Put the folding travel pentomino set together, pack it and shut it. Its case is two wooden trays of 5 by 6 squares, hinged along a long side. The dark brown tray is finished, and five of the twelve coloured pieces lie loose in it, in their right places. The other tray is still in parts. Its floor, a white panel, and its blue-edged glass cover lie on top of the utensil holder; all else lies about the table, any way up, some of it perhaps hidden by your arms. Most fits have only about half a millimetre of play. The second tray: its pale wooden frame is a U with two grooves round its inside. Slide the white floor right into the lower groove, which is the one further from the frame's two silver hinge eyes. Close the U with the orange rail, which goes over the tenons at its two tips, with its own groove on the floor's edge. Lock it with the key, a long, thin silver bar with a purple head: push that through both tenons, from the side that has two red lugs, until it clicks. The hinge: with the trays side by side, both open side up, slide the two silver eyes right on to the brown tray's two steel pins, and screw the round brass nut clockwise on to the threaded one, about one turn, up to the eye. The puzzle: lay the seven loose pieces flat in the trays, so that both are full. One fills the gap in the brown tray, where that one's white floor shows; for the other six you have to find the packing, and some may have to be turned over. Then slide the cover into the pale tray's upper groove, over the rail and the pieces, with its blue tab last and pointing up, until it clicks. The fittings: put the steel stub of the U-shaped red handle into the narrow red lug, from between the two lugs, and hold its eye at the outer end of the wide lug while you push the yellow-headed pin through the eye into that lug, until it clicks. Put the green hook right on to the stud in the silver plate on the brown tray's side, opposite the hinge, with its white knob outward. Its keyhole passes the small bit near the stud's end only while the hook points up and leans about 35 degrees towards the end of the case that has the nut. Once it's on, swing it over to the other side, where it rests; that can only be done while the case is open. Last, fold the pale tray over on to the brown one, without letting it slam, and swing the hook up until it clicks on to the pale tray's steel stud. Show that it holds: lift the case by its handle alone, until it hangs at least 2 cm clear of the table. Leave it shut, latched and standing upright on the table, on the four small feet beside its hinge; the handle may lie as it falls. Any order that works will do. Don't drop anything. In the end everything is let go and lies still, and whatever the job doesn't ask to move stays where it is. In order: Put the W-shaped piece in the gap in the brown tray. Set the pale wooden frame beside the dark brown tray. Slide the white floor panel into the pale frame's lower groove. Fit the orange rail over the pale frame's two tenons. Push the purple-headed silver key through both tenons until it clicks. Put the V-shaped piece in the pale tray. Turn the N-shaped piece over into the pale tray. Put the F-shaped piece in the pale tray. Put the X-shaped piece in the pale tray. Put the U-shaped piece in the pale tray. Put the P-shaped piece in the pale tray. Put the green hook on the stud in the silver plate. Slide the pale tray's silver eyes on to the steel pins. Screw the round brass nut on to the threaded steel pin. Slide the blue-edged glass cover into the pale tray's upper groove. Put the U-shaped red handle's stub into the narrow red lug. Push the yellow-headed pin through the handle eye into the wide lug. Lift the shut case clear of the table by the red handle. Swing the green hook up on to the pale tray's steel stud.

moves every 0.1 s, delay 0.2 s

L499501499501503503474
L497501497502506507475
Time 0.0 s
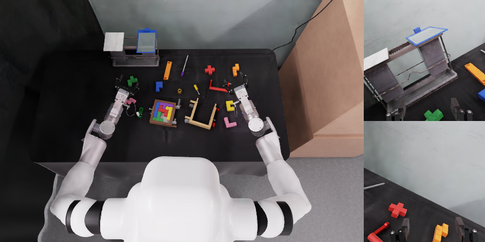C568 R562762411470510595588466532070e603736274 L443764409527511596589534471071e404736271

L496503495504513515483
L498503494505519522500
L496504494506522526500
L497502494507524527500
L496502495507524527500
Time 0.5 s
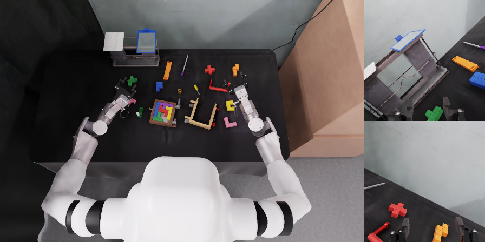C568 R562762411470510595588466532070e603736274 L444765406545513588570556456047e399731274

L497501496508524528500
L498500496508524528500
L498500496507524527500
L498499497508523527500
L498500497508523527500
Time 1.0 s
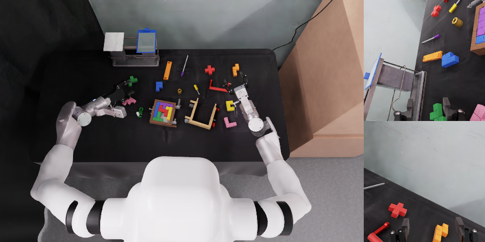C568 R562762411470510595588466532070e603736274 L445767401570531564510584447047e394722285

L499500496508524527500
L500499497508525526500
L502499497507525526500
L502499497507524526500
L502499496508524526500
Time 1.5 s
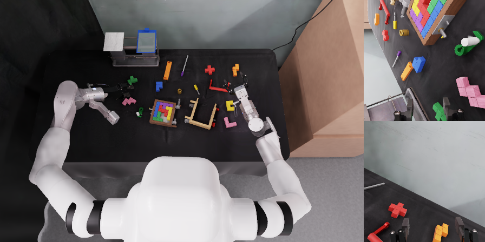C568 R562762411470510595588466532070e603736274 L444770397570560538448580469047e394714296

L503499494508525526500e499477517
L504500493508526526500e498474516
L500502493508526528500
L501503493507525528500
L504504492507525527500
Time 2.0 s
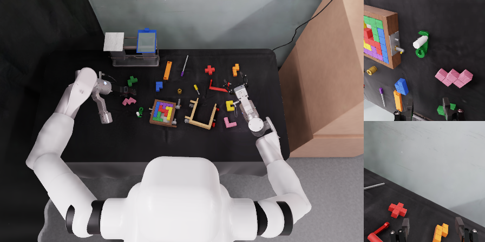C568 R562762411470510595588466532070e603736274 L443772394547586521412546511047e395705305

L501507495507524525500
L500509499506522523500
L501512501503513513500e506482513
L502513503501505504500e505484511
L495508503
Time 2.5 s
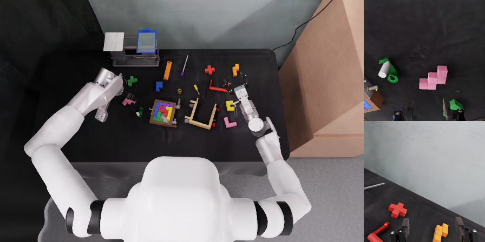C568 R562762411470510595588466532070e603736274 L443776392515597520413503550047e397698311

L497502501
hold
hold
L500503501
L500506502
L501511503
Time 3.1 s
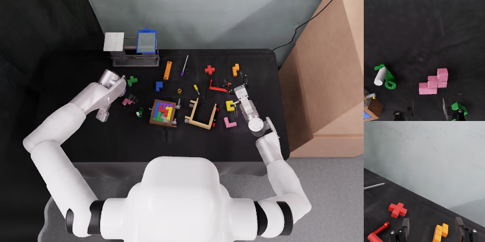C568 R562762411470510595588466532070e603736274 L443779393513597521415501552047e398694313

L500515503e507494508
L500515501e507492508
L498510503
L500507502
L500506501
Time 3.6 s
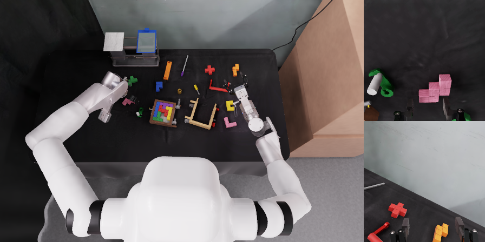C568 R562762411470510595588466532070e603736274 L443784394513597521415501552047e400693315

L499504500
L499502500e502495503
Le502495503
L498500501
hold
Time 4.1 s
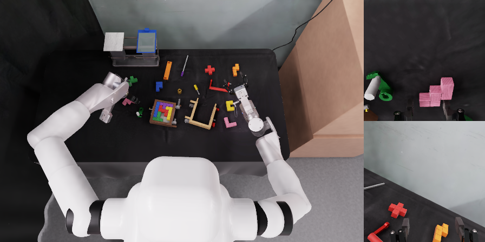C568 R562762411470510595588466532070e603736274 L444786394514597520415501552047e402692316

hold
L500500501500500501460
L500500500500500501460
L500500500500500500465
L500500499500500500470
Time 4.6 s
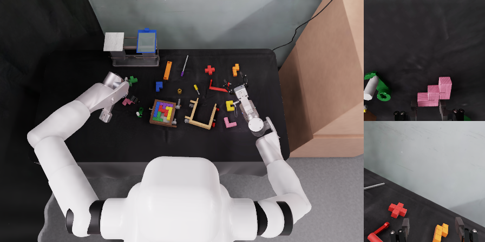C568 R562762411470510595588466532070e603736274 L443786394513597521415500552033e402692317

L500500500500500500470
L500500500500500500470
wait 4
L500497500
L500494500
L502484500501500497490
L504475501503499495490
L528473514510493486490e489494492
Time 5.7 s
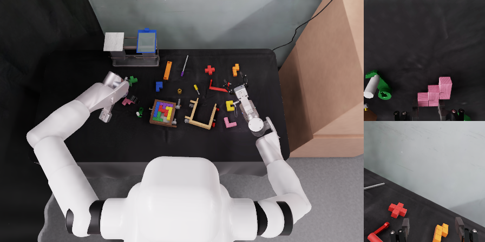C568 R562762411470510595588466532070e603736274 L444785394513597521415501552031e401692316

L553476525515488478490e495506494
L561479527513481476490
L560482526510474475490
L557482526506470479490
L553482524501467482490
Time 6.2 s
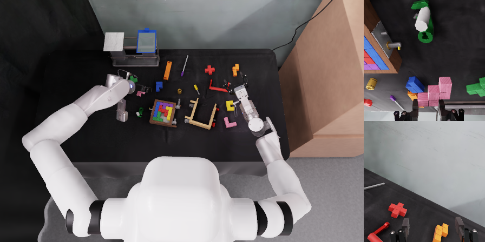C568 R562762411470510595588466532070e603736274 L463772405534583544408521532031e400694314

L548483517497465486490
L542488509493465489490
L523502487489465492490
L506512469486465494490
L497518458483466497490
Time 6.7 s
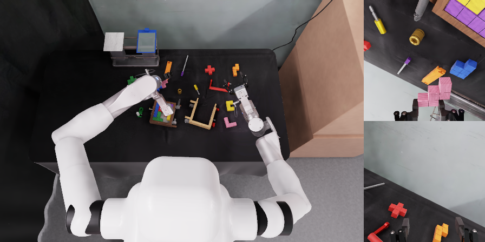C568 R562762411470510595588466532070e603736274 L484765413518577561414543471031e415704320

L499514457482467499490
L499510455480468501490
L498509453479468502490e519447527
L491503456482472506490
L487502457484475508490
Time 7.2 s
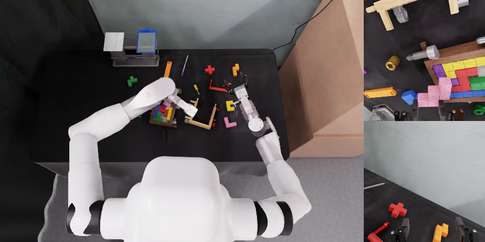C568 R562762411470510595588466532070e603736274 L483774389490595531453523415031e425704324

L491508470489484505490
L494511486495493504490
L497509493498497501490e505495502
L500504497e503494502
L498498503
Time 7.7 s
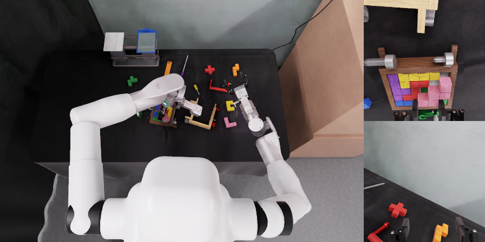C568 R562762411470510595588466532070e603736274 L480777373477597505481500402031e432689330

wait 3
L500501500
L500502500
L499504500
L499505499e505491502
L499505499e506488503
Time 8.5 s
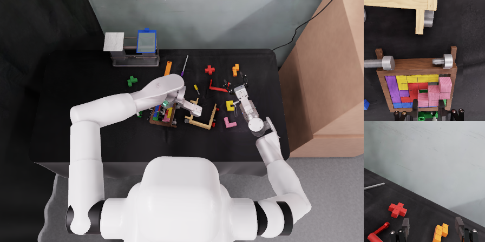C568 R562762411470510595588466532070e603736274 L479778373477597505482501402031e432687331

L497502502
L498502502
L498503502
L498503500e504493501
L499502500e504493501
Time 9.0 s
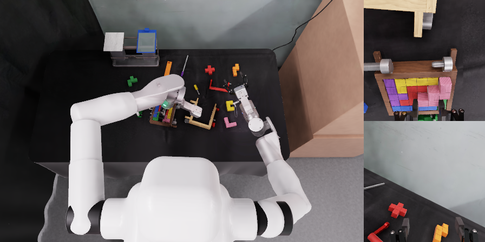C568 R562762411470510595588466532070e603736274 L479779373477597505482501402031e434684331

L498499502
hold
hold
hold
hold
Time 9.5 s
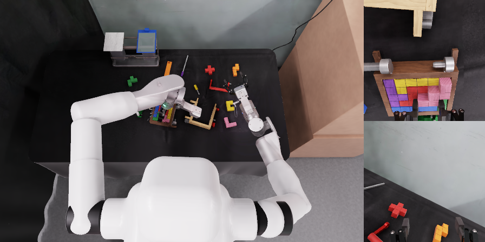C568 R562762411470510595588466532070e603736274 L479780373476597505481500402031e435683332

L501500500499499502490
L502501499498499503490
L502502499
L500502499e507492501
L499502499e505492501
L498499501
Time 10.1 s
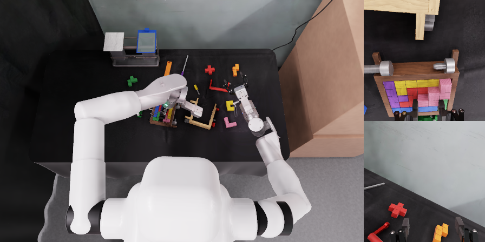C568 R562762411470510595588466532070e603736274 L480780372475597503482499402031e437682332

hold
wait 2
L499499500500500501514
L499499500500500500506
hold
hold
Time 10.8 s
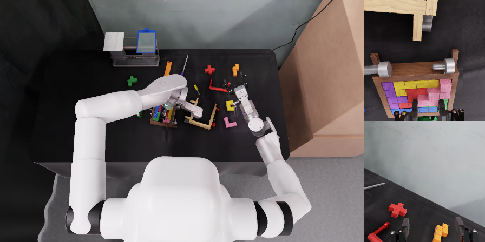C568 R562762411470510595588466532070e603736274 L479781372474596503482498402035e439681332

hold
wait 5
R500500493498496499500 L500497500
R500501485496493498500 L500495500
R498504473490484496500 L502484500500501498500
R493506464485475494500 L502475500499501496500e492477499
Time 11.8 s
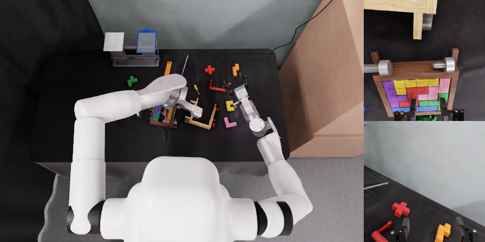C568 R561762410466512593587466536070e605734273 L479780372474597503482499402037e438680332

R495505462483470492500 L531477500497503484500e489485499
R493505463482468492500 L556484500497506474500
R493506464481468492500 L566494495496506472500
R493506464481468492500 L562502493495504476500
R493505463483471493500 L538512495496502486500
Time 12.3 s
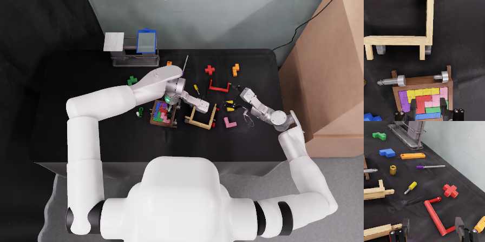C568 R556766390429541558553477581070e617722275 L495771372500600500475500403037e434677332

R492505462484473494500 L517518497498501495500
R492505467489481496500 L504513498
R494503476494489497500 L501506499
R498503486497495498500e505491502 L499502500
R500501496e505492502 L499502500
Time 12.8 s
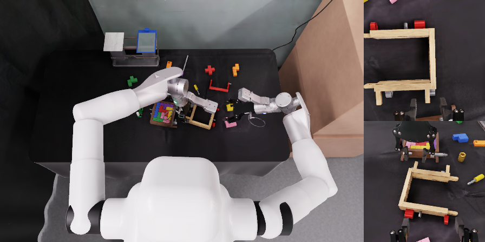C568 R551769371419557509510499600070e617716287 L509775369518598495472500404037e436684332

L499502500
L499502500
hold
hold
hold
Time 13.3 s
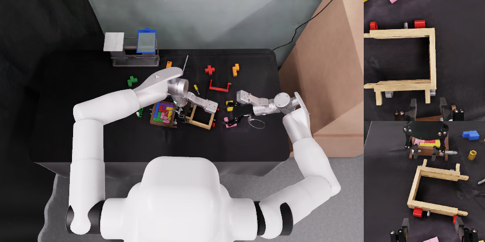C568 R551770368419559505507501600070e618715288 L509775369518598495472500404037e436685332

hold
L500503500500499500485
L500506500500500500485
L501511499500500500490
L502514499
L502514498
L502512499
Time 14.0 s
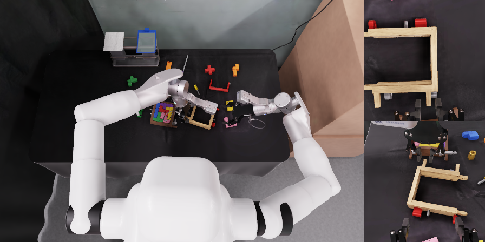C568 R551770368419559505507500600070e618714288 L509778370518598495472500404023e436686331

L502508499
L502505499
L501502500
hold
hold
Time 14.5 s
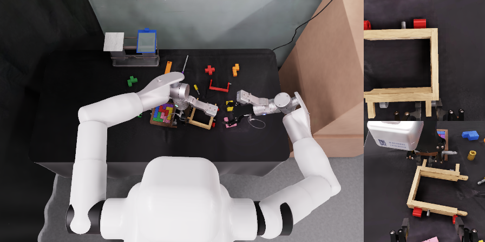C568 R551770368419559505507500600070e618714288 L510783369517598495472500404023e438689331

hold
hold
L500500500500500500477
L500500500500500500477
L500500500500500500487
L500500500500500500493
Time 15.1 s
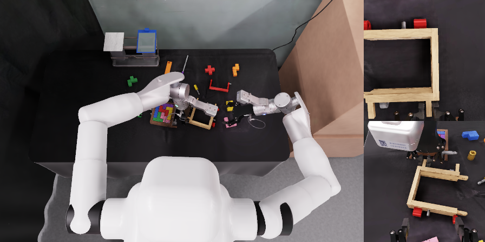C568 R551770368419559505507500600070e618714288 L510783369518598495472500404011e438689331

L500500500500500500493
L500500500500500500493
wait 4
R500500500500500500460 L500497500
R500500500500500500460 L500494500
R500500500500500500463 L499485502504501500493
R500500500500500500482 L498477505508502499493
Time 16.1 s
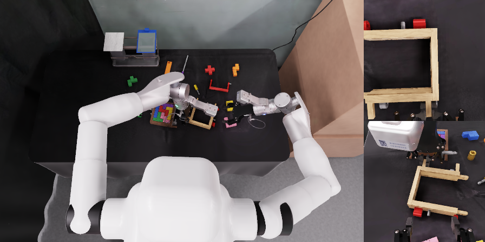C568 R551770368419559505507500600050e618714288 L510783369517598495472500404008e437688331

R500500500500500500493e505490503 L497480530522505497493
Re506489503 L494488554534508495493
R502501500 L492493556536510494493
L492496552536512495493
L494495547535514495493
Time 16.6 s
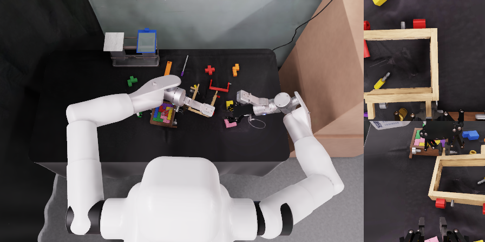C568 R551770368419559505507500600023e619712289 L509775385524592530465537414008e429686330

L496492544533515494493e481519490
Re504490503 L497483541532516494493e483517490
Re505489503 L498478539531517494493
L501468530530520494493
L501463521529522494493
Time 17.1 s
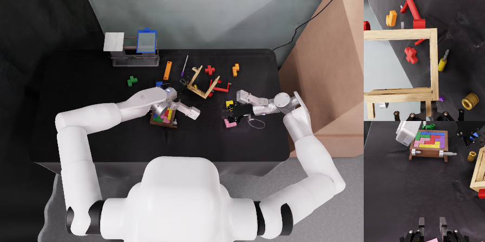C568 R551770368419558505507501600023e620711289 L509768410549554569455583466008e419692326

R495499495501499502500 L500468493526526494493
R491499489502498503500 L498477468524528495493
R479495475507495509500 L495490449519531496493
R469489466511492514500e510496484 L492496443515533497493
R461488457514488518500e506500485 L485504439509533498493
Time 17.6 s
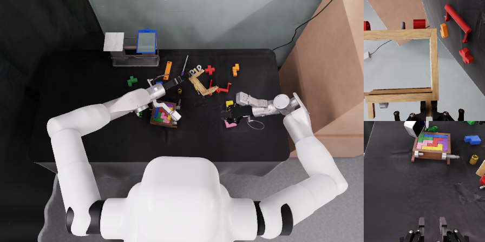C568 R548769366417555506505496600023e621710288 L512751406584513552467589530008e414693324

R458487453516485521500 L481509437505532499493e495505496
R456486451516485523500 L478511441501526500493e492505494
R454484453516485523500 L478512446497520499493
R457484457513488519500 L484508461497512500493
R459484462510491515500 L489507475498506501493
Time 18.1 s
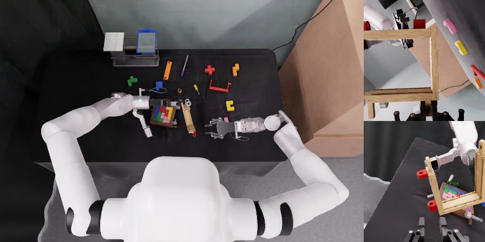C568 R528761346403523496488465593023e621714281 L504754373600506499495586552008e410694321

R469489475505495509500 L495500488
R477494488501498505500 L499498497e494506495
R489498496 L500497500e496506495
R495498497 L501496502
R499499499 L501498501
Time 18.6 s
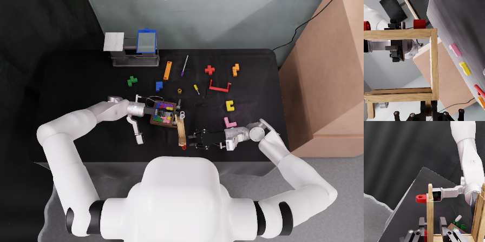C568 R512756333401507487486450586023e617720280 L500757364599508490498587550008e407695319

R499499499 L501497501
hold
R499499499
hold
hold
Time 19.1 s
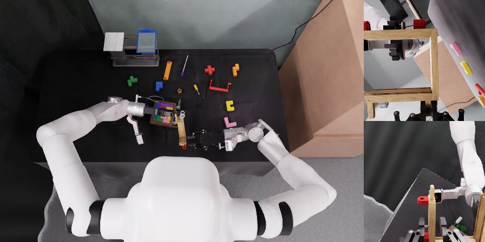C568 R512756333401506487486451586023e617721280 L500757364599507490499587550008e407695319

hold
hold
R497500500
R494500500501499499500
R490500499
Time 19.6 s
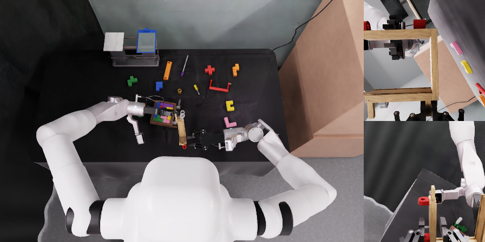C568 R512756333401506487486451586023e616721281 L500756364599506491499587550008e407695319

R487499499
R487500498
R489500498
R492500498
R494500498
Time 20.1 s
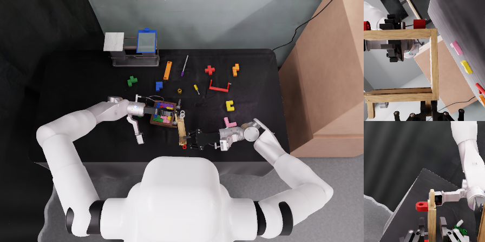C568 R507756333401507487485450585023e615722282 L500756364599506490499587550008e407695319

R497500498
R498500499
hold
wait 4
R500501499500500500476
R500501499500500500476
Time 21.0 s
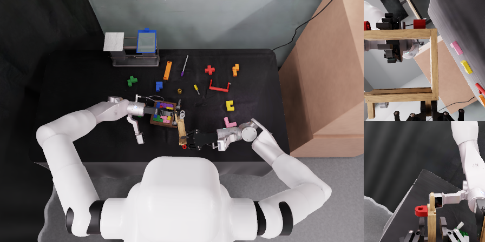C568 R505756333401507487485450585023e614723282 L500756364599506490499587550008e407695319

R500500500500500500487
R500500500500500500490
R500500500500500500490
R500500500500500500490
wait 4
L500501500500500499514
L500501500500500499511
L500501500500500500509
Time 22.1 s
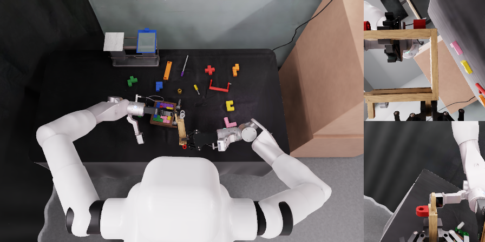C568 R505756332401507486485450585011e614723282 L500756364599506490499587550008e407695319

hold
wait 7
L496500500
L493500500
L486500502
L481499502
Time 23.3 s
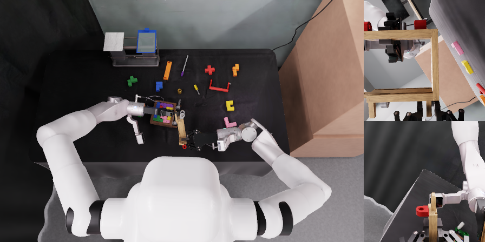C568 R505756332401507486485450585011e614723282 L499756364599506490500587550018e406696319

L483500502
L488501501e493504493
L494501501e495505495
L497499502
hold
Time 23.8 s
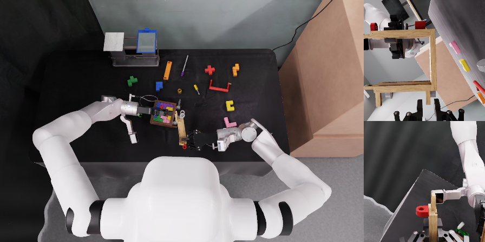C568 R505756332401507486485450585011e614723282 L493756364599506490500587550018e404696317

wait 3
L498500500
L495500500
L478499512498493498500
L461498525496486497500
L450498537493478495500
L449496542492473493500e479512475
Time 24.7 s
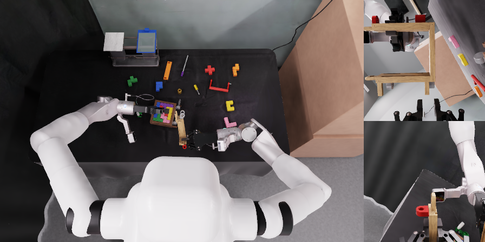C568 R505756332401507486485450585011e614723282 L487755368600504496499588548018e401697314

L448497544491469492500e477512471
L448495545490467490500
L450495543490467490500
L451495542490466490500
L450495543490466490500
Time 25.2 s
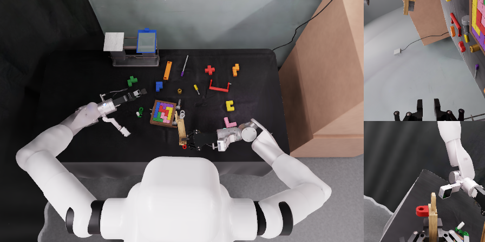C568 R505756332401507486485450585011e614723282 L462753392588494547490595530018e391700303

L450495543490467491500
L450494544491470491500
L451493545492472491500
L456495545493477494500
L462495544495482495500e512510512
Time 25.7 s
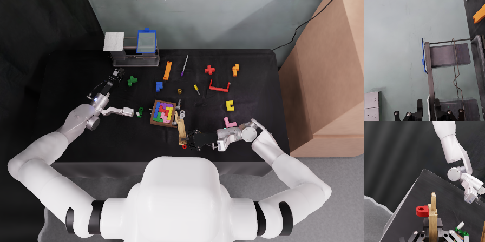C568 R505756332401507486485450585011e614723282 L435750416544496590495600507018e387701297

L478495535498490497500e514510513
L494498524500496498500
L501502511
L500500504
hold
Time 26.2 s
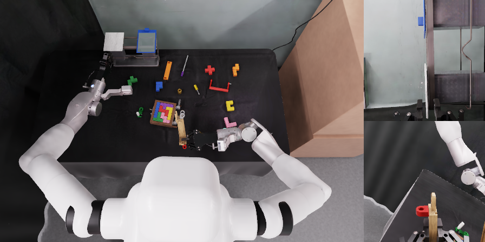C568 R505756332401507486485450585011e614723282 L423749433524500597500600500018e392704302

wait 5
L501499503
L503499506
L504499510
L505499513
L504499513
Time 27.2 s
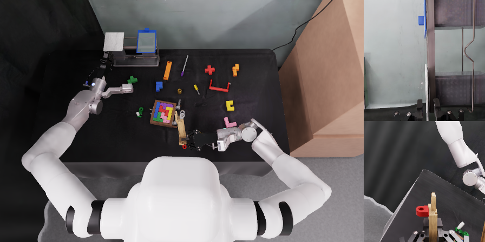C568 R505756332401507486485450585011e614723282 L423749435524500597501600500018e394705304

L503499511
L501500508
L501500506
L501500503
hold
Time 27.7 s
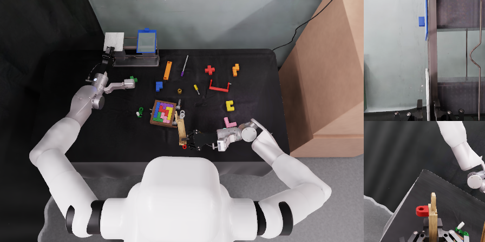C568 R505756332401507486485450585011e614723282 L425749440524500597501600500018e398706308

hold
hold
L500500500500500501482
L500500500500500501482
L501500500500500500490
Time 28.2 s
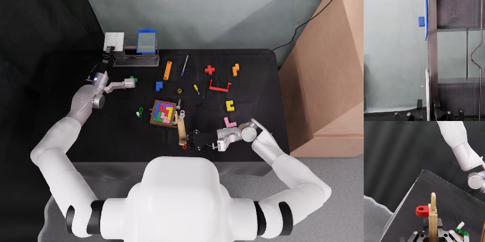C568 R505756332401507486485450585011e614723282 L425748440524500597500600500014e399706308

hold
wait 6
L500498500
L500495500
L499487497500501500498
L498480494500502500498
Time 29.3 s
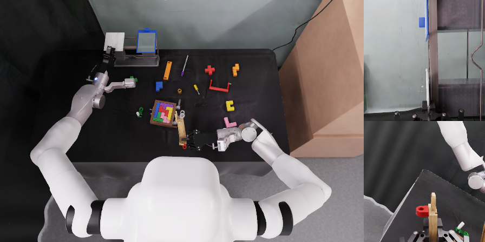C568 R505756332401507486485450585011e614723282 L426748440524500597500600500003e398705308

L506487470500507500498
L515497448501512501498
L519509436500515501498
L520513435499517500498
R499498502500501495490 L520514436499518500498
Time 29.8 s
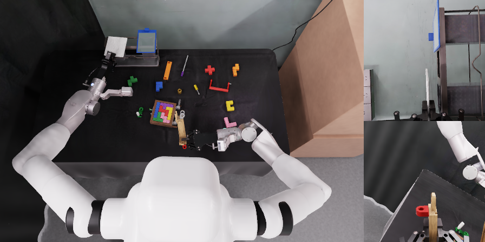C568 R505756332401507486485450585011e614723282 L430743426536499593500600501003e388700299

R498496504501501491490 L519514436499519500497
R495493508503501481490 L520515436499520500497
R494494512504501471490 L519515437499521500497
R493493511506501466490 L520514437499521500497
R492495510506501463490 L520514437499520500497e494500482
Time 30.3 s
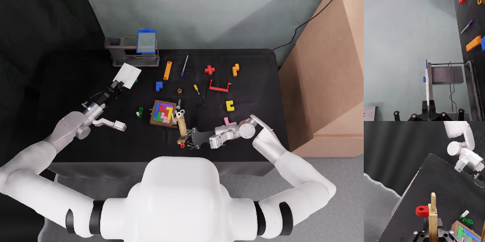C568 R504757335405529489476455586011e616719285 L441749393567499575500600501003e380696286

R492495508505501463490 L521514436499519500497e495501483
R491493509506500464490 L520513437499518500497
R491495510506500463490 L521512437499518500497
R491496511505500463490 L521513436499517500497
R493497513505500465490e440440562 L521512440499513500497
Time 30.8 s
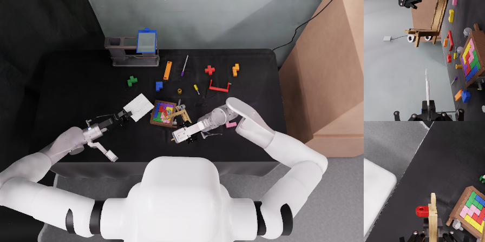C568 R503758340446584494454476586011e607710304 L452755360589499546500600501003e377695279

R496498515505501467490e436419553 L521511445499510500497
R503498516505500475490 L519507469499506500498
R506498516505500484490 L517503491499503500497
R504499507502501493490 L510500501
R501498503 L504499501
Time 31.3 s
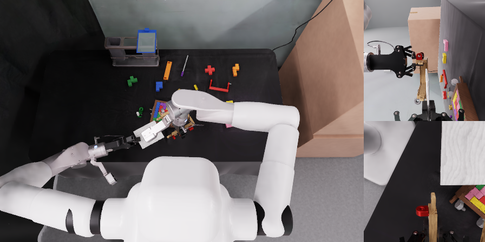C568 R501759344496600499448499586011e582685329 L462760337596500528500600500003e376695276

hold
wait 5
L501500502500499499498
L502501503
L510502507
L516502511
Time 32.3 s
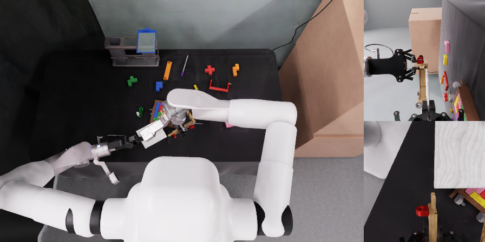C568 R502758345500600500449500586011e579682330 L465760337596499528501600500003e377696277

L515500509
L510499506
L506500504
L504499503
L504500502
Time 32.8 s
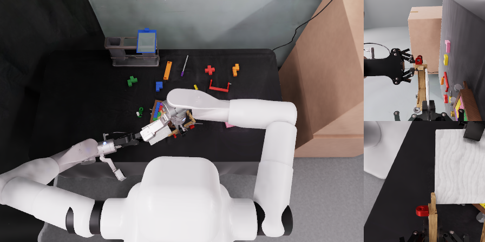C568 R502758346500600500449500586011e579682330 L470761341596499528501600500003e378698280

L503500502
L503500502
L503500502
L503500502
L502500502
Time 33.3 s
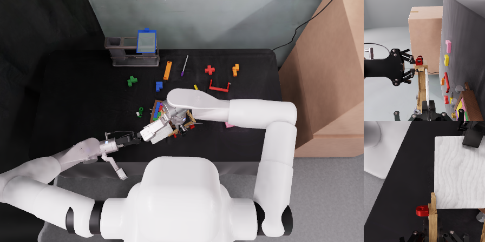C568 R502758346500600500449500586011e579682330 L472760342596499528501600500003e379699281

hold
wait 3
L501500501
L503500502500500499497
L512500508
L520500513
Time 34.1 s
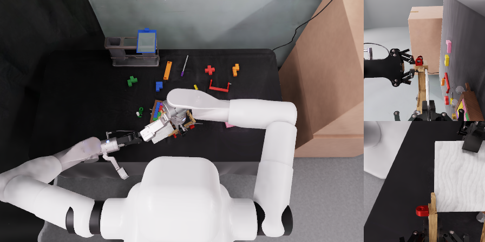C568 R502758346500600500449500586011e579682330 L473760343596499528501600500003e379699282

L525500515
L525500515
L526500515
L526499516
L520500512
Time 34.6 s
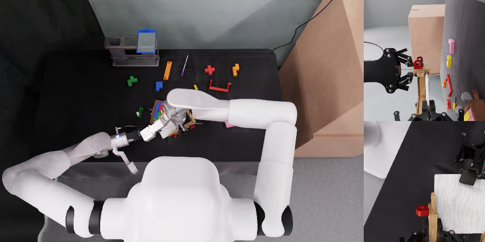C568 R502758346500600500449500586011e579682330 L483760349596498528502600500004e383703288

L513500509
L508500505
L505500504
L503500502
L502500502
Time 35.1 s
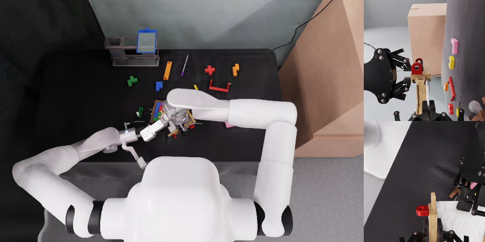C568 R502758346500600500449500586011e579682330 L491760353596498528502600500003e387706292

L501500501
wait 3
L501500501500500500514
L501500501500500500508
L500500500500500500505
hold
hold
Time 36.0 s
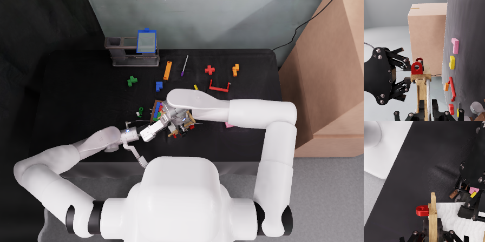C568 R502758345500600500449500586011e579682330 L492760354596498528502600500011e387707293

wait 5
L498501499
L495501498
L488501496
Re498484501 L482501494
R502500501500495500490e499479501 L468501498492493498500
R507499505501490499490 L458500502484486495500
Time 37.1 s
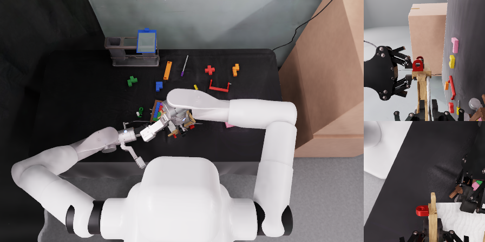C568 R502758345500600499449500586011e579681330 L489760353596498528502600500011e386705291

R508500502500483500490 L456499518477479493500
R510500502500477501490 L460497533473476491500
R508500501499481501490e504475497 L472497541473475490500
R507500501499488501490e500472498 L480499543473475491500
R504499503501494500490 L491500543473476490500
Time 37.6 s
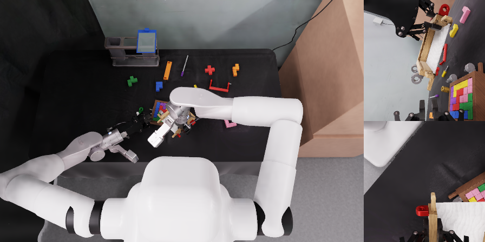C568 R505758346499600500427499569011e581675330 L469760364581504558519593467011e380700283

L495499545474475490500
R499500498 L503500544474476490500
R499500498e493480499 L507500543474476490500
R499500498e491477498 L510501544474476490500e519518526
R502499502 L513501544475476489500e526522532
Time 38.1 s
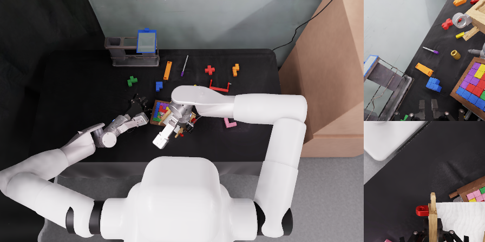C568 R506758347499600500422499562011e581668329 L462764387548532582555562443011e382700287

L516504545474475489500
R499501498 L519506545474475490500
Re492483498 L528506547475475490500
Re491481498 L534510546474475489500
R502499503 L539515543476477490500
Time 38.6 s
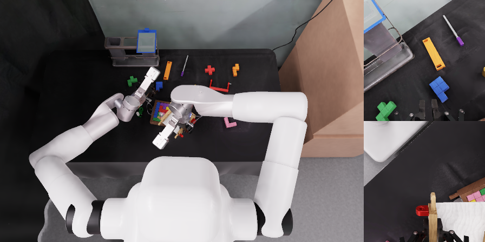C568 R506758347499600500422499562011e579664329 L468770408519567572587523456011e399709305

L537519541478478491500
L524520526487487495500
L510516514496495498500
Re494489498 L500510506
Re494491499 L500504502
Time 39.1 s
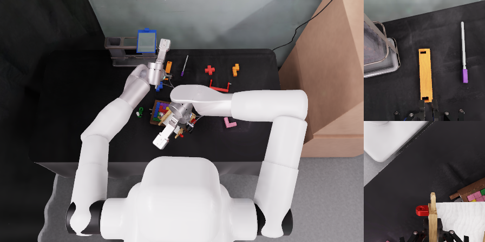C568 R506758347499600500422499562011e577660328 L483779424509586549598500482011e435710324

R501499502 L502499501
hold
hold
hold
hold
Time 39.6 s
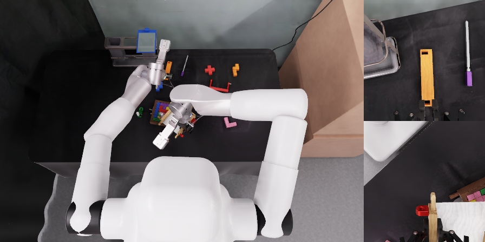C568 R506758347499600500422499562011e576658328 L482781425508587549599500483011e437709324

hold
hold
hold
L500500500500500500522
L500500500500500500522
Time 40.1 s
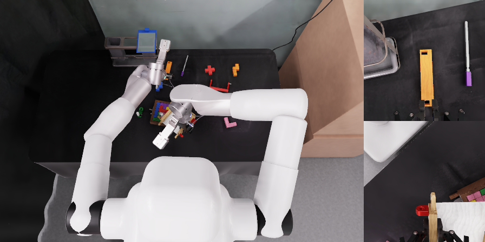C568 R506758347499600500422499562011e576658328 L482781425508587549599500483011e437709324

L500500500500500500516
hold
hold
hold
hold
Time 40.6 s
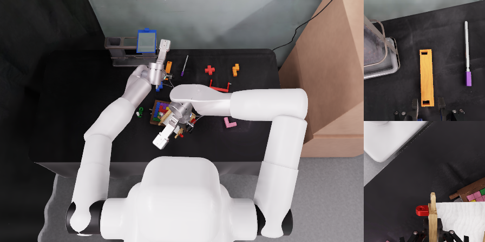C568 R506758347499600500422499562011e576658328 L482781425508587549599500483032e437709324

L500502502
L500505503
L500509505
L500511507
L500511507
L499510506
L499507504
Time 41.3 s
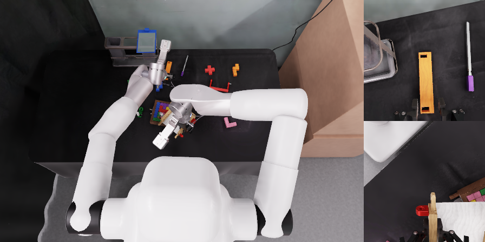C568 R506758347499600500422499562011e576658328 L483785428509587549598500483032e442708325

L499504502
L499502501
hold
hold
hold
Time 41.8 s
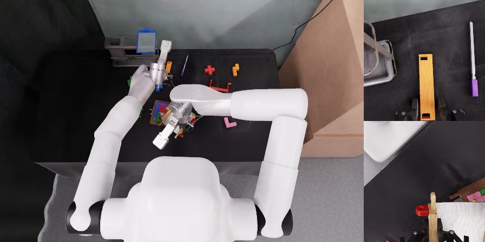C568 R506758347499600500422499562011e576658328 L483787429508587549599500483032e447707326

L500500501500500500468
L500500501500500500468
L500500500500500500479
L499500500500500500479
L500500500500500500479
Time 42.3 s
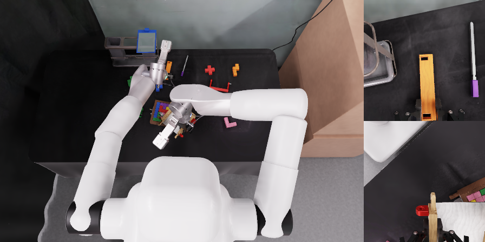C568 R506758347499600500422499562011e576658328 L483787429508587549599500483021e447707326

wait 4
L500497500
L500494500
L500486495502502500490
L499479491504503501490
L494481477508509503490
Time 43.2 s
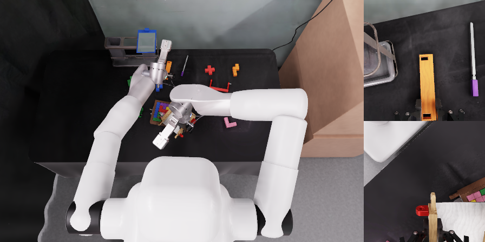C568 R506758347499600500422499562011e576658328 L483786429508586550598501483021e444707325

L494486472509510503490
L488488457514514505490
L493491468511510503490
L484493459514515506490
L477485453522521509490
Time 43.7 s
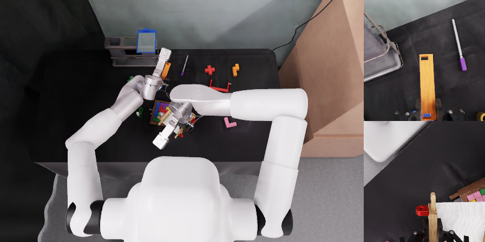C568 R506758347499600500422499562011e576658328 L479777417512577563594511469021e418713315

L468489444525525511490
L469490447525525511490
L467490452524524512490
L467490454524524512490
L467490456524524511490
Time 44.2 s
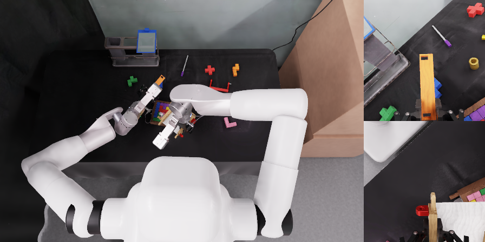C568 R506758347499600500422499562011e576658328 L467767396531547582573544447021e389707295

L467492456524524511490
L471492455524523511490
L474492453524522511490
L491492450525523511490
L504495449525523511490
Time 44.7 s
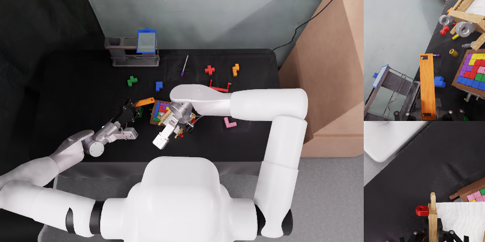C568 R506758347499600500422499562011e576658328 L455759374563516576536580453021e377696277

L529499453524523510490
L546503459524523510490
L555502466521520508490
L553502472517516506490e508519508
L538500487510509503490e507517506
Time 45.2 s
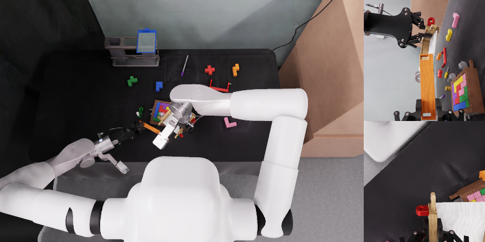C568 R506758347499600500422499562011e576658328 L466758350588502547505599487021e376696275

L523498502504503500490
L510498505
L503499502
L499499502
hold
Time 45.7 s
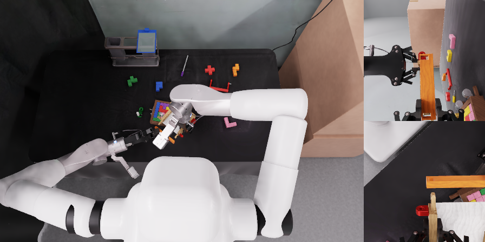C568 R506758347499600500422499562011e576658328 L480758345593500536500600499021e379702279

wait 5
L501500502
L502500503
L504500506
L506500507
L505500506
L504500504
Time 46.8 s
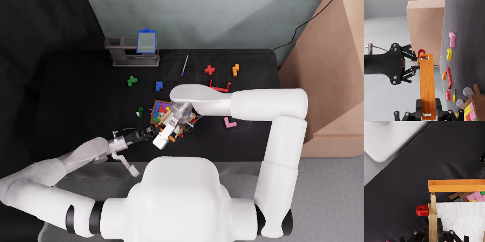C568 R506758347499600500422499562011e576658328 L481758347593500536500600500021e380703280

L503500504
L503499504
L502500503
L502500502
hold
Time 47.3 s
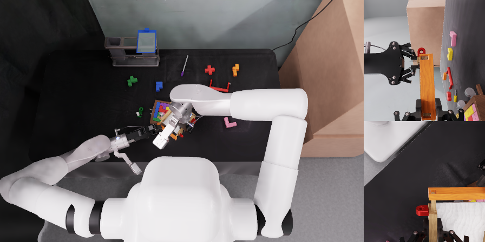C568 R506758347499600500422499562011e576658328 L482758349593500536500600500021e381704281

hold
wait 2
L501499502500499501490
L502499503
L504499505
L505500507
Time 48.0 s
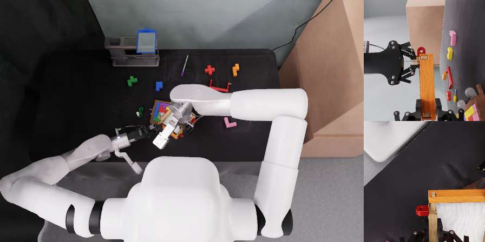C568 R506758347499600500422499562011e576658328 L483758350593501537499600500021e381704281

L505500506
L504499505
L502499503
L501500502
hold
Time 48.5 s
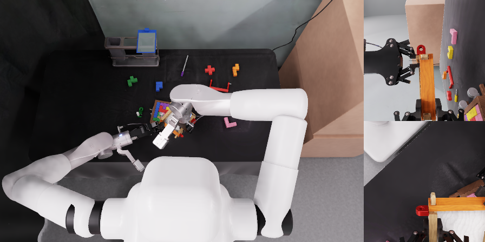C568 R506758347499600500422499563011e576658328 L485758352593501537499600500021e382705283

hold
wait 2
L501499501500500500514
L501499500500500500508
L500499500500500500506
hold
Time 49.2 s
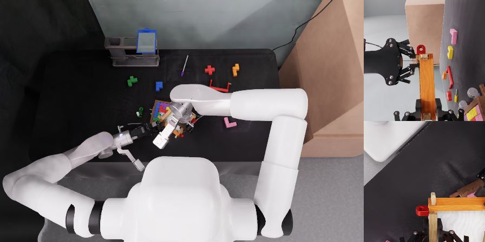C568 R506758347499600500422499562011e577657328 L485758353593501537499600500026e382705283

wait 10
R508500499 L498501499
R515499498 L495500498
R535497496 L487500499500497499500
R549495494 L481498501500495497500
R557494492 L488491529498487493500
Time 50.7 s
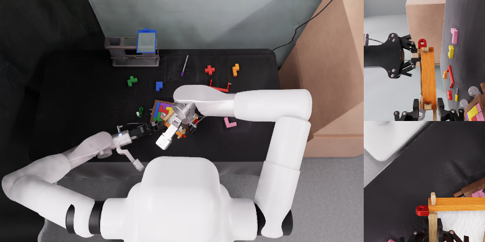C568 R511758346499600500422499562011e581657326 L484758353593500537500600500029e382705283

R555494492 L498484557497480489500
R541496494 L504479569495475484500
R526497496 L504481571492473481500
R511498497e507495493 L502485568488473478500
R504499499 L499486567485473477500
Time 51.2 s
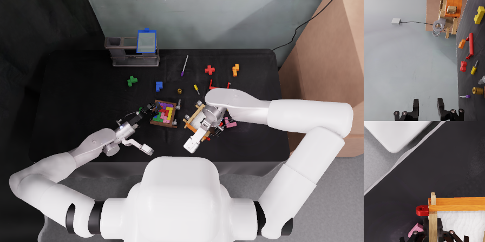C568 R534756343499600500422499562011e600653316 L480751376574487566520598496029e386710285

L497492563481475476500
L497495561479478475500e536528515
L500508557477481475500e541528516
L502518554476482474500
L511532541474485474500
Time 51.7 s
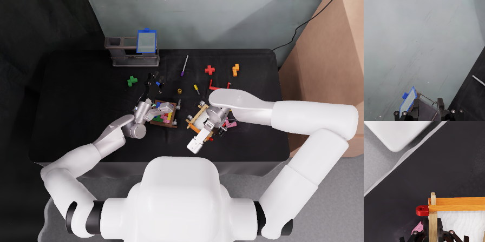C568 R536756343499600500422499563011e602652315 L479747409532494595562577484029e402724294

L517540532473487473500
L530547516472490473500
L539548504472492473500
L545546497476495476500
L543544496480496479500
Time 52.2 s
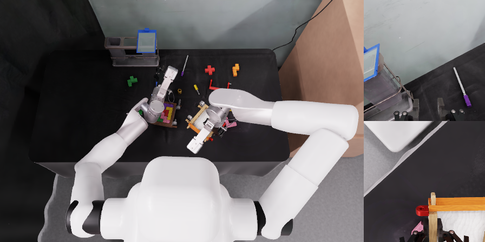C568 R536756343499600500422499563011e602652315 L488767424516533593592528475029e425732302

L527532503488498488500
L512518511495499496500
L501507511
L501502504
hold
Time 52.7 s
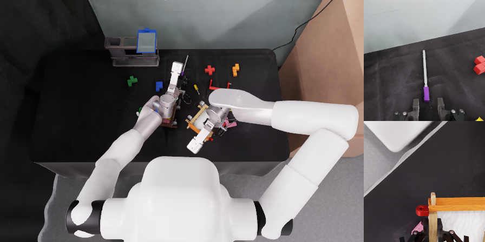C568 R536756343499600500422499562011e602652315 L502783425521550584597500475029e441733305

hold
hold
L500502503500500500491
L500503506500500500491
L501505509500499500494
L503506512
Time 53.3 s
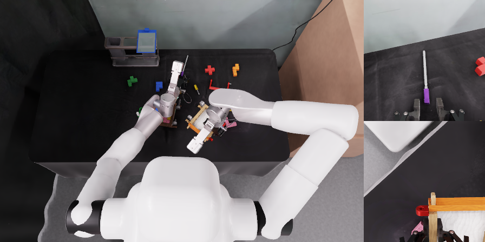C568 R536756343499600500422499562011e602652315 L502784426521550584597500475024e443732306

L503506511
L502505510
L502504507
L502503505
L501501503
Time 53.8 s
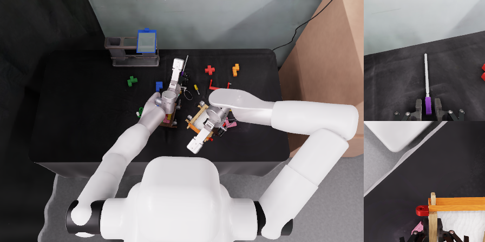C568 R536756343499600500422499562011e602652315 L503786431521550584597499476021e448729310

Le498496504
hold
hold
hold
hold
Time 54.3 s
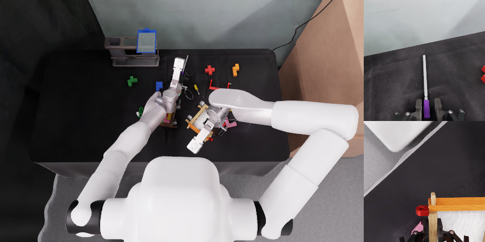C568 R536756343499600500422499562011e602652315 L504786432521550584597499476021e449727312

hold
L499501500500500500479
L499500500500500500479
L500500500500500500489
L501500499500500500492
L501500499500500500492
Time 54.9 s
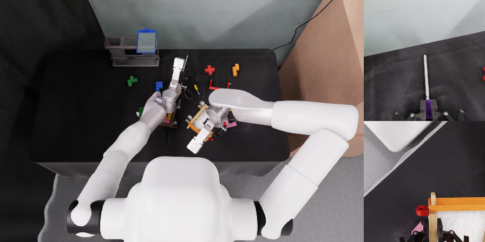C568 R536756343499600500422499562011e602652315 L503787432521550584597500476008e449727312

L501500500500500500492
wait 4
L500497500
L500494500
L499484495500500498492
L497478491500500495492
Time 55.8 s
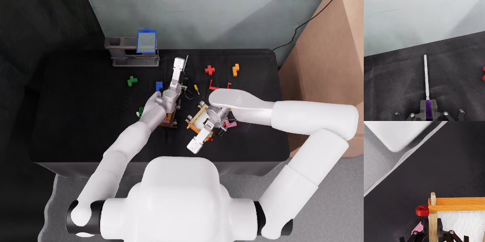C568 R536756343499600500422499562011e602652315 L503786432520550584597500476008e448728311

L495476466498499486492
L493479442496499479493
L492485429495499474493
L492487428495499471493
R496496504500504500490 L493487428495498468493
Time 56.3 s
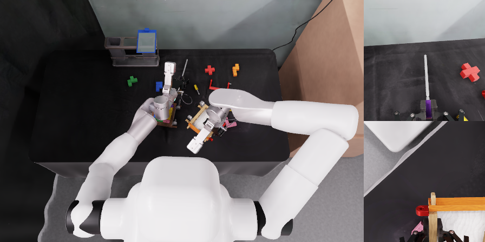C568 R536756343499600500422499562011e602652315 L502776416531548582595477478008e433736298

R491492509500508500490 L492488427494498466493
R483487519500518500490 L492488427493498465493
R478486524500526500490 L492489428493498466493
R475492527501530500490 L493489427493498466493
R475498527500533500490 L493490427492498467493
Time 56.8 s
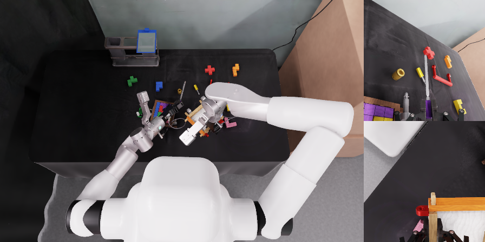C568 R532752347499600500436500576011e598652317 L499768381554531578564425485008e417743264

R475503526500534500490 L492490427493498470492
R474506527500533500490 L493489427494498472492
R475513525499531500490 L495489439494499476492
R476518524500529501490 L497489451494499480492
R482518516499520501490 L498492483497500490492
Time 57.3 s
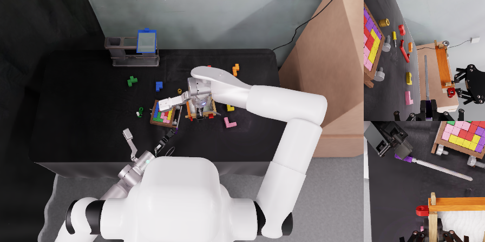C568 R520752361500600501490499599011e586658325 L496760345563505578513401496008e410735234

R487514509499512501490e482509506 L501498507
R494508505500505500490e488498502 L500497513
R500502504 L499498506
R501500502
hold
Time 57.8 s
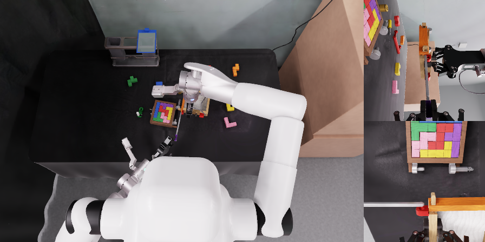C568 R513758367499600501515500599011e578666329 L496757340563501577500400501008e410732228

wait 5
L500500502500499500493
L500501504500498500493
L501501506
L502500508
L502499507
L502499505
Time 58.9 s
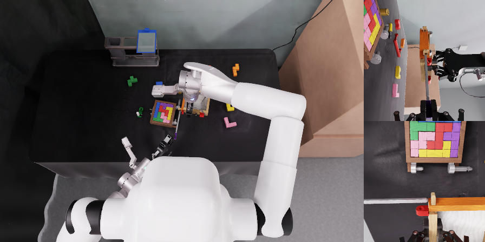C568 R513758368500600501515499599011e577665329 L496758342562501579500400501008e411733229

L501500503
L501500504
L501500503
L501500502
hold
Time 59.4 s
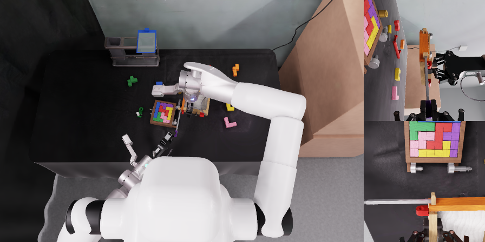C568 R513758368500600501515499599011e577665329 L496757344562501579500400500008e412734230

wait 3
L501500502
L501500504
L502500515
L503500524
L504499530
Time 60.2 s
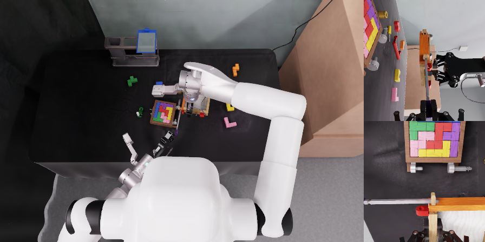C568 R513758368500600501515499599011e577665329 L497758346562501579500400501008e413735232

L504499530
L504499529
L503499527
L502499518
L501499510
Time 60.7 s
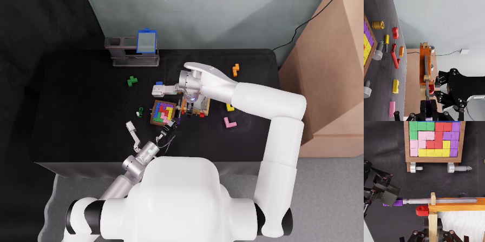C568 R513758368500600501515499599011e577665329 L499758360562501578500400501008e417741241

L500500504
L500500503
hold
hold
hold
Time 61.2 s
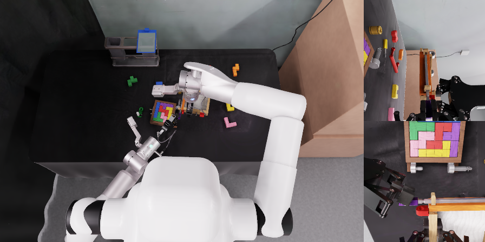C568 R513758368500600501515499599011e577665329 L500758364562501579500400501008e419743244

hold
L500499501
L500499503
L501499503
L501500504
L500500504
L500499504
L500499503
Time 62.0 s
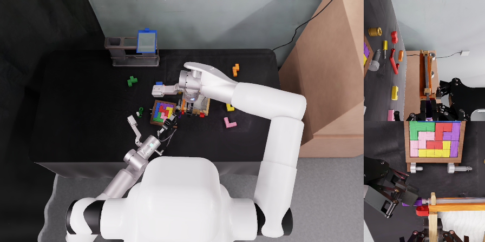C568 R513758368500600501515499599011e577665329 L500758365562501579500400501008e419743245

L500500502
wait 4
L500500501
L500500502
L500500503
L500499504
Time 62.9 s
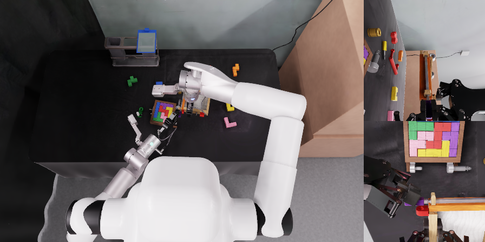C568 R513758368500600501515499599011e577665329 L500758366562501578500400501008e420743246

L501499504
L501499504
L500500504
L500500503
R499500498
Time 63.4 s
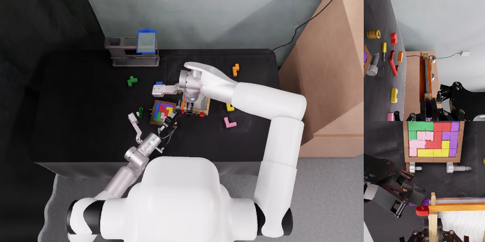C568 R514758368500600501515499599011e578665329 L500758368562501578500400501008e420744248

R499500497
R499500497
R499500497
R499500497
R499500497
R499500497
R499500497
R499500497
R499500497
R499500497
R499500497
R499500497
R499500499
R500500500
hold
Re496495500
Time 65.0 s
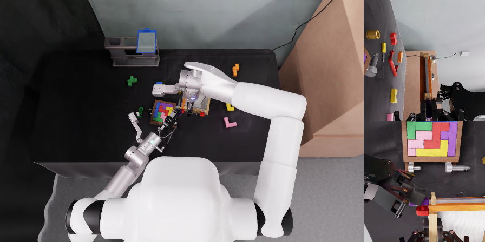C568 R514758369500600501516499599011e577665329 L500757368562501578500400501008e421744248

Re496495500
hold
hold
L500500500500500500514
L500500500500500500508
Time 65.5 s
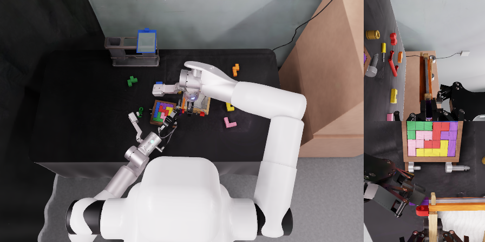C568 R514758369500600501515499599011e577664329 L500757368562501578500400501008e421744248

L500500500500500500506
R501500504
R501500504
R501500502
hold
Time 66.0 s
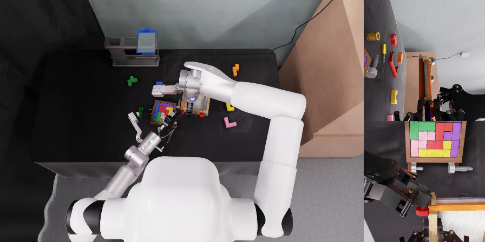C568 R513758368499600500515500599011e577664329 L500757369562501579500400501016e421744248

hold
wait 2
L498500497
L496500495
L491498490500501506500
Re493488499 L487496485500502512500
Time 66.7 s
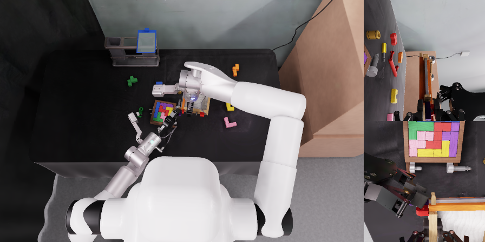C568 R514758368499600501515499599011e577664329 L500758368562501578500400501016e419743248

R507501500501497502490e503485496 L487503486500505525500
R515502503505492502490 L490512489500507536500
R523506503507484505490 L493513493500508539500
R525508502509476508490 L496512495500509539500
R527511503508471507490 L497511496501509539500
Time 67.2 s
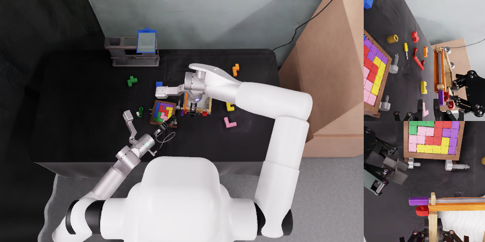C568 R517759369496600505506495600011e580660327 L494762362562528574541409501016e409739248

R523514503508468505490 L498511497501509539500
R518517503506466502490 L499513497500509539500
R515519503504466499490 L498512498500508539500
R511520504502466496490e502515504 L498513498501508535500
R508521504500466494490e497521507 L498514498501508532500
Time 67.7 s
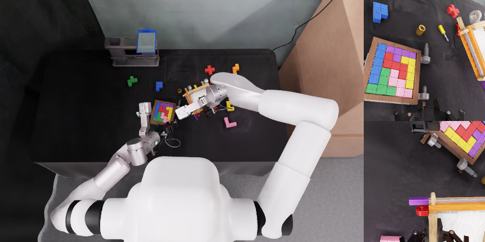C568 R527765372482597514451479584011e593658323 L491773359535567565591460492016e406738262

R498524501497467494490 L496516499500505522500
R493525501497468491490 L499512500500503511500
R489526500497470489490 L497508500500501505500e509505496
R487526499496472489490e464526514 L500502500e509505493
R492522497496483493490e480527508
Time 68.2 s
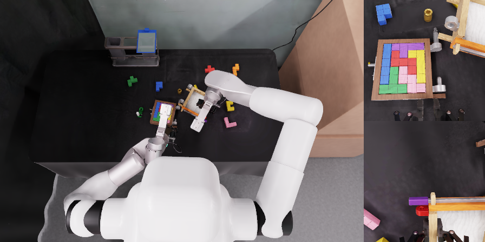C568 R529776374491599505408490539011e586666327 L489779358512576563598499482016e414741272

R494519495497493498490
R498511496498498500490 L498500501
R497505496 L498500501
R498502496 Le504502498
R498501496 Le504502498
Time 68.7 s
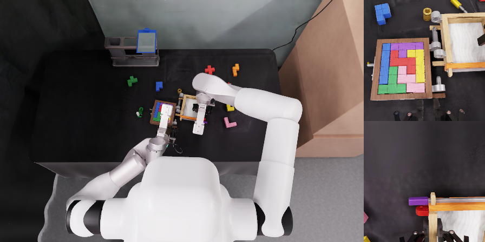C568 R527784375500600501402500518011e577674330 L489780358512577563598499482016e415742270

R498501496
R498501496
R499500497
hold
hold
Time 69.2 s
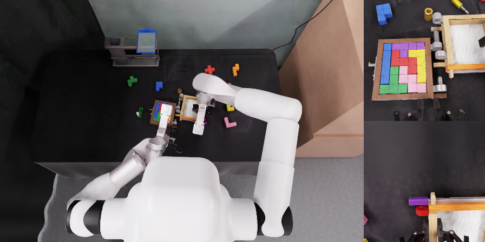C568 R527784374499600500402499518011e577674330 L489780358512577563598500482016e416743269

hold
hold
R499502499 L500504501500500501484
R498504498 L501508501500500500484
R497505495 L501515500500500500492
R497506491 L500519500
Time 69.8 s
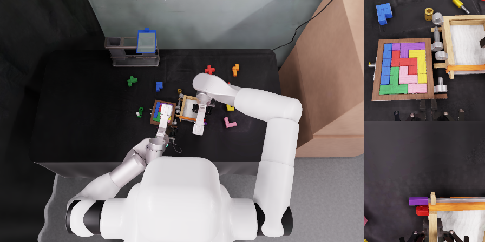C568 R527784374499600500402499518011e577674330 L489781358511577563598500482004e416743269

R498505491e506508499 L500515500e504502495
R499503492e507508499 L500508501e506503496
R498501493 L500502501
R498501494
R499501495
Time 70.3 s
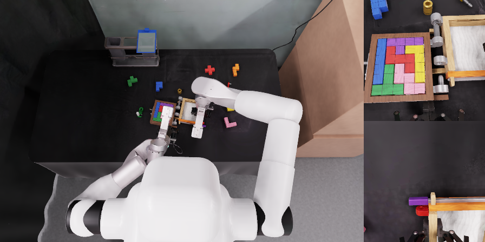C568 R526786371499600500402499518011e579676330 L489786359511576563598500482000e417743268

R499500494
R499500493
R499501494
R500501496
R500501497 Le504502496
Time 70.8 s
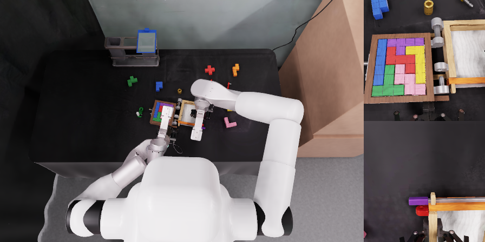C568 R525786368499600500402499518011e579675330 L489786359511576563598500482000e417743268

R500501498 Le504502496
hold
hold
hold
hold
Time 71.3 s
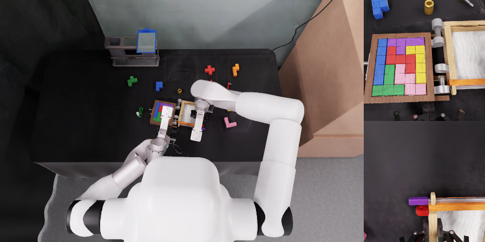C568 R525786368499600500402499518011e580675330 L489786359511577563598500482000e418744267

R500500496
R499500494
R499500494
R499500495
R499500495
R500500495
R500500496
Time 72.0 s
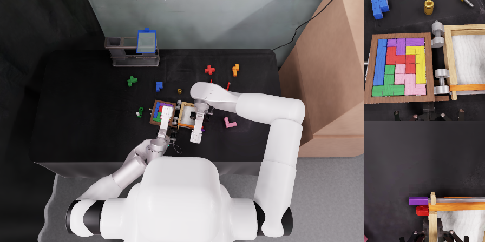C568 R525786366499600500402499518011e580675330 L489786359511577563598500482000e418744267

R500500497
hold
hold
hold
hold
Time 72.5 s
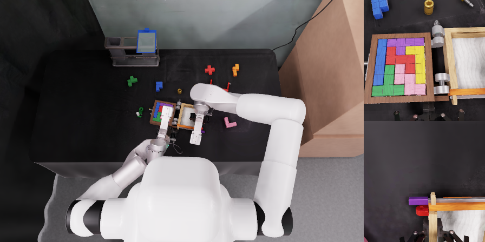C568 R524786364499600500402499518011e581675330 L489786359511577563598500482000e418744267

hold
R500500499
R500500497
R499500495
R499500495
R499501495
R500500496
R500500497
hold
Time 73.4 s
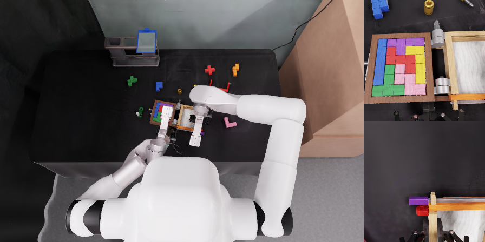C568 R524786362499600500402499518011e581674329 L489786359511577563598500482000e418744267

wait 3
L500500499
R500500500 L500499497
L500499498
hold
hold
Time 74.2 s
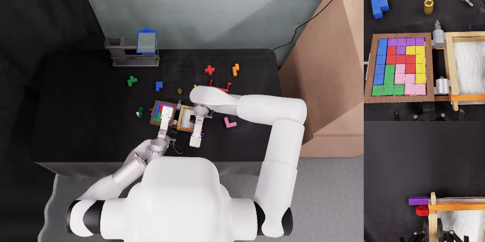C568 R524786362499600500402499518011e582674329 L489786358511577563598500482000e418744267

hold
R500500501500500500514
R500500501500500500508
R500500501500500500506
hold
hold
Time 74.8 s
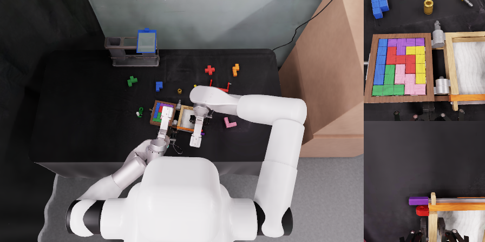C568 R524786362499600499402499518019e582674329 L489786358511577563598500482000e418744266

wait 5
R500498500 L500498499
R500495500 L500496498
R500487500 L495487495500504499500
R500480501 L490480493501507499500
R522477505501492500500 L472478494504519498500
R545477509501484500500 L461481492505531497500
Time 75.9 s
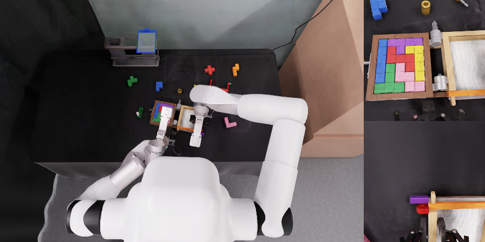C568 R524783361499600499402500518019e583673329 L488783357514576563598499479000e413740266

R561482512501481499500 L447484496508533499500
R562486511501479499500e545497478 L451485496508534499500
R556494508501483500500e541506479 L452487494507533499500e456426496
R547501506500488501500 L450488495506531500500e472441496
R526510502499493500500 L459492497504520501500
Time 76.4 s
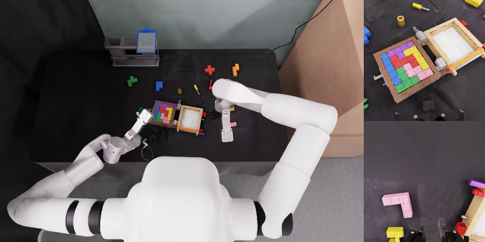C568 R548775365501600500401501486019e598667322 L474773352553567552573496431000e382713265

R509515501 L471494499503510501500
R500511499 L488496499501504500500
R500504500 L494499502
L499499502
Re503503498 L499499502
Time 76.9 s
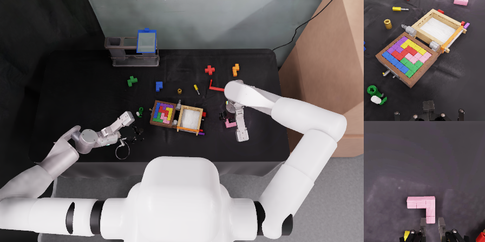C568 R557779366500600499403500477019e604670319 L461770350566564539552500414000e375697264

Re503503498 L499499502
L499499502
hold
hold
hold
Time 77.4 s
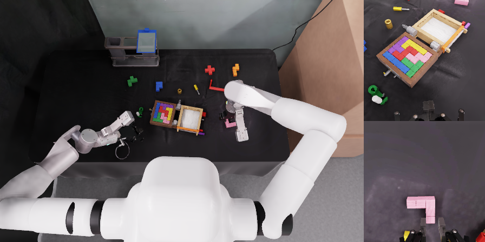C568 R557779366500600499403500477019e604671318 L460770350566564539552500414000e375697264

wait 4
R500503500500500500511
R500506500500500500511
R500511499500500501507
R499514499
R499514499
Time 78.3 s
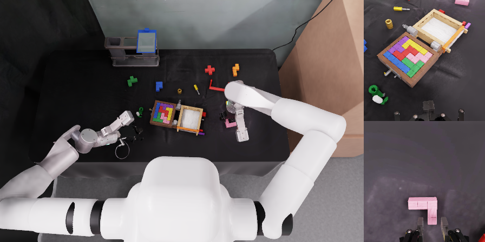C568 R557780366500600500403500477028e604672319 L460770350566564539552500415000e375697264

R499512500
R498508500
R498506499
R498503499
hold
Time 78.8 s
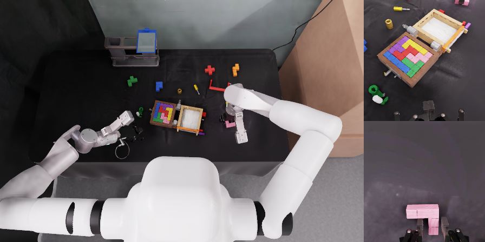C568 R557786366500600500403500477028e603675319 L460770350566564539552500415000e375697264

hold
hold
R499500500500500500471
R499500500500500500471
R500500500500500500482
R500500500500501500486
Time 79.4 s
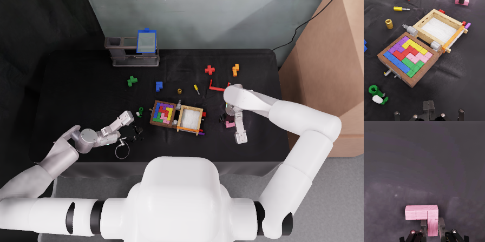C568 R557786366500600500403500477016e603676319 L460770350566564539552500415000e375697264

R500500500500501500486
R500500500500500500486
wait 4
R500497500
R500495500
R498485500500497500490
R497476500500494500490
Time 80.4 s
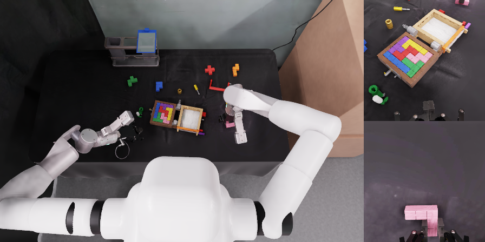C568 R557786366500600500403499478015e603675320 L460770350566564539552500415000e375697264

R475478497501480500490
R453485493501467500490
R445491489500461501490
R451494490500462501490
R453496489499463501490
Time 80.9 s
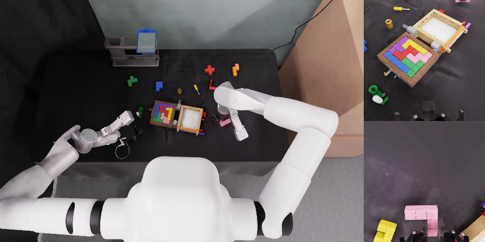C568 R545778364501600500416501445015e598672322 L460770350566564539552500415000e375697264

R451496489499462501490e464491514
R450496489500465500490e455479514
R454494492501468499490
R469501496501480500490
R486508500501491500490e476492503
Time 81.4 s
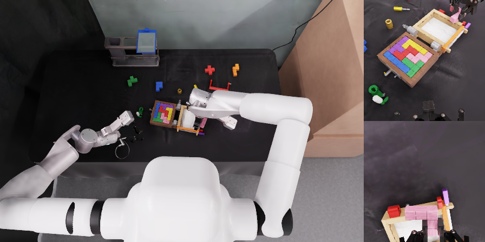C568 R521776359500600499468499405015e583670329 L460770350566564539552500415000e375697264

R497508500500497499490e487494501
R500501502
R500499502
hold
hold
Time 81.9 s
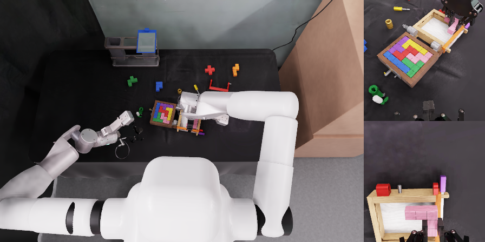C568 R515778358500600499482499402015e573667330 L460770350566564539552500415000e375697264

hold
R500502501501500500490
R501504502502499500490
R501507500
R501510500
R501510499
R501510498
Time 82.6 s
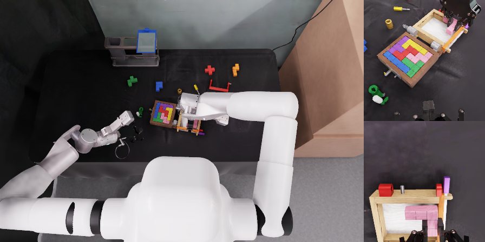C568 R515780359500600502482502402015e573667331 L460770350566564539552500415000e375697264

R501506498
R501504498
R500502499
R500501498
hold
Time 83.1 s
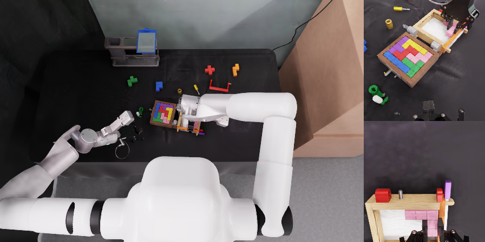C568 R516782358501600502482502402015e573669331 L460770350566564539552500415000e375697264

hold
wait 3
R500501498
R500501498
R500500499
hold
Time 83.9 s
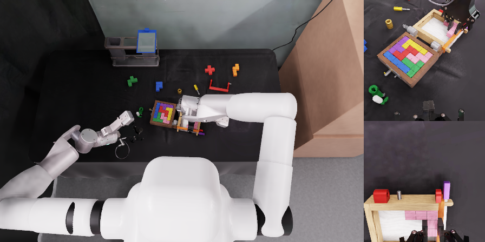C568 R516783358500600502482502402015e573669331 L460770350566564539552500415000e375697264

hold
R500500500500500500514
R500500500500500500506
hold
hold
hold
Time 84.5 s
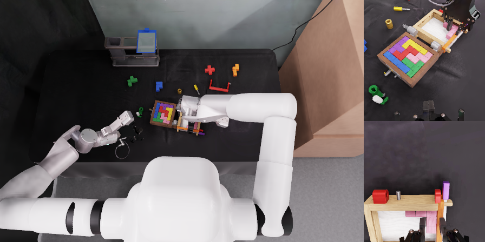C568 R516783358500600502482502402021e574669331 L460770350566564539552500415000e375697264

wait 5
R500496500
R500493500
R495483501499501502500
R491475502499502504500
R469466502497504511500
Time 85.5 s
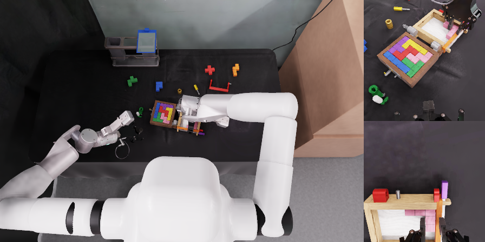C568 R515781357500600501482501402021e574668331 L460770350566564539552500415000e375697264

R450462500494506517500e497486498
R438462501493507521500e496492499
R437464501494508522500
R437463502492510524500
R440462505491512526500
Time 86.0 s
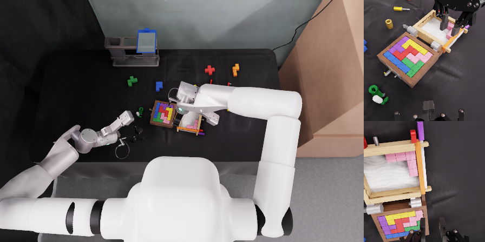C568 R494764357474596492475486404021e575664330 L460770350566564539552500415000e375697264

R448455517491514528500
R456451524490515528500
R467447534489517529500
R474446538488517530500
R486447545488520530500
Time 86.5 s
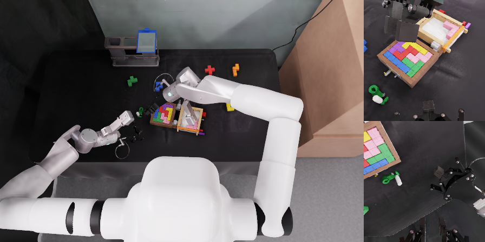C568 R467741363430570490468456416021e578672330 L460770350566564539552500415000e375697264

R492448548487522530500
R501451550486523529500
R505453550486523529500
R512458551485524528500
R517462551484524527500
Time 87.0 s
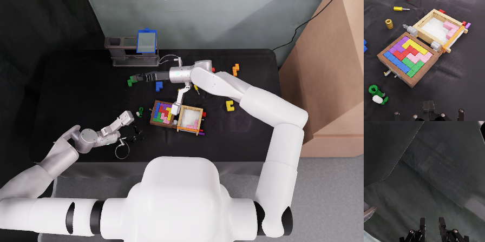C568 R461713386403522512475423441021e585684328 L460770350566564539552500415000e375697264

R527472550483525526500
R534480549483525525500e506533489
R542493546481525523500e506534487
R546498544480525524500
R550507539479525523500
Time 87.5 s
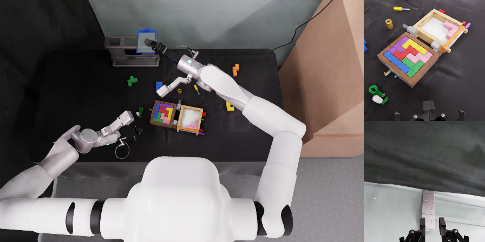C568 R475697413417487554498404474021e589698324 L460770350566564539552500415000e375697264

R552513536479524523500
R554519531478524522500
R554523529477524521500
R553526525476522521500
R556529525475522522500
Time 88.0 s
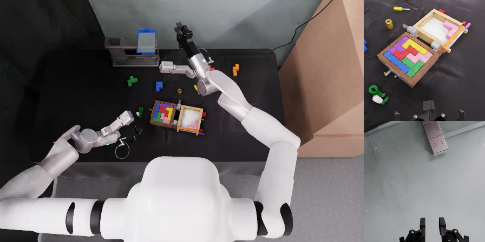C568 R503702432457487590534406503021e589711318 L460770350566564539552500415000e375697264

R558533522474521521500
R558537520474520521500
R558542515475519520500
R557546510475518520500
R553552501475516520500
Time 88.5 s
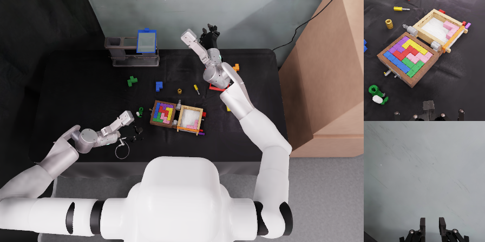C568 R533718443493522597571433520021e585717316 L460770350566564539552500415000e375697264

R549555495476515519500
R542560485478513518500
R536561478480511518500
R532564473481510517500
R533564471482509515500
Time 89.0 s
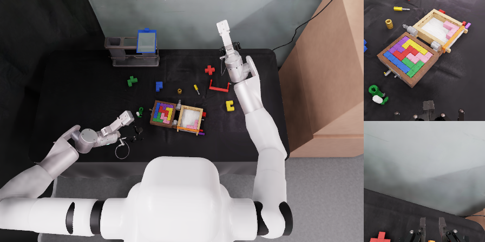C568 R557745441502559581594471519021e583720314 L460770350566564539552500415000e375697264

R527562476484507513500
R524559482487506512500
R512541494493504507500
R505526502497502502500
R497509504
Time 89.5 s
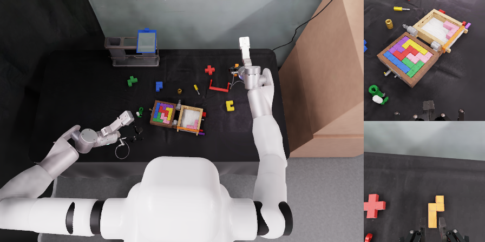C568 R570775430495578563599499510021e584725310 L460770350566564539552500415000e375697264

R497502502
R498499501
R498500500
R497499500
R498499500
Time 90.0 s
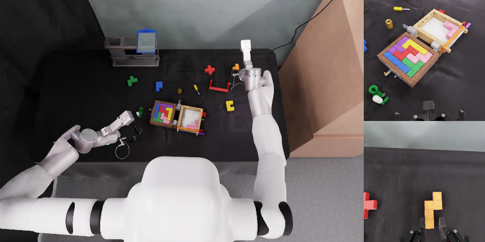C568 R571779430494578562600500509021e583724311 L460770350566564539552500415000e375697264

hold
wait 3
R499502502500500500509
R499505504500500500509
R499509506500500500506
R499511508
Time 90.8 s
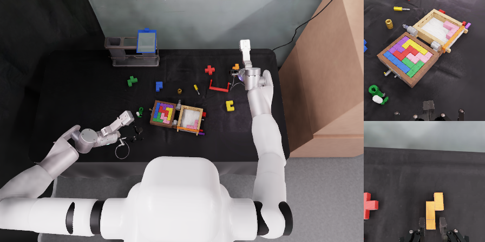C568 R570780431494578562600500509025e583724311 L460770350566564539552500415000e375697264

R499511508
R499509507
R500507505
R500505503
R501502501
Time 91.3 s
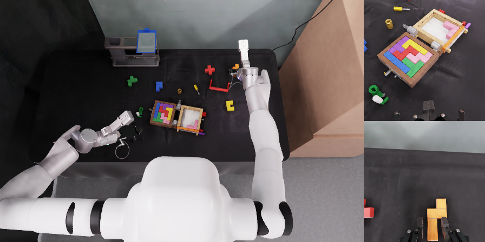C568 R570784434494578562600500509028e580721315 L460770350566564539552500415000e375697264

hold
hold
hold
R501500500500501500471
R500500500500501500471
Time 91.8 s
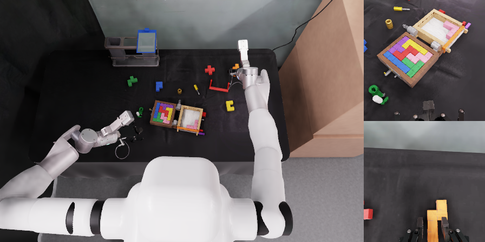C568 R570785435494579562600500509028e579720316 L460770350566564539552500415000e375697264

R499500500499500500482
R499501500499500500486
R500500500500500500486
R500501500500500500486
hold
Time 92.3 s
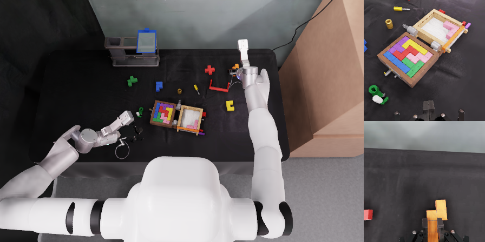C568 R569785435494579561600500509014e579720316 L460770350566564539552500415000e375697264

hold
hold
hold
R500497500 L504499505505502501540
R500494500 L508498509509503502540
R500484499500500502490 L514495517519507503536
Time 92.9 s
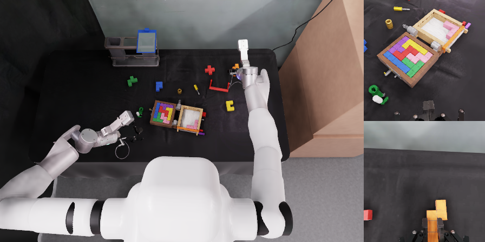C568 R570785435494579561600500509014e579720316 L460770351566564540551501414004e375697264

R501476498500499504490 L518492524527511504516
R482474484499496515490 L519492525531512504500
R461476469498494524490 L518492526534513504500
R453481462497492531490 L518493524534513505500
R451482462497491534490 L517493524534512505500
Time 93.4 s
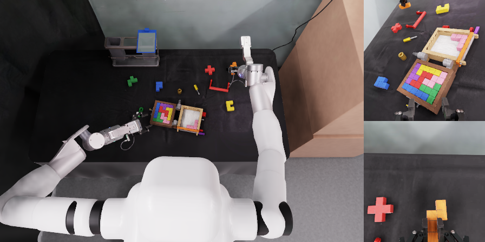C568 R563776430480578559598515513014e583722313 L468766361570547554535543417043e378705267

R456484463496492535490 L517493523534513504500
R455485464496491536490 L515494523534513505500
R456486465496491536490e509508485 L515493524534513505500
R457487465496491535490e505507487 L516491525534513505500
R454488461495491533490 L518490527534512505500
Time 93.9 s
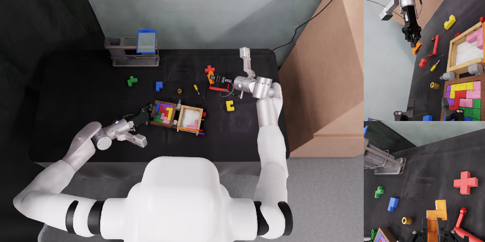C568 R536765412427549548565571526014e587731302 L477761373581517556512589455043e387718273

R449485460495491534490 L519489528535512504500
R449483462496492530490 L522489529532512504500
R454485464496493523490 L523489530529511504500
R467486474498496515490e492510488 L522490521518507502500
R479490483499498508490e498506491 L519494512507502501500
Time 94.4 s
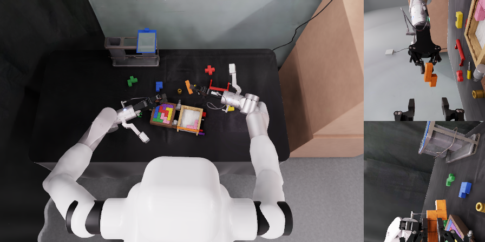C568 R512756394406502533511596527014e583737296 L487757385592494538501599514043e402727289

R492497491 L511499503
R498499496 L504501500
hold
hold
hold
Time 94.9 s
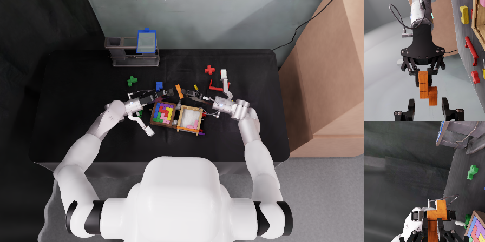C568 R504752388405492530500597525014e581739292 L493754389594490534501597526043e408727298

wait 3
L503500501
L506499502
L509498504
L511498505
L511498504
L510498503
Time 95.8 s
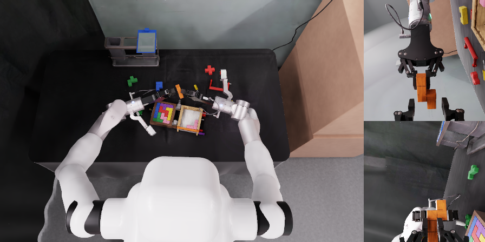C568 R504752388405492530500597525014e581739292 L495755389594491534500597526043e409727298

L507499503
L505499502
L502499501
hold
hold
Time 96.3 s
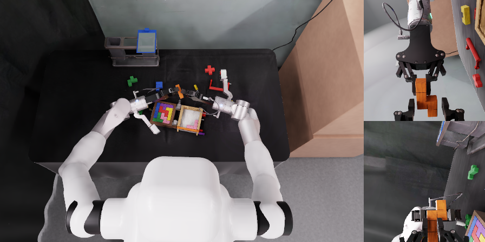C568 R504752388405492530500597525014e581739292 L499754391594491533500597526043e412728300

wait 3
L501500500500500501460
L500500500500500501460
L500499500501500500469
L500500500500500500470
L500500500500500500470
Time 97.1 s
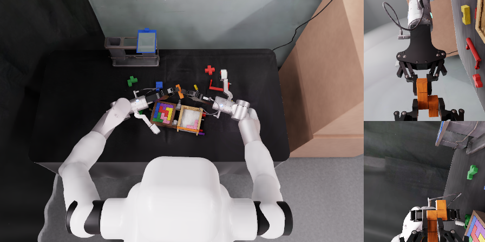C568 R504752388405492530500597525014e581739292 L499754391594491534500597526031e412728300

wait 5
R500500500500500500514
R500500500500500500511
R500500500500500500509
hold
hold
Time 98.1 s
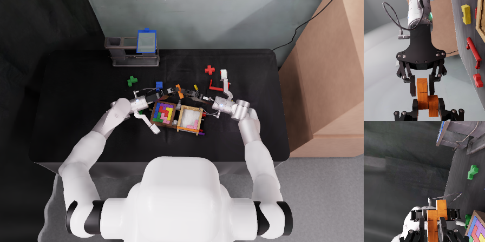C568 R504752388405492530500597525023e581739292 L499754391594491534500597526031e412728300

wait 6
R503501499
R506501499
R514502497
R519503494
R517503495
R511502497e513496499
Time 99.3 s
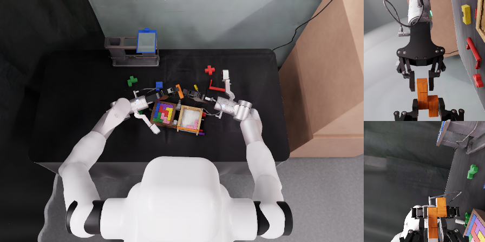C568 R507752387405492530500597526024e583739292 L499754391594491534500597526031e412728300

R505500499e510496501
R502502499
hold
hold
hold
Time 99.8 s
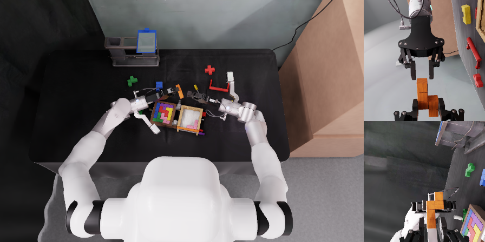C568 R511753386405492530499597525024e587738290 L499754391594491534500597526031e411728299

R503500499 L502501495496498502490
R505500499 L504503490493495505490
R519505494510495494500 L506505483486490509490
R531510489519491487500 L508508481480487512490
R525507496512495490500 L507503482486492507490
R520507494514493489500 L507503483484491509490
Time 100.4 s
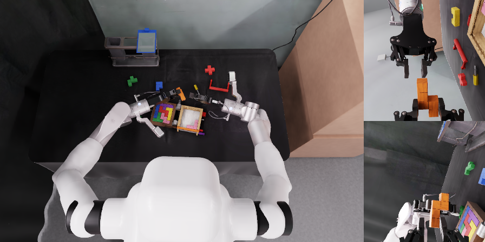C568 R516754383403494525503594535024e591736292 L501757388589508544487599510031e406729293

R522511487523489484500 L505511486476484515490
R530511490527488481500 L510506481473483517490
R527511488527487481500e525474508 L512506481473483516490
R526511489527487481500e526474504 L513504484474483515490
R527512487527487480500 L514505484474484515490
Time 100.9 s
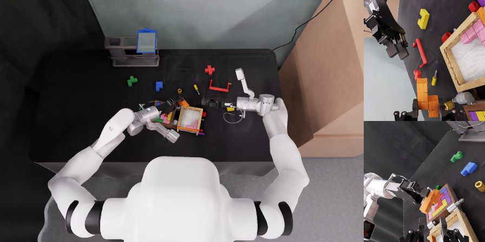C568 R528758378402515510517571569024e602726296 L502764381567550554465586464031e405730288

R527511487527487480500 L513505485473484516490
R528511487527487481500 L512506486473483517490
R529512487525488483500 L511507486474482517490
R530514486523489484500e525478485 L510509485474482517490e525428571
R525513488516493488500e520480488 L502511488477484519490
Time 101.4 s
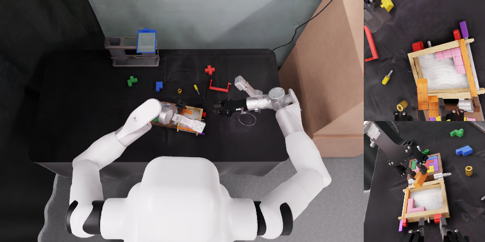C568 R542765372411546503515522596024e613716294 L506770371530589533464543417031e423727306

R520510491509495492500 L497511492480485519490
R510505496504498497500 L499512492486491512490
R503502499 L496511499495496507490
R500502499 L497508498498498503490
L500503497e502493503
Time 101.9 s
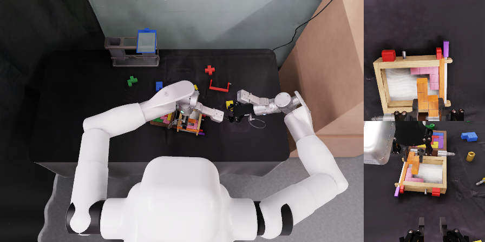C568 R551769368419558506507500600024e620709289 L508776363501600502480502402031e437702327

Le500493502
L498499502
hold
hold
hold
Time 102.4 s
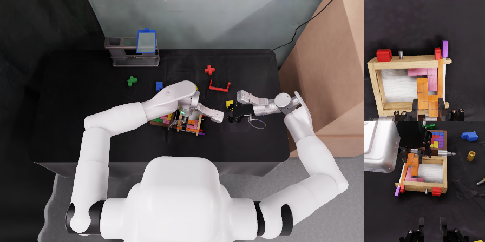C568 R551769368419558506507500600024e620709289 L508778362500600501482501402031e438700328

hold
L501503500
L500505500
L500506499
L500506499e501491503
L500504500e501487504
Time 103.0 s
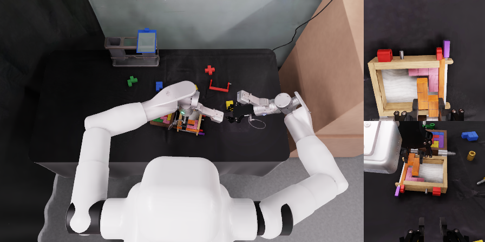C568 R551769368419558506507500600024e620709289 L508779363500600501482501402031e438701328

L497501504
L497500502
L498500501
L498502501e500489503
L499503501e501487504
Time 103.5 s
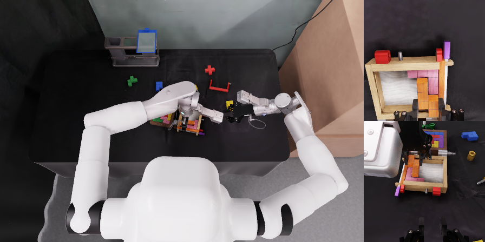C568 R551769368419558506507500600024e620709289 L508780362500600501482501402031e439698329

L497505503
L498507501
L499506498
L499504497
L500502498e501494502
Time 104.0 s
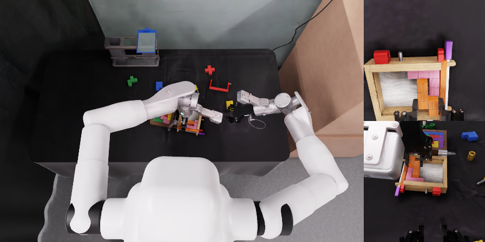C568 R551769368419558506507500600024e620709289 L507782363500600501482501402031e439695330

Le501493502
L499500501
L500500500
hold
L500500500500500500514
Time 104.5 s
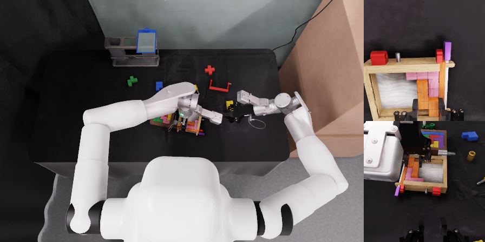C568 R551769368419558506507500600024e620709289 L507783362500600501482501402031e439694330

L500500500500500500506
hold
hold
hold
hold
hold
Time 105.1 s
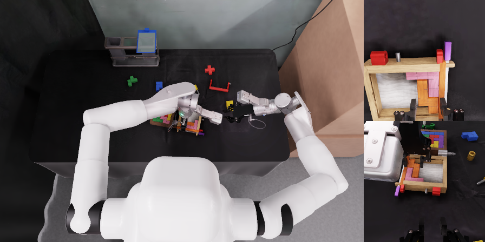C568 R551769368419558506507500600024e620709289 L507783362500600501482501402037e439694330

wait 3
L500497500
L500494500
L495485503500496499500
L489477506501492498500
L470482525505478496500
L454490539507467494500e456508488
L447498541507461493500e456504487
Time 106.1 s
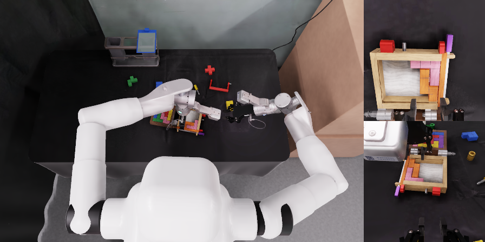C568 R551769368419558506507500600024e620709289 L504777365501600503491503400037e434692330

L451499538507461493500
L452498537508460493500
L448498540509455493500e469503486
L443499542509451493500e471521481
L441499543509447492500e475528479
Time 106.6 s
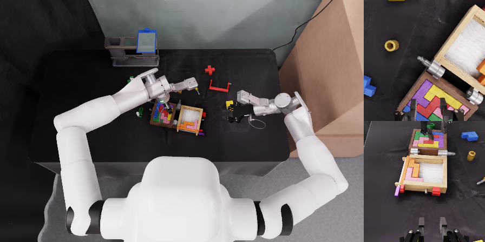C568 R551769368419558506507500600024e620709289 L485775383508598517549511413037e418692326

L437501544509444491500e480526481
L433502544509443491500e485521484
L430503545508445492500e492517489
L437504541507454493500
L450505540506465493500
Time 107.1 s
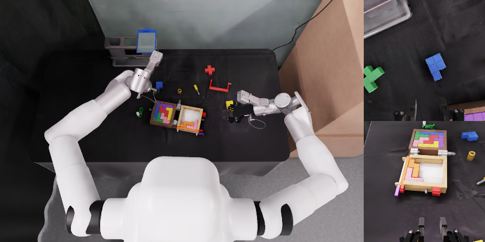C568 R551769368419558506507500600024e620709289 L462774404500593537597510476037e410699320

L453508539505471494500
L470513526503483497500
L487517513501494499500
L499512505
L497506500
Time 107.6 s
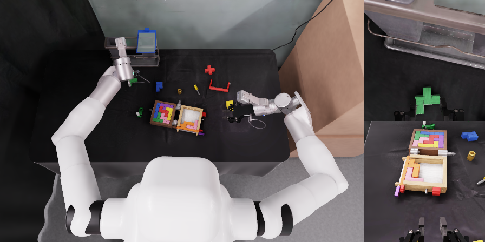C568 R551769368419558506507500600024e620709289 L441777421488590542597500526037e415703321

L499502500
hold
L498501500
L498501499
hold
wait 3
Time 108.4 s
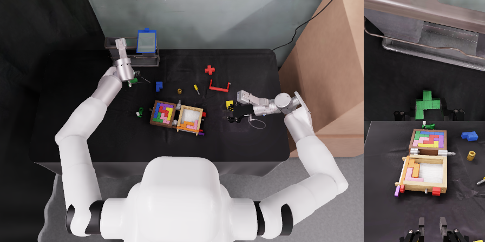C568 R551769368419558506507500600024e620709289 L440779422488590542596500527037e417703321

L500503502500499500493
L499505503500499500493
L499510504500499500495
L497513505
L498513505
L498511504
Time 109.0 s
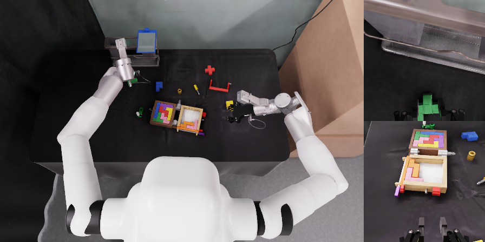C568 R551769368419558506507500600024e620709289 L440782424488590542596500528031e419704322

L499508503
L499506502
L499503501
hold
hold
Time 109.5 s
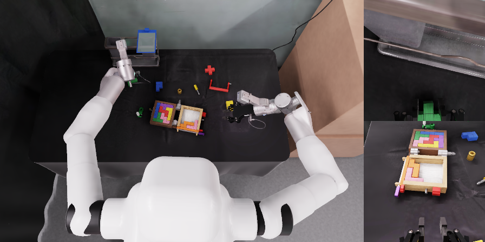C568 R551769368419558506507500600024e620709289 L439786425488590542596500528031e423704323

hold
hold
L500500500500500500469
L501500500500500500469
L500500500500500500481
L500500500500500500486
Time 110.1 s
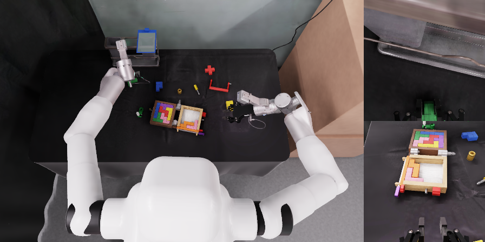C568 R551769368419558506507500600024e620709289 L439786425488590542596500528017e423704323

L500500500500500500486
L500500500500500500486
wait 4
L500497500
L500494500
L505483500
L510473499501502500490
L538474496503506499490
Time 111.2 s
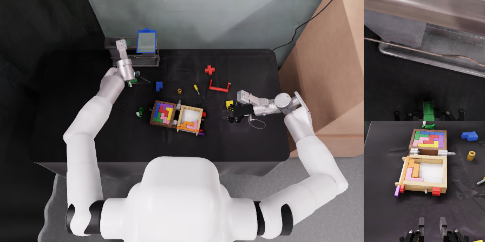C568 R551769368419558506507500600024e620709289 L439785425487590542596501528015e423704323

L562481492504509499490
L577489483504512499490
L576492476503512499490
L571495468501513499490
L570496463501514499490e508516495
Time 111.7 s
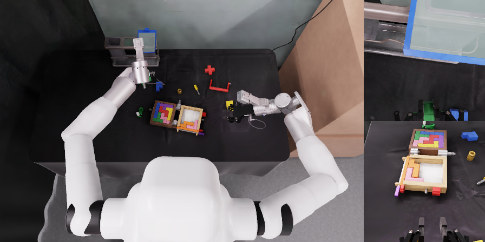C568 R551769368419558506507500600024e620709289 L462775420492587548599500516015e421705323

L564498456500513499490e507518494
L562500450498513499490
L556500445497512499490
L553502441497511500490
L544504440496509500490
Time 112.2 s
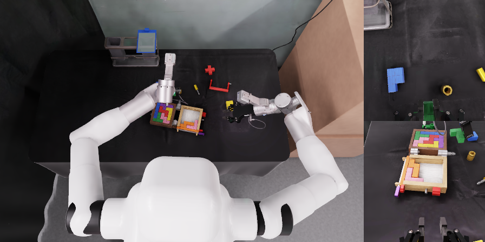C568 R551769368419558506507500600024e620709289 L493773399502588548600500494015e424711321

L537505440496508500490
L522509461498505500490e501499501
L513514478499503499490e500493504
L502507495
L500502498
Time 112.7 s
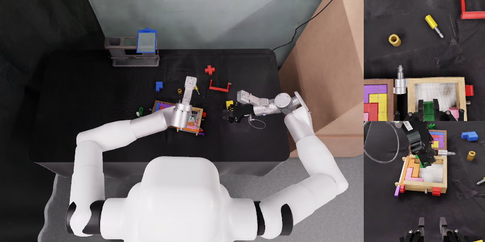C568 R551769368419558506507500600024e620709289 L510777374508590543598500482015e427715319

hold
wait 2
L500502499501500500490
L500505499503500500490
L500506499
L500506498e498491505
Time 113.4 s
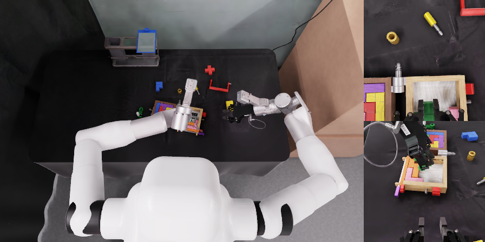C568 R551769368419558506507500600024e620709289 L510778374508589545598500482015e427714320

L500504500e498487507
L497501503
L497501502
L498501502
L498501502e498489506
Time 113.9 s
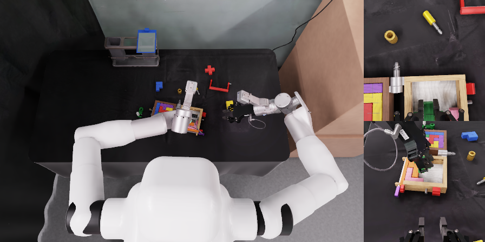C568 R551769368419558506507500600024e620709289 L510780373508589546598500481015e426711321

L498501502e498486507
L497499503
L499500501
hold
hold
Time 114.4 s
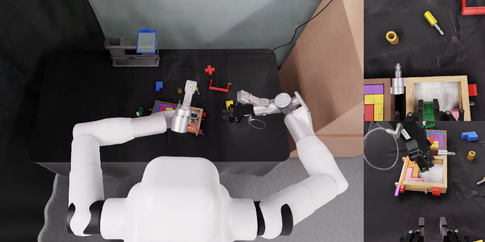C568 R551769368419558506507500600024e620709289 L510780374508589546598501481015e426708323

L499501500
L499502500
L500504500
L500506500e500493503
L500510500e501493504
L499510501
L499507499
L500503498
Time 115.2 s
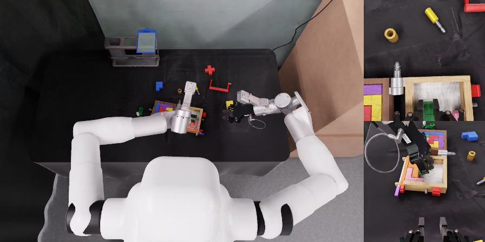C568 R551769368419558506507500600024e620709289 L509783374508589545598500482015e427706324

L500502499
Le499495502
Le499495502
hold
hold
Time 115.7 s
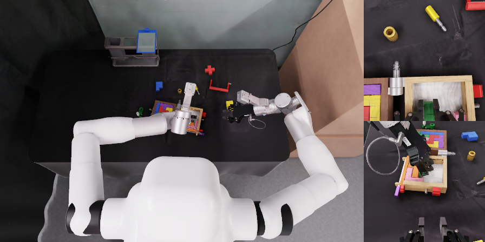C568 R551769368419558506507500600024e620709289 L509784374508589546598500482015e427706324

L500500498
L500500498
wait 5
L500500499500500499514
L500500500500500499506
hold
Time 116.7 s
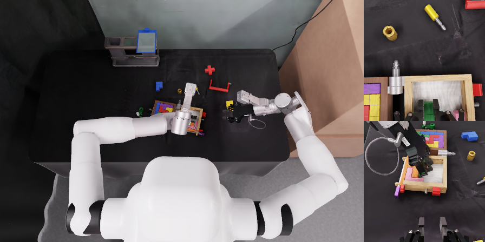C568 R551769368419558506507500600024e620709289 L509784373508589546598500482015e427706324

hold
hold
hold
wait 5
R498500506499503499537 L500497500
R495500513499506499537 L500495500
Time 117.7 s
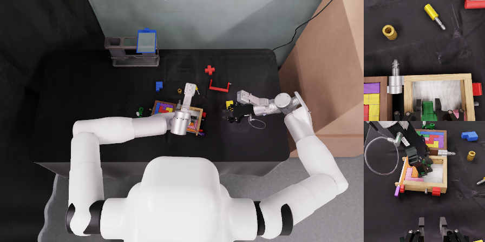C568 R551769368419558506507500600024e620709289 L509784373509589546598500482021e426705324

R489500533498517497526 L497486499501502500500
R486501550496527495508 L495479498501503500500
R483499554496532495500 L472479488505512497500e453478490
R483499554496535495500 L452482478509521494500e423473470
R483501551495536495500 L434490472510526494500
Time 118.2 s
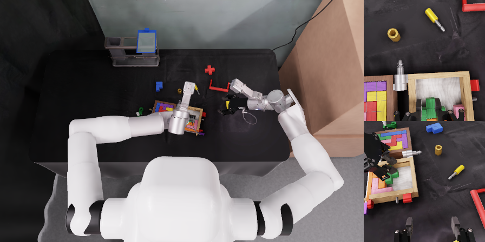C568 R548771384428564527538504592060e617712292 L507779372512587547597499477021e420702322

R482502550494536495500 L435492470511529493500
R482501552494537495500 L433494470511529494500
R481501555495537495500 L434495470510528494500
R482505556495532496500 L440494473509523494500
R482507555496528498500 L443495476508518495500e477488439
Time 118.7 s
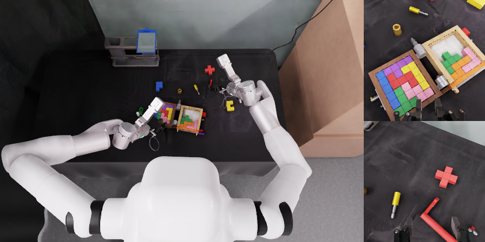C568 R544773409463574556585503552060e601723300 L483773361546574548575496434021e385690300

R492510538497517499500 L460496484505510497500
R495512520499505500500e481482519 L473498491502504499500
R505509509e499489509 L491498496
R504502503 L495499500
R502498502
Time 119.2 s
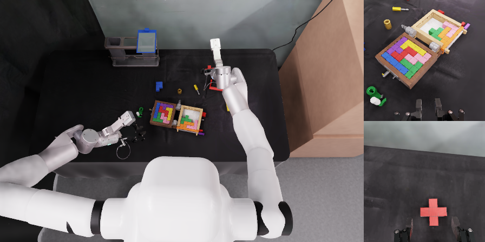C568 R539779431490579561599501516060e572722316 L461770350566565539552499414021e374684275

R501498501
R501499501
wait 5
R500502502
R500504504
R498508506
R497510508
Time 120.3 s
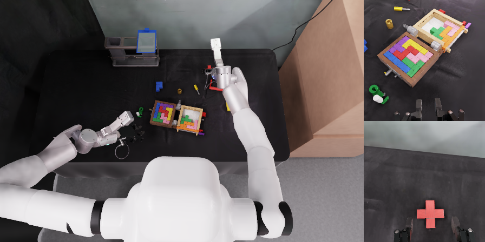C568 R540779432490579561599500515060e572721317 L460770350565564540552500414021e374683274

R497510507
R498509507
R498507505
R498504503
R498502501
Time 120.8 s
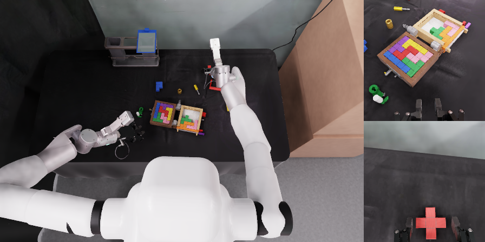C568 R539784436490578561599500515060e568717320 L460770350565564540552500414021e374683274

R498500500
hold
hold
R499500500500501500460
R499500500500501500460
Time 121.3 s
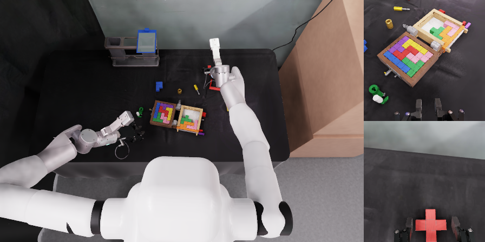C568 R539785436490579561599500515060e567716321 L460770350565564540552500414021e374683274

R498500499499500500460
R499501499499500500460
R500501500500500500460
R500501500500500500460
hold
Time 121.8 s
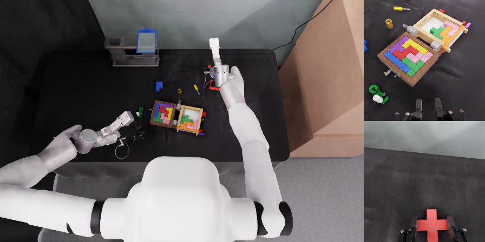C568 R539784436491579561599500515046e566716321 L460770350565564540552500414021e374683274

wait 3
R500497500
R500495500
R501485499500498500490
R503477498500497501490
R495479474501486501490
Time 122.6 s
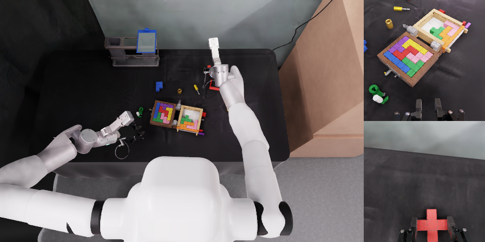C568 R538783436491579560599500516046e568716320 L460770350565564540552500414021e374683274

R486486449501476500490
R484497435501468499490
R481496435501464500490
R484497437501463499490
R484497439501463499490
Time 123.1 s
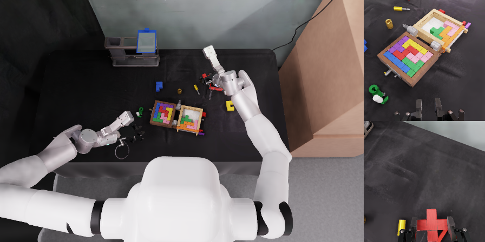C568 R531776416467579553586501551046e588721311 L460770350565564540552500414021e374683274

R483495439501463499490
R483495437501464499490
R483496440501470499490
R484496443500476499490
R489502462500485500490
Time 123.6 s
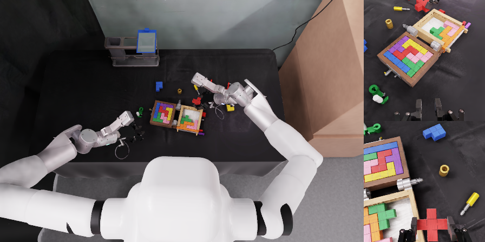C568 R521774384442578523537501593046e606712306 L460770350565564540552500414021e374683274

R495508481501493500490
R500507493
R500503496
hold
hold
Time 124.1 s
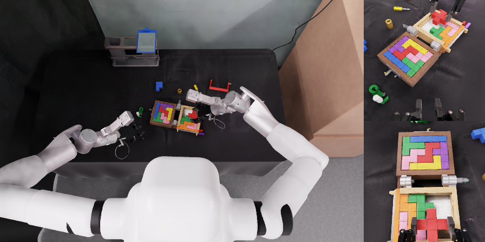C568 R517776370439579512519500598046e609710304 L460770350566564540552500414021e374683274

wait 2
R500502500
R500505500
R500506500
R500506500
R499504500
R500503500
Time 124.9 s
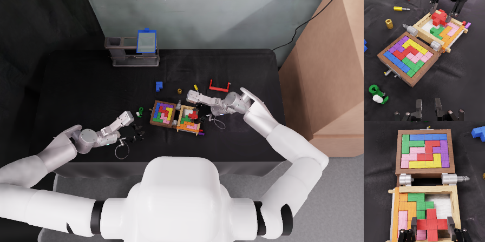C568 R517778370439579512519500598046e609710304 L460770350566564540552500414021e374683274

hold
R501501500
R501501501
hold
hold
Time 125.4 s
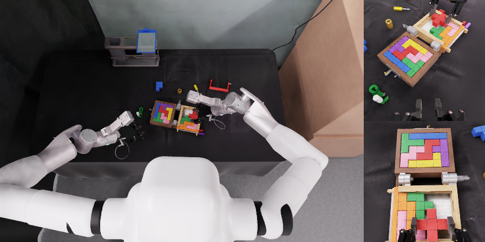C568 R517778370439579512519500598046e609711304 L460770350566564540552500414021e374683274

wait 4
R500500500
R500501500
R500504500
R500506499
R500506498
R500504497
R500502498
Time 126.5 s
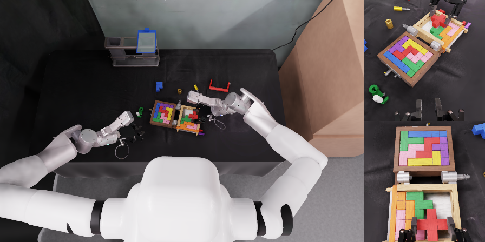C568 R518780370439579512519500598046e609711304 L460770350566564540552500414021e374683274

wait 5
R500500499
hold
hold
hold
hold
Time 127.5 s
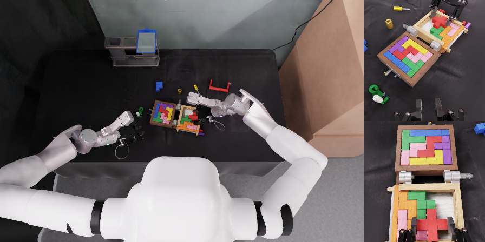C568 R517780370439579512519500598046e609711303 L460770350566564540552500414021e374683274

R500500500500501500514
R500500500500500500506
hold
hold
hold
hold
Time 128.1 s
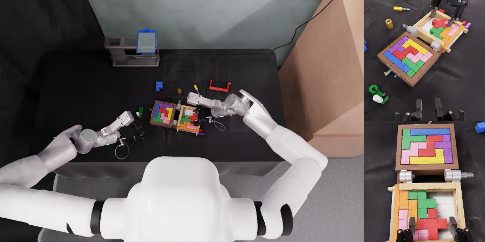C568 R518781369439579511519500598052e609711303 L460770350566564540552500414021e374683274

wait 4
R500497500
R500494500
R500487499504497499500
R501481499508494498500
R509484502517486495500
R518490504525478492500
R522495504527476489500
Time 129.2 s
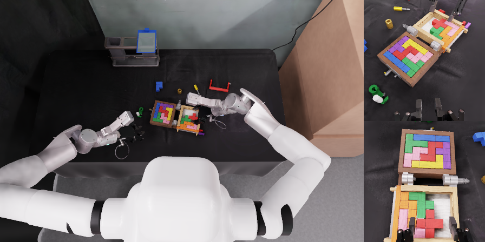C568 R518775370440579515511490599052e611709303 L460770350566564540552500414021e374683274

R520498504527476488500
R518499504525475487500
R518499504524475486500
R517498505523475485500
R517499504522475484500
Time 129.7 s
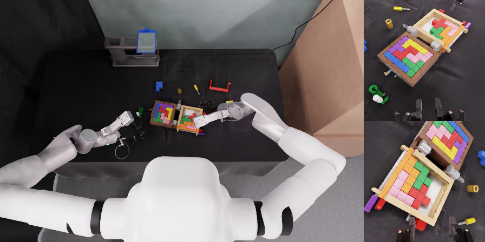C568 R528773373448580529463448577052e618701300 L460770350566564540552500414021e374683274

R516499505520474483500
R516500504519473481500
R516499505517473481500
R515499504515472480500
R516499506514472480500
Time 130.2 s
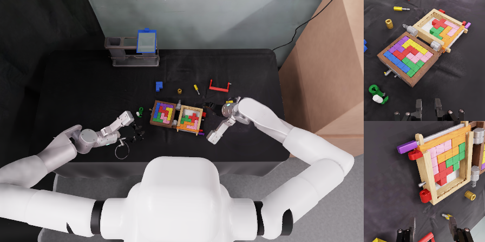C568 R536773376459583537419448526052e620695300 L460770350566564540552500414021e374683274

R515499505512471480500
R515499505509470479500
R515499506507470479500
R515498507505469480500e493493511
R516499506503468480500e491491512
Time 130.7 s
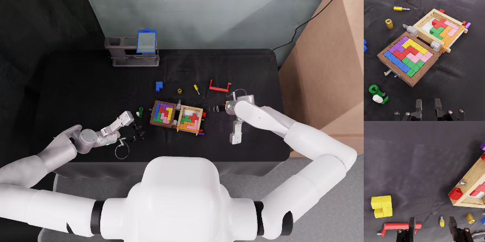C568 R544773378471589536407483468052e619690303 L460770350566564540552500414021e374683274

R516499507500468482500
R517499506498468482500
R519499507497467483500
R520499507495466484500
R523500508493466485500
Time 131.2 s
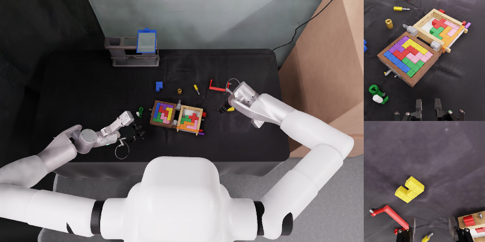C568 R552773380484596523442510419052e613682311 L460770350566564540552500414021e374683274

R525500509492466486500
R524504508491468489500e466473520
R521508506491471491500e466482518
R516512503495483494500
R508516500499495498500
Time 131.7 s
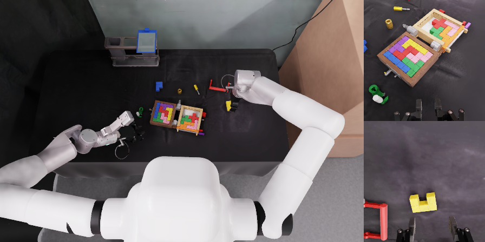C568 R562774383496600503502503400052e601669320 L460770350566564540552500414021e374683274

R503513497
R501506497e496500502
Re496498502
hold
hold
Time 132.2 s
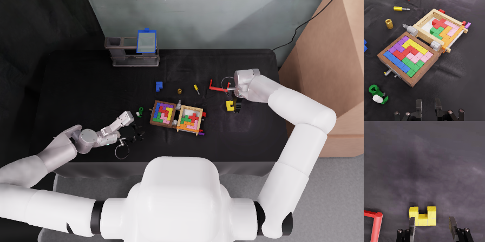C568 R565779383499600500511500401052e596668323 L460770350566564540552500414021e374683274

hold
R499500499499500500477
R499500499499500500477
R500501499500500500485
R500501499
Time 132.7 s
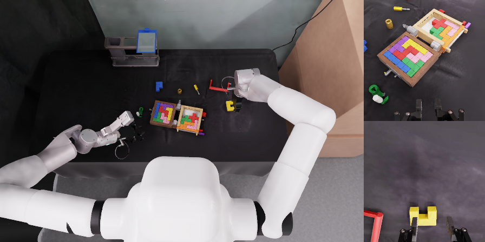C568 R565778383500600500511500401039e595668323 L460770350566564540552500414021e374683274

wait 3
R500503500
R500506500
R500511499
R499515499
R499515499
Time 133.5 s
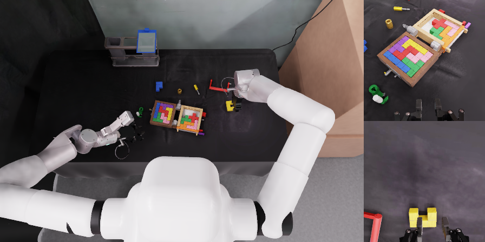C568 R565779383500600500511500401030e595668324 L460770350566564540552500414021e374683274

R499513499
R499509500
R499507500
R499503500
hold
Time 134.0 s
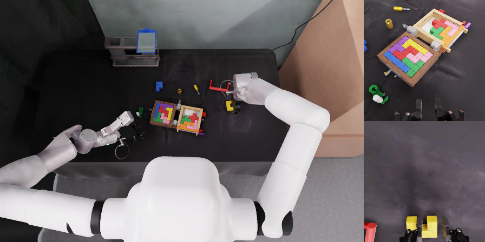C568 R565786383500600500511500401030e594672325 L460770350566564540552500414021e374683274

hold
hold
R499501500500500500470
R499501500500500500470
R499500500500500500481
R499500500500500500486
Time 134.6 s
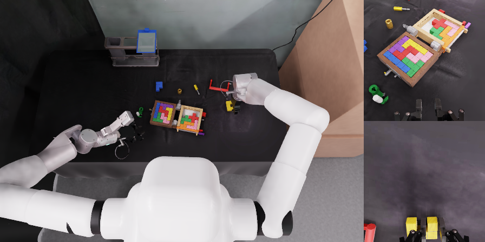C568 R565786383500600500511500401017e594672325 L460770350566564540552500414021e374683274

R500500500500500500486
R500500500500500500486
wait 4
R500497500
R500494500
R497484500500505500490
R494476500500510500490
R475479497501524500490
R460486494501536500490
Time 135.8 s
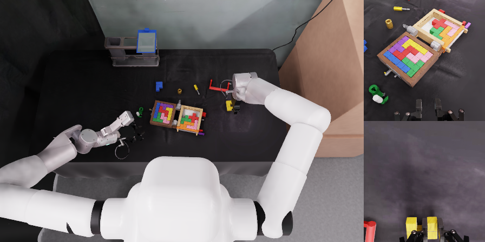C568 R564783382500600499506499400015e594672325 L460770350566564540552500414021e374683274

R454493490500538501490
R459496490499538501490
R462497490499538501490
R462498492500539502490
R462497491500542501490
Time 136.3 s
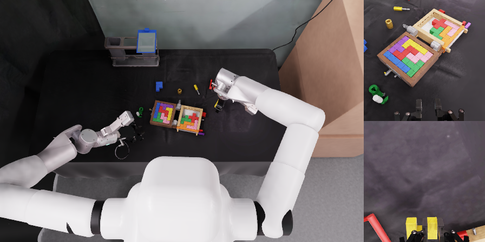C568 R547777379501600500445501417014e592675326 L460770350566564540552500414021e374683274

R460496489499549499490e471484511
R455495485497556499490e463478512
R455494483496564496490e459479512
R454494480495567495490e457485511
R453495475493566494490e455491510
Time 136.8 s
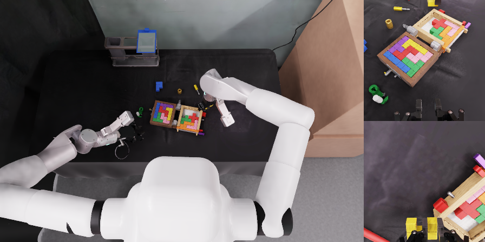C568 R530777379494600504412496452014e586678328 L460770350566564540552500414021e374683274

R466501475492550494490e462497508
R479507481494529495490e473502505
R493506496499508498490
R501503501
hold
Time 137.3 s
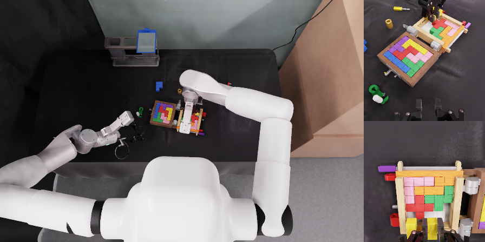C568 R514777373499600500402499518015e573676331 L460770350566564540552500414021e374683274

hold
R501503500502501500490
R502506499503502500490
R502506498
R501506500
R501504501
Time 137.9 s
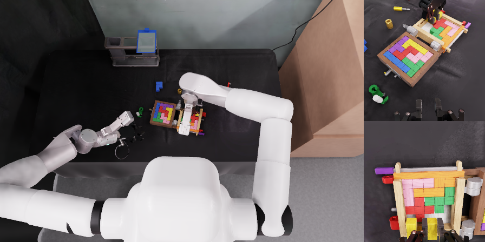C568 R514779373499600502402499520015e573677331 L460770350566564540552500414021e374683274

R500502501
R500501501
R501501501
R502500501
R502500502
R501500502
hold
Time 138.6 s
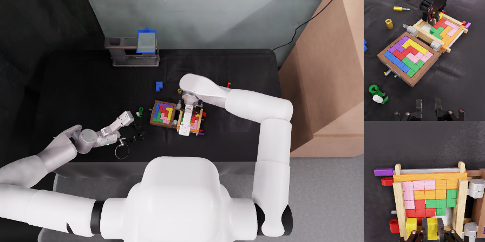C568 R514780373499600502402499520015e573678331 L460770350566564540552500414021e374683274

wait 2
R501501501
hold
R500504500
R500506500
R500506500
R500505500
R500503500
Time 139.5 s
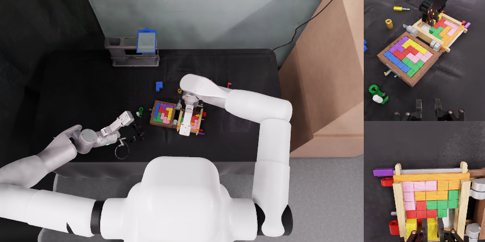C568 R515782373500600503402499520015e573678331 L460770350566564540552500414021e374683274

hold
hold
hold
R500500499501500500514
R500500499501500500506
hold
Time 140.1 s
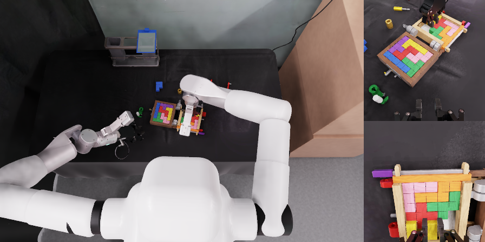C568 R515783373500600503402499520015e572679331 L460770350566564540552500414021e374683274

hold
hold
hold
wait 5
R500497500 L503500509501504503525
R500494500 L505500518502508505525
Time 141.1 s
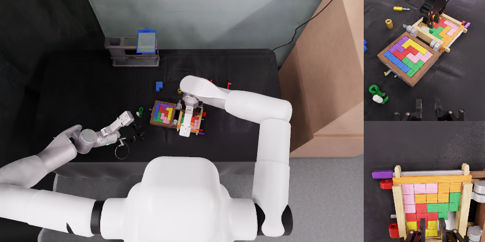C568 R515783373500600503402499520021e573678331 L460770350566564540552500414021e374683275

R502485501497504503500 L508498532506516511517
R504478502495509506500 L509499539509523516500
R515480502491521512500 L512497543511528518500
R524487497487530517500 L511499541511530519500
R528494496485534519500 L511498539511531519500
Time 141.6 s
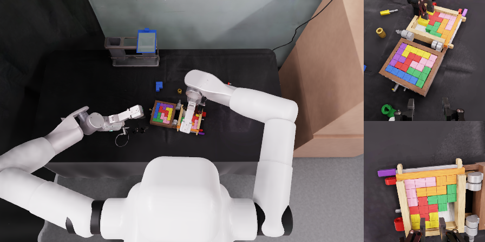C568 R516777373493600498405494530021e578677330 L463771361562573527525515404044e379683289

R524497494484534519500 L510499536511531520500
R522497494484534519500 L509500534511531520500e535494542
R522497495484534519500 L509501532511531520500e538495538
R523498494485533519500 L510500532511530519500
R523498494485533519500 L510500532511530519500
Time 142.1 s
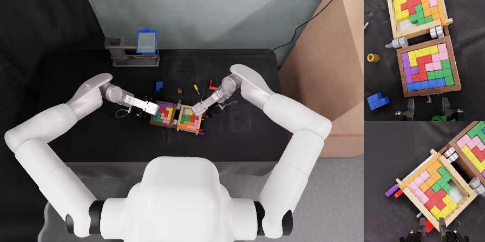C568 R528773371455589488445483581021e601682320 L468772378544589513462531413044e396680313

R524497494485531518500 L509501533510530520500
R524496495486529517500 L509502533510530520500
R519496497490520511500 L509502536511531520500
R514498498494512506500 L509502538511531520500
R504497500498505504500 L509506539510528519500
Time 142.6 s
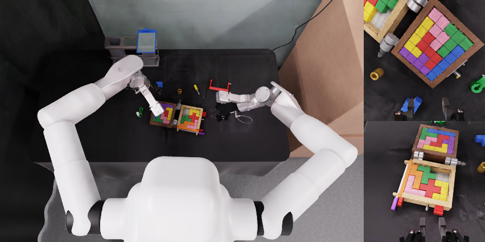C568 R539770369427568502500496600021e618688305 L472772394518597513414522455044e418677327

L509511539509526517500
L504516524505515511500
L500518511501504504500
L498513504e507515499
L499506501e501509499
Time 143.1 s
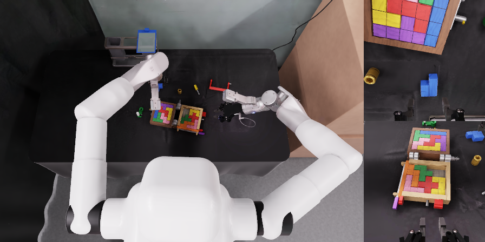C568 R542770369424565506507500600021e621688301 L475776411500597524400501496044e440680332

L502501499
L499500500
L500501500
L501501499
L500500499
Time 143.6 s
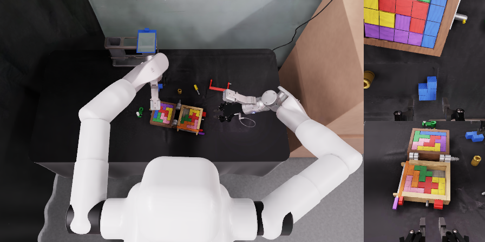C568 R542770369424564506507500600021e621689301 L475779411500597524400501496044e442684332

hold
hold
L500503501
L500506502
L500511502
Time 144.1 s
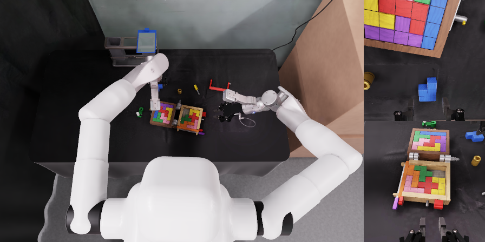C568 R541770369424564506507500600021e621689301 L475779411500597524400501496044e442684332

L500514502
L499514502
L499513501
L499510501
L499507500
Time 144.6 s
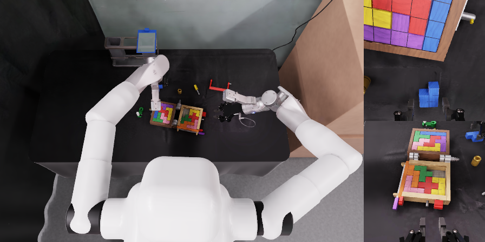C568 R541770369424564505507500600021e621689301 L475784413500597524400501496044e446688332

L499504500
L499502500
hold
hold
hold
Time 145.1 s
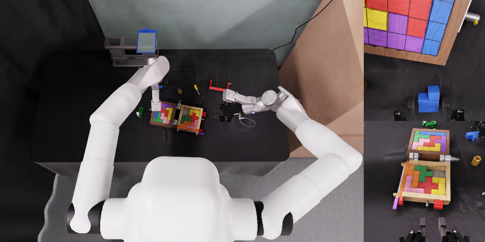C568 R541770369424564505507500600021e621689301 L475786413500597524400501495044e448690331

hold
L500501499500500501460
L500500500500500501460
L501500500500500500467
L500500500500500500470
L500500500500500500470
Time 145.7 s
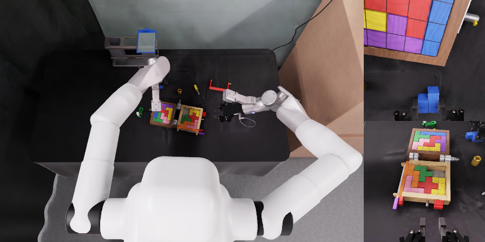C568 R541770369424564505507500600021e621689301 L475786413499597524400500496031e448690331

L500500500500500500470
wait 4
L500497500
L500495500
L501485500
L502477500
L517468486501504499490
L531464470501506499490
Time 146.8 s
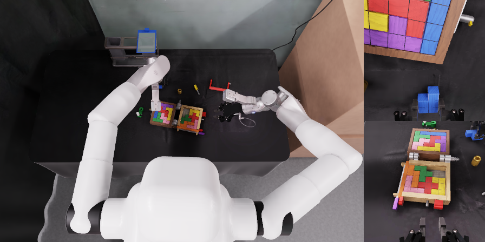C568 R541770369424564505507500600021e621689301 L474783412499597524400500496031e446688331

L544471457500509499490
L547480455500510499490e486487499
L549492452499511499490e494497499
L550497452499510499490
L545508455500509500490
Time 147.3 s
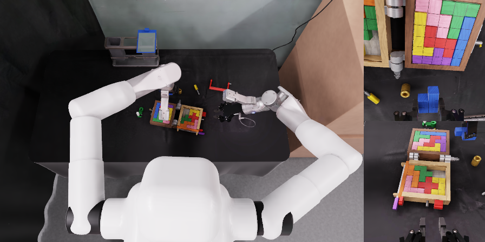C568 R541770369424564505507500600021e621689301 L490771395501597525400499507031e437676332

L542514459500507499490
L525518474499504500490
L512517487e505517500
L502510498e499513499
L502503498
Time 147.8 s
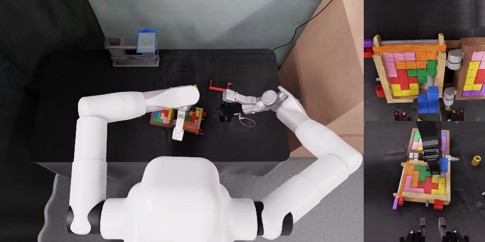C568 R541770369424564505507500600021e621689301 L508776377504597524402500519031e441678332

hold
L501499502
hold
hold
hold
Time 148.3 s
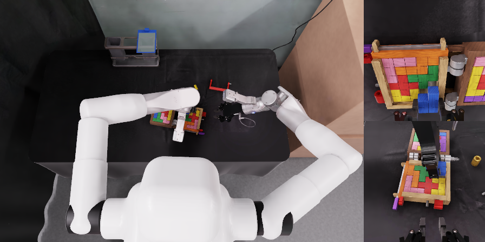C568 R541770369424564505507500600021e621689301 L508778377504597523402500518031e441681332

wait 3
L500503500502501499490
L499506499504501499490
L498507498
L499506498
L498504501
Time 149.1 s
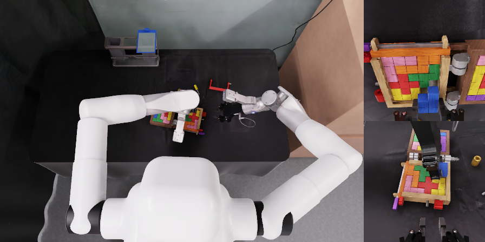C568 R541770369424564505507500600021e621689301 L509779377506596527402500519031e440682332

L497503501e496508499
L497501501e496508499
L499501500
hold
hold
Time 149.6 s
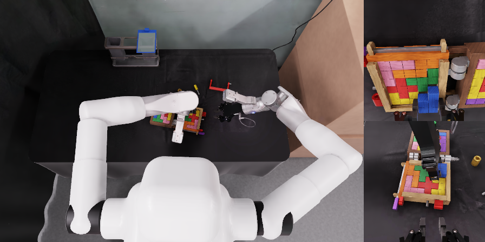C568 R541770369424564505507500600021e621689301 L508780377505596527402500519031e439684332

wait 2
L499500501
hold
L500501501
L500502501
L500503500
L499503500
Le497506499
Le497505499
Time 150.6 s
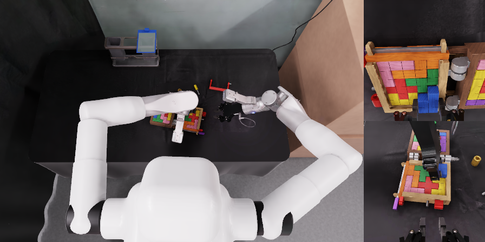C568 R541770369424564505507500600021e621689301 L508781377506596527402500519031e439685332

hold
hold
hold
L500500500500500499514
L500500500500500499506
hold
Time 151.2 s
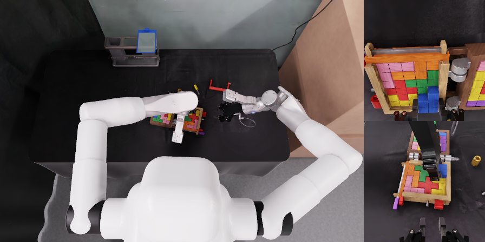C568 R541770369424564505507500600021e621689301 L508781377506596527402501519031e439686332

hold
hold
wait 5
L500497500
L500494500
L498486500
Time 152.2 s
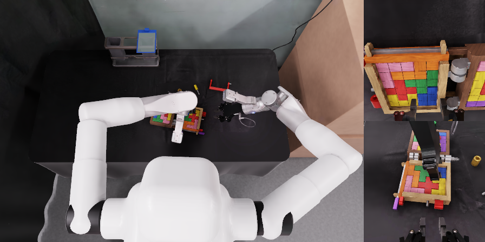C568 R541770369424564505507500600021e621689301 L508781377506596527402501519037e438686332

L497479500501501500500
L472482497505508497500
L446489492509514495500
L428498489511517494500
L431500487512520493500
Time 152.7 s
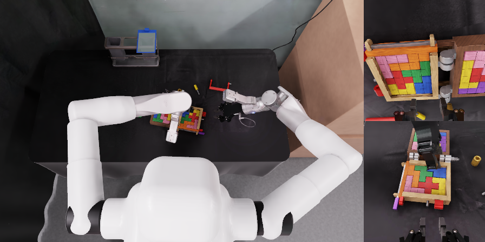C568 R541770369424564505507500600021e621689301 L502774377512594531404503528037e428682329

L429501487512521493500
L430501487512521492500e429500434
L429502487512520493500e441503430
L429504487511518493500
L437507491509514494500
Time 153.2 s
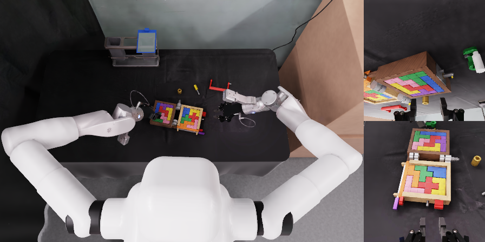C568 R541770369424564505507500600021e621689301 L470773373541581543424504565037e390678307

L442508497508511496500
L470511502504506498500
L492514507e502510504
L506509504e503509506
L501504501
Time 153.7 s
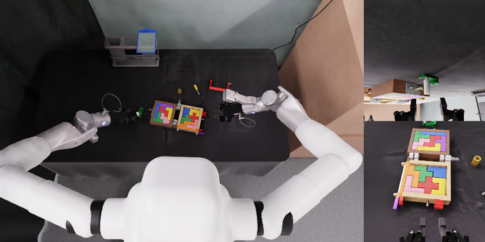C568 R541770369424564505507500600021e621689301 L447776371557571542440500580037e378679288

L498501501
L498501501
L498501501
hold
hold
hold
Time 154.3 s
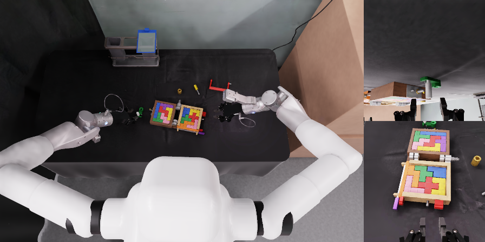C568 R541770369424564505507500600021e621689301 L449777372557571542441501580037e378681289

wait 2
L502502501501500500488
L503504503501500500488
L506508504500501500492
L507510506
L508509506
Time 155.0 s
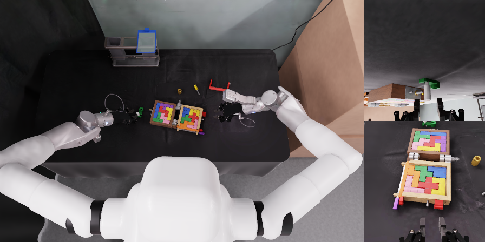C568 R541770369424564505507500600021e621689301 L449779372557571542440500580026e379682290

L508508505
L506506503
L504504502
L502502501
hold
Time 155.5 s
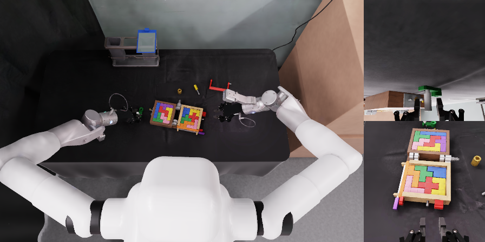C568 R541770369424564505507500600021e621689301 L452783375557571542441500581026e381684295

hold
hold
L501499500500500500474
L500499500500500500474
L500500500500500500485
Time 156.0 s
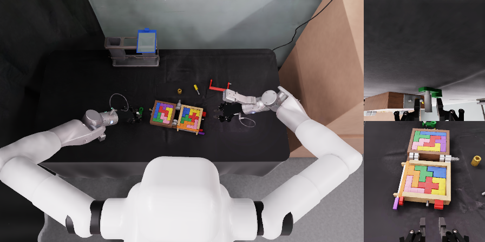C568 R541770369424564505507500600021e621689301 L452783375557571542441500581021e382684296

L501500500500500500490
L501499500500500500490
L500499500500500500490
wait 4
L500497500
L500494500
L501488501495496498490
L501483502491491496490
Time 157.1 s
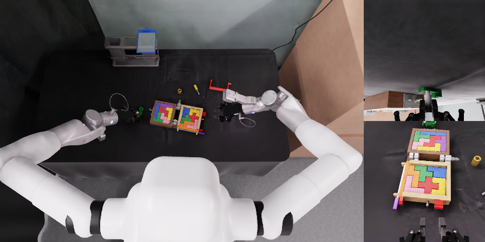C568 R541770369424564505507500600021e621689301 L452782375557571542441500581010e382684295

L501483505483483494490
L501487505475477492490
L503491508473475491490
L501495512474474491490
L501499512474475491490
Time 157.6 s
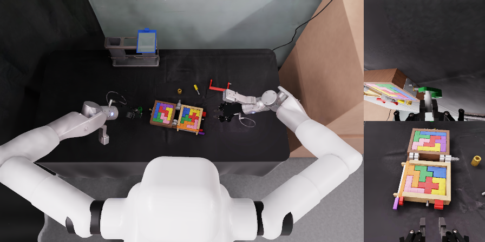C568 R541770369424564505507500600021e621689301 L453776375554577534422530555010e382682296

L501501510473475491490
L500501509473475491490
L500502509473475492490
L499503509472474492490
L500503509472474492490e517511518
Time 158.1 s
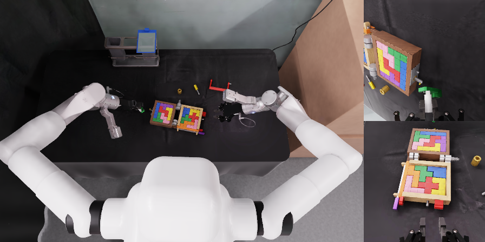C568 R541770369424564505507500600021e621689301 L454775379555582518418557492010e388683305

L498505508472475492490e517513516
L501504508473474491490
L500504509473474492490
L500506508472475492490
L499508507474476492490
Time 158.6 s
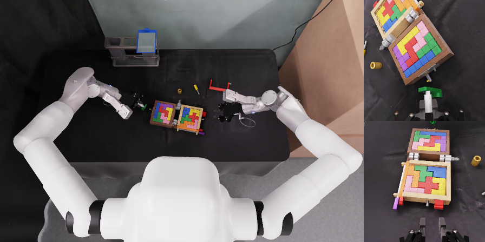C568 R541770369424564505507500600021e621689301 L456774383564577504447548430010e397687314

L501509506476478493490
L500512503484486496490
L501513501493493498490
L500509500497497500490
L500504499
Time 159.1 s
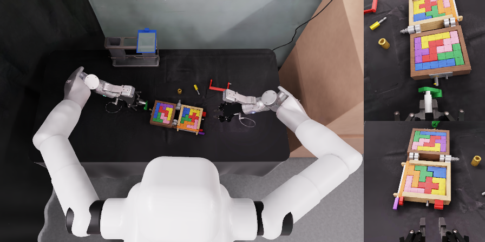C568 R541770369424564505507500600021e621689301 L457777386572570499480519404010e405695318

hold
hold
hold
hold
L501501500
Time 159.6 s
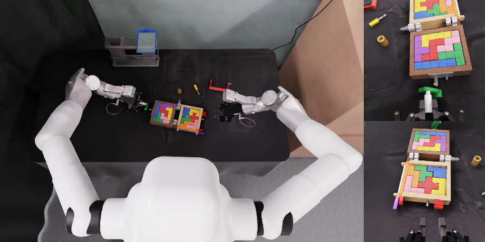C568 R541770369424564505507500600021e621689301 L457779386572570499482517403010e406696318

L502501500500500499490
L504501499
L504501499
L503501499
L502501499
L502501499
hold
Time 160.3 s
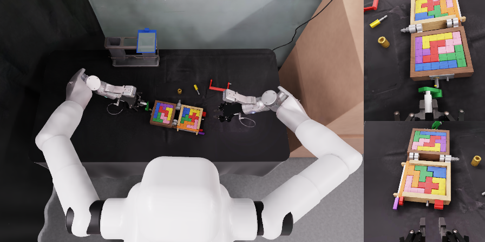C568 R541770369424564505507500600021e621689301 L458779386572569499482518403011e406696318

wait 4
L501500499
hold
L501500499
L501501499
L503501499
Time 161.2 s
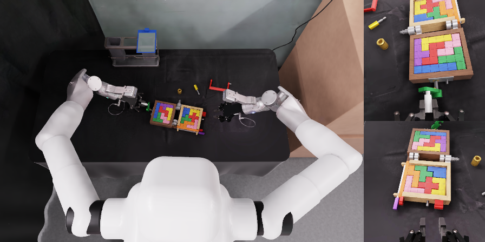C568 R541770369424564505507500600021e621689301 L459779385572569499482517403011e406696318

L503501499
L503501499
L503501499
L502501499
hold
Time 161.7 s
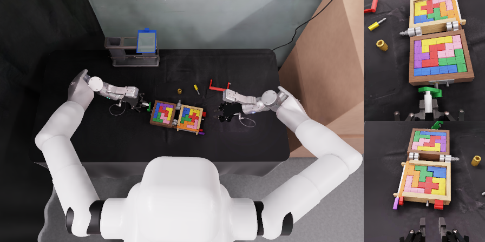C568 R541770369424564505507500600021e621689301 L460779385572569499482518403011e406696318

hold
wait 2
L501500499
L502499499
L504499499
L504499499
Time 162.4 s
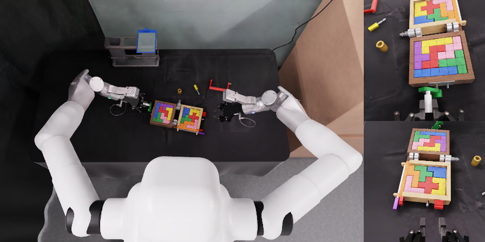C568 R541770369424564505507500600021e621689301 L461779385572569499482518403011e406696318

L504499499
L504499499
L503499499
L502499499
hold
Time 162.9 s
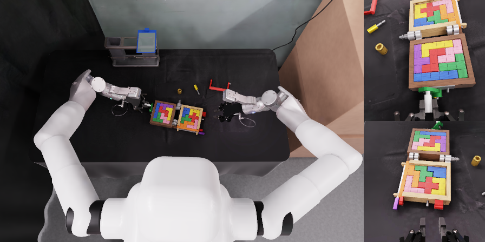C568 R541770369424564505507500600020e621689301 L463779384572569499482517403011e405695318

hold
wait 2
L500500498504501500490
L499499496508501499490
L498499493516500497490
L498499491522500496490
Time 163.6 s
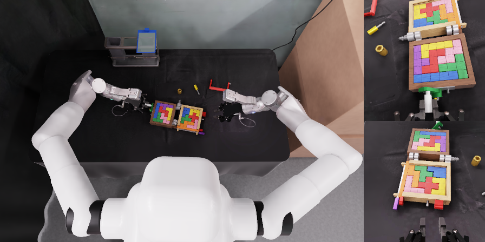C568 R541770369424564505507500600020e621689301 L463779384572569500482520404011e404695317

L497500488524500495490
L498501488525500495490
L498502489524500495490
L498502490523500495490
L499501493516499496490
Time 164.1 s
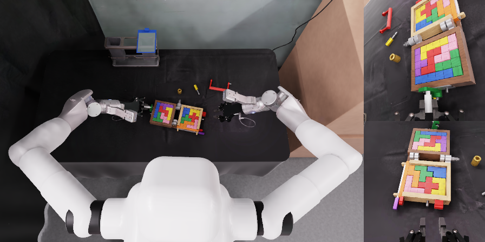C568 R541770369424564505507500600020e621689301 L462779381577557529484561422011e390693305

L499500496509499497490
L500500499504500499490
hold
hold
hold
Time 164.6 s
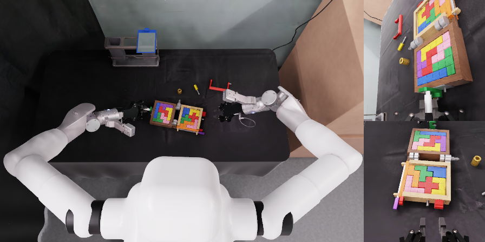C568 R541770369424564505507500600020e621689301 L462779379580545540488577437011e386695299

L500500500500500500514
L500500500500500500507
L500500500500500500505
hold
hold
hold
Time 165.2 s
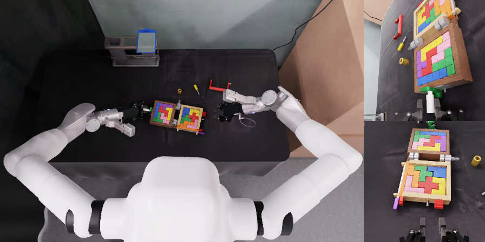C568 R541770369424564505507500600020e621689301 L462779379580545540488577437018e386695299

L499501497
L499502494
L499506491
L499509489
L498510490
L499509493
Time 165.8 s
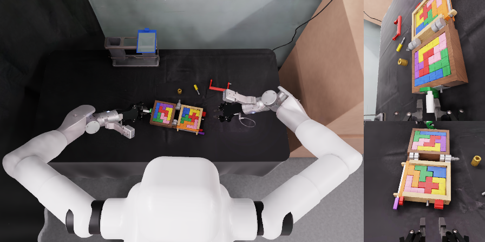C568 R541770369424564505507500600020e621689301 L462780377580545540488577437018e386696298

L500505497
L499503498
L499503499
L499503499
L499503499
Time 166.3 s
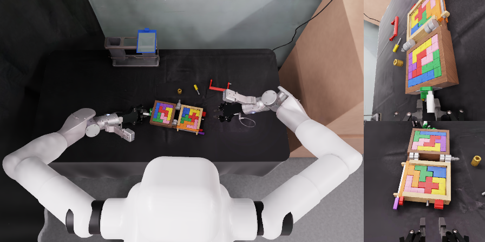C568 R541770369424564505507500600020e621689301 L461782375580545540488577437018e385696297

L499503499
L499503499
L499503499
L499502499
L499502499
L499503499
L499503499
L499503499
R500500500500500500512 L497501497
R500500500500500500512 L495500496
R500500500500500500509 L490496494494498500500
L486491494489497500500
R491498499500500497500 L488485495479494499500
R483496498499501495500 L493480497471491497500
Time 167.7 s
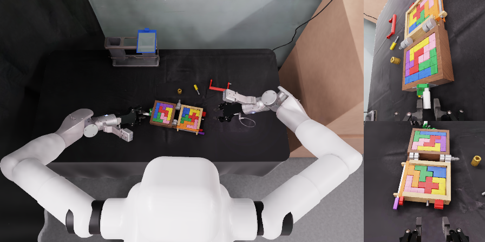C568 R541770369424564505507500600032e620688302 L458782373579548538489573432018e384695296

R464493495499501487500 L497479498468491497500
R451493494498502480500 L497481498468491497500
R439489490498500474500 L498481499471492497500
R440492491497501469500 L498482499473493498500
R438492491497501468500 L499485500482495499500
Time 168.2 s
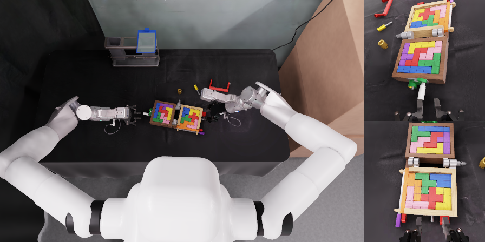C568 R527769367442581506513502599032e613685309 L455776369576562519504525403018e383689297

R439493492498501468500e403490547 L500487501490496499500e500500500
R446499494499501473500 L500491500495498499500e499502497
R451504494499502478500 L501494502
R476511498499502488500 L501497502
R497513505502500495500 L501497502
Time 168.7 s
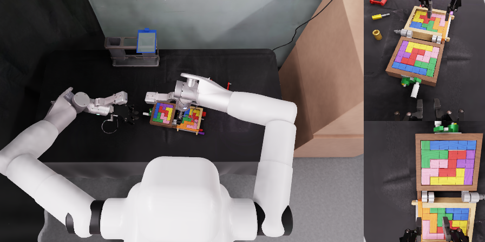C568 R500769362492600500518502598032e576680331 L454771367575565507510499401018e384688299

R507511505 L501497502
R502505500e498497500 L501497502
Re498494500 L501498502
R502499502 L501498501
hold
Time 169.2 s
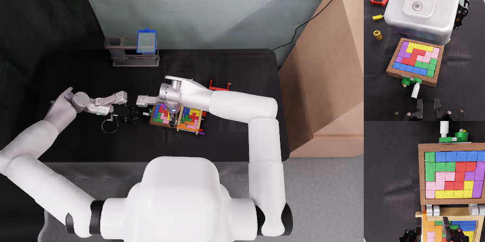C568 R496773362499600499519501598032e563677332 L454771368576565508511499401018e384688299

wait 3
R500503501
R500507501
R500513500
R500517499e491500500
R500515499e490497500
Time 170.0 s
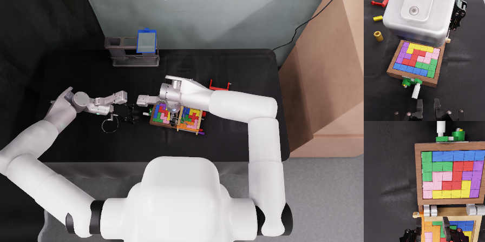C568 R496774363500600500519500598032e562677332 L454770368576565508511500401018e384688298

R502510502
R501506502
R500505499
R499504499
R499503499e495496500
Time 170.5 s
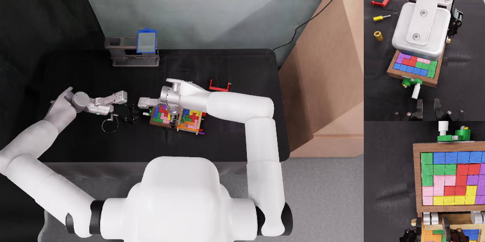C568 R497779363500600500519500598032e560677332 L454770368576565508511500401018e384688298

Re496496500
hold
hold
R500500501500499500467
R500500500500500500467
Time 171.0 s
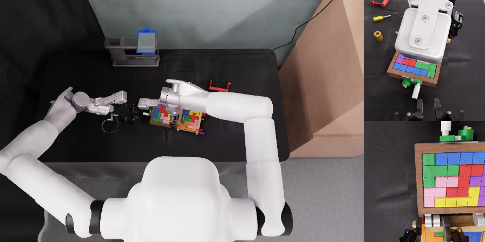C568 R497780363500600500519500598032e559677332 L454770368576565508511500401018e384688298

R500500500500500500479
R500500500500500500481
R500500500500500500481
R500500500500500500481
hold
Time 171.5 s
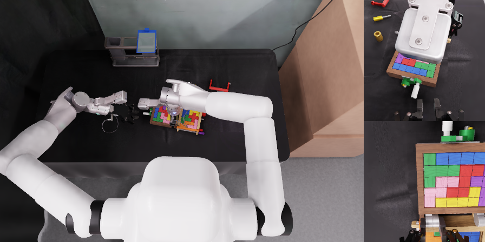C568 R497780363500600500519500598020e559676332 L454770368576565508511500401018e384688298

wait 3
R500500499500498500490
R500499497500496500490
R501499494500490500490
R501499490500486500490
R501499488500481500490
R501500486500478500490
R503499486500477499490
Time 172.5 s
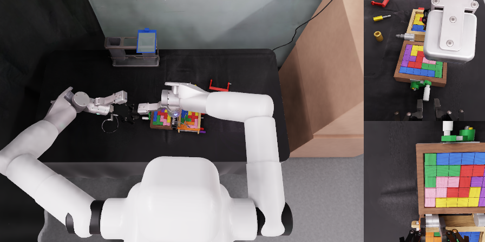C568 R497780360499600500503500600020e559673332 L454770368576565508511500401018e384688298

R504499486500476499490
R504499488500476499490e506497500
R504500490500476500490e509501501
R502500490499477501490
R503500490499476500490
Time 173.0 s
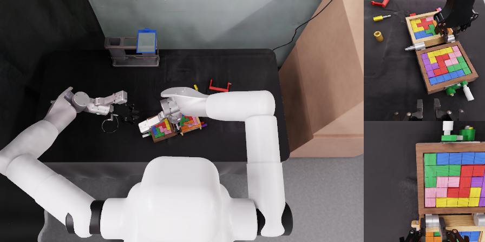C568 R498780355501600501461500592020e558668331 L454770368576565508511500401018e384688298

R505500494500476499490e507501500
R505499496500476500490e510505501
R503500495499477501490
R503500497499477500490
R505500502500477499490e507504501
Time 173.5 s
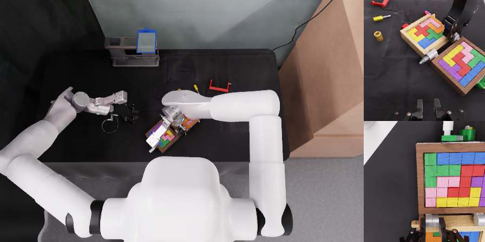C568 R500780352500600500426499567020e562668331 L454770368576565508511500401018e384688298

R506500504500477499490e510508501
R505500504499477501490
R505500504499477501490
R507500509500477500490
R508500512501477499490e508508501
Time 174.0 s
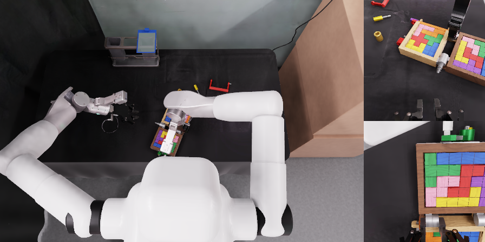C568 R502780353499600499405499530020e564669332 L454770368576565508511500401018e384688298

R508500514501477499490e509511501
R506500512499478500490
R505500513500477500490
R506500516500477500490
R507500517500477500490e504510501
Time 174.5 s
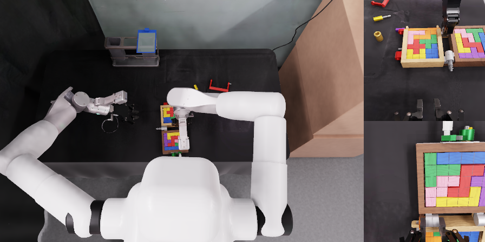C568 R505780358500600500401500487020e566671332 L454770368576565508511500401018e384688298

R508500519501478500490e506513501
R505501517500478501490
R505500517499477500490
R506500519500478499490
R505500519500478500490
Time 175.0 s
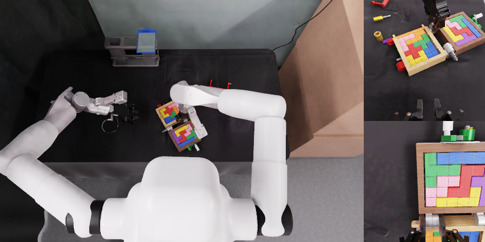C568 R508780367500600500416500446020e567674332 L454770368576565508511500401018e384688298

R504500517499478500490
R504500516499479500490
R503500514500483500490e487490500
R503500511500486500490e484485500
R504500510501490499490
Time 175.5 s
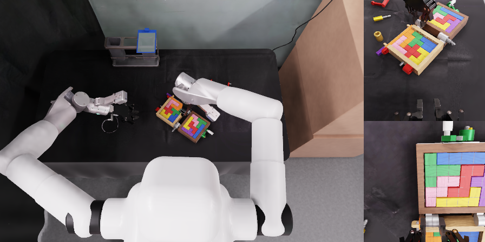C568 R511780376499600499443499418020e565678332 L454770368576565508511500401018e384688298

R505500508501495499490
R503500505501497499490
R503500504
R502500503
R502500502
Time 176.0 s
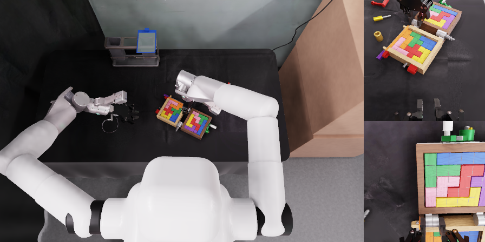C568 R511780378499600499455498411020e561674332 L454770368576565508511500401018e384688298

R502500502
R502500502
R502500502
R502500502
R502500501
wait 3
R500500500500501500514
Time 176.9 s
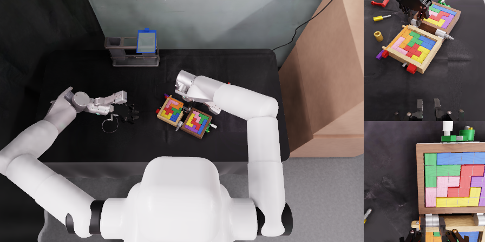C568 R512780379500600500455500411020e561674332 L454770368576565508511500401018e384688298

R500500500500501500509
R499500499500500500507
R498500498
R498500498
hold
hold
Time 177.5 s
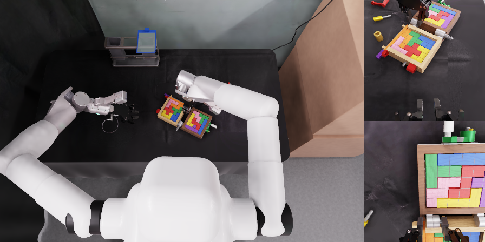C568 R512780379500600500455500411028e561674332 L454770368576565508511500401018e384688298

hold
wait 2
R500498500 L506498503501497499515
R500496500 L513496506501495499515
R502487500501500502500 L531493515501486498511
R505480500502500504500 L545492525502477496500
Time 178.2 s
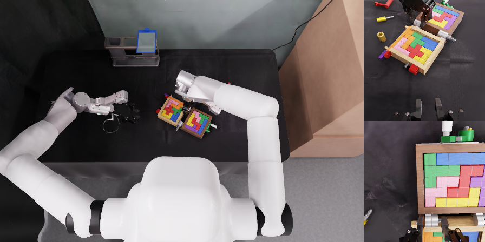C568 R512780379500600500455500411028e563674332 L455770369576564511514500401026e384688298

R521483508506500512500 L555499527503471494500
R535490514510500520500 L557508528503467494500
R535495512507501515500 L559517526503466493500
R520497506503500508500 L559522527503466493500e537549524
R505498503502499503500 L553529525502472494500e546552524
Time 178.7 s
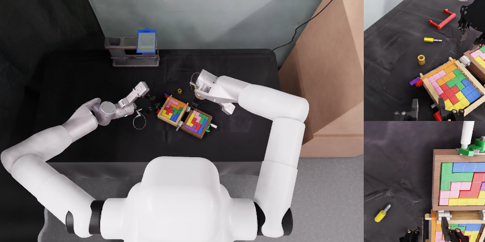C568 R521774383481598510455500411028e581669329 L477769386563557553562504422032e388694301

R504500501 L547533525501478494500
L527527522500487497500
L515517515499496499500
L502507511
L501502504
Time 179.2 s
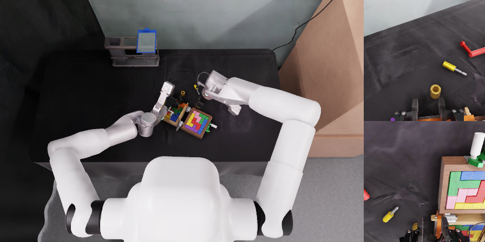C568 R523773383477597512455501411028e587669327 L497781399542550576587500452032e407712310

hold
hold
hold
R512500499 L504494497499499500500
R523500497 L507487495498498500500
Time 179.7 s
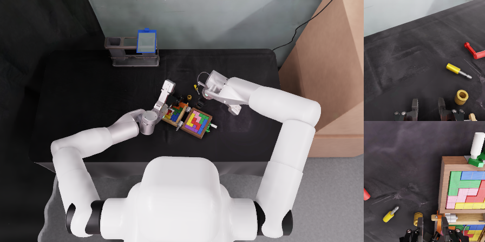C568 R524773384477597512455501411028e588668327 L497782401541550576588500452032e409713312

R530501497 L519477485495495502500
R528500496 L525471477492491504500
R517500497e515504493 L535489475491492503500
R505500499e509507497 L533512480491492502500
R497500498 L520522492494495502500
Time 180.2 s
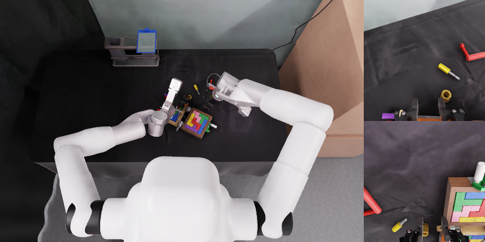C568 R535773382477597513455501411028e594667324 L503775394530559575593500463032e411713313

R498501498 L510516504
L500508507
L500504502
hold
hold
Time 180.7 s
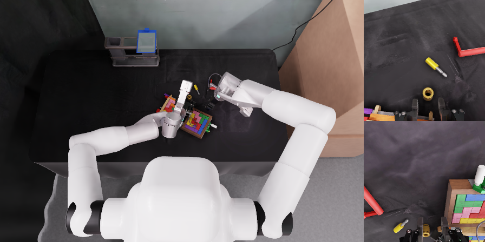C568 R535773382477597513455501411028e596668323 L510781393524565572595500468032e421716316

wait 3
L501502502
L501504505
L502507508
L502509510
L503509509
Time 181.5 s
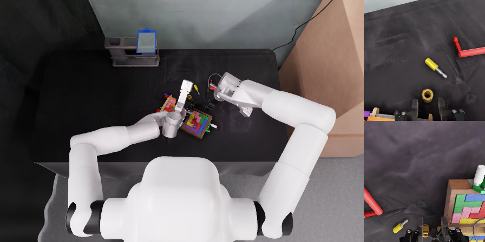C568 R535773382477597512455501411028e596669323 L511782394524564572595500468032e422717316

L502508508
L502505506
L501503504
L501501502
hold
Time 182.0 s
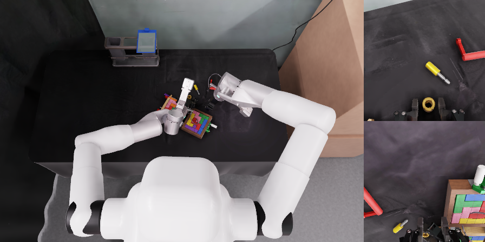C568 R535773382477597512455501411028e596669323 L512786398524565572595500468032e426717317

hold
hold
L500500500500500500468
L500500500500500500468
L500500500500500500479
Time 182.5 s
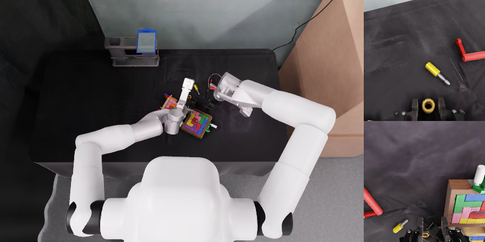C568 R535773382477597512455501411028e596669323 L512786398524565572595500468027e426718317

L500500500500500500482
L500500500500500500482
L500500500500500500482
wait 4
R500500500500500500472 L500497500
R500500500500500500472 L500494500
R500500500500500500483 L499484499503504502490
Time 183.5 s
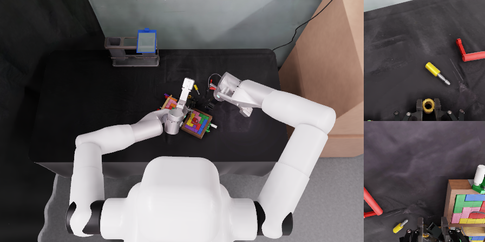C568 R535773382477597512455501411023e596669323 L512786398524565572595500468019e426717317

L497475498505507505490
L494469489512517513490
L492467480518525519490
L489474474519528522490
L489478475519528522490
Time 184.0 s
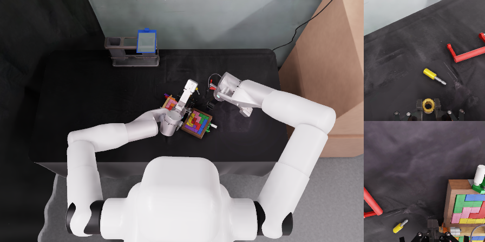C568 R535773382477597512455501411000e596669323 L511776395529558576586518453019e419711318

R493501501 L489484475519528522490
R486503502 L489487476519528522490e476472495
R471507505e482513510 L489492475519527522490e479473495
R462510506e473517513 L488495475519526521490
R468511504499501501500 L489497474519527522490
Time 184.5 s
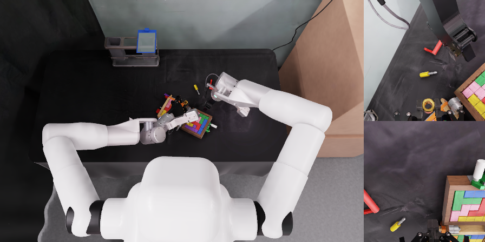C568 R531774382477597512455501411000e594670324 L507767382549545574539565435019e406696318

R481510503 L489498476519527522490
R494506503 L490500476519527522490
R497501501 L489502476519527522490e488481492
L490504475519528522490e487486491
L488507475518526521490
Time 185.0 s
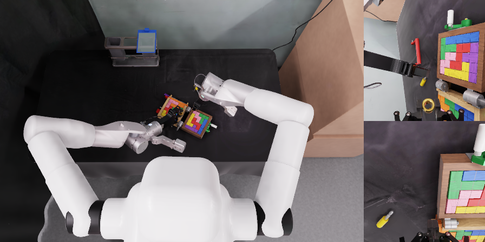C568 R520778384477597512454500411000e586675328 L502766369567543560479589460019e401682318

L490512475519526521490
L491517474519527522490e502489502
L492523474517526520490e496502497
L492526476516523517490
L493526484510513511490
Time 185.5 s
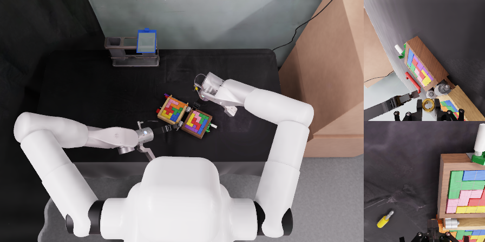C568 R520778384477597512454500411000e586675328 L498773355574553541438577514019e399675317

L497522492504506505490e497518497
L499512497501502502490e495514495
L499503501
L501498502
L501498501
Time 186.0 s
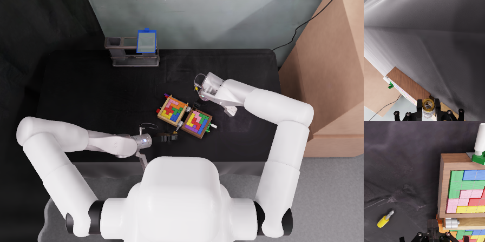C568 R520778384477597512454500411000e586675328 L495783349573559535432564535019e398681316

L501498501
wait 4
R500505500 L501500501
R500509499 L502501503
R500516498 L503501506e494511494
R500520498 L503501507e492514491
R501516496 L501500507
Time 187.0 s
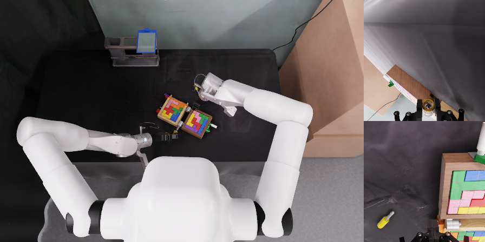C568 R520779385476596512454500411000e585676328 L496782350573559535432565535019e398681315

R500509495 L501501506
R500504496 L501501505e495511493
R500503497 L502500505e493514490
R500502498 L502500505
R500502498 L502500505
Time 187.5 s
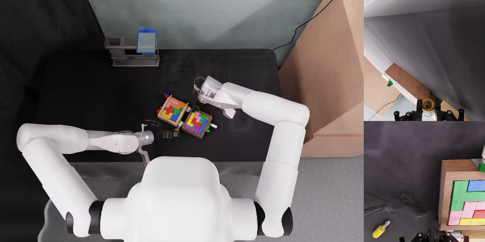C568 R520784384477597512454500411000e584679329 L497782352573559535432564535019e396686313

R501502498 L501500504
R501502498 L501500503e496509494
R500502499 L501500502e496509494
hold
hold
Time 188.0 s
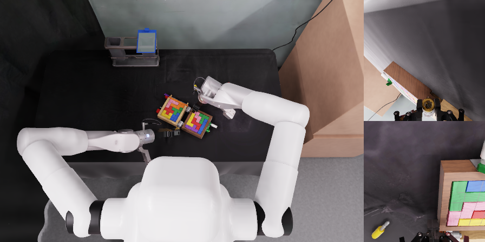C568 R520784384477597512454500411000e584679329 L498782354573559535432564535019e394689311

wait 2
L501500500501500503490
L502499500503500506490
L503498499505500511490
L503499498507501515490
L503498498508501516490e509500509
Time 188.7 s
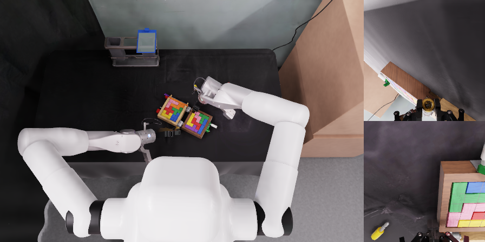C568 R520784383477597512454500411000e584679329 L498783355569562537427559536019e395689312

L503499498508501516490e511503509
L504499498507501515490
L504499497507501515490
L504499497508501516490
L504499497508501516490
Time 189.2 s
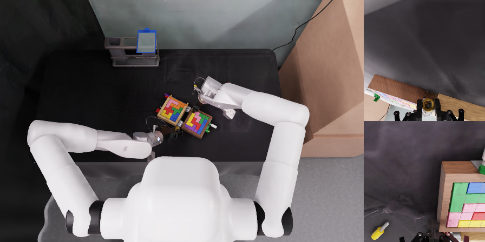C568 R520784384477597512454500411000e584679329 L498783355549574547414530542019e402688317

L504500497508502516490
L504500498508502516490e527509513
L504500498508501516490e529510512
L504501498507500515490
L503501499505501512490
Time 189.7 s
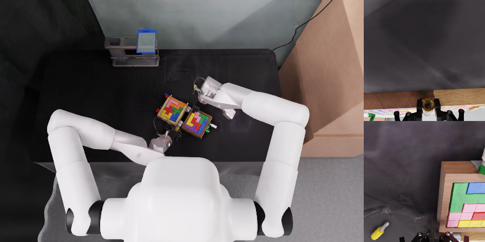C568 R520784384477597512454500411000e584679329 L497783355526577559411496545019e415689325

L501500499503501508490
L500500500502501504490
hold
hold
hold
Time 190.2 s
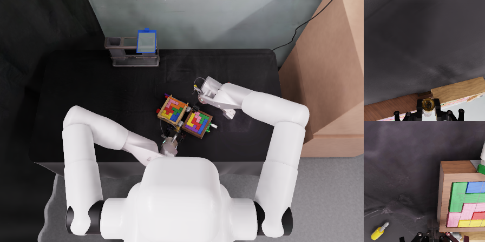C568 R520784383477597512454500411000e584679329 L498783355515575564413480544019e424691328

hold
L500500500500500500515
L500500500500500500515
L500500500500500500513
hold
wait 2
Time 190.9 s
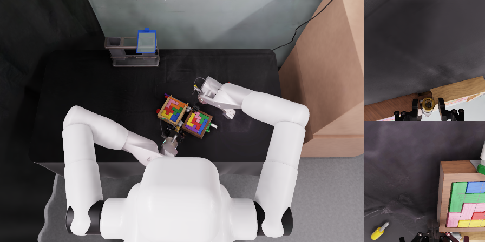C568 R520784383477597512454500411000e584679329 L498782355515575564413479544032e424690328

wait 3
L499499501495499498500
L498497502490499496500
L497494505483498493500
L498494504477498490500
L497493508476498489500
L497495509475499489500
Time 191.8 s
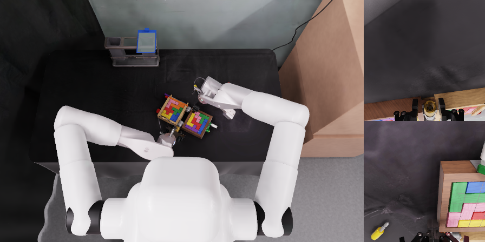C568 R520784383477597512454500411000e584679329 L498783353520586547412495547032e418687327

L496497508475501489500
L495498508476502488500
L495500506481501482500
L496501505486499476500
L495505501487498475500
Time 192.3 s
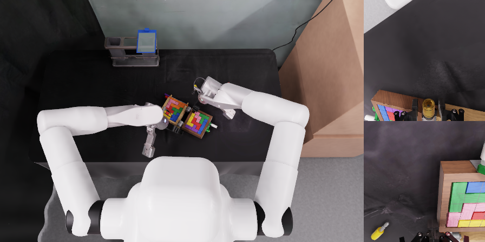C568 R520784383477597512454500411000e584679329 L498782354541591503417535544032e409684323

L498505501487498476500
L501503501491498482500
L501502500494498488500
L502500499497499494500
hold
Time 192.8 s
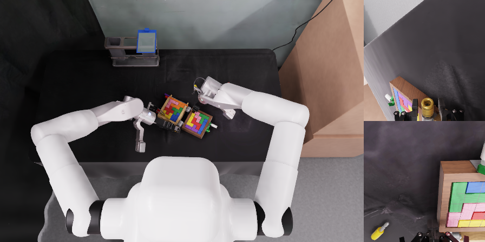C568 R520784383477597512454500411000e584679329 L498783354572568487438572531032e403692318

hold
hold
hold
L501499502500501500480
L501499503500501500480
L501499503500501500486
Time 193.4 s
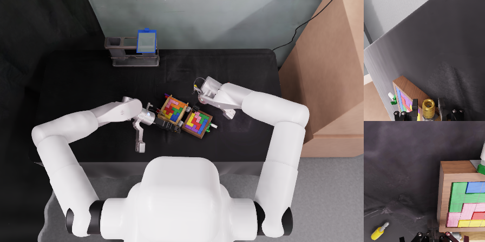C568 R520784383477597512454500411000e584679329 L498783354574565486440574530029e403693317

L500499502500500500494
L501498501503500504494
L503497501505500508494
L504496501508500514504
L504497500510500519500
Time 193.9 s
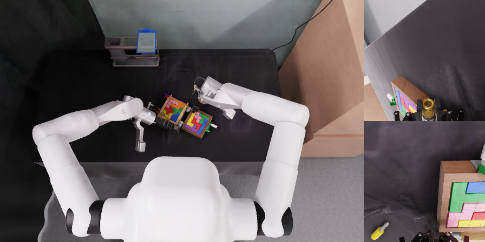C568 R520784384477597512454500411000e584679329 L498783354571569486437571531019e404692318

L504497500512501521500
L504497500512502522500
L504498500511501522500
L505498500511501521500
L505499500512502522500
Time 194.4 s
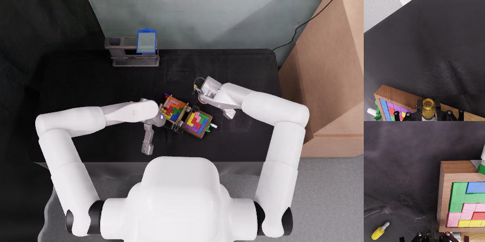C568 R520784384477597512454500411000e584679329 L498783354542591501417538541019e410685323

L505499500512502522500
L504499500511502521500e542499514
L503499500511501521500e545500512
L502500501508500515500
L501500502506501510500
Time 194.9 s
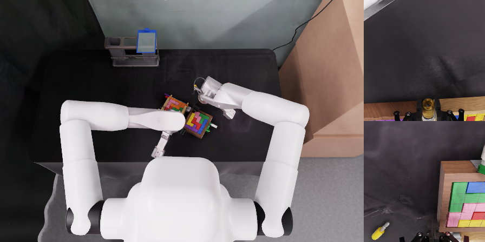C568 R520784384477597512454500411000e584679329 L498783355503598521411493545019e427681330

L499499503503501505500
L500499502e507494501
L500499502e504494501
L500499502
L500499502
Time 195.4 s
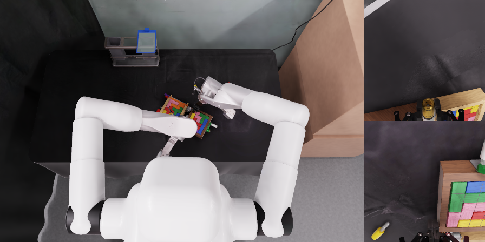C568 R520784384477597512454500411000e584679329 L498783355491596527413479545019e436681332

L500499502
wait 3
L500500501500499500515
L500500501500499500515
L500500500500500500511
L500500498
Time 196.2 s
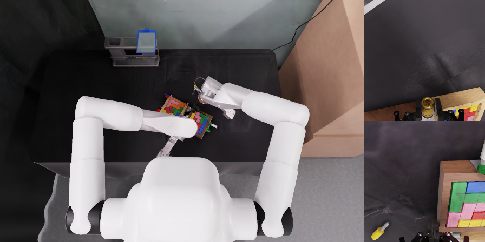C568 R520784383477597512454500411000e584679329 L498783356491596528413479544026e437680332

L500501498
L500501498
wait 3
L498499500498500496500
L497498501495500491500
L495496503492500482500
L496496503489499476500
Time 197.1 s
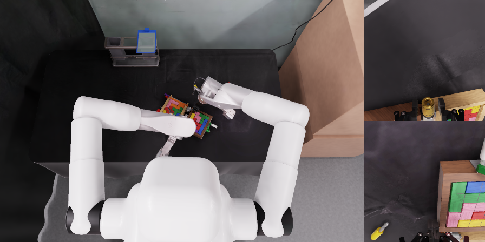C568 R520784383477597512454500411000e584679329 L498783355495597525412484545032e433680331

L493498503487498474500
L495499503487498473500
L493502503487498474500
L494504504487498474500
L496505503486498474500
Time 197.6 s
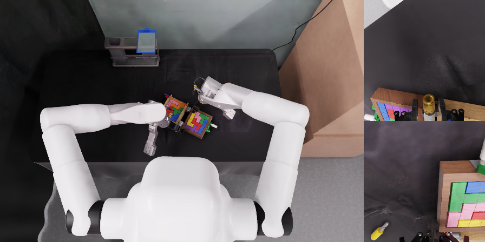C568 R520784383477597512454500411000e584679329 L498781355539592504417533544032e412683324

L497506502486498475500
L499505502490498482500
L500503501494498488500
L502500500497500494500
L499502501
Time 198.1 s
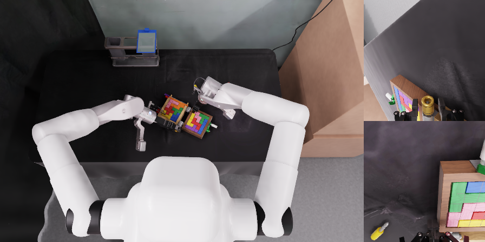C568 R520784383477597512454500411000e584679329 L499782355573567486439572532032e404692318

hold
hold
hold
hold
L500501500500499500480
L501501499500499500480
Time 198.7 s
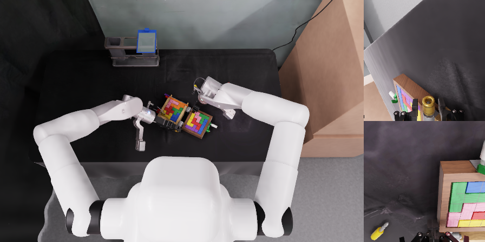C568 R520784383477597512454500411000e584679329 L499782355575565485441575530032e405693318

L501500499500499500486
L500500499500500500494
L502498499502500504494
L503497499504500508494
L503497499508500515504
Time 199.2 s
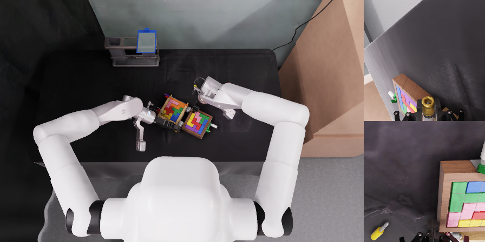C568 R520784383477597512454500411000e584679329 L499783355574566486440574530019e405693318

L504497499510500520500
L504498498511501522500
L504498498511502522500
L504499498511502522500
L504499498511501522500
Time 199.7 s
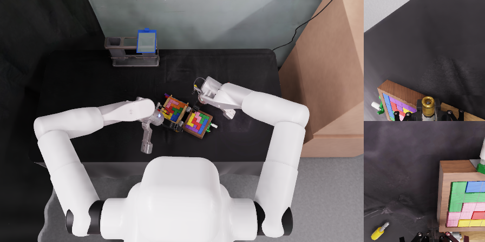C568 R520784384477597512454500411000e584679329 L499783355549587499420546539019e408686322

L504499498511501523500
L504500498511502523500
L504501498511502522500e544499514
L503501498511501522500e549501511
L502501499510501522500
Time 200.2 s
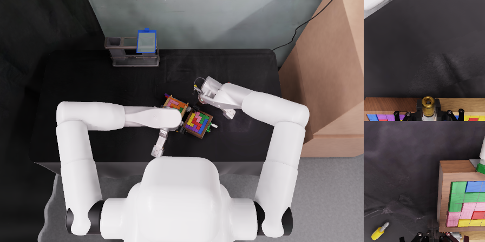C568 R520784384477597512454500411000e584679329 L499783355510598518410501544019e425681329

L502501499510501522500
L500501500508500517500
L498500500505501511500e534491500
L498500501502500505500e519489500
L498500502
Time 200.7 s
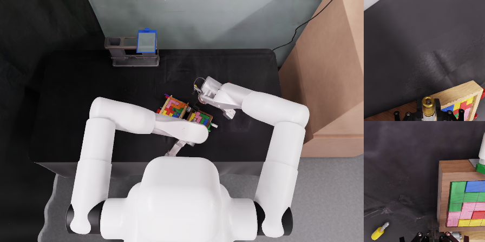C568 R520784384477597512454500411000e584679329 L499783356477591535417463542019e447682332

L498500501
L498500501
L498500500
L498500500
L498500500
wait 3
L499500500500500501514
L499500500500500500514
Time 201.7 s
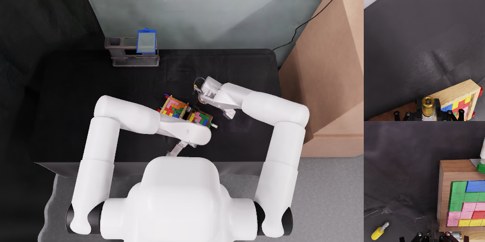C568 R520784384477597512454500411000e584679329 L499783356475590536418460541019e451680332

L501500501500500500511
hold
hold
hold
hold
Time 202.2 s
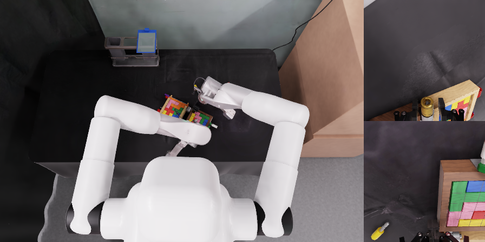C568 R520784383477597512454500411000e584679329 L498783356474590536418460541032e451680332

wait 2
L498499500498500495500
L497498500496500491500
L495496502493500484500
L497496501490500478500e447487496
L494496502489499476500e442492491
L494497502489499476500
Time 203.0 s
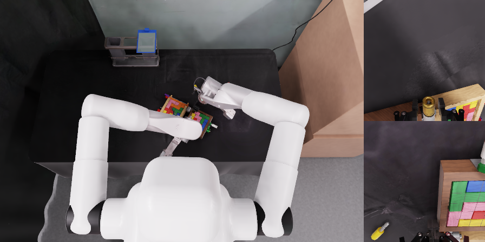C568 R520784383477597512454500411000e584679329 L499783355491596528413479545032e440678332

L495499501488498475500
L495501500488498475500
L495503501488499476500
L495504502488499476500
L497504502488498476500
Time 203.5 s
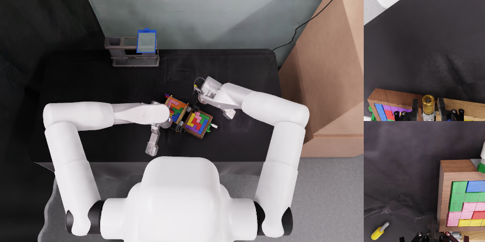C568 R520784383477597512454500411000e584679329 L499782355535594506415529544032e415679326

L498505501488498476500
L499503500491498483500
L499502500494498490500
L502500500497500494500
hold
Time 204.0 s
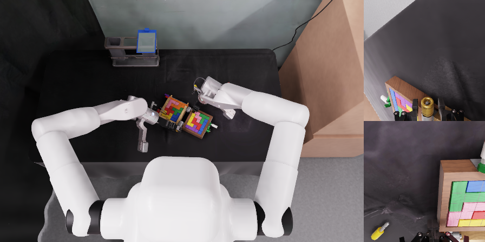C568 R520784383477597512454500411000e584679329 L499782355567574490433566534032e405688320

hold
hold
hold
L500499500500500500481
L500499500500501500481
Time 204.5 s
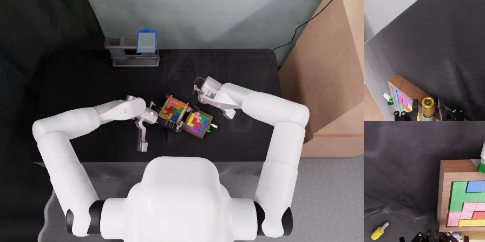C568 R520784383477597512454500411000e584679329 L499783355569571489435568533032e405689320

L500500500500501500486
L500500500500500500494
L501498500502500504494
L503497499504500508494
L503497499507500514504
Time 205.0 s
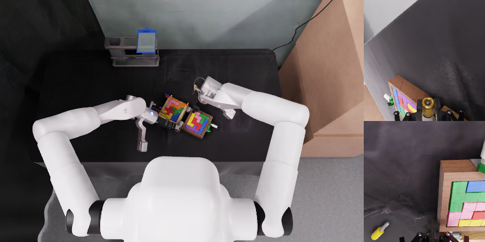C568 R520784383477597512454500411000e584679329 L499783355568572489434568533019e406688320

L504498498509501518500
L504498498510502520500
L504498498510501520500
L504498498510501520500
L504499499510502521500
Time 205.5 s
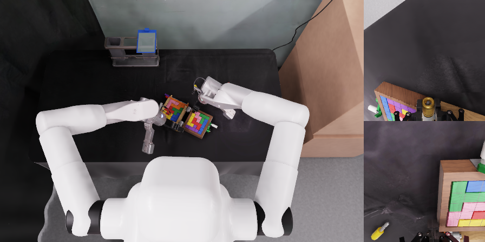C568 R520784383477597512454500411000e584679329 L499783355544590501418540540019e411682324

L504500499510502521500
L504500499511502521500
L504500499511501521500
L504500499510501520500e546504509
L503501500510502520500e547505506
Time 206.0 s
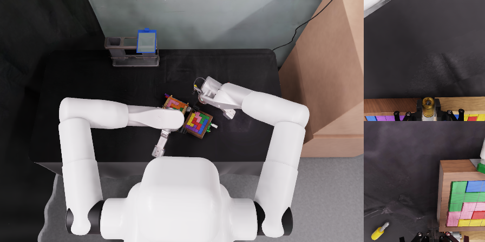C568 R520784384477597512454500411000e584679329 L499783355507598520410497544019e429678330

L503502500510501520500
L501501501507501515500
L500500502505501510500
L499500502503500505500e515496499
Le508495500
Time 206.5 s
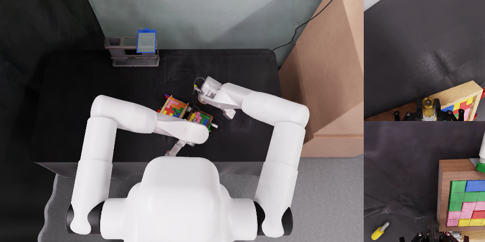C568 R520784384477597512454500411000e584679329 L499783356477591535417463542019e449679332

L499500502
hold
hold
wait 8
L499500501500500500514
L499500501500500500514
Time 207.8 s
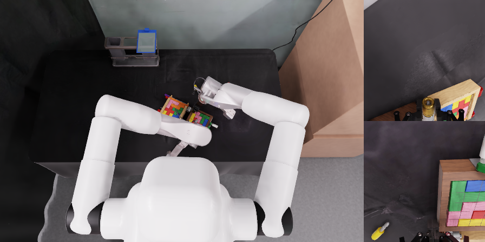C568 R520784384477597512454500411000e584679329 L499783356474590536418460541019e452679332

L500500501500500500511
hold
hold
hold
hold
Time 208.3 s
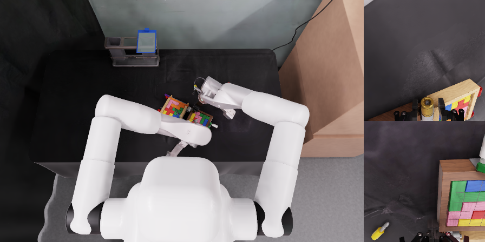C568 R520784384477597512454500411000e584679329 L499783356474589537418460541032e451678332

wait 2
R501500499 L498498500498500496500
L497497501496500491500
R502500500 L496496502492500484500
R502500500 L498496500489499478500
R502500500 L496496502489498476500
L497498501489499475500
L496499501488499475500
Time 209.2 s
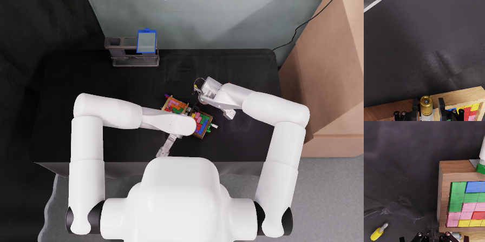C568 R520784383477597512454500411000e584679329 L499782356499597524412488545032e435676331

L496500500487498475500
L496502501488498475500
L496504502488498476500
L497505502488498476500
L499505502488498476500
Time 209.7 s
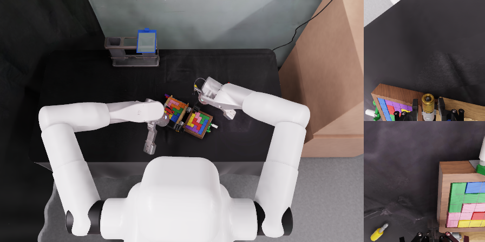C568 R520784383477597512454500411000e585679329 L499782355543590502418538543032e412680325

L500504501491498483500
L501502500494499489500
L502499500497500494500
hold
hold
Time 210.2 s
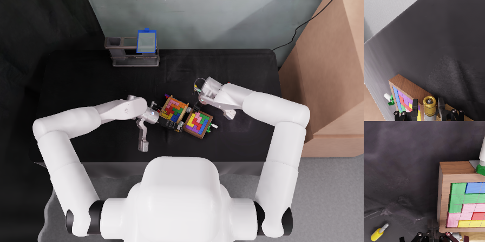C568 R520784383477597512454500411000e585679329 L500782355569572489435568533032e406688320

hold
hold
L500501500500500500481
L500501499500500501481
L500500499500500500486
L500500499500500500494
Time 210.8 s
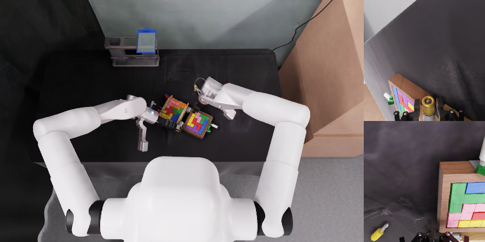C568 R520784383477597512454500411000e585679329 L500783355569571489435568533023e406689320

L502499499502500504494
L503498498504500508494
L504498498507500514504
L504498498509501518500
L504498498510502520500
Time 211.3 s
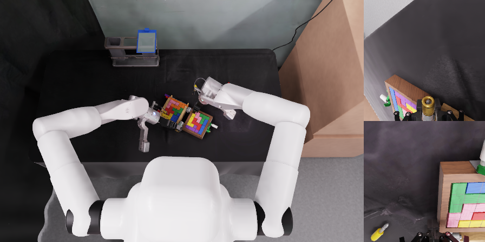C568 R520784383477597512454500411000e585679329 L500783355563578493429561534019e407687321

L504498498510501521500
L504499497510501521500
L504499497510502521500
L503500497510502521500
L503500497510502521500e539498513
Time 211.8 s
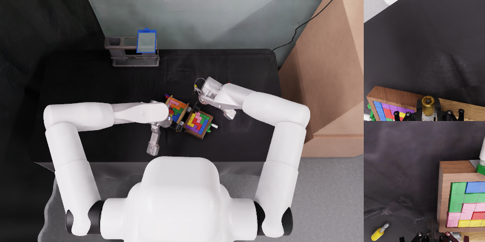C568 R520784383477597512454500411000e585679329 L500783356530595509412524542019e417680327

L503501497510501521500e543501511
L504502497510501521500
L503502498509501521500
L502502498509501520500
L500501499507501515500
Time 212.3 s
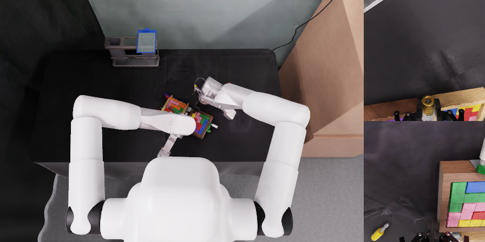C568 R520784383477597512454500411000e585679329 L499783356492596527412481543019e438678332

L498501500505501510500
L498501500502500505500e515495499
Le509494499
hold
hold
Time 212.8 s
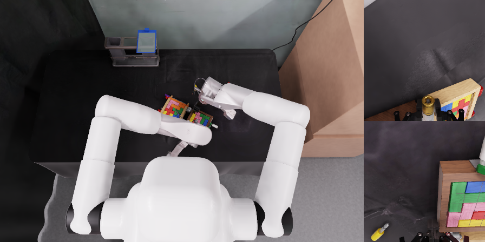C568 R520784383477597512454500411000e585679329 L499783356475590536418460541019e452679332

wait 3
R501500501 L499500500
R502501503 L500499501
R502501503
hold
hold
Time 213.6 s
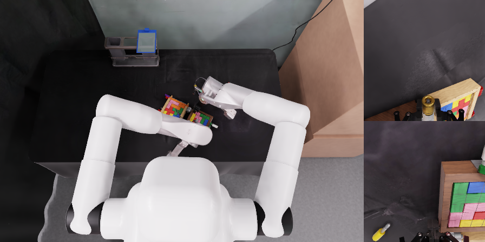C568 R521784384477597512454500411000e585679329 L499783356474590536418460541019e453678332

hold
L501500500500500500514
L501500500500500500508
L501499500500500500505
hold
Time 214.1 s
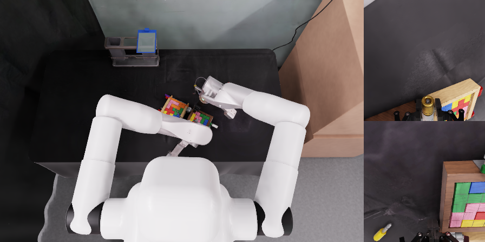C568 R521784384477597512454500411000e585679329 L499783356474590536418460541024e453678332

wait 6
R500497501 L501498499
R500494502 L501495498
R503487503501507503500 L501486497502499497500
R504482504502513506500 L500479497503497495500
R504482505501523512500 L487476519508491484500e464473500
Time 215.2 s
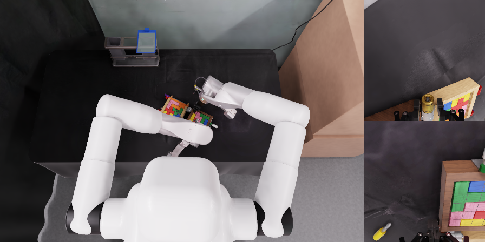C568 R521783384476596512453499412000e586679328 L500781355474590536417460540027e451677332

R502483505500531517500 L477477540513485474500e440473496
R503487503497533519500 L467479548516482472500
R502487503496532520500 L471485541515482471500
R502488504495532520500 L474488535514482472500
R502489503493531521500 L475489534514482471500
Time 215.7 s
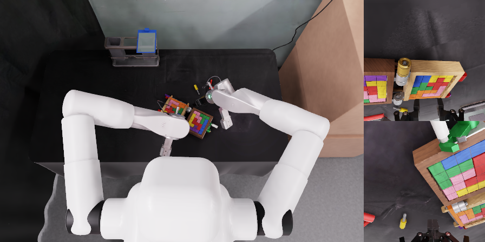C568 R522775387462588527419483444000e601684321 L493770370500586551402491516027e430670330

R502489503491529522500 L478492531514483471500
R503489504489529522500 L477493530514482471500
R503490504487528522500 L479492530514482471500
R502490504485527522500 L479492530514482471500
R503490504483526522500 L478492532514482471500
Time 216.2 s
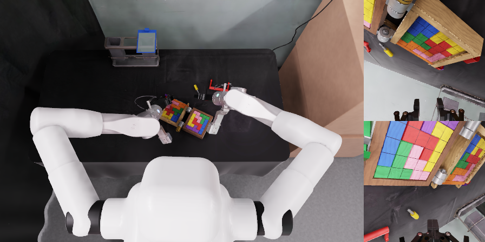C568 R523770389448576540417445498000e611691312 L484763388522563575410543490027e407679321

R503489504482524522500e508515486 L477493532513482471500
R503490504481523522500e506515488 L475493534514482471500
R504490505479523522500 L475493535514482471500e502554478
R504491505477521521500 L472492538513482471500
R504490506476520520500 L471491541513481470500
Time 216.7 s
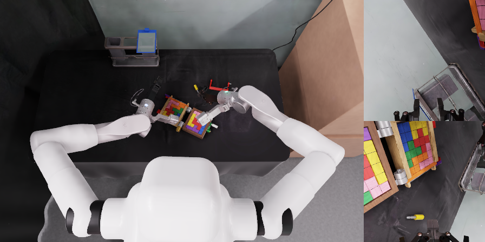C568 R523764391438566542456426550000e615697306 L476755407521527594451586486027e400700312

R504490506474519519500 L472490544513483473500
R503489506474518519500 L474491546511485476500
R503489506473517519500 L482495535506491486500
R502489505471516518500 L491498523502496496500
R502488506470515517500 L496500511
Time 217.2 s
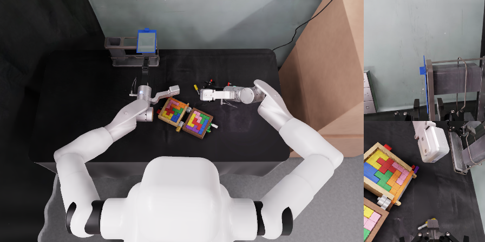C568 R524760393428559536505452588000e614700305 L464749428501500600498600500027e410720307

R502487506469514516500 L499498505
R503488506468513514500
R502486507468512514500
R501484508470511512500
R502484508472510510500
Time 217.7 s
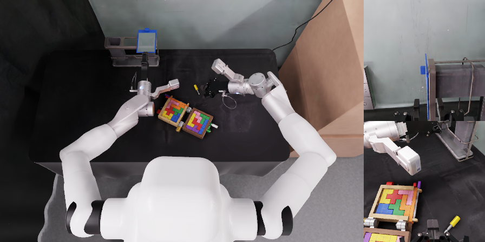C568 R525755394419554523535513593000e611703307 L462749433499500600500600500027e414721309

R501485505481506507500
R501488504489504504500
R500492503496502502500e497503501
R499495502e498504500
R499498500
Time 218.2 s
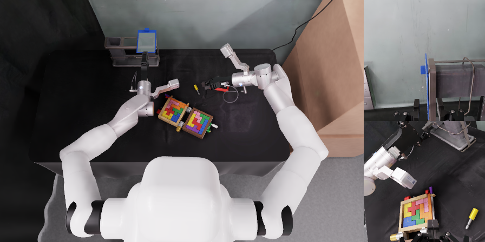C568 R526750396415550514542550576000e606702312 L462749433499500600500600500027e414720309

hold
R499498500
R499497501
R500498500
hold
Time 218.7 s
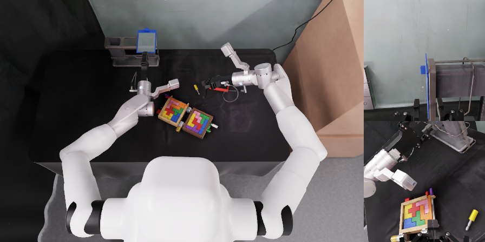C568 R526749396414550514542550576000e605703312 L462749433499500600500600500027e414720309

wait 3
L499500503500500500490
L499500505500500500490
L500500510500500500493
L500500513
L500499513
L499499511
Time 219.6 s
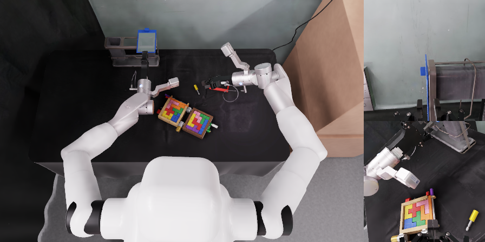C568 R526749396414550514542550576000e606703312 L462749435499499600500600501018e416720310

L500500508
L499500506
L500500503
hold
hold
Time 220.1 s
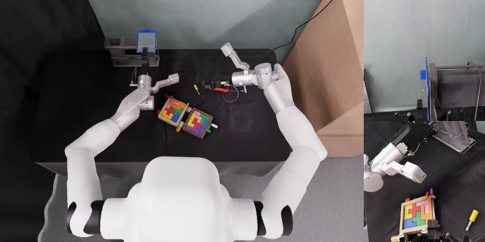C568 R526749396414550514542550576000e606703312 L462749440499499600499600501018e419719313

hold
hold
L500500500499500500482
L500500500500500500482
L500499500500500500491
hold
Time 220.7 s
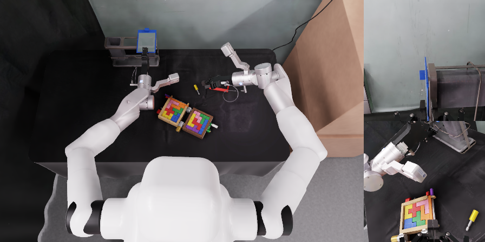C568 R526749396414550514542550576000e606703312 L462749440499500600500600500006e419719313

hold
hold
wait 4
R494503501500500500524 L500497500
R489506502500500500524 L500494500
R477513503500500500520 L500484499
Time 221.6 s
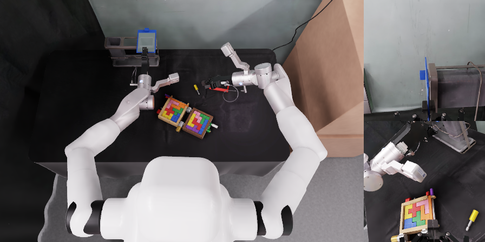C568 R526749396414550514542550576002e605704312 L462749440499500600500600500003e418719313

R469519504499500500505 L499475499499501500498
R472517502 L501478473496507503498
R481513501 L502485447492511506498
R492508501 L512498435488514508498
R497505499 L523499437488516508498
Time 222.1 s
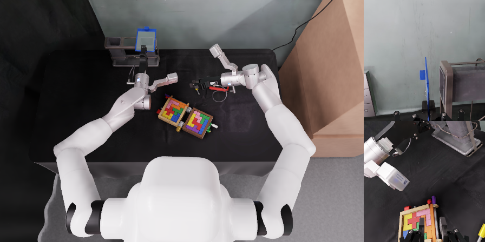C568 R515754398414549514541550576023e599706315 L462741433504506600497600494003e409714311

R500504499 L532503440487518508498
R500504499 L534505442486518509498
R500503499 L540505445486517509498
R500503499 L543506448487517508498
R500502499 L545507455490514506498e504496507
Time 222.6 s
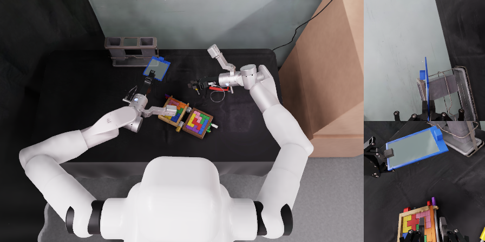C568 R514755398414549514541550576023e597707316 L475745401528533590477593473003e391702302

L543509461492511505498e510502512
L535507472495508502498
L524505482497505501498
L510502493
L505500497
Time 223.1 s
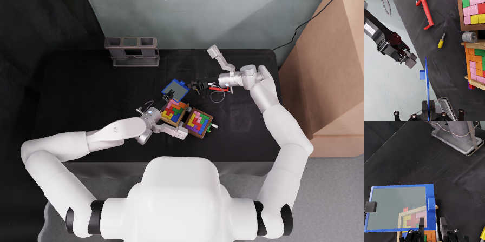C568 R513756398414550514542550576023e597707316 L493749382541549577463586465003e393699305

hold
hold
R498502501
R495503501
R490505501500499499500
R487507502
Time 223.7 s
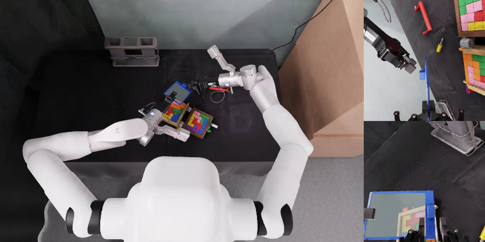C568 R513756398414550514542550576023e597707316 L495750380542550576462585465003e394699306

R487505502
R490503502
R493502502
R495502501
R497501501
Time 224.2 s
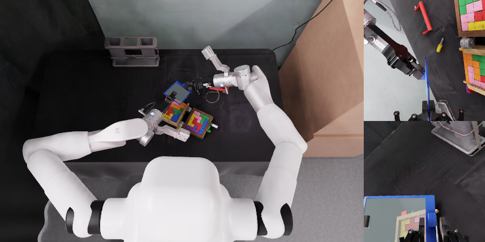C568 R508759399415551513542550576023e593708318 L495750380542550576462585465003e394699306

hold
hold
hold
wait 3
R500499500499500500476
R500499500499500500476
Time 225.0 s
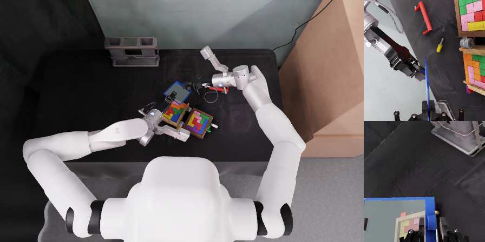C568 R508760399415551513542550576023e592708318 L495750380542550576462585465003e394699306

R500499500500500500486
R500499500500500500488
R500499500500500500488
R500499500500500500488
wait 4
L500500500500500500514
L500500500500500500511
L500500500500500500509
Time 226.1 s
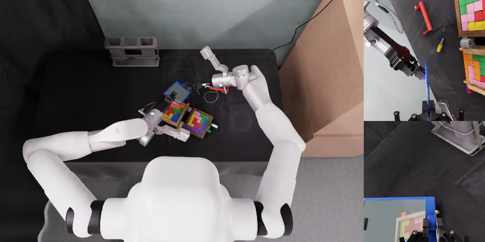C568 R507760399415551513542550576012e592708318 L495750380542550576462585465004e394699306

hold
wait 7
L499498497
L497497495
L493494490
L491492486
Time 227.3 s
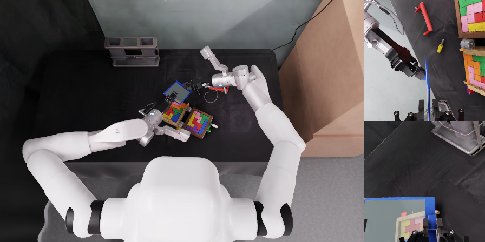C568 R507760399415551513542550576012e592708318 L495749380542550576462586465013e393699306

L493493488
L494495492
L496498497
L498499499
hold
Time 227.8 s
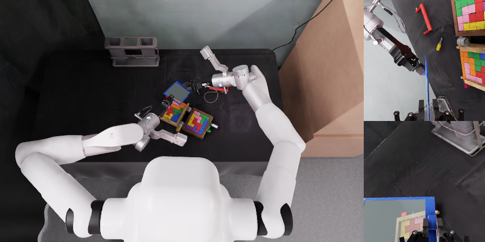C568 R507760399415551513542550576012e592708318 L492746375542550576462586465013e390697303

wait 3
R501505506503500498490 L498500498
R502509511505499495490 L497498496
R505519520513497487490 L495516492489497504500
R507526528521495480490 L493534488479494507500
R509532532523495478490 L495544489472493509500
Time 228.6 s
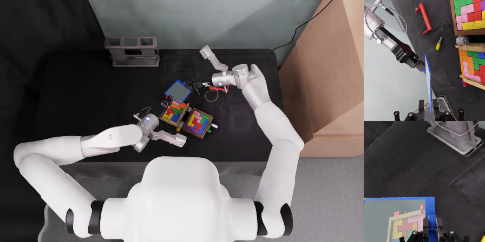C568 R509763403418555516544543579012e590708320 L491747373541553574461584462013e390697303

R509533533522495478490 L494549491469492510500
R507529521513497486490 L494548492471492509500
R503522509506498494490 L494549490473492508500
R502514502502500498490 L495538492483495505500
R500508499 L497527494492498503500
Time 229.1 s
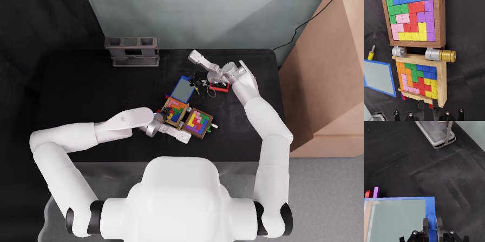C568 R514776417436570531545501589012e581705324 L487771366520589541457546422013e399697313

R499503498 L498515495497499501500
R499502499 L500506497
R498502499
R499502499
R498501499
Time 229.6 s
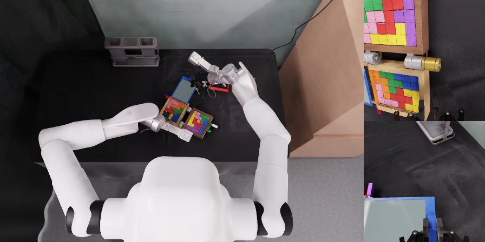C568 R514779417437571532545499589012e580706324 L486780364515594532458535416013e404700315

hold
hold
hold
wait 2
R500502499 L500504500500500500487
R500503498 L500508500500500500487
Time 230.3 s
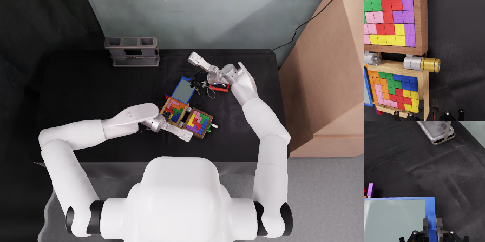C568 R514779417437571532545499589012e579706324 L486780363515594532459535416013e404700315

R499504495 L500514500499500500493
R498503494499500500490 L501519500
R499502494 L501514501
R499500496 L501507501
R499500496 L501502502
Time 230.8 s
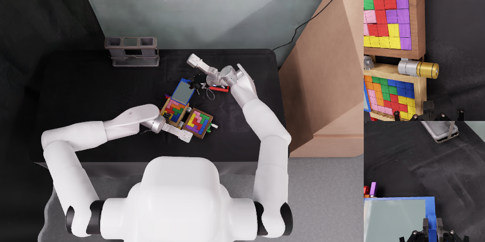C568 R513780415437571532545500589012e580707323 L486786364516594531459535416000e405702315

R499500496
R499500496
R499500496
R500500498
R500500498
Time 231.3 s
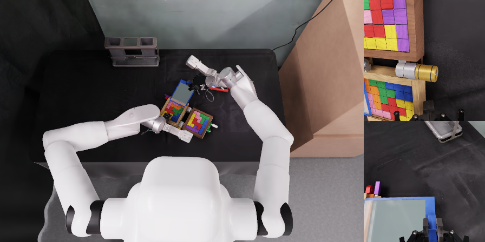C568 R512780413437571531545500590012e582707323 L486787364516594531459534416000e405703315

hold
hold
hold
hold
R500500499
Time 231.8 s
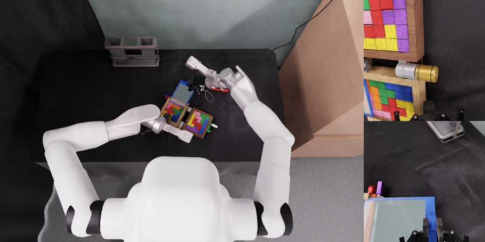C568 R512780412437571531545500589012e583708322 L486787364516594531459534416000e406703315

R498500497
R494500489
R491500482
R488500476
R488500476
R487500476
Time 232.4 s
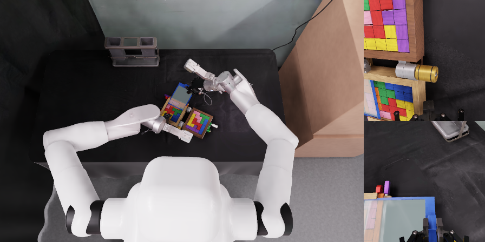C568 R510780408438571532546500589012e587709320 L486787364516594531459535416000e406703315

R488500477
R487500475
R487500474
R491500482
R495500490
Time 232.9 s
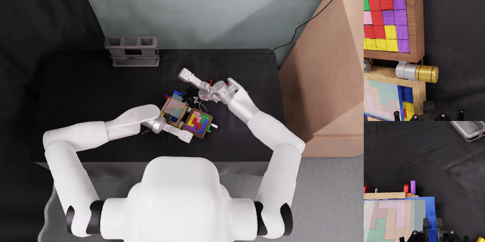C568 R504781397438571532545500589012e593711316 L486787364516594531459535416000e406703315

R497500494
R497500494
R498500495
R498500496
R498500497
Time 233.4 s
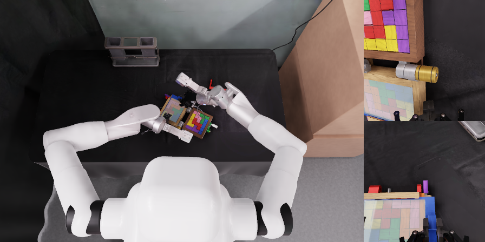C568 R502780393437571532545500589012e595712314 L486787364516594531459535416000e406703315

R498500497
R498500497
R498500497
R498500497
R498500498
R498500498
R498500498
R498500498
R499500498
R499500498
R499500499
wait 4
L499500499
R500500500 L499500498
L499500498
hold
hold
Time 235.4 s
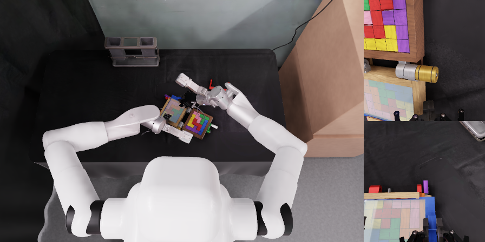C568 R502780392437571531545500589012e595712314 L486787363516594531459534416000e405703315

hold
R500500501500499499514
R500500501500499499508
R501500501501500500506
R504500503
R504501502
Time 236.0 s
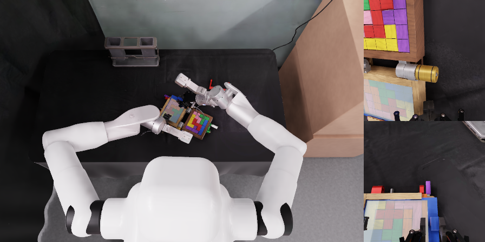C568 R501780392437571530544501590020e594712314 L486787363516594531459535416000e405703315

R502500503
R502500502
hold
hold
hold
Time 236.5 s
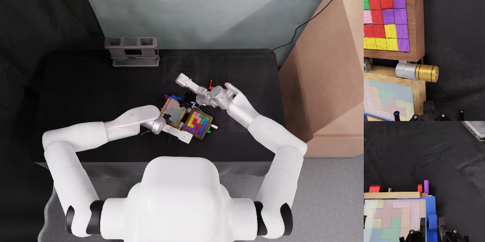C568 R502781392437571531544500590020e595712314 L486787363516594531459535416000e405703315

R502497500 L500498499
R504495499 L499495498
R509489497501496497500 L498487496501502500500
R513483496502493495500 L497480493502503500500
R520485507506482488500 L505463491509513499500
R526492514510472482500 L514451490514522498500
R527494521512469480500 L519447489517527497500
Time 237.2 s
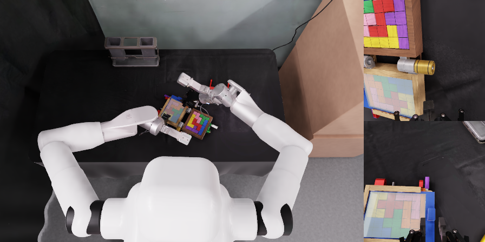C568 R506776391438574527535496593020e597708315 L485780361517593533455537419000e402700314

R524496518511469479500 L519449491518528497500
R521498517511470479500 L518451490516525497500
R520498517511470480500 L518452491514522497500
R520499516511469479500 L514464494509515498500
R520498515511469479500 L509475498505507499500
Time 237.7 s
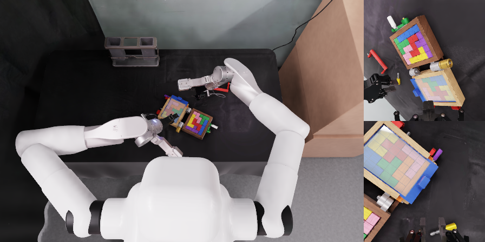C568 R518775398457589512475475594020e588693325 L495756356541580545429558460000e393689309

R520498515510469480500 L505488500502503500500
R521499516510470480500 L503496500
R523499517511470479500
R523499517511469479500
R524503518510471481500
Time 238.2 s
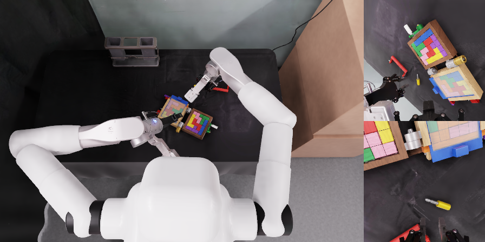C568 R529775405486598514421480558020e576686330 L498747355546576545426561472000e391686308

R523507519509473483500
R515512513505485489500
R507515508501495496500
R502512503 Le499505498
R502506500 Le499505498
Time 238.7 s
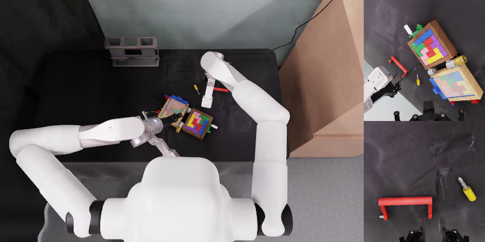C568 R538778413504597525402499519020e571684331 L498747355546576545426561472000e391686309

hold
hold
hold
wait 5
R500503501
R500506502
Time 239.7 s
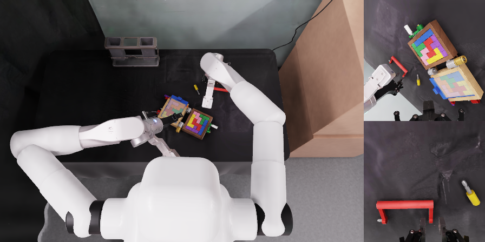C568 R539780413504597525402500518020e569686331 L498747355546576545426561472000e391687308

R501510502
R501513503501501500500
R501513503
R500512503
R501508502
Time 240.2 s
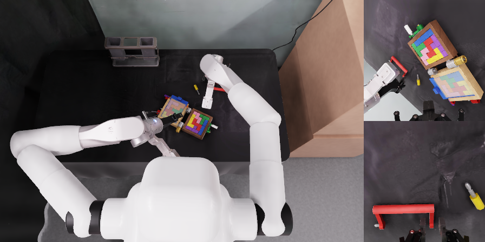C568 R539784415504597526402499519020e566689331 L498747355546576545426561472000e391687308

R501506501
R501503501
hold
hold
hold
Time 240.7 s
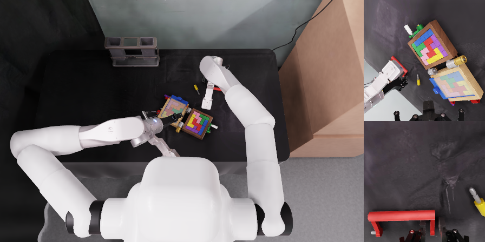C568 R539787416504597526402499519020e563692331 L498747355546576545426561472000e391687308

R500500499499500500480
R500500499499500500480
R499500500500500500489
R499500500500500500495
R500500500500500500495
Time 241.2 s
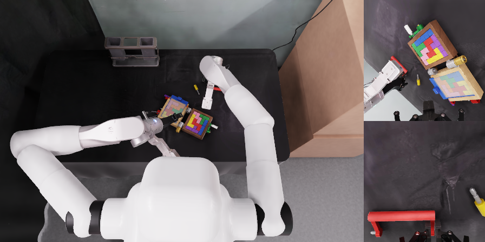C568 R539787416505597525402500519006e562692331 L498747355546576545426561472000e392687308

R500500500500500500495
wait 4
R500497500 L504508505500500500526
R500494500 L509516510500500500526
R500482500499501502495 L512521510500500500521
R499472500498502503495 L512522509500500500505
R482467483493506511495 L507514505
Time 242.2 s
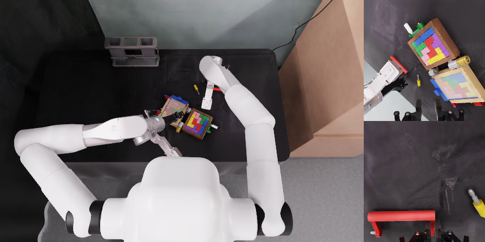C568 R539786415504597524402500519006e564691331 L500751358546576546426562472023e393688310

R464467465488509519495 L503506500
R455467456485511526495
R454468455483513528495
R455469454482514528495
R453470453482514528495
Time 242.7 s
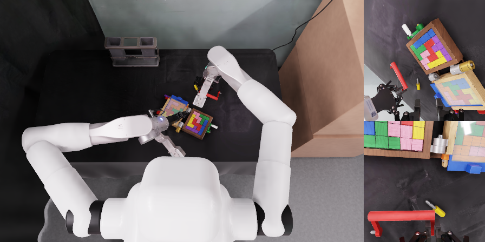C568 R524771400477597507410476536006e577684330 L503755360546576546426562472025e396691312

R456474454484511524495e531514488
R459475457487509520495e525514488
R469480469492505513495
R481487480496502506495
R491493492
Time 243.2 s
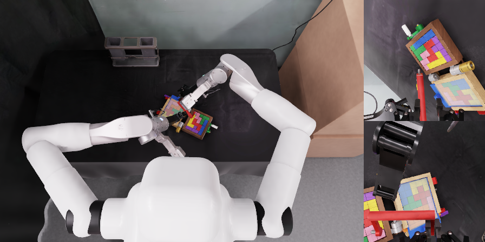C568 R501757378438578492435456562006e592687325 L503755359546576546426562472025e397691313

R497497497
hold
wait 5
L501503501
L502505503
L503509505
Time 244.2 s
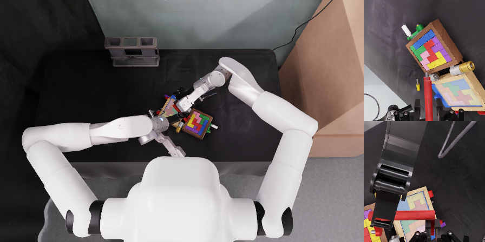C568 R498755375435576491438455564006e594688324 L503755359547576546426562472025e397691313

L504511506501500499500
L504511506
L503510505
L502506504
L501504503
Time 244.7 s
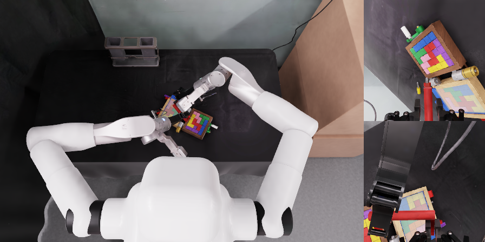C568 R498755375435576491438455564006e594688324 L505759361548575546427563473025e398693314

L500502503
L500501502
hold
hold
hold
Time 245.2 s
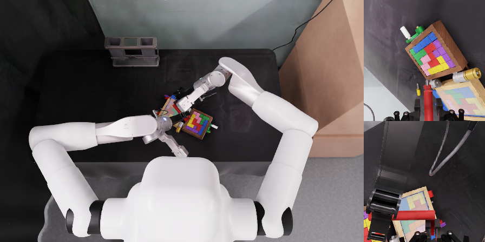C568 R498755375435576491438455564006e594688324 L506761362547575546427563473025e400694314

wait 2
L500500500500500500475
L500500500500500500475
L500500500500500500485
L500500500500500500488
L500500500500500500488
L500500500500500500488
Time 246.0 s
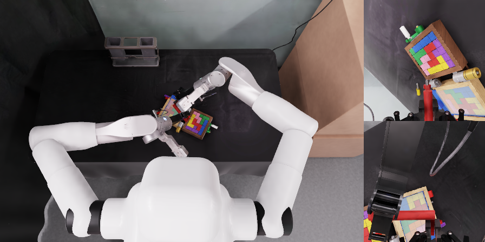C568 R498755375435576491438455564006e594688324 L506761362547575546427563473012e400694314

hold
hold
hold
hold
R500500500500500500514
R500500500500500500511
R500500500500500500508
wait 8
R502498501
R504495501
R509490502
R512485502
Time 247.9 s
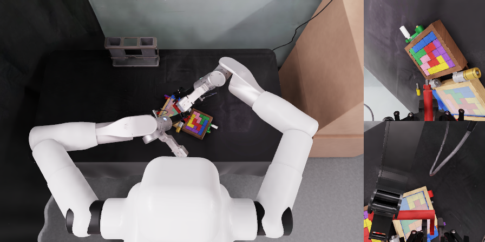C568 R498754375435576491438455564015e594688324 L506761362547575546427563473013e400694314

R510487502
R507491502
R503496500
R501498500
hold
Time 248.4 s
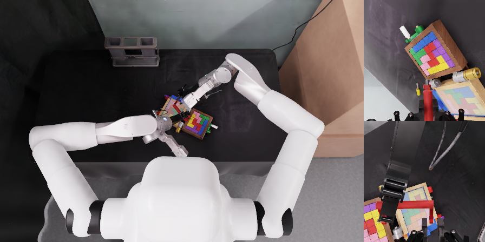C568 R502750376435576491438455564015e597685323 L506761362547575546427563473013e400694314

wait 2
R502497500
R504495501
R510506516508491494500
R515518531516482488500
R515525535520477484500 L497501504496497500490
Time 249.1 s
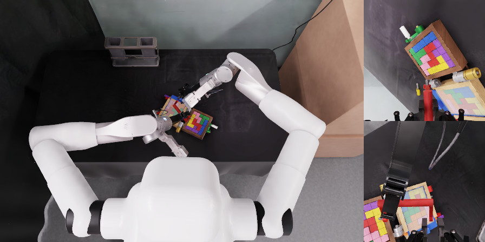C568 R504749377437577491436455562015e596685323 L506761362547575546427563473013e400694314

R515527534522475482500 L494502507493493500490
R514526532522474482500 L488502514487484499490
R514526530521474482500 L483504517480477499490
R515527530521474482500 L481505520477473498490
R515528531522473482500 L482505519477470497490
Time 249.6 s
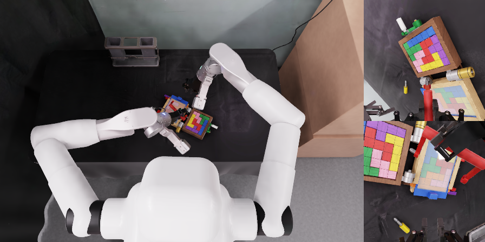C568 R513761394465594502407465510015e581683329 L502763365540582540433556452013e401694316

R514532531519476484500 L483506517476469496490
R514537531517478485500 L484506515476469495490
R509532520510487491500 L484505515477469494490
R502525508502496497500 L485506514477469493490
R500513503 L485506514477468492490
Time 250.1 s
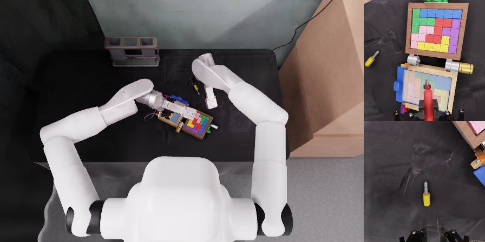C568 R520776410487596526407498462015e570686331 L492766373529594519475526407013e407697319

R500506500 L484506513477468492490
R500503500 L484506512477468490490
R500502499 L485507512478468489490
R500503498 L484508512479468487490e501508497
R500502499 L484507512479469486490e499509495
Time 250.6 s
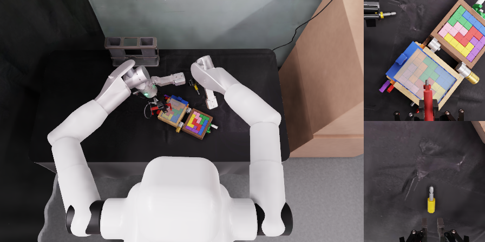C568 R520780412488596527408499461015e566688331 L485769379538593497531485406013e411703319

R501502499 L478508515480469486490
L481508515481468483490
L482510515483471482490
L482512516485473482490
L489513511491483489490
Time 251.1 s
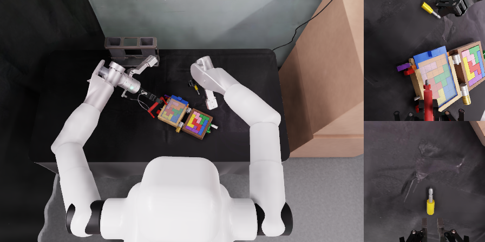C568 R520780412488596526408499461015e566689331 L477772386564577495563443447013e412709316

Re498495501 L497514505496492495490e503503500
Re498495501 L502506502499497497490e501498502
R500497502 L498504500
R498498501
R498499500
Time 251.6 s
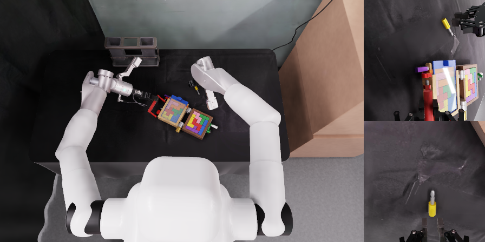C568 R521781412488596526408500461015e566688331 L474777390575566501563429468013e413714314

hold
hold
hold
hold
hold
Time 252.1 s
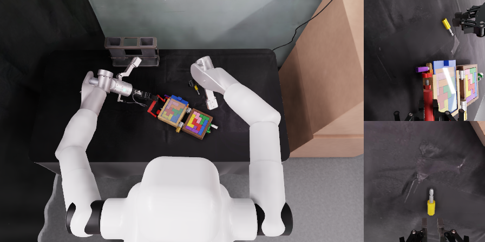C568 R521780412488596526408500461015e566688331 L474777390575566501563429468013e413714314

R500503501500500500507
R499506501500500500507
R499512502500500499505
R499516502
R499515501
R500513501
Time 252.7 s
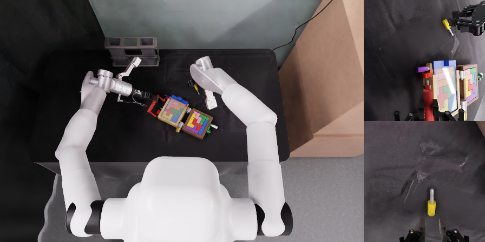C568 R520783413488596527408500460021e563689331 L473777390575566501563429468013e413714314

R500510501
R500508500
R501505500
R501503499
R501502499
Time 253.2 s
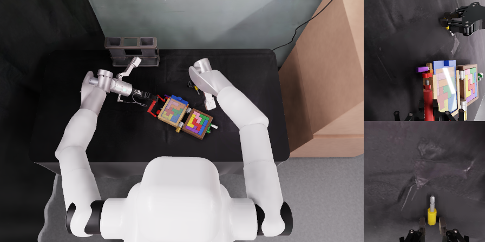C568 R519787414488596527408500461021e558693330 L473777390575566501563429468013e413714314

R501502499
R501502499
R501502499
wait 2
R500500500500500500478
R500500500500500500478
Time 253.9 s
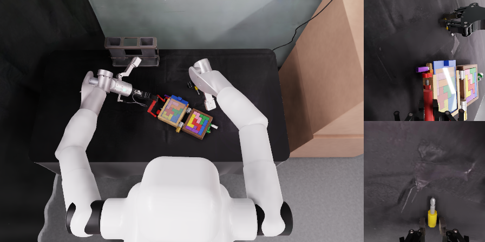C568 R520788414489596527408500461021e558693330 L473777390575566501563429468013e413714314

R500500500500500500487
R500500500500500500489
R500500500500500500489
R500500500500500500489
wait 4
R500497500
R500494500
R499482499501497501490
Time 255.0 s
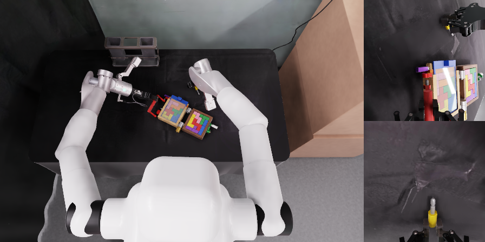C568 R520788414489596527408500461011e559692330 L473777390575566501563429468013e413714314

R498471497502494501490
R487455487506481500490
R474446475509469500490
R469449467509463501490
R470458466510462500490
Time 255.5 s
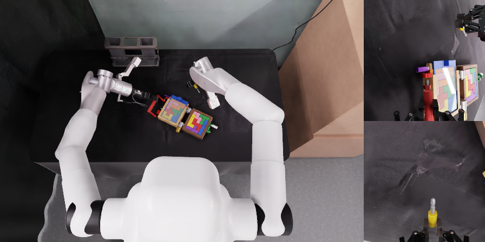C568 R516775410484594529417503444011e569683331 L473777390575566501563429468013e413714314

R469471465510462499490
R467479464510462500490
R468488463510462500490
R469493463510462499490
R468499462510462499490
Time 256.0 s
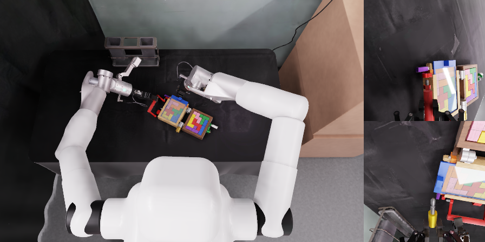C568 R499759393463589527472518406011e578666329 L473777390575566501563429468013e413714314

R466502462510462499490
R467510462509462499490
R467515462509462499490e482509505
R468527463510462499490e476517506
R466536462509463500490
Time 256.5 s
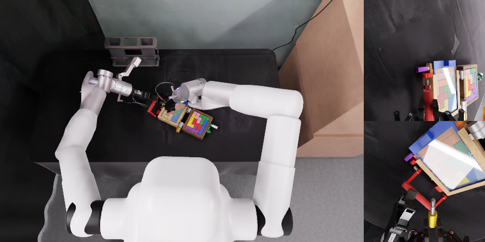C568 R482761374450586512539535415011e572662330 L473777390575566501563429468013e413714314

R470544465508467500490
R474546468507472500490
R485536479504483499490
R494525489501492499490
R499512500
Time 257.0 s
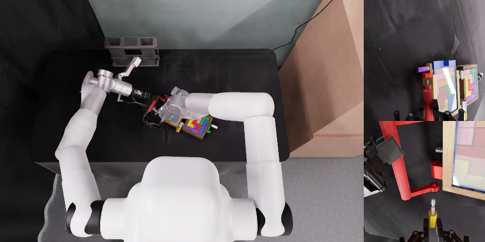C568 R467779357448585495578545456011e557672332 L473777390575566501563429468013e413714314

R500505500
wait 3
L501501500
L502502500499500501490
L503503500
L504503500
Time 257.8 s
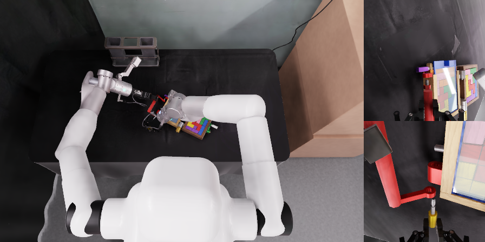C568 R466784356449586493580545460011e553674331 L473777390575566501563429469013e413714314

L502502500
hold
hold
hold
L501501500
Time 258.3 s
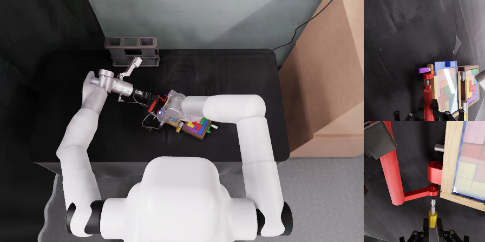C568 R466784356449586493580545460011e553674331 L474778390574567501564429469013e414714314

L502501500
L502501501
L502501502
L502501503
L502501503
L501501502
L501501502e500493504
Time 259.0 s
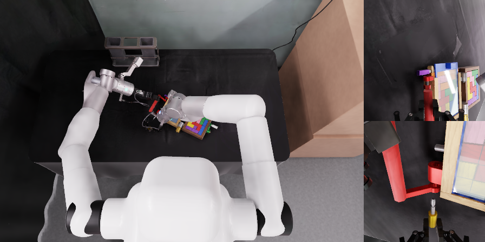C568 R466784356449586493580545460011e553674331 L475778391574567501564429469013e415713315

Le499493504
L499501500
hold
hold
hold
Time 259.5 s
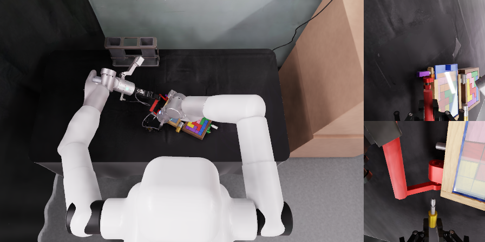C568 R466784356449586493580545460011e553674331 L476778391575567501563429469013e415711317

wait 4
L499501501
L500501501
L501500502
L502500503500501501490
L502500503
L502499503
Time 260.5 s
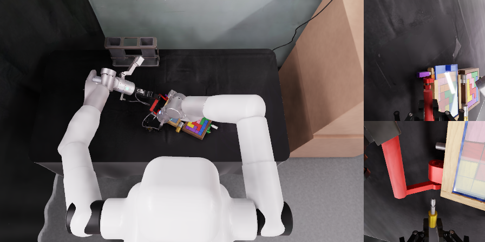C568 R466784356449586493580545460011e553674331 L476778392574567501564429469013e416711317

hold
Le501495503
Le501495503
hold
hold
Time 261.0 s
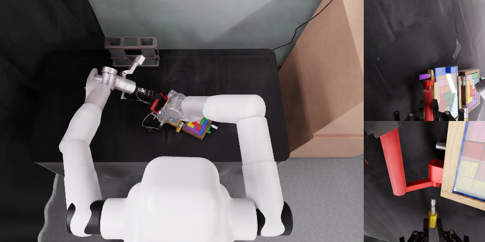C568 R466784356449586493580545460011e553674331 L477778393574567500564430469013e417710318

hold
R501500503
R502500505
R505501509
R507501511499501500490
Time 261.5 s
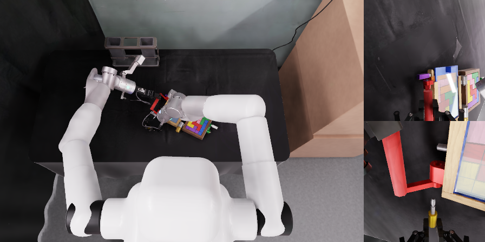C568 R466784356448585493580545460011e553674331 L476778393574567500564430469013e417709319

R507501511
R506501508
R503501504
R502501502
hold
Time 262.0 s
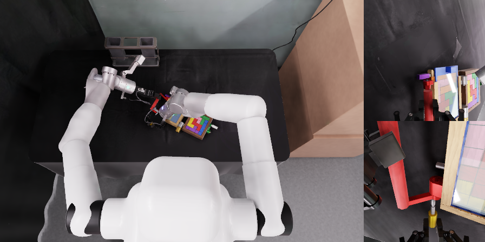C568 R468784361448585493580545460011e553675332 L476778393574567500564430468013e417709319

hold
hold
R501501499 L499500501
R502502499
R501501499
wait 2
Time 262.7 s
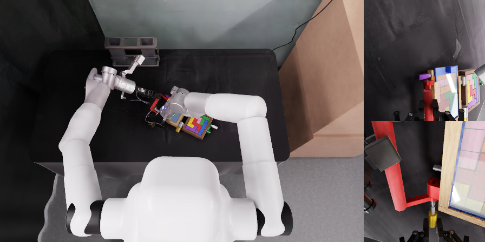C568 R469784361448585493580545459011e553675332 L476778393574567500564430469013e417709319

hold
hold
R499499501
hold
hold
hold
hold
hold
R499500500
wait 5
R500500501
R501500503
R502500504
R502500504
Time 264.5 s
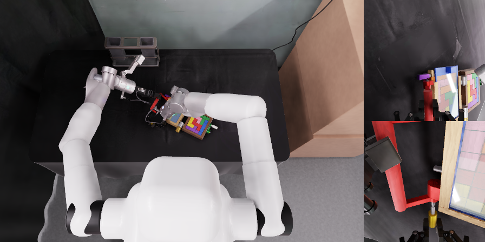C568 R469784361448585493580545459011e553676332 L476778393574567500564430468013e417709319

R503500504
R503500505
R503500506
R503500507
R503500507
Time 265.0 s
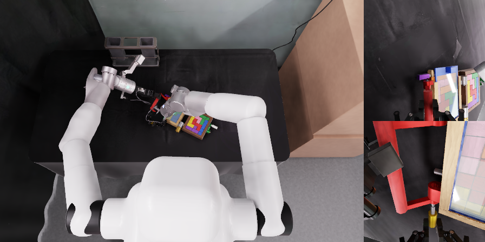C568 R469784362448585492580545460011e553676332 L476778393574567500564430468013e417709319

R503500506
R502500503
R502500502
R502500502
R501500502
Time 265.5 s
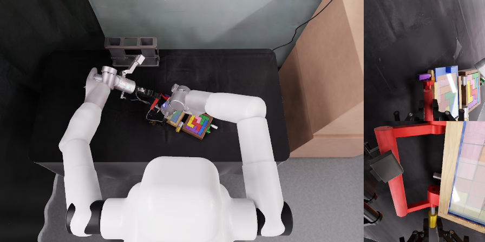C568 R470784364448585493580545459011e553676332 L476778393574567500564430468013e417709319

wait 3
R502500502
R502500503
R502500505
R503500506
R503500506
R502500504
R502500503
R501500503
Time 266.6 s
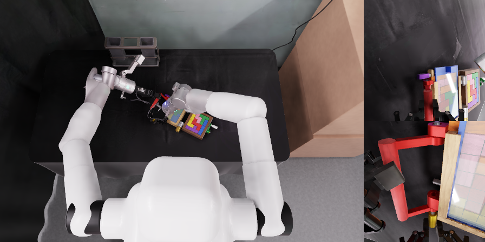C568 R471784365448585493580545459011e554677332 L476778393574567500564430468013e417709319

R501500503
R501500502
R501500502
hold
hold
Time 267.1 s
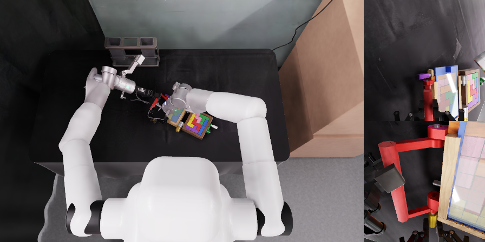C568 R471784366448585493580545459011e554677332 L476778393574567500564430468013e417709319

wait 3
R500500500500500501514
R500500500500500501508
R500500499500500500506
R499500498
R499500498
R499500498
R499500498
hold
hold
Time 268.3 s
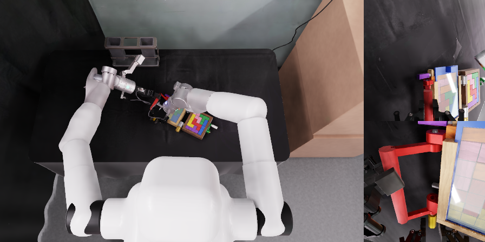C568 R471784366448585493579545459019e554677332 L476778393574567500564430468013e417709319

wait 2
R501497500
R503495501
R507490501498507500500
R509486501496513500500
R507487500493525499500
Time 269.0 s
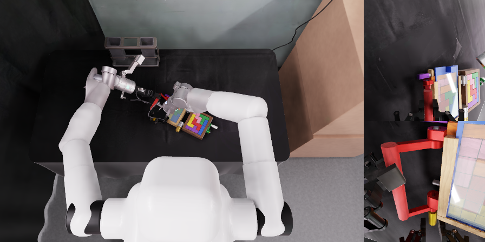C568 R472783366448585494579545458019e555676332 L476778393574567500564430468013e417709319

R504489501490536498500
R502490499489539498500e524502501
R501490501489538498500e522510501
R498491500488539500500
R498492500489539499500
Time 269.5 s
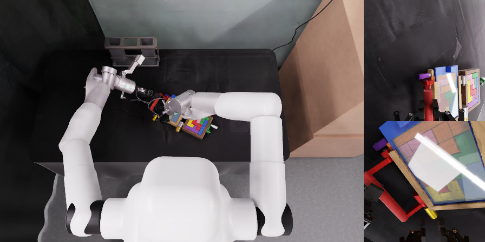C568 R475777368452587510544534417019e564672332 L476778393574567500564430468013e417709319

R498493501489538499500
R498493501489538499500
R498496502489536499500
R497498503490533499500
R496505502494521500500
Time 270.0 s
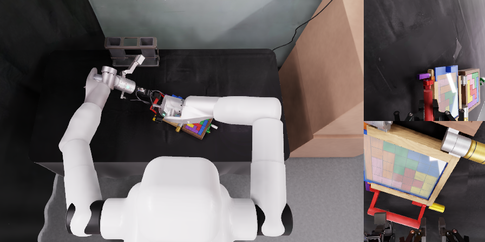C568 R476774370467592523476515404019e566680332 L476778393574567500564430468013e417709319

R496510501497509501500
R499509501498504500500
R499503501
hold
hold
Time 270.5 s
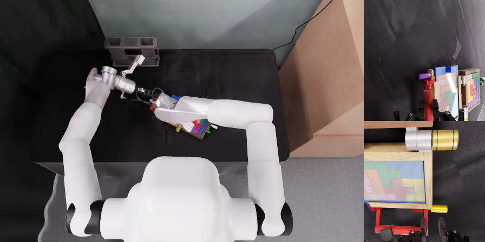C568 R475776371474594524452509413019e563688331 L476778393574567500564430468013e417709319

hold
R500501499500500500540 L500500500500501500514
R500500500500500500540 L500500500500501500505
R500500500500500500540
R500500500500500500521
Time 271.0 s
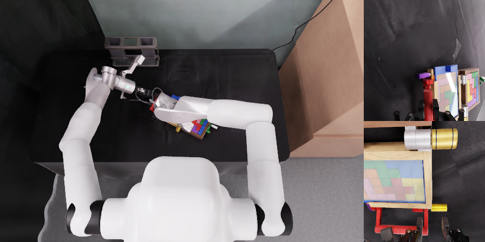C568 R475776371474594524452508413039e563688331 L476778393574567500564430468017e418709319

R500500500500500500510
hold
hold
hold
hold
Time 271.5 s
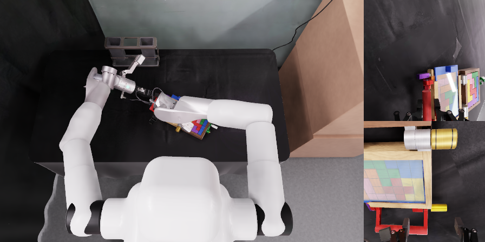C568 R475776371474594523452508413069e563688331 L476778393574567500564430468018e418709319

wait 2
R500503501
R499506501
R497510502
R496514502
R496513502
R498511502
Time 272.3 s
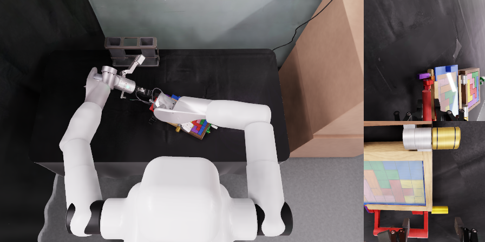C568 R474778372474594523452508413069e562689331 L476778393574567499564430468018e418709319

R498508502
R499506501
R499503500
hold
hold
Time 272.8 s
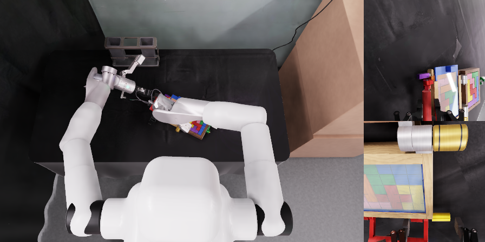C568 R473782372474594523452508413069e559691331 L476778393574567499564430468018e418709319

hold
R501501501500500500476
R502500503500500500476
R502500503500500500483
R502500501499500500494
R502500502499500501494
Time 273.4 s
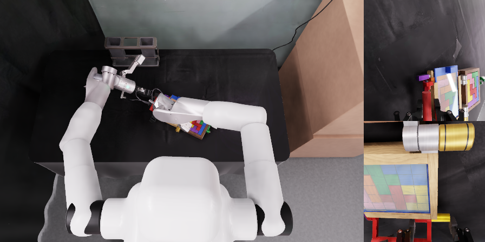C568 R473782373474594524451508413052e559691331 L476778393574567499564430468018e418709319

R502500503498500501494
R502500502497500501504
R502500502497500501500
R502500502
R502500501
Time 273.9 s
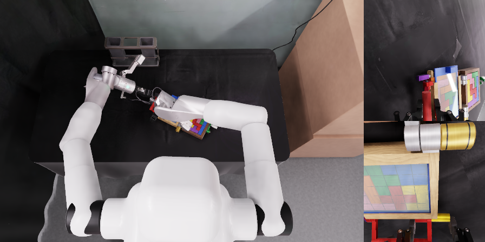C568 R473782373472594520452504413052e559691331 L476778393574567499564430468018e418709319

R502500501
R502500501
R502500501
R502500501
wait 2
R501500501500500500514 L500500500500500500488
R500500500500500500511 L500500500500500500488
R500500500501500500507 L500500500500500500493
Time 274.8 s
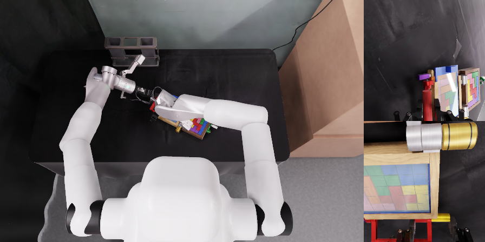C568 R474782374471594519452503412053e559690331 L476778393574567499564430468015e418709319

R498499500 L500500500500500500494
R497499499 L500500500500500500494
R498499499
R498499499
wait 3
R500497499
R501495499
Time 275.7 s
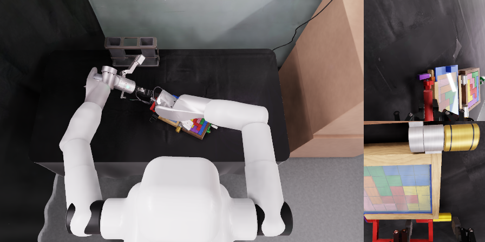C568 R474782374472594520452504413062e560690331 L476778393574567499564430468012e418709319

R508486497500505503500
R513479495500509505500
R525479492498519513500
R534482491497528520500
R541491490495532522500
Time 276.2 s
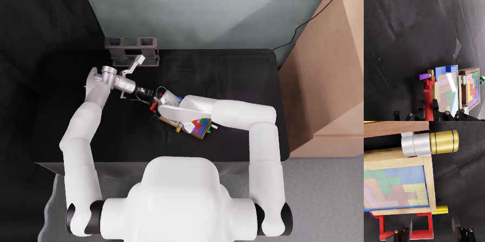C568 R477776372468592523442500418062e569691330 L476778393574567499564430468012e418709319

R535494489493531523500
R534497489491530524500
R533498491489530524500
R532500491487529523500
R531500492486527524500
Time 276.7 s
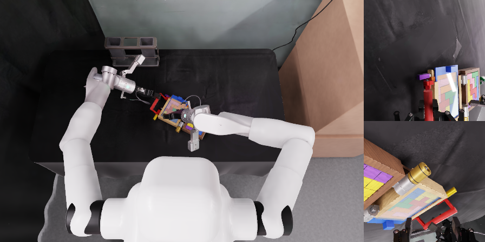C568 R494770369449577539415463462062e600700317 L476778393574567499564430468012e418709319

R531502493483526524500
R532503493482526523500
R530502494481525523500
R530503493479524523500e521505465
R531503495477523522500e518502467
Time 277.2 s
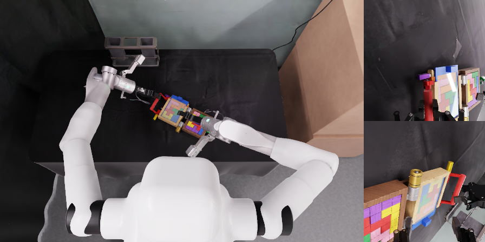C568 R508769366439564547436425517062e616705298 L476778393574567499564430468012e418709319

R530503495476522522500
R531504495475521522500
R532505495474520521500
R533506496473518520500
R532505496472517520500
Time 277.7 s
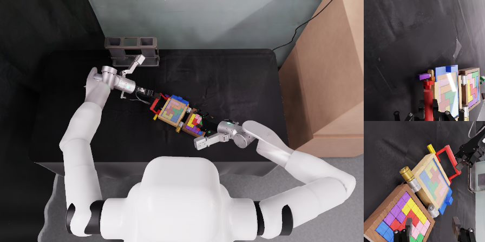C568 R522769362431556546487428568062e625705284 L476778393574567499564430468012e418709319

R533507496471516519500
R533508496470515518500
R535511496469513517500
R536512495468512517500
R535516496469511514500
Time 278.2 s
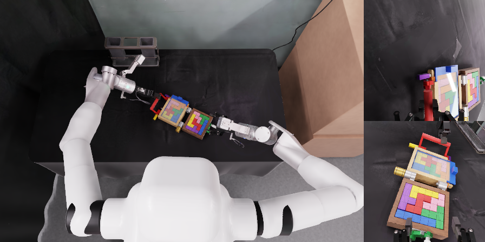C568 R536771359423551538530476593062e629701277 L476778393574567499564430468012e418709319

R533518496471510512500
R513514499483506507500
R495512502493502502500
R490505501
R497502501
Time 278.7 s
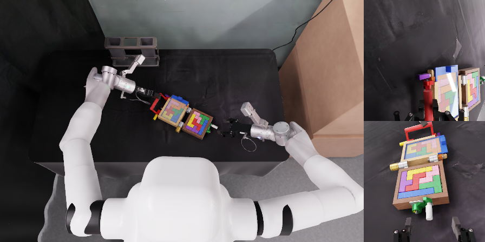C568 R548778357417549528544525587062e629702277 L476778393574567499564430468012e418709319

hold
hold
hold
R500501500500500500460 L500494500
R500500500500500500460 L499489500
R499501501500500500468 L501476500
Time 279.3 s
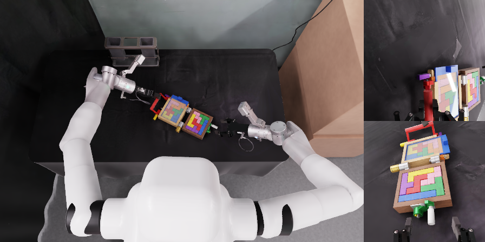C568 R546779357417548527543526586056e628703278 L476778393574568499564430468012e417708319

R497502501500500500487 L503465500
R493504502 L510455498
R491506503 L516452495
R489507503 L523454490501500500490
R490507503 L523461487
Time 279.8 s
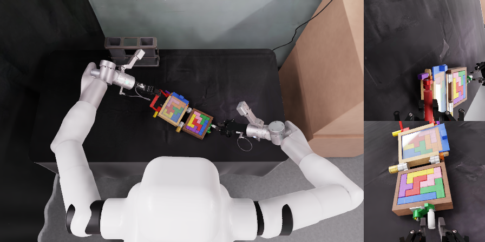C568 R544780358417548527543526586019e627705279 L479764392574567499564429469012e411706317

R492505502 L530465483502501502490
R495504501501501500500 L535469481502502502490
R498502500 L540476479502502501490e496483503
R499501498 L543482479502501502490e499479506
L541492478503501505490
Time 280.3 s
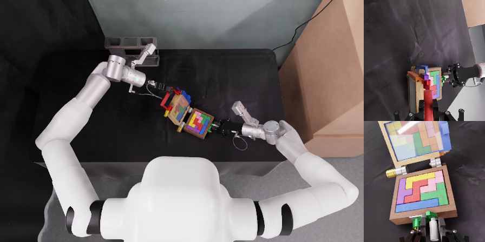C568 R541782360417548528544526586019e625707280 L493747385572569501566432469013e405698317

L543497477503502506490
L544505476503502507490
L543511476504501508490
L541519477505501510490
L538524478505502511490
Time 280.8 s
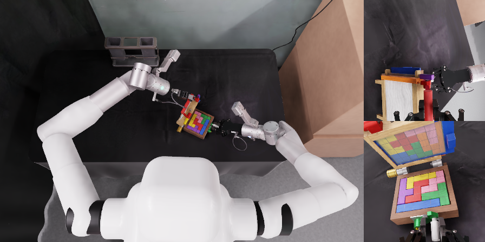C568 R540782359417548528544526586019e625707280 L514745375566575505572440465013e409693321

L534531480506502513490e534518511
L532534481507501515490e539523509
L527535483506500515490
L523533486506501515490
L511526492505501512490
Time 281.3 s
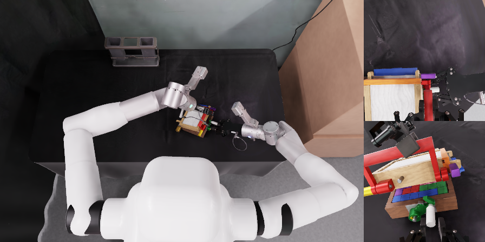C568 R540782359417548528544526586019e625707280 L531759366547587514583462459012e424698326

L506518495504501508490e519516498
L502511499503500505490e512516496
L503509498501499503490
L502506499501500503490
L502505499
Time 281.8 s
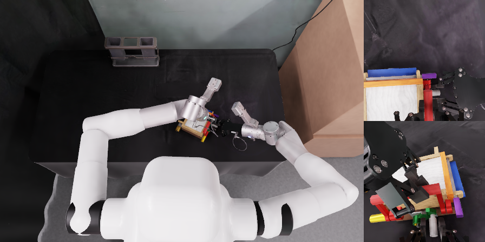C568 R541782359417548528544526586019e625707280 L535769363532592521588480456012e436703327

L501504499500500502490
L501502500
L501501499
hold
hold
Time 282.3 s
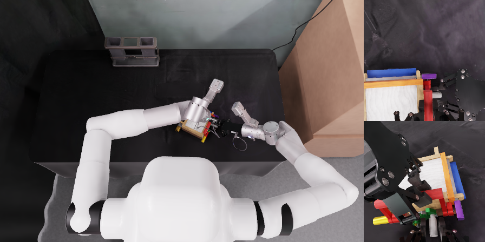C568 R541782359417548528544526586019e625707280 L536771363529593522588483456013e438704327

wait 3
R499497499
R499494497
R497492493
R495491490
R495493490
R496496493
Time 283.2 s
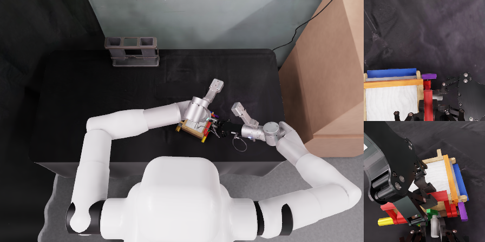C568 R540780357417548528544525586019e626706279 L536771363529593522588483456013e438704327

R497498495
R497499494
R498500495
R498500496
R499500498
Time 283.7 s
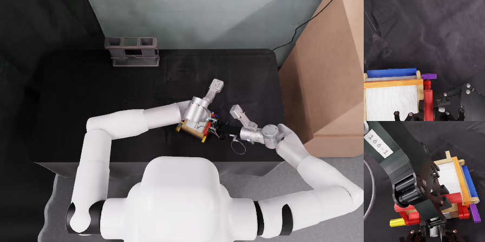C568 R538778354417548528544525586019e627704277 L536771363529593522588483456013e438704327

hold
hold
hold
R502499499
R504498499
R512492496501500498500
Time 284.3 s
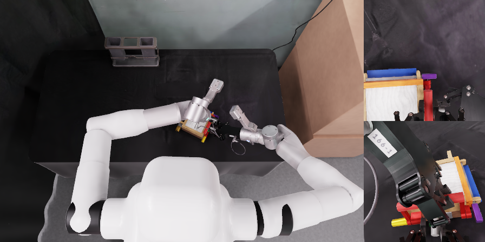C568 R538778354417548528544525586019e628703276 L536771363529593522588483456013e438704327

R519487494503500496500
R530483486510501489500
R537481479516502483500
R530485480511501487500
R519491485505500493500
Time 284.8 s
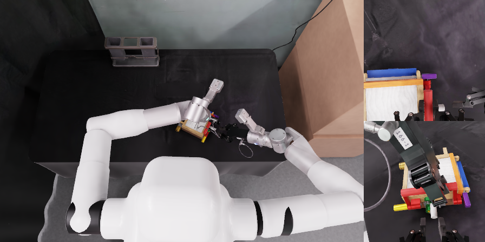C568 R548773350424554535548511587019e632694271 L536771363529593522588483456013e438704327

R509497494502500497500
R503500498
hold
hold
L498497501
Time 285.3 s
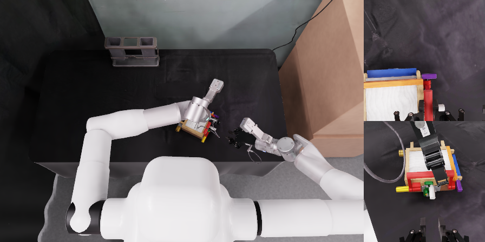C568 R555769345429559539549500587019e635682264 L536771363529593522588483456013e438703327

L496494502499500498490
L492486505498500496490
L488478509498500495490
L484470514498499494490
L482468516499499493490e477498496
L479468518499499493490e476500494
L479470516499498494490
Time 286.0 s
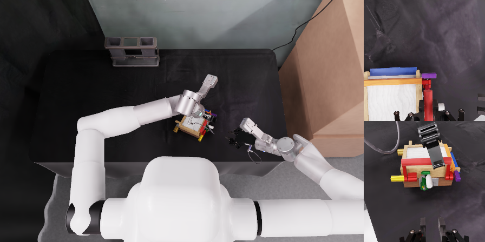C568 R555770345429559539549500587019e635682264 L531764363535592516586474456013e431702327

L476473518499498494490
L474474519499499494490
L471477521499498494490
L470480521500498494490e479499491
L469484522499498494490e480500491
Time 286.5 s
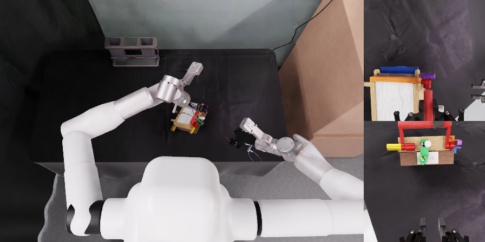C568 R555770345429559539549500587019e635682264 L521753369545589511583463458013e420700324

L468487522499498494490
L467490522499498495490
L467493521499497496490
L473496518499497497490
L479498515500498498490e490491497
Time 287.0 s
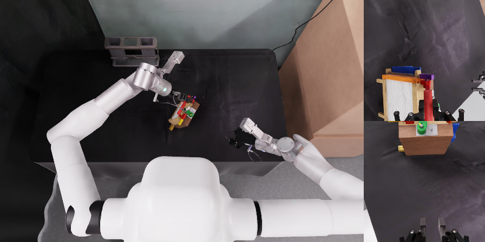C568 R555770345429559539549500587019e635682264 L507747376554584507578453460013e411699320

L487496511e492486500
L489493509
L494487507
L497482506
L500478505e496479503
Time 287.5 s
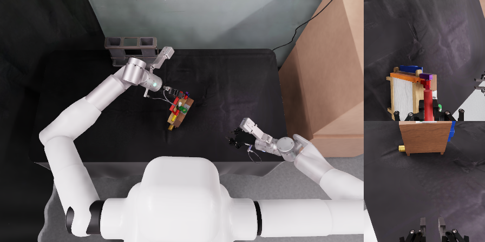C568 R555770345429559539549500587019e635682264 L500746380556583506578450462013e407696319

L501477506e495477503
L500481506
L500485505
L500489504
L501490504e498492500
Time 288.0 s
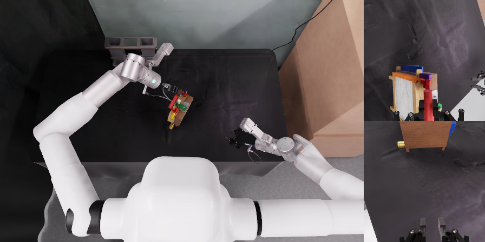C568 R555770345429559539549500587019e635682264 L500741380555583506578451462013e406690320

L501491504e498493500
L501490505
L501491505
L501491504
L501492504
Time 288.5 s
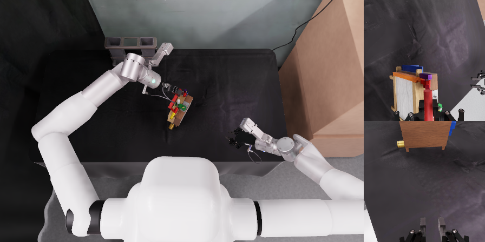C568 R555770345429559539549500587019e635682264 L500741380555583506578451462013e406688320

L501495502
L501497501
hold
hold
hold
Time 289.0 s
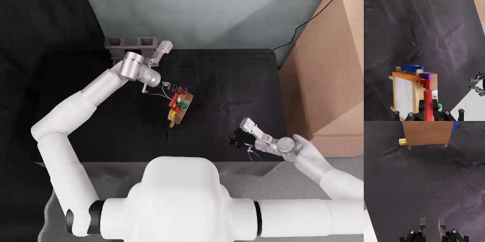C568 R555770345429559539549500587019e635682264 L500739381556583507578451462013e406688320

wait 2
L500503500
L500507500499500499490
L499515500
L499521501
L500517500e501499501
L500512500e500494501
L497509501
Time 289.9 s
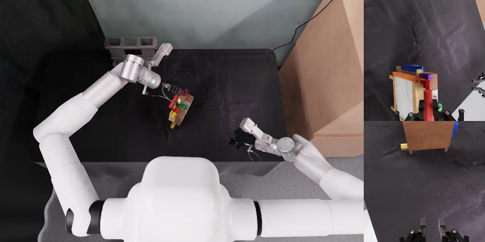C568 R555770345429559539549500587019e635682264 L500743381557582507577449462013e406690320

L497509501
L495507501
L493506502
L491504503
L490504504e497492500
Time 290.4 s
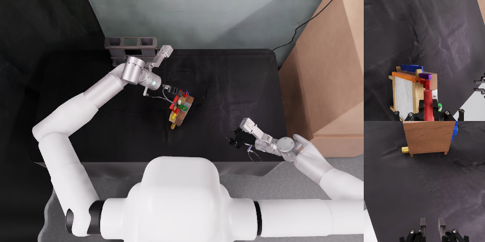C568 R555770345429559539549500587019e635682264 L500746381557582507577449462013e406689320

L490504504e497490500
L489504505
L491504504
L493504502
L495504501
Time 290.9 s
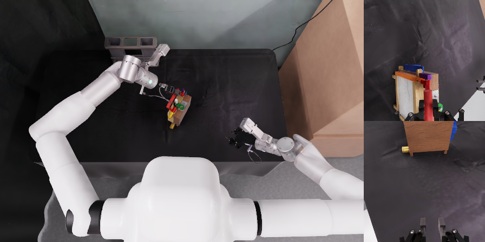C568 R555770345429559539549500587019e635682264 L497746383558582507577449462013e405687320

L497503501e500495501
L497503500e500495501
L497503501
L498503500
L499503500
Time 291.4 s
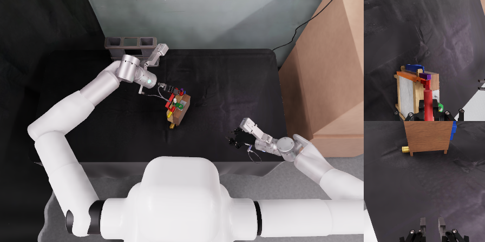C568 R555770345429559539549500587019e635682264 L496746383557582507577449462013e404686320

L499502500
L499502500
L499502499
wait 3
R500500500500500500540 L500501499500500500514
R500500500500500500540 L500501499500500500507
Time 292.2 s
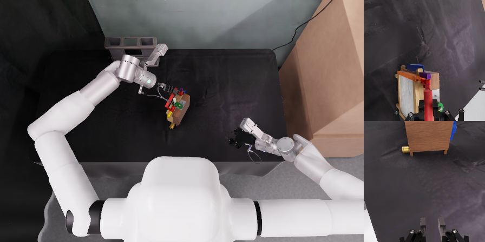C568 R555770345429559539549500587019e635682264 L495747384557582507577449462013e404686320

R500500500500500500540 L500501499500500500505
R500500500500500500521
R500500500500500500510
hold
hold
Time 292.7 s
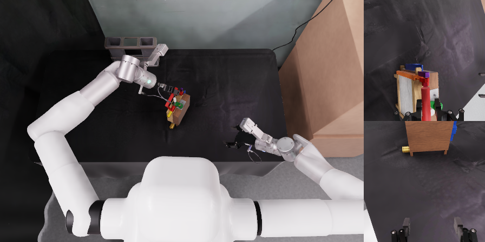C568 R555770345429559539549500587068e635682264 L496747383557582507577449462020e404686320

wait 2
L496503502498500495500
L492506504495501490500
L487512507490499482500
L488514507487499475500
L490519505486499472500e515521504
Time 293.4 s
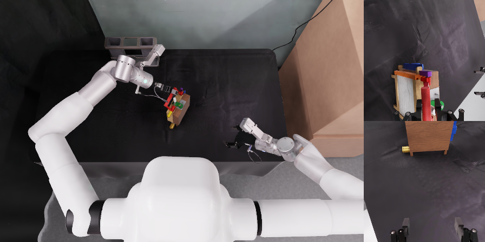C568 R555770345429559539549500587069e635682264 L494748384566575502570439463020e405689319

L494519504485499470500e528519511
L492517503487499475500
L490514502488499478500e538519513
L485504502493499488500e519507507
L481496502498499499500
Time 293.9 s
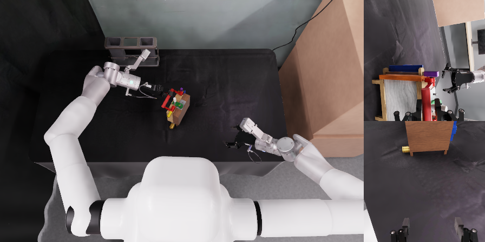C568 R555770345429559539549500587069e635682264 L491753385591540489537409480020e411698321

L474479500504499508500
L468471497507500515500
L474470498507500511500
L483478499505500507500
L492491499502500503500e492484498
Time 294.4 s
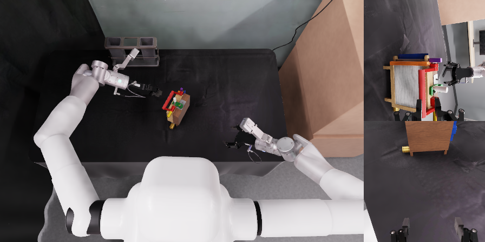C568 R555770345429559539549500587069e635682264 L479749385588547491544413479020e405693319

L498493501e498488501
hold
hold
L501498501
L501498501
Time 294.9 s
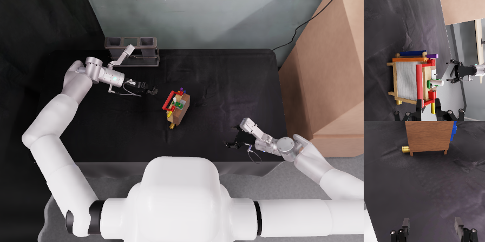C568 R555770345429559539549500587069e635682264 L476746384586551492548416476020e401688317

hold
L500499501500500500540
L500500500500500500540
L500500500500500500540
L500500500500500500521
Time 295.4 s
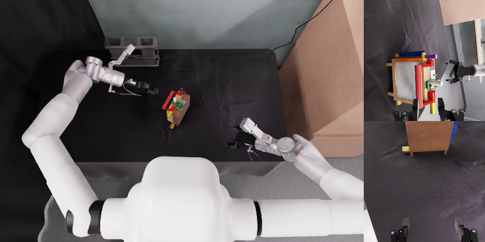C568 R555770345429559539549500587069e635682264 L476745384586551492548415476040e401688317

L500500500500500500509
hold
hold
hold
hold
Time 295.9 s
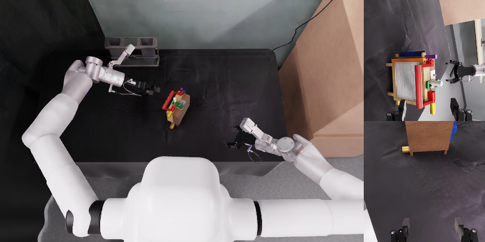C568 R555770345429559539549500587069e635682264 L476745384586551492548416476070e401688317

hold
hold
hold
hold
hold
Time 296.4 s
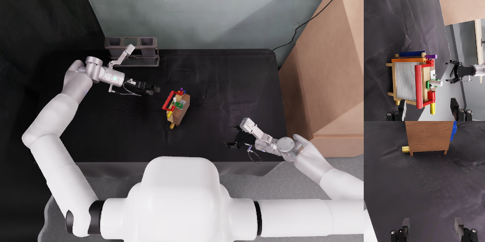C568 R555770345429559539549500587069e635682264 L476745384586551492548416476070e401688317

hold
hold
hold
hold
hold
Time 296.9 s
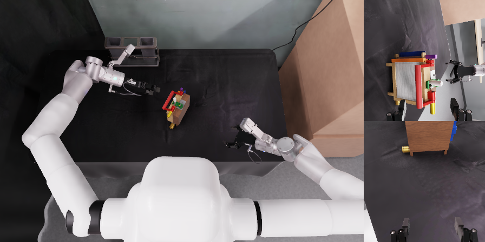C568 R555770345429559539549500587069e635682264 L476745384586551492548416476070e401688317

done
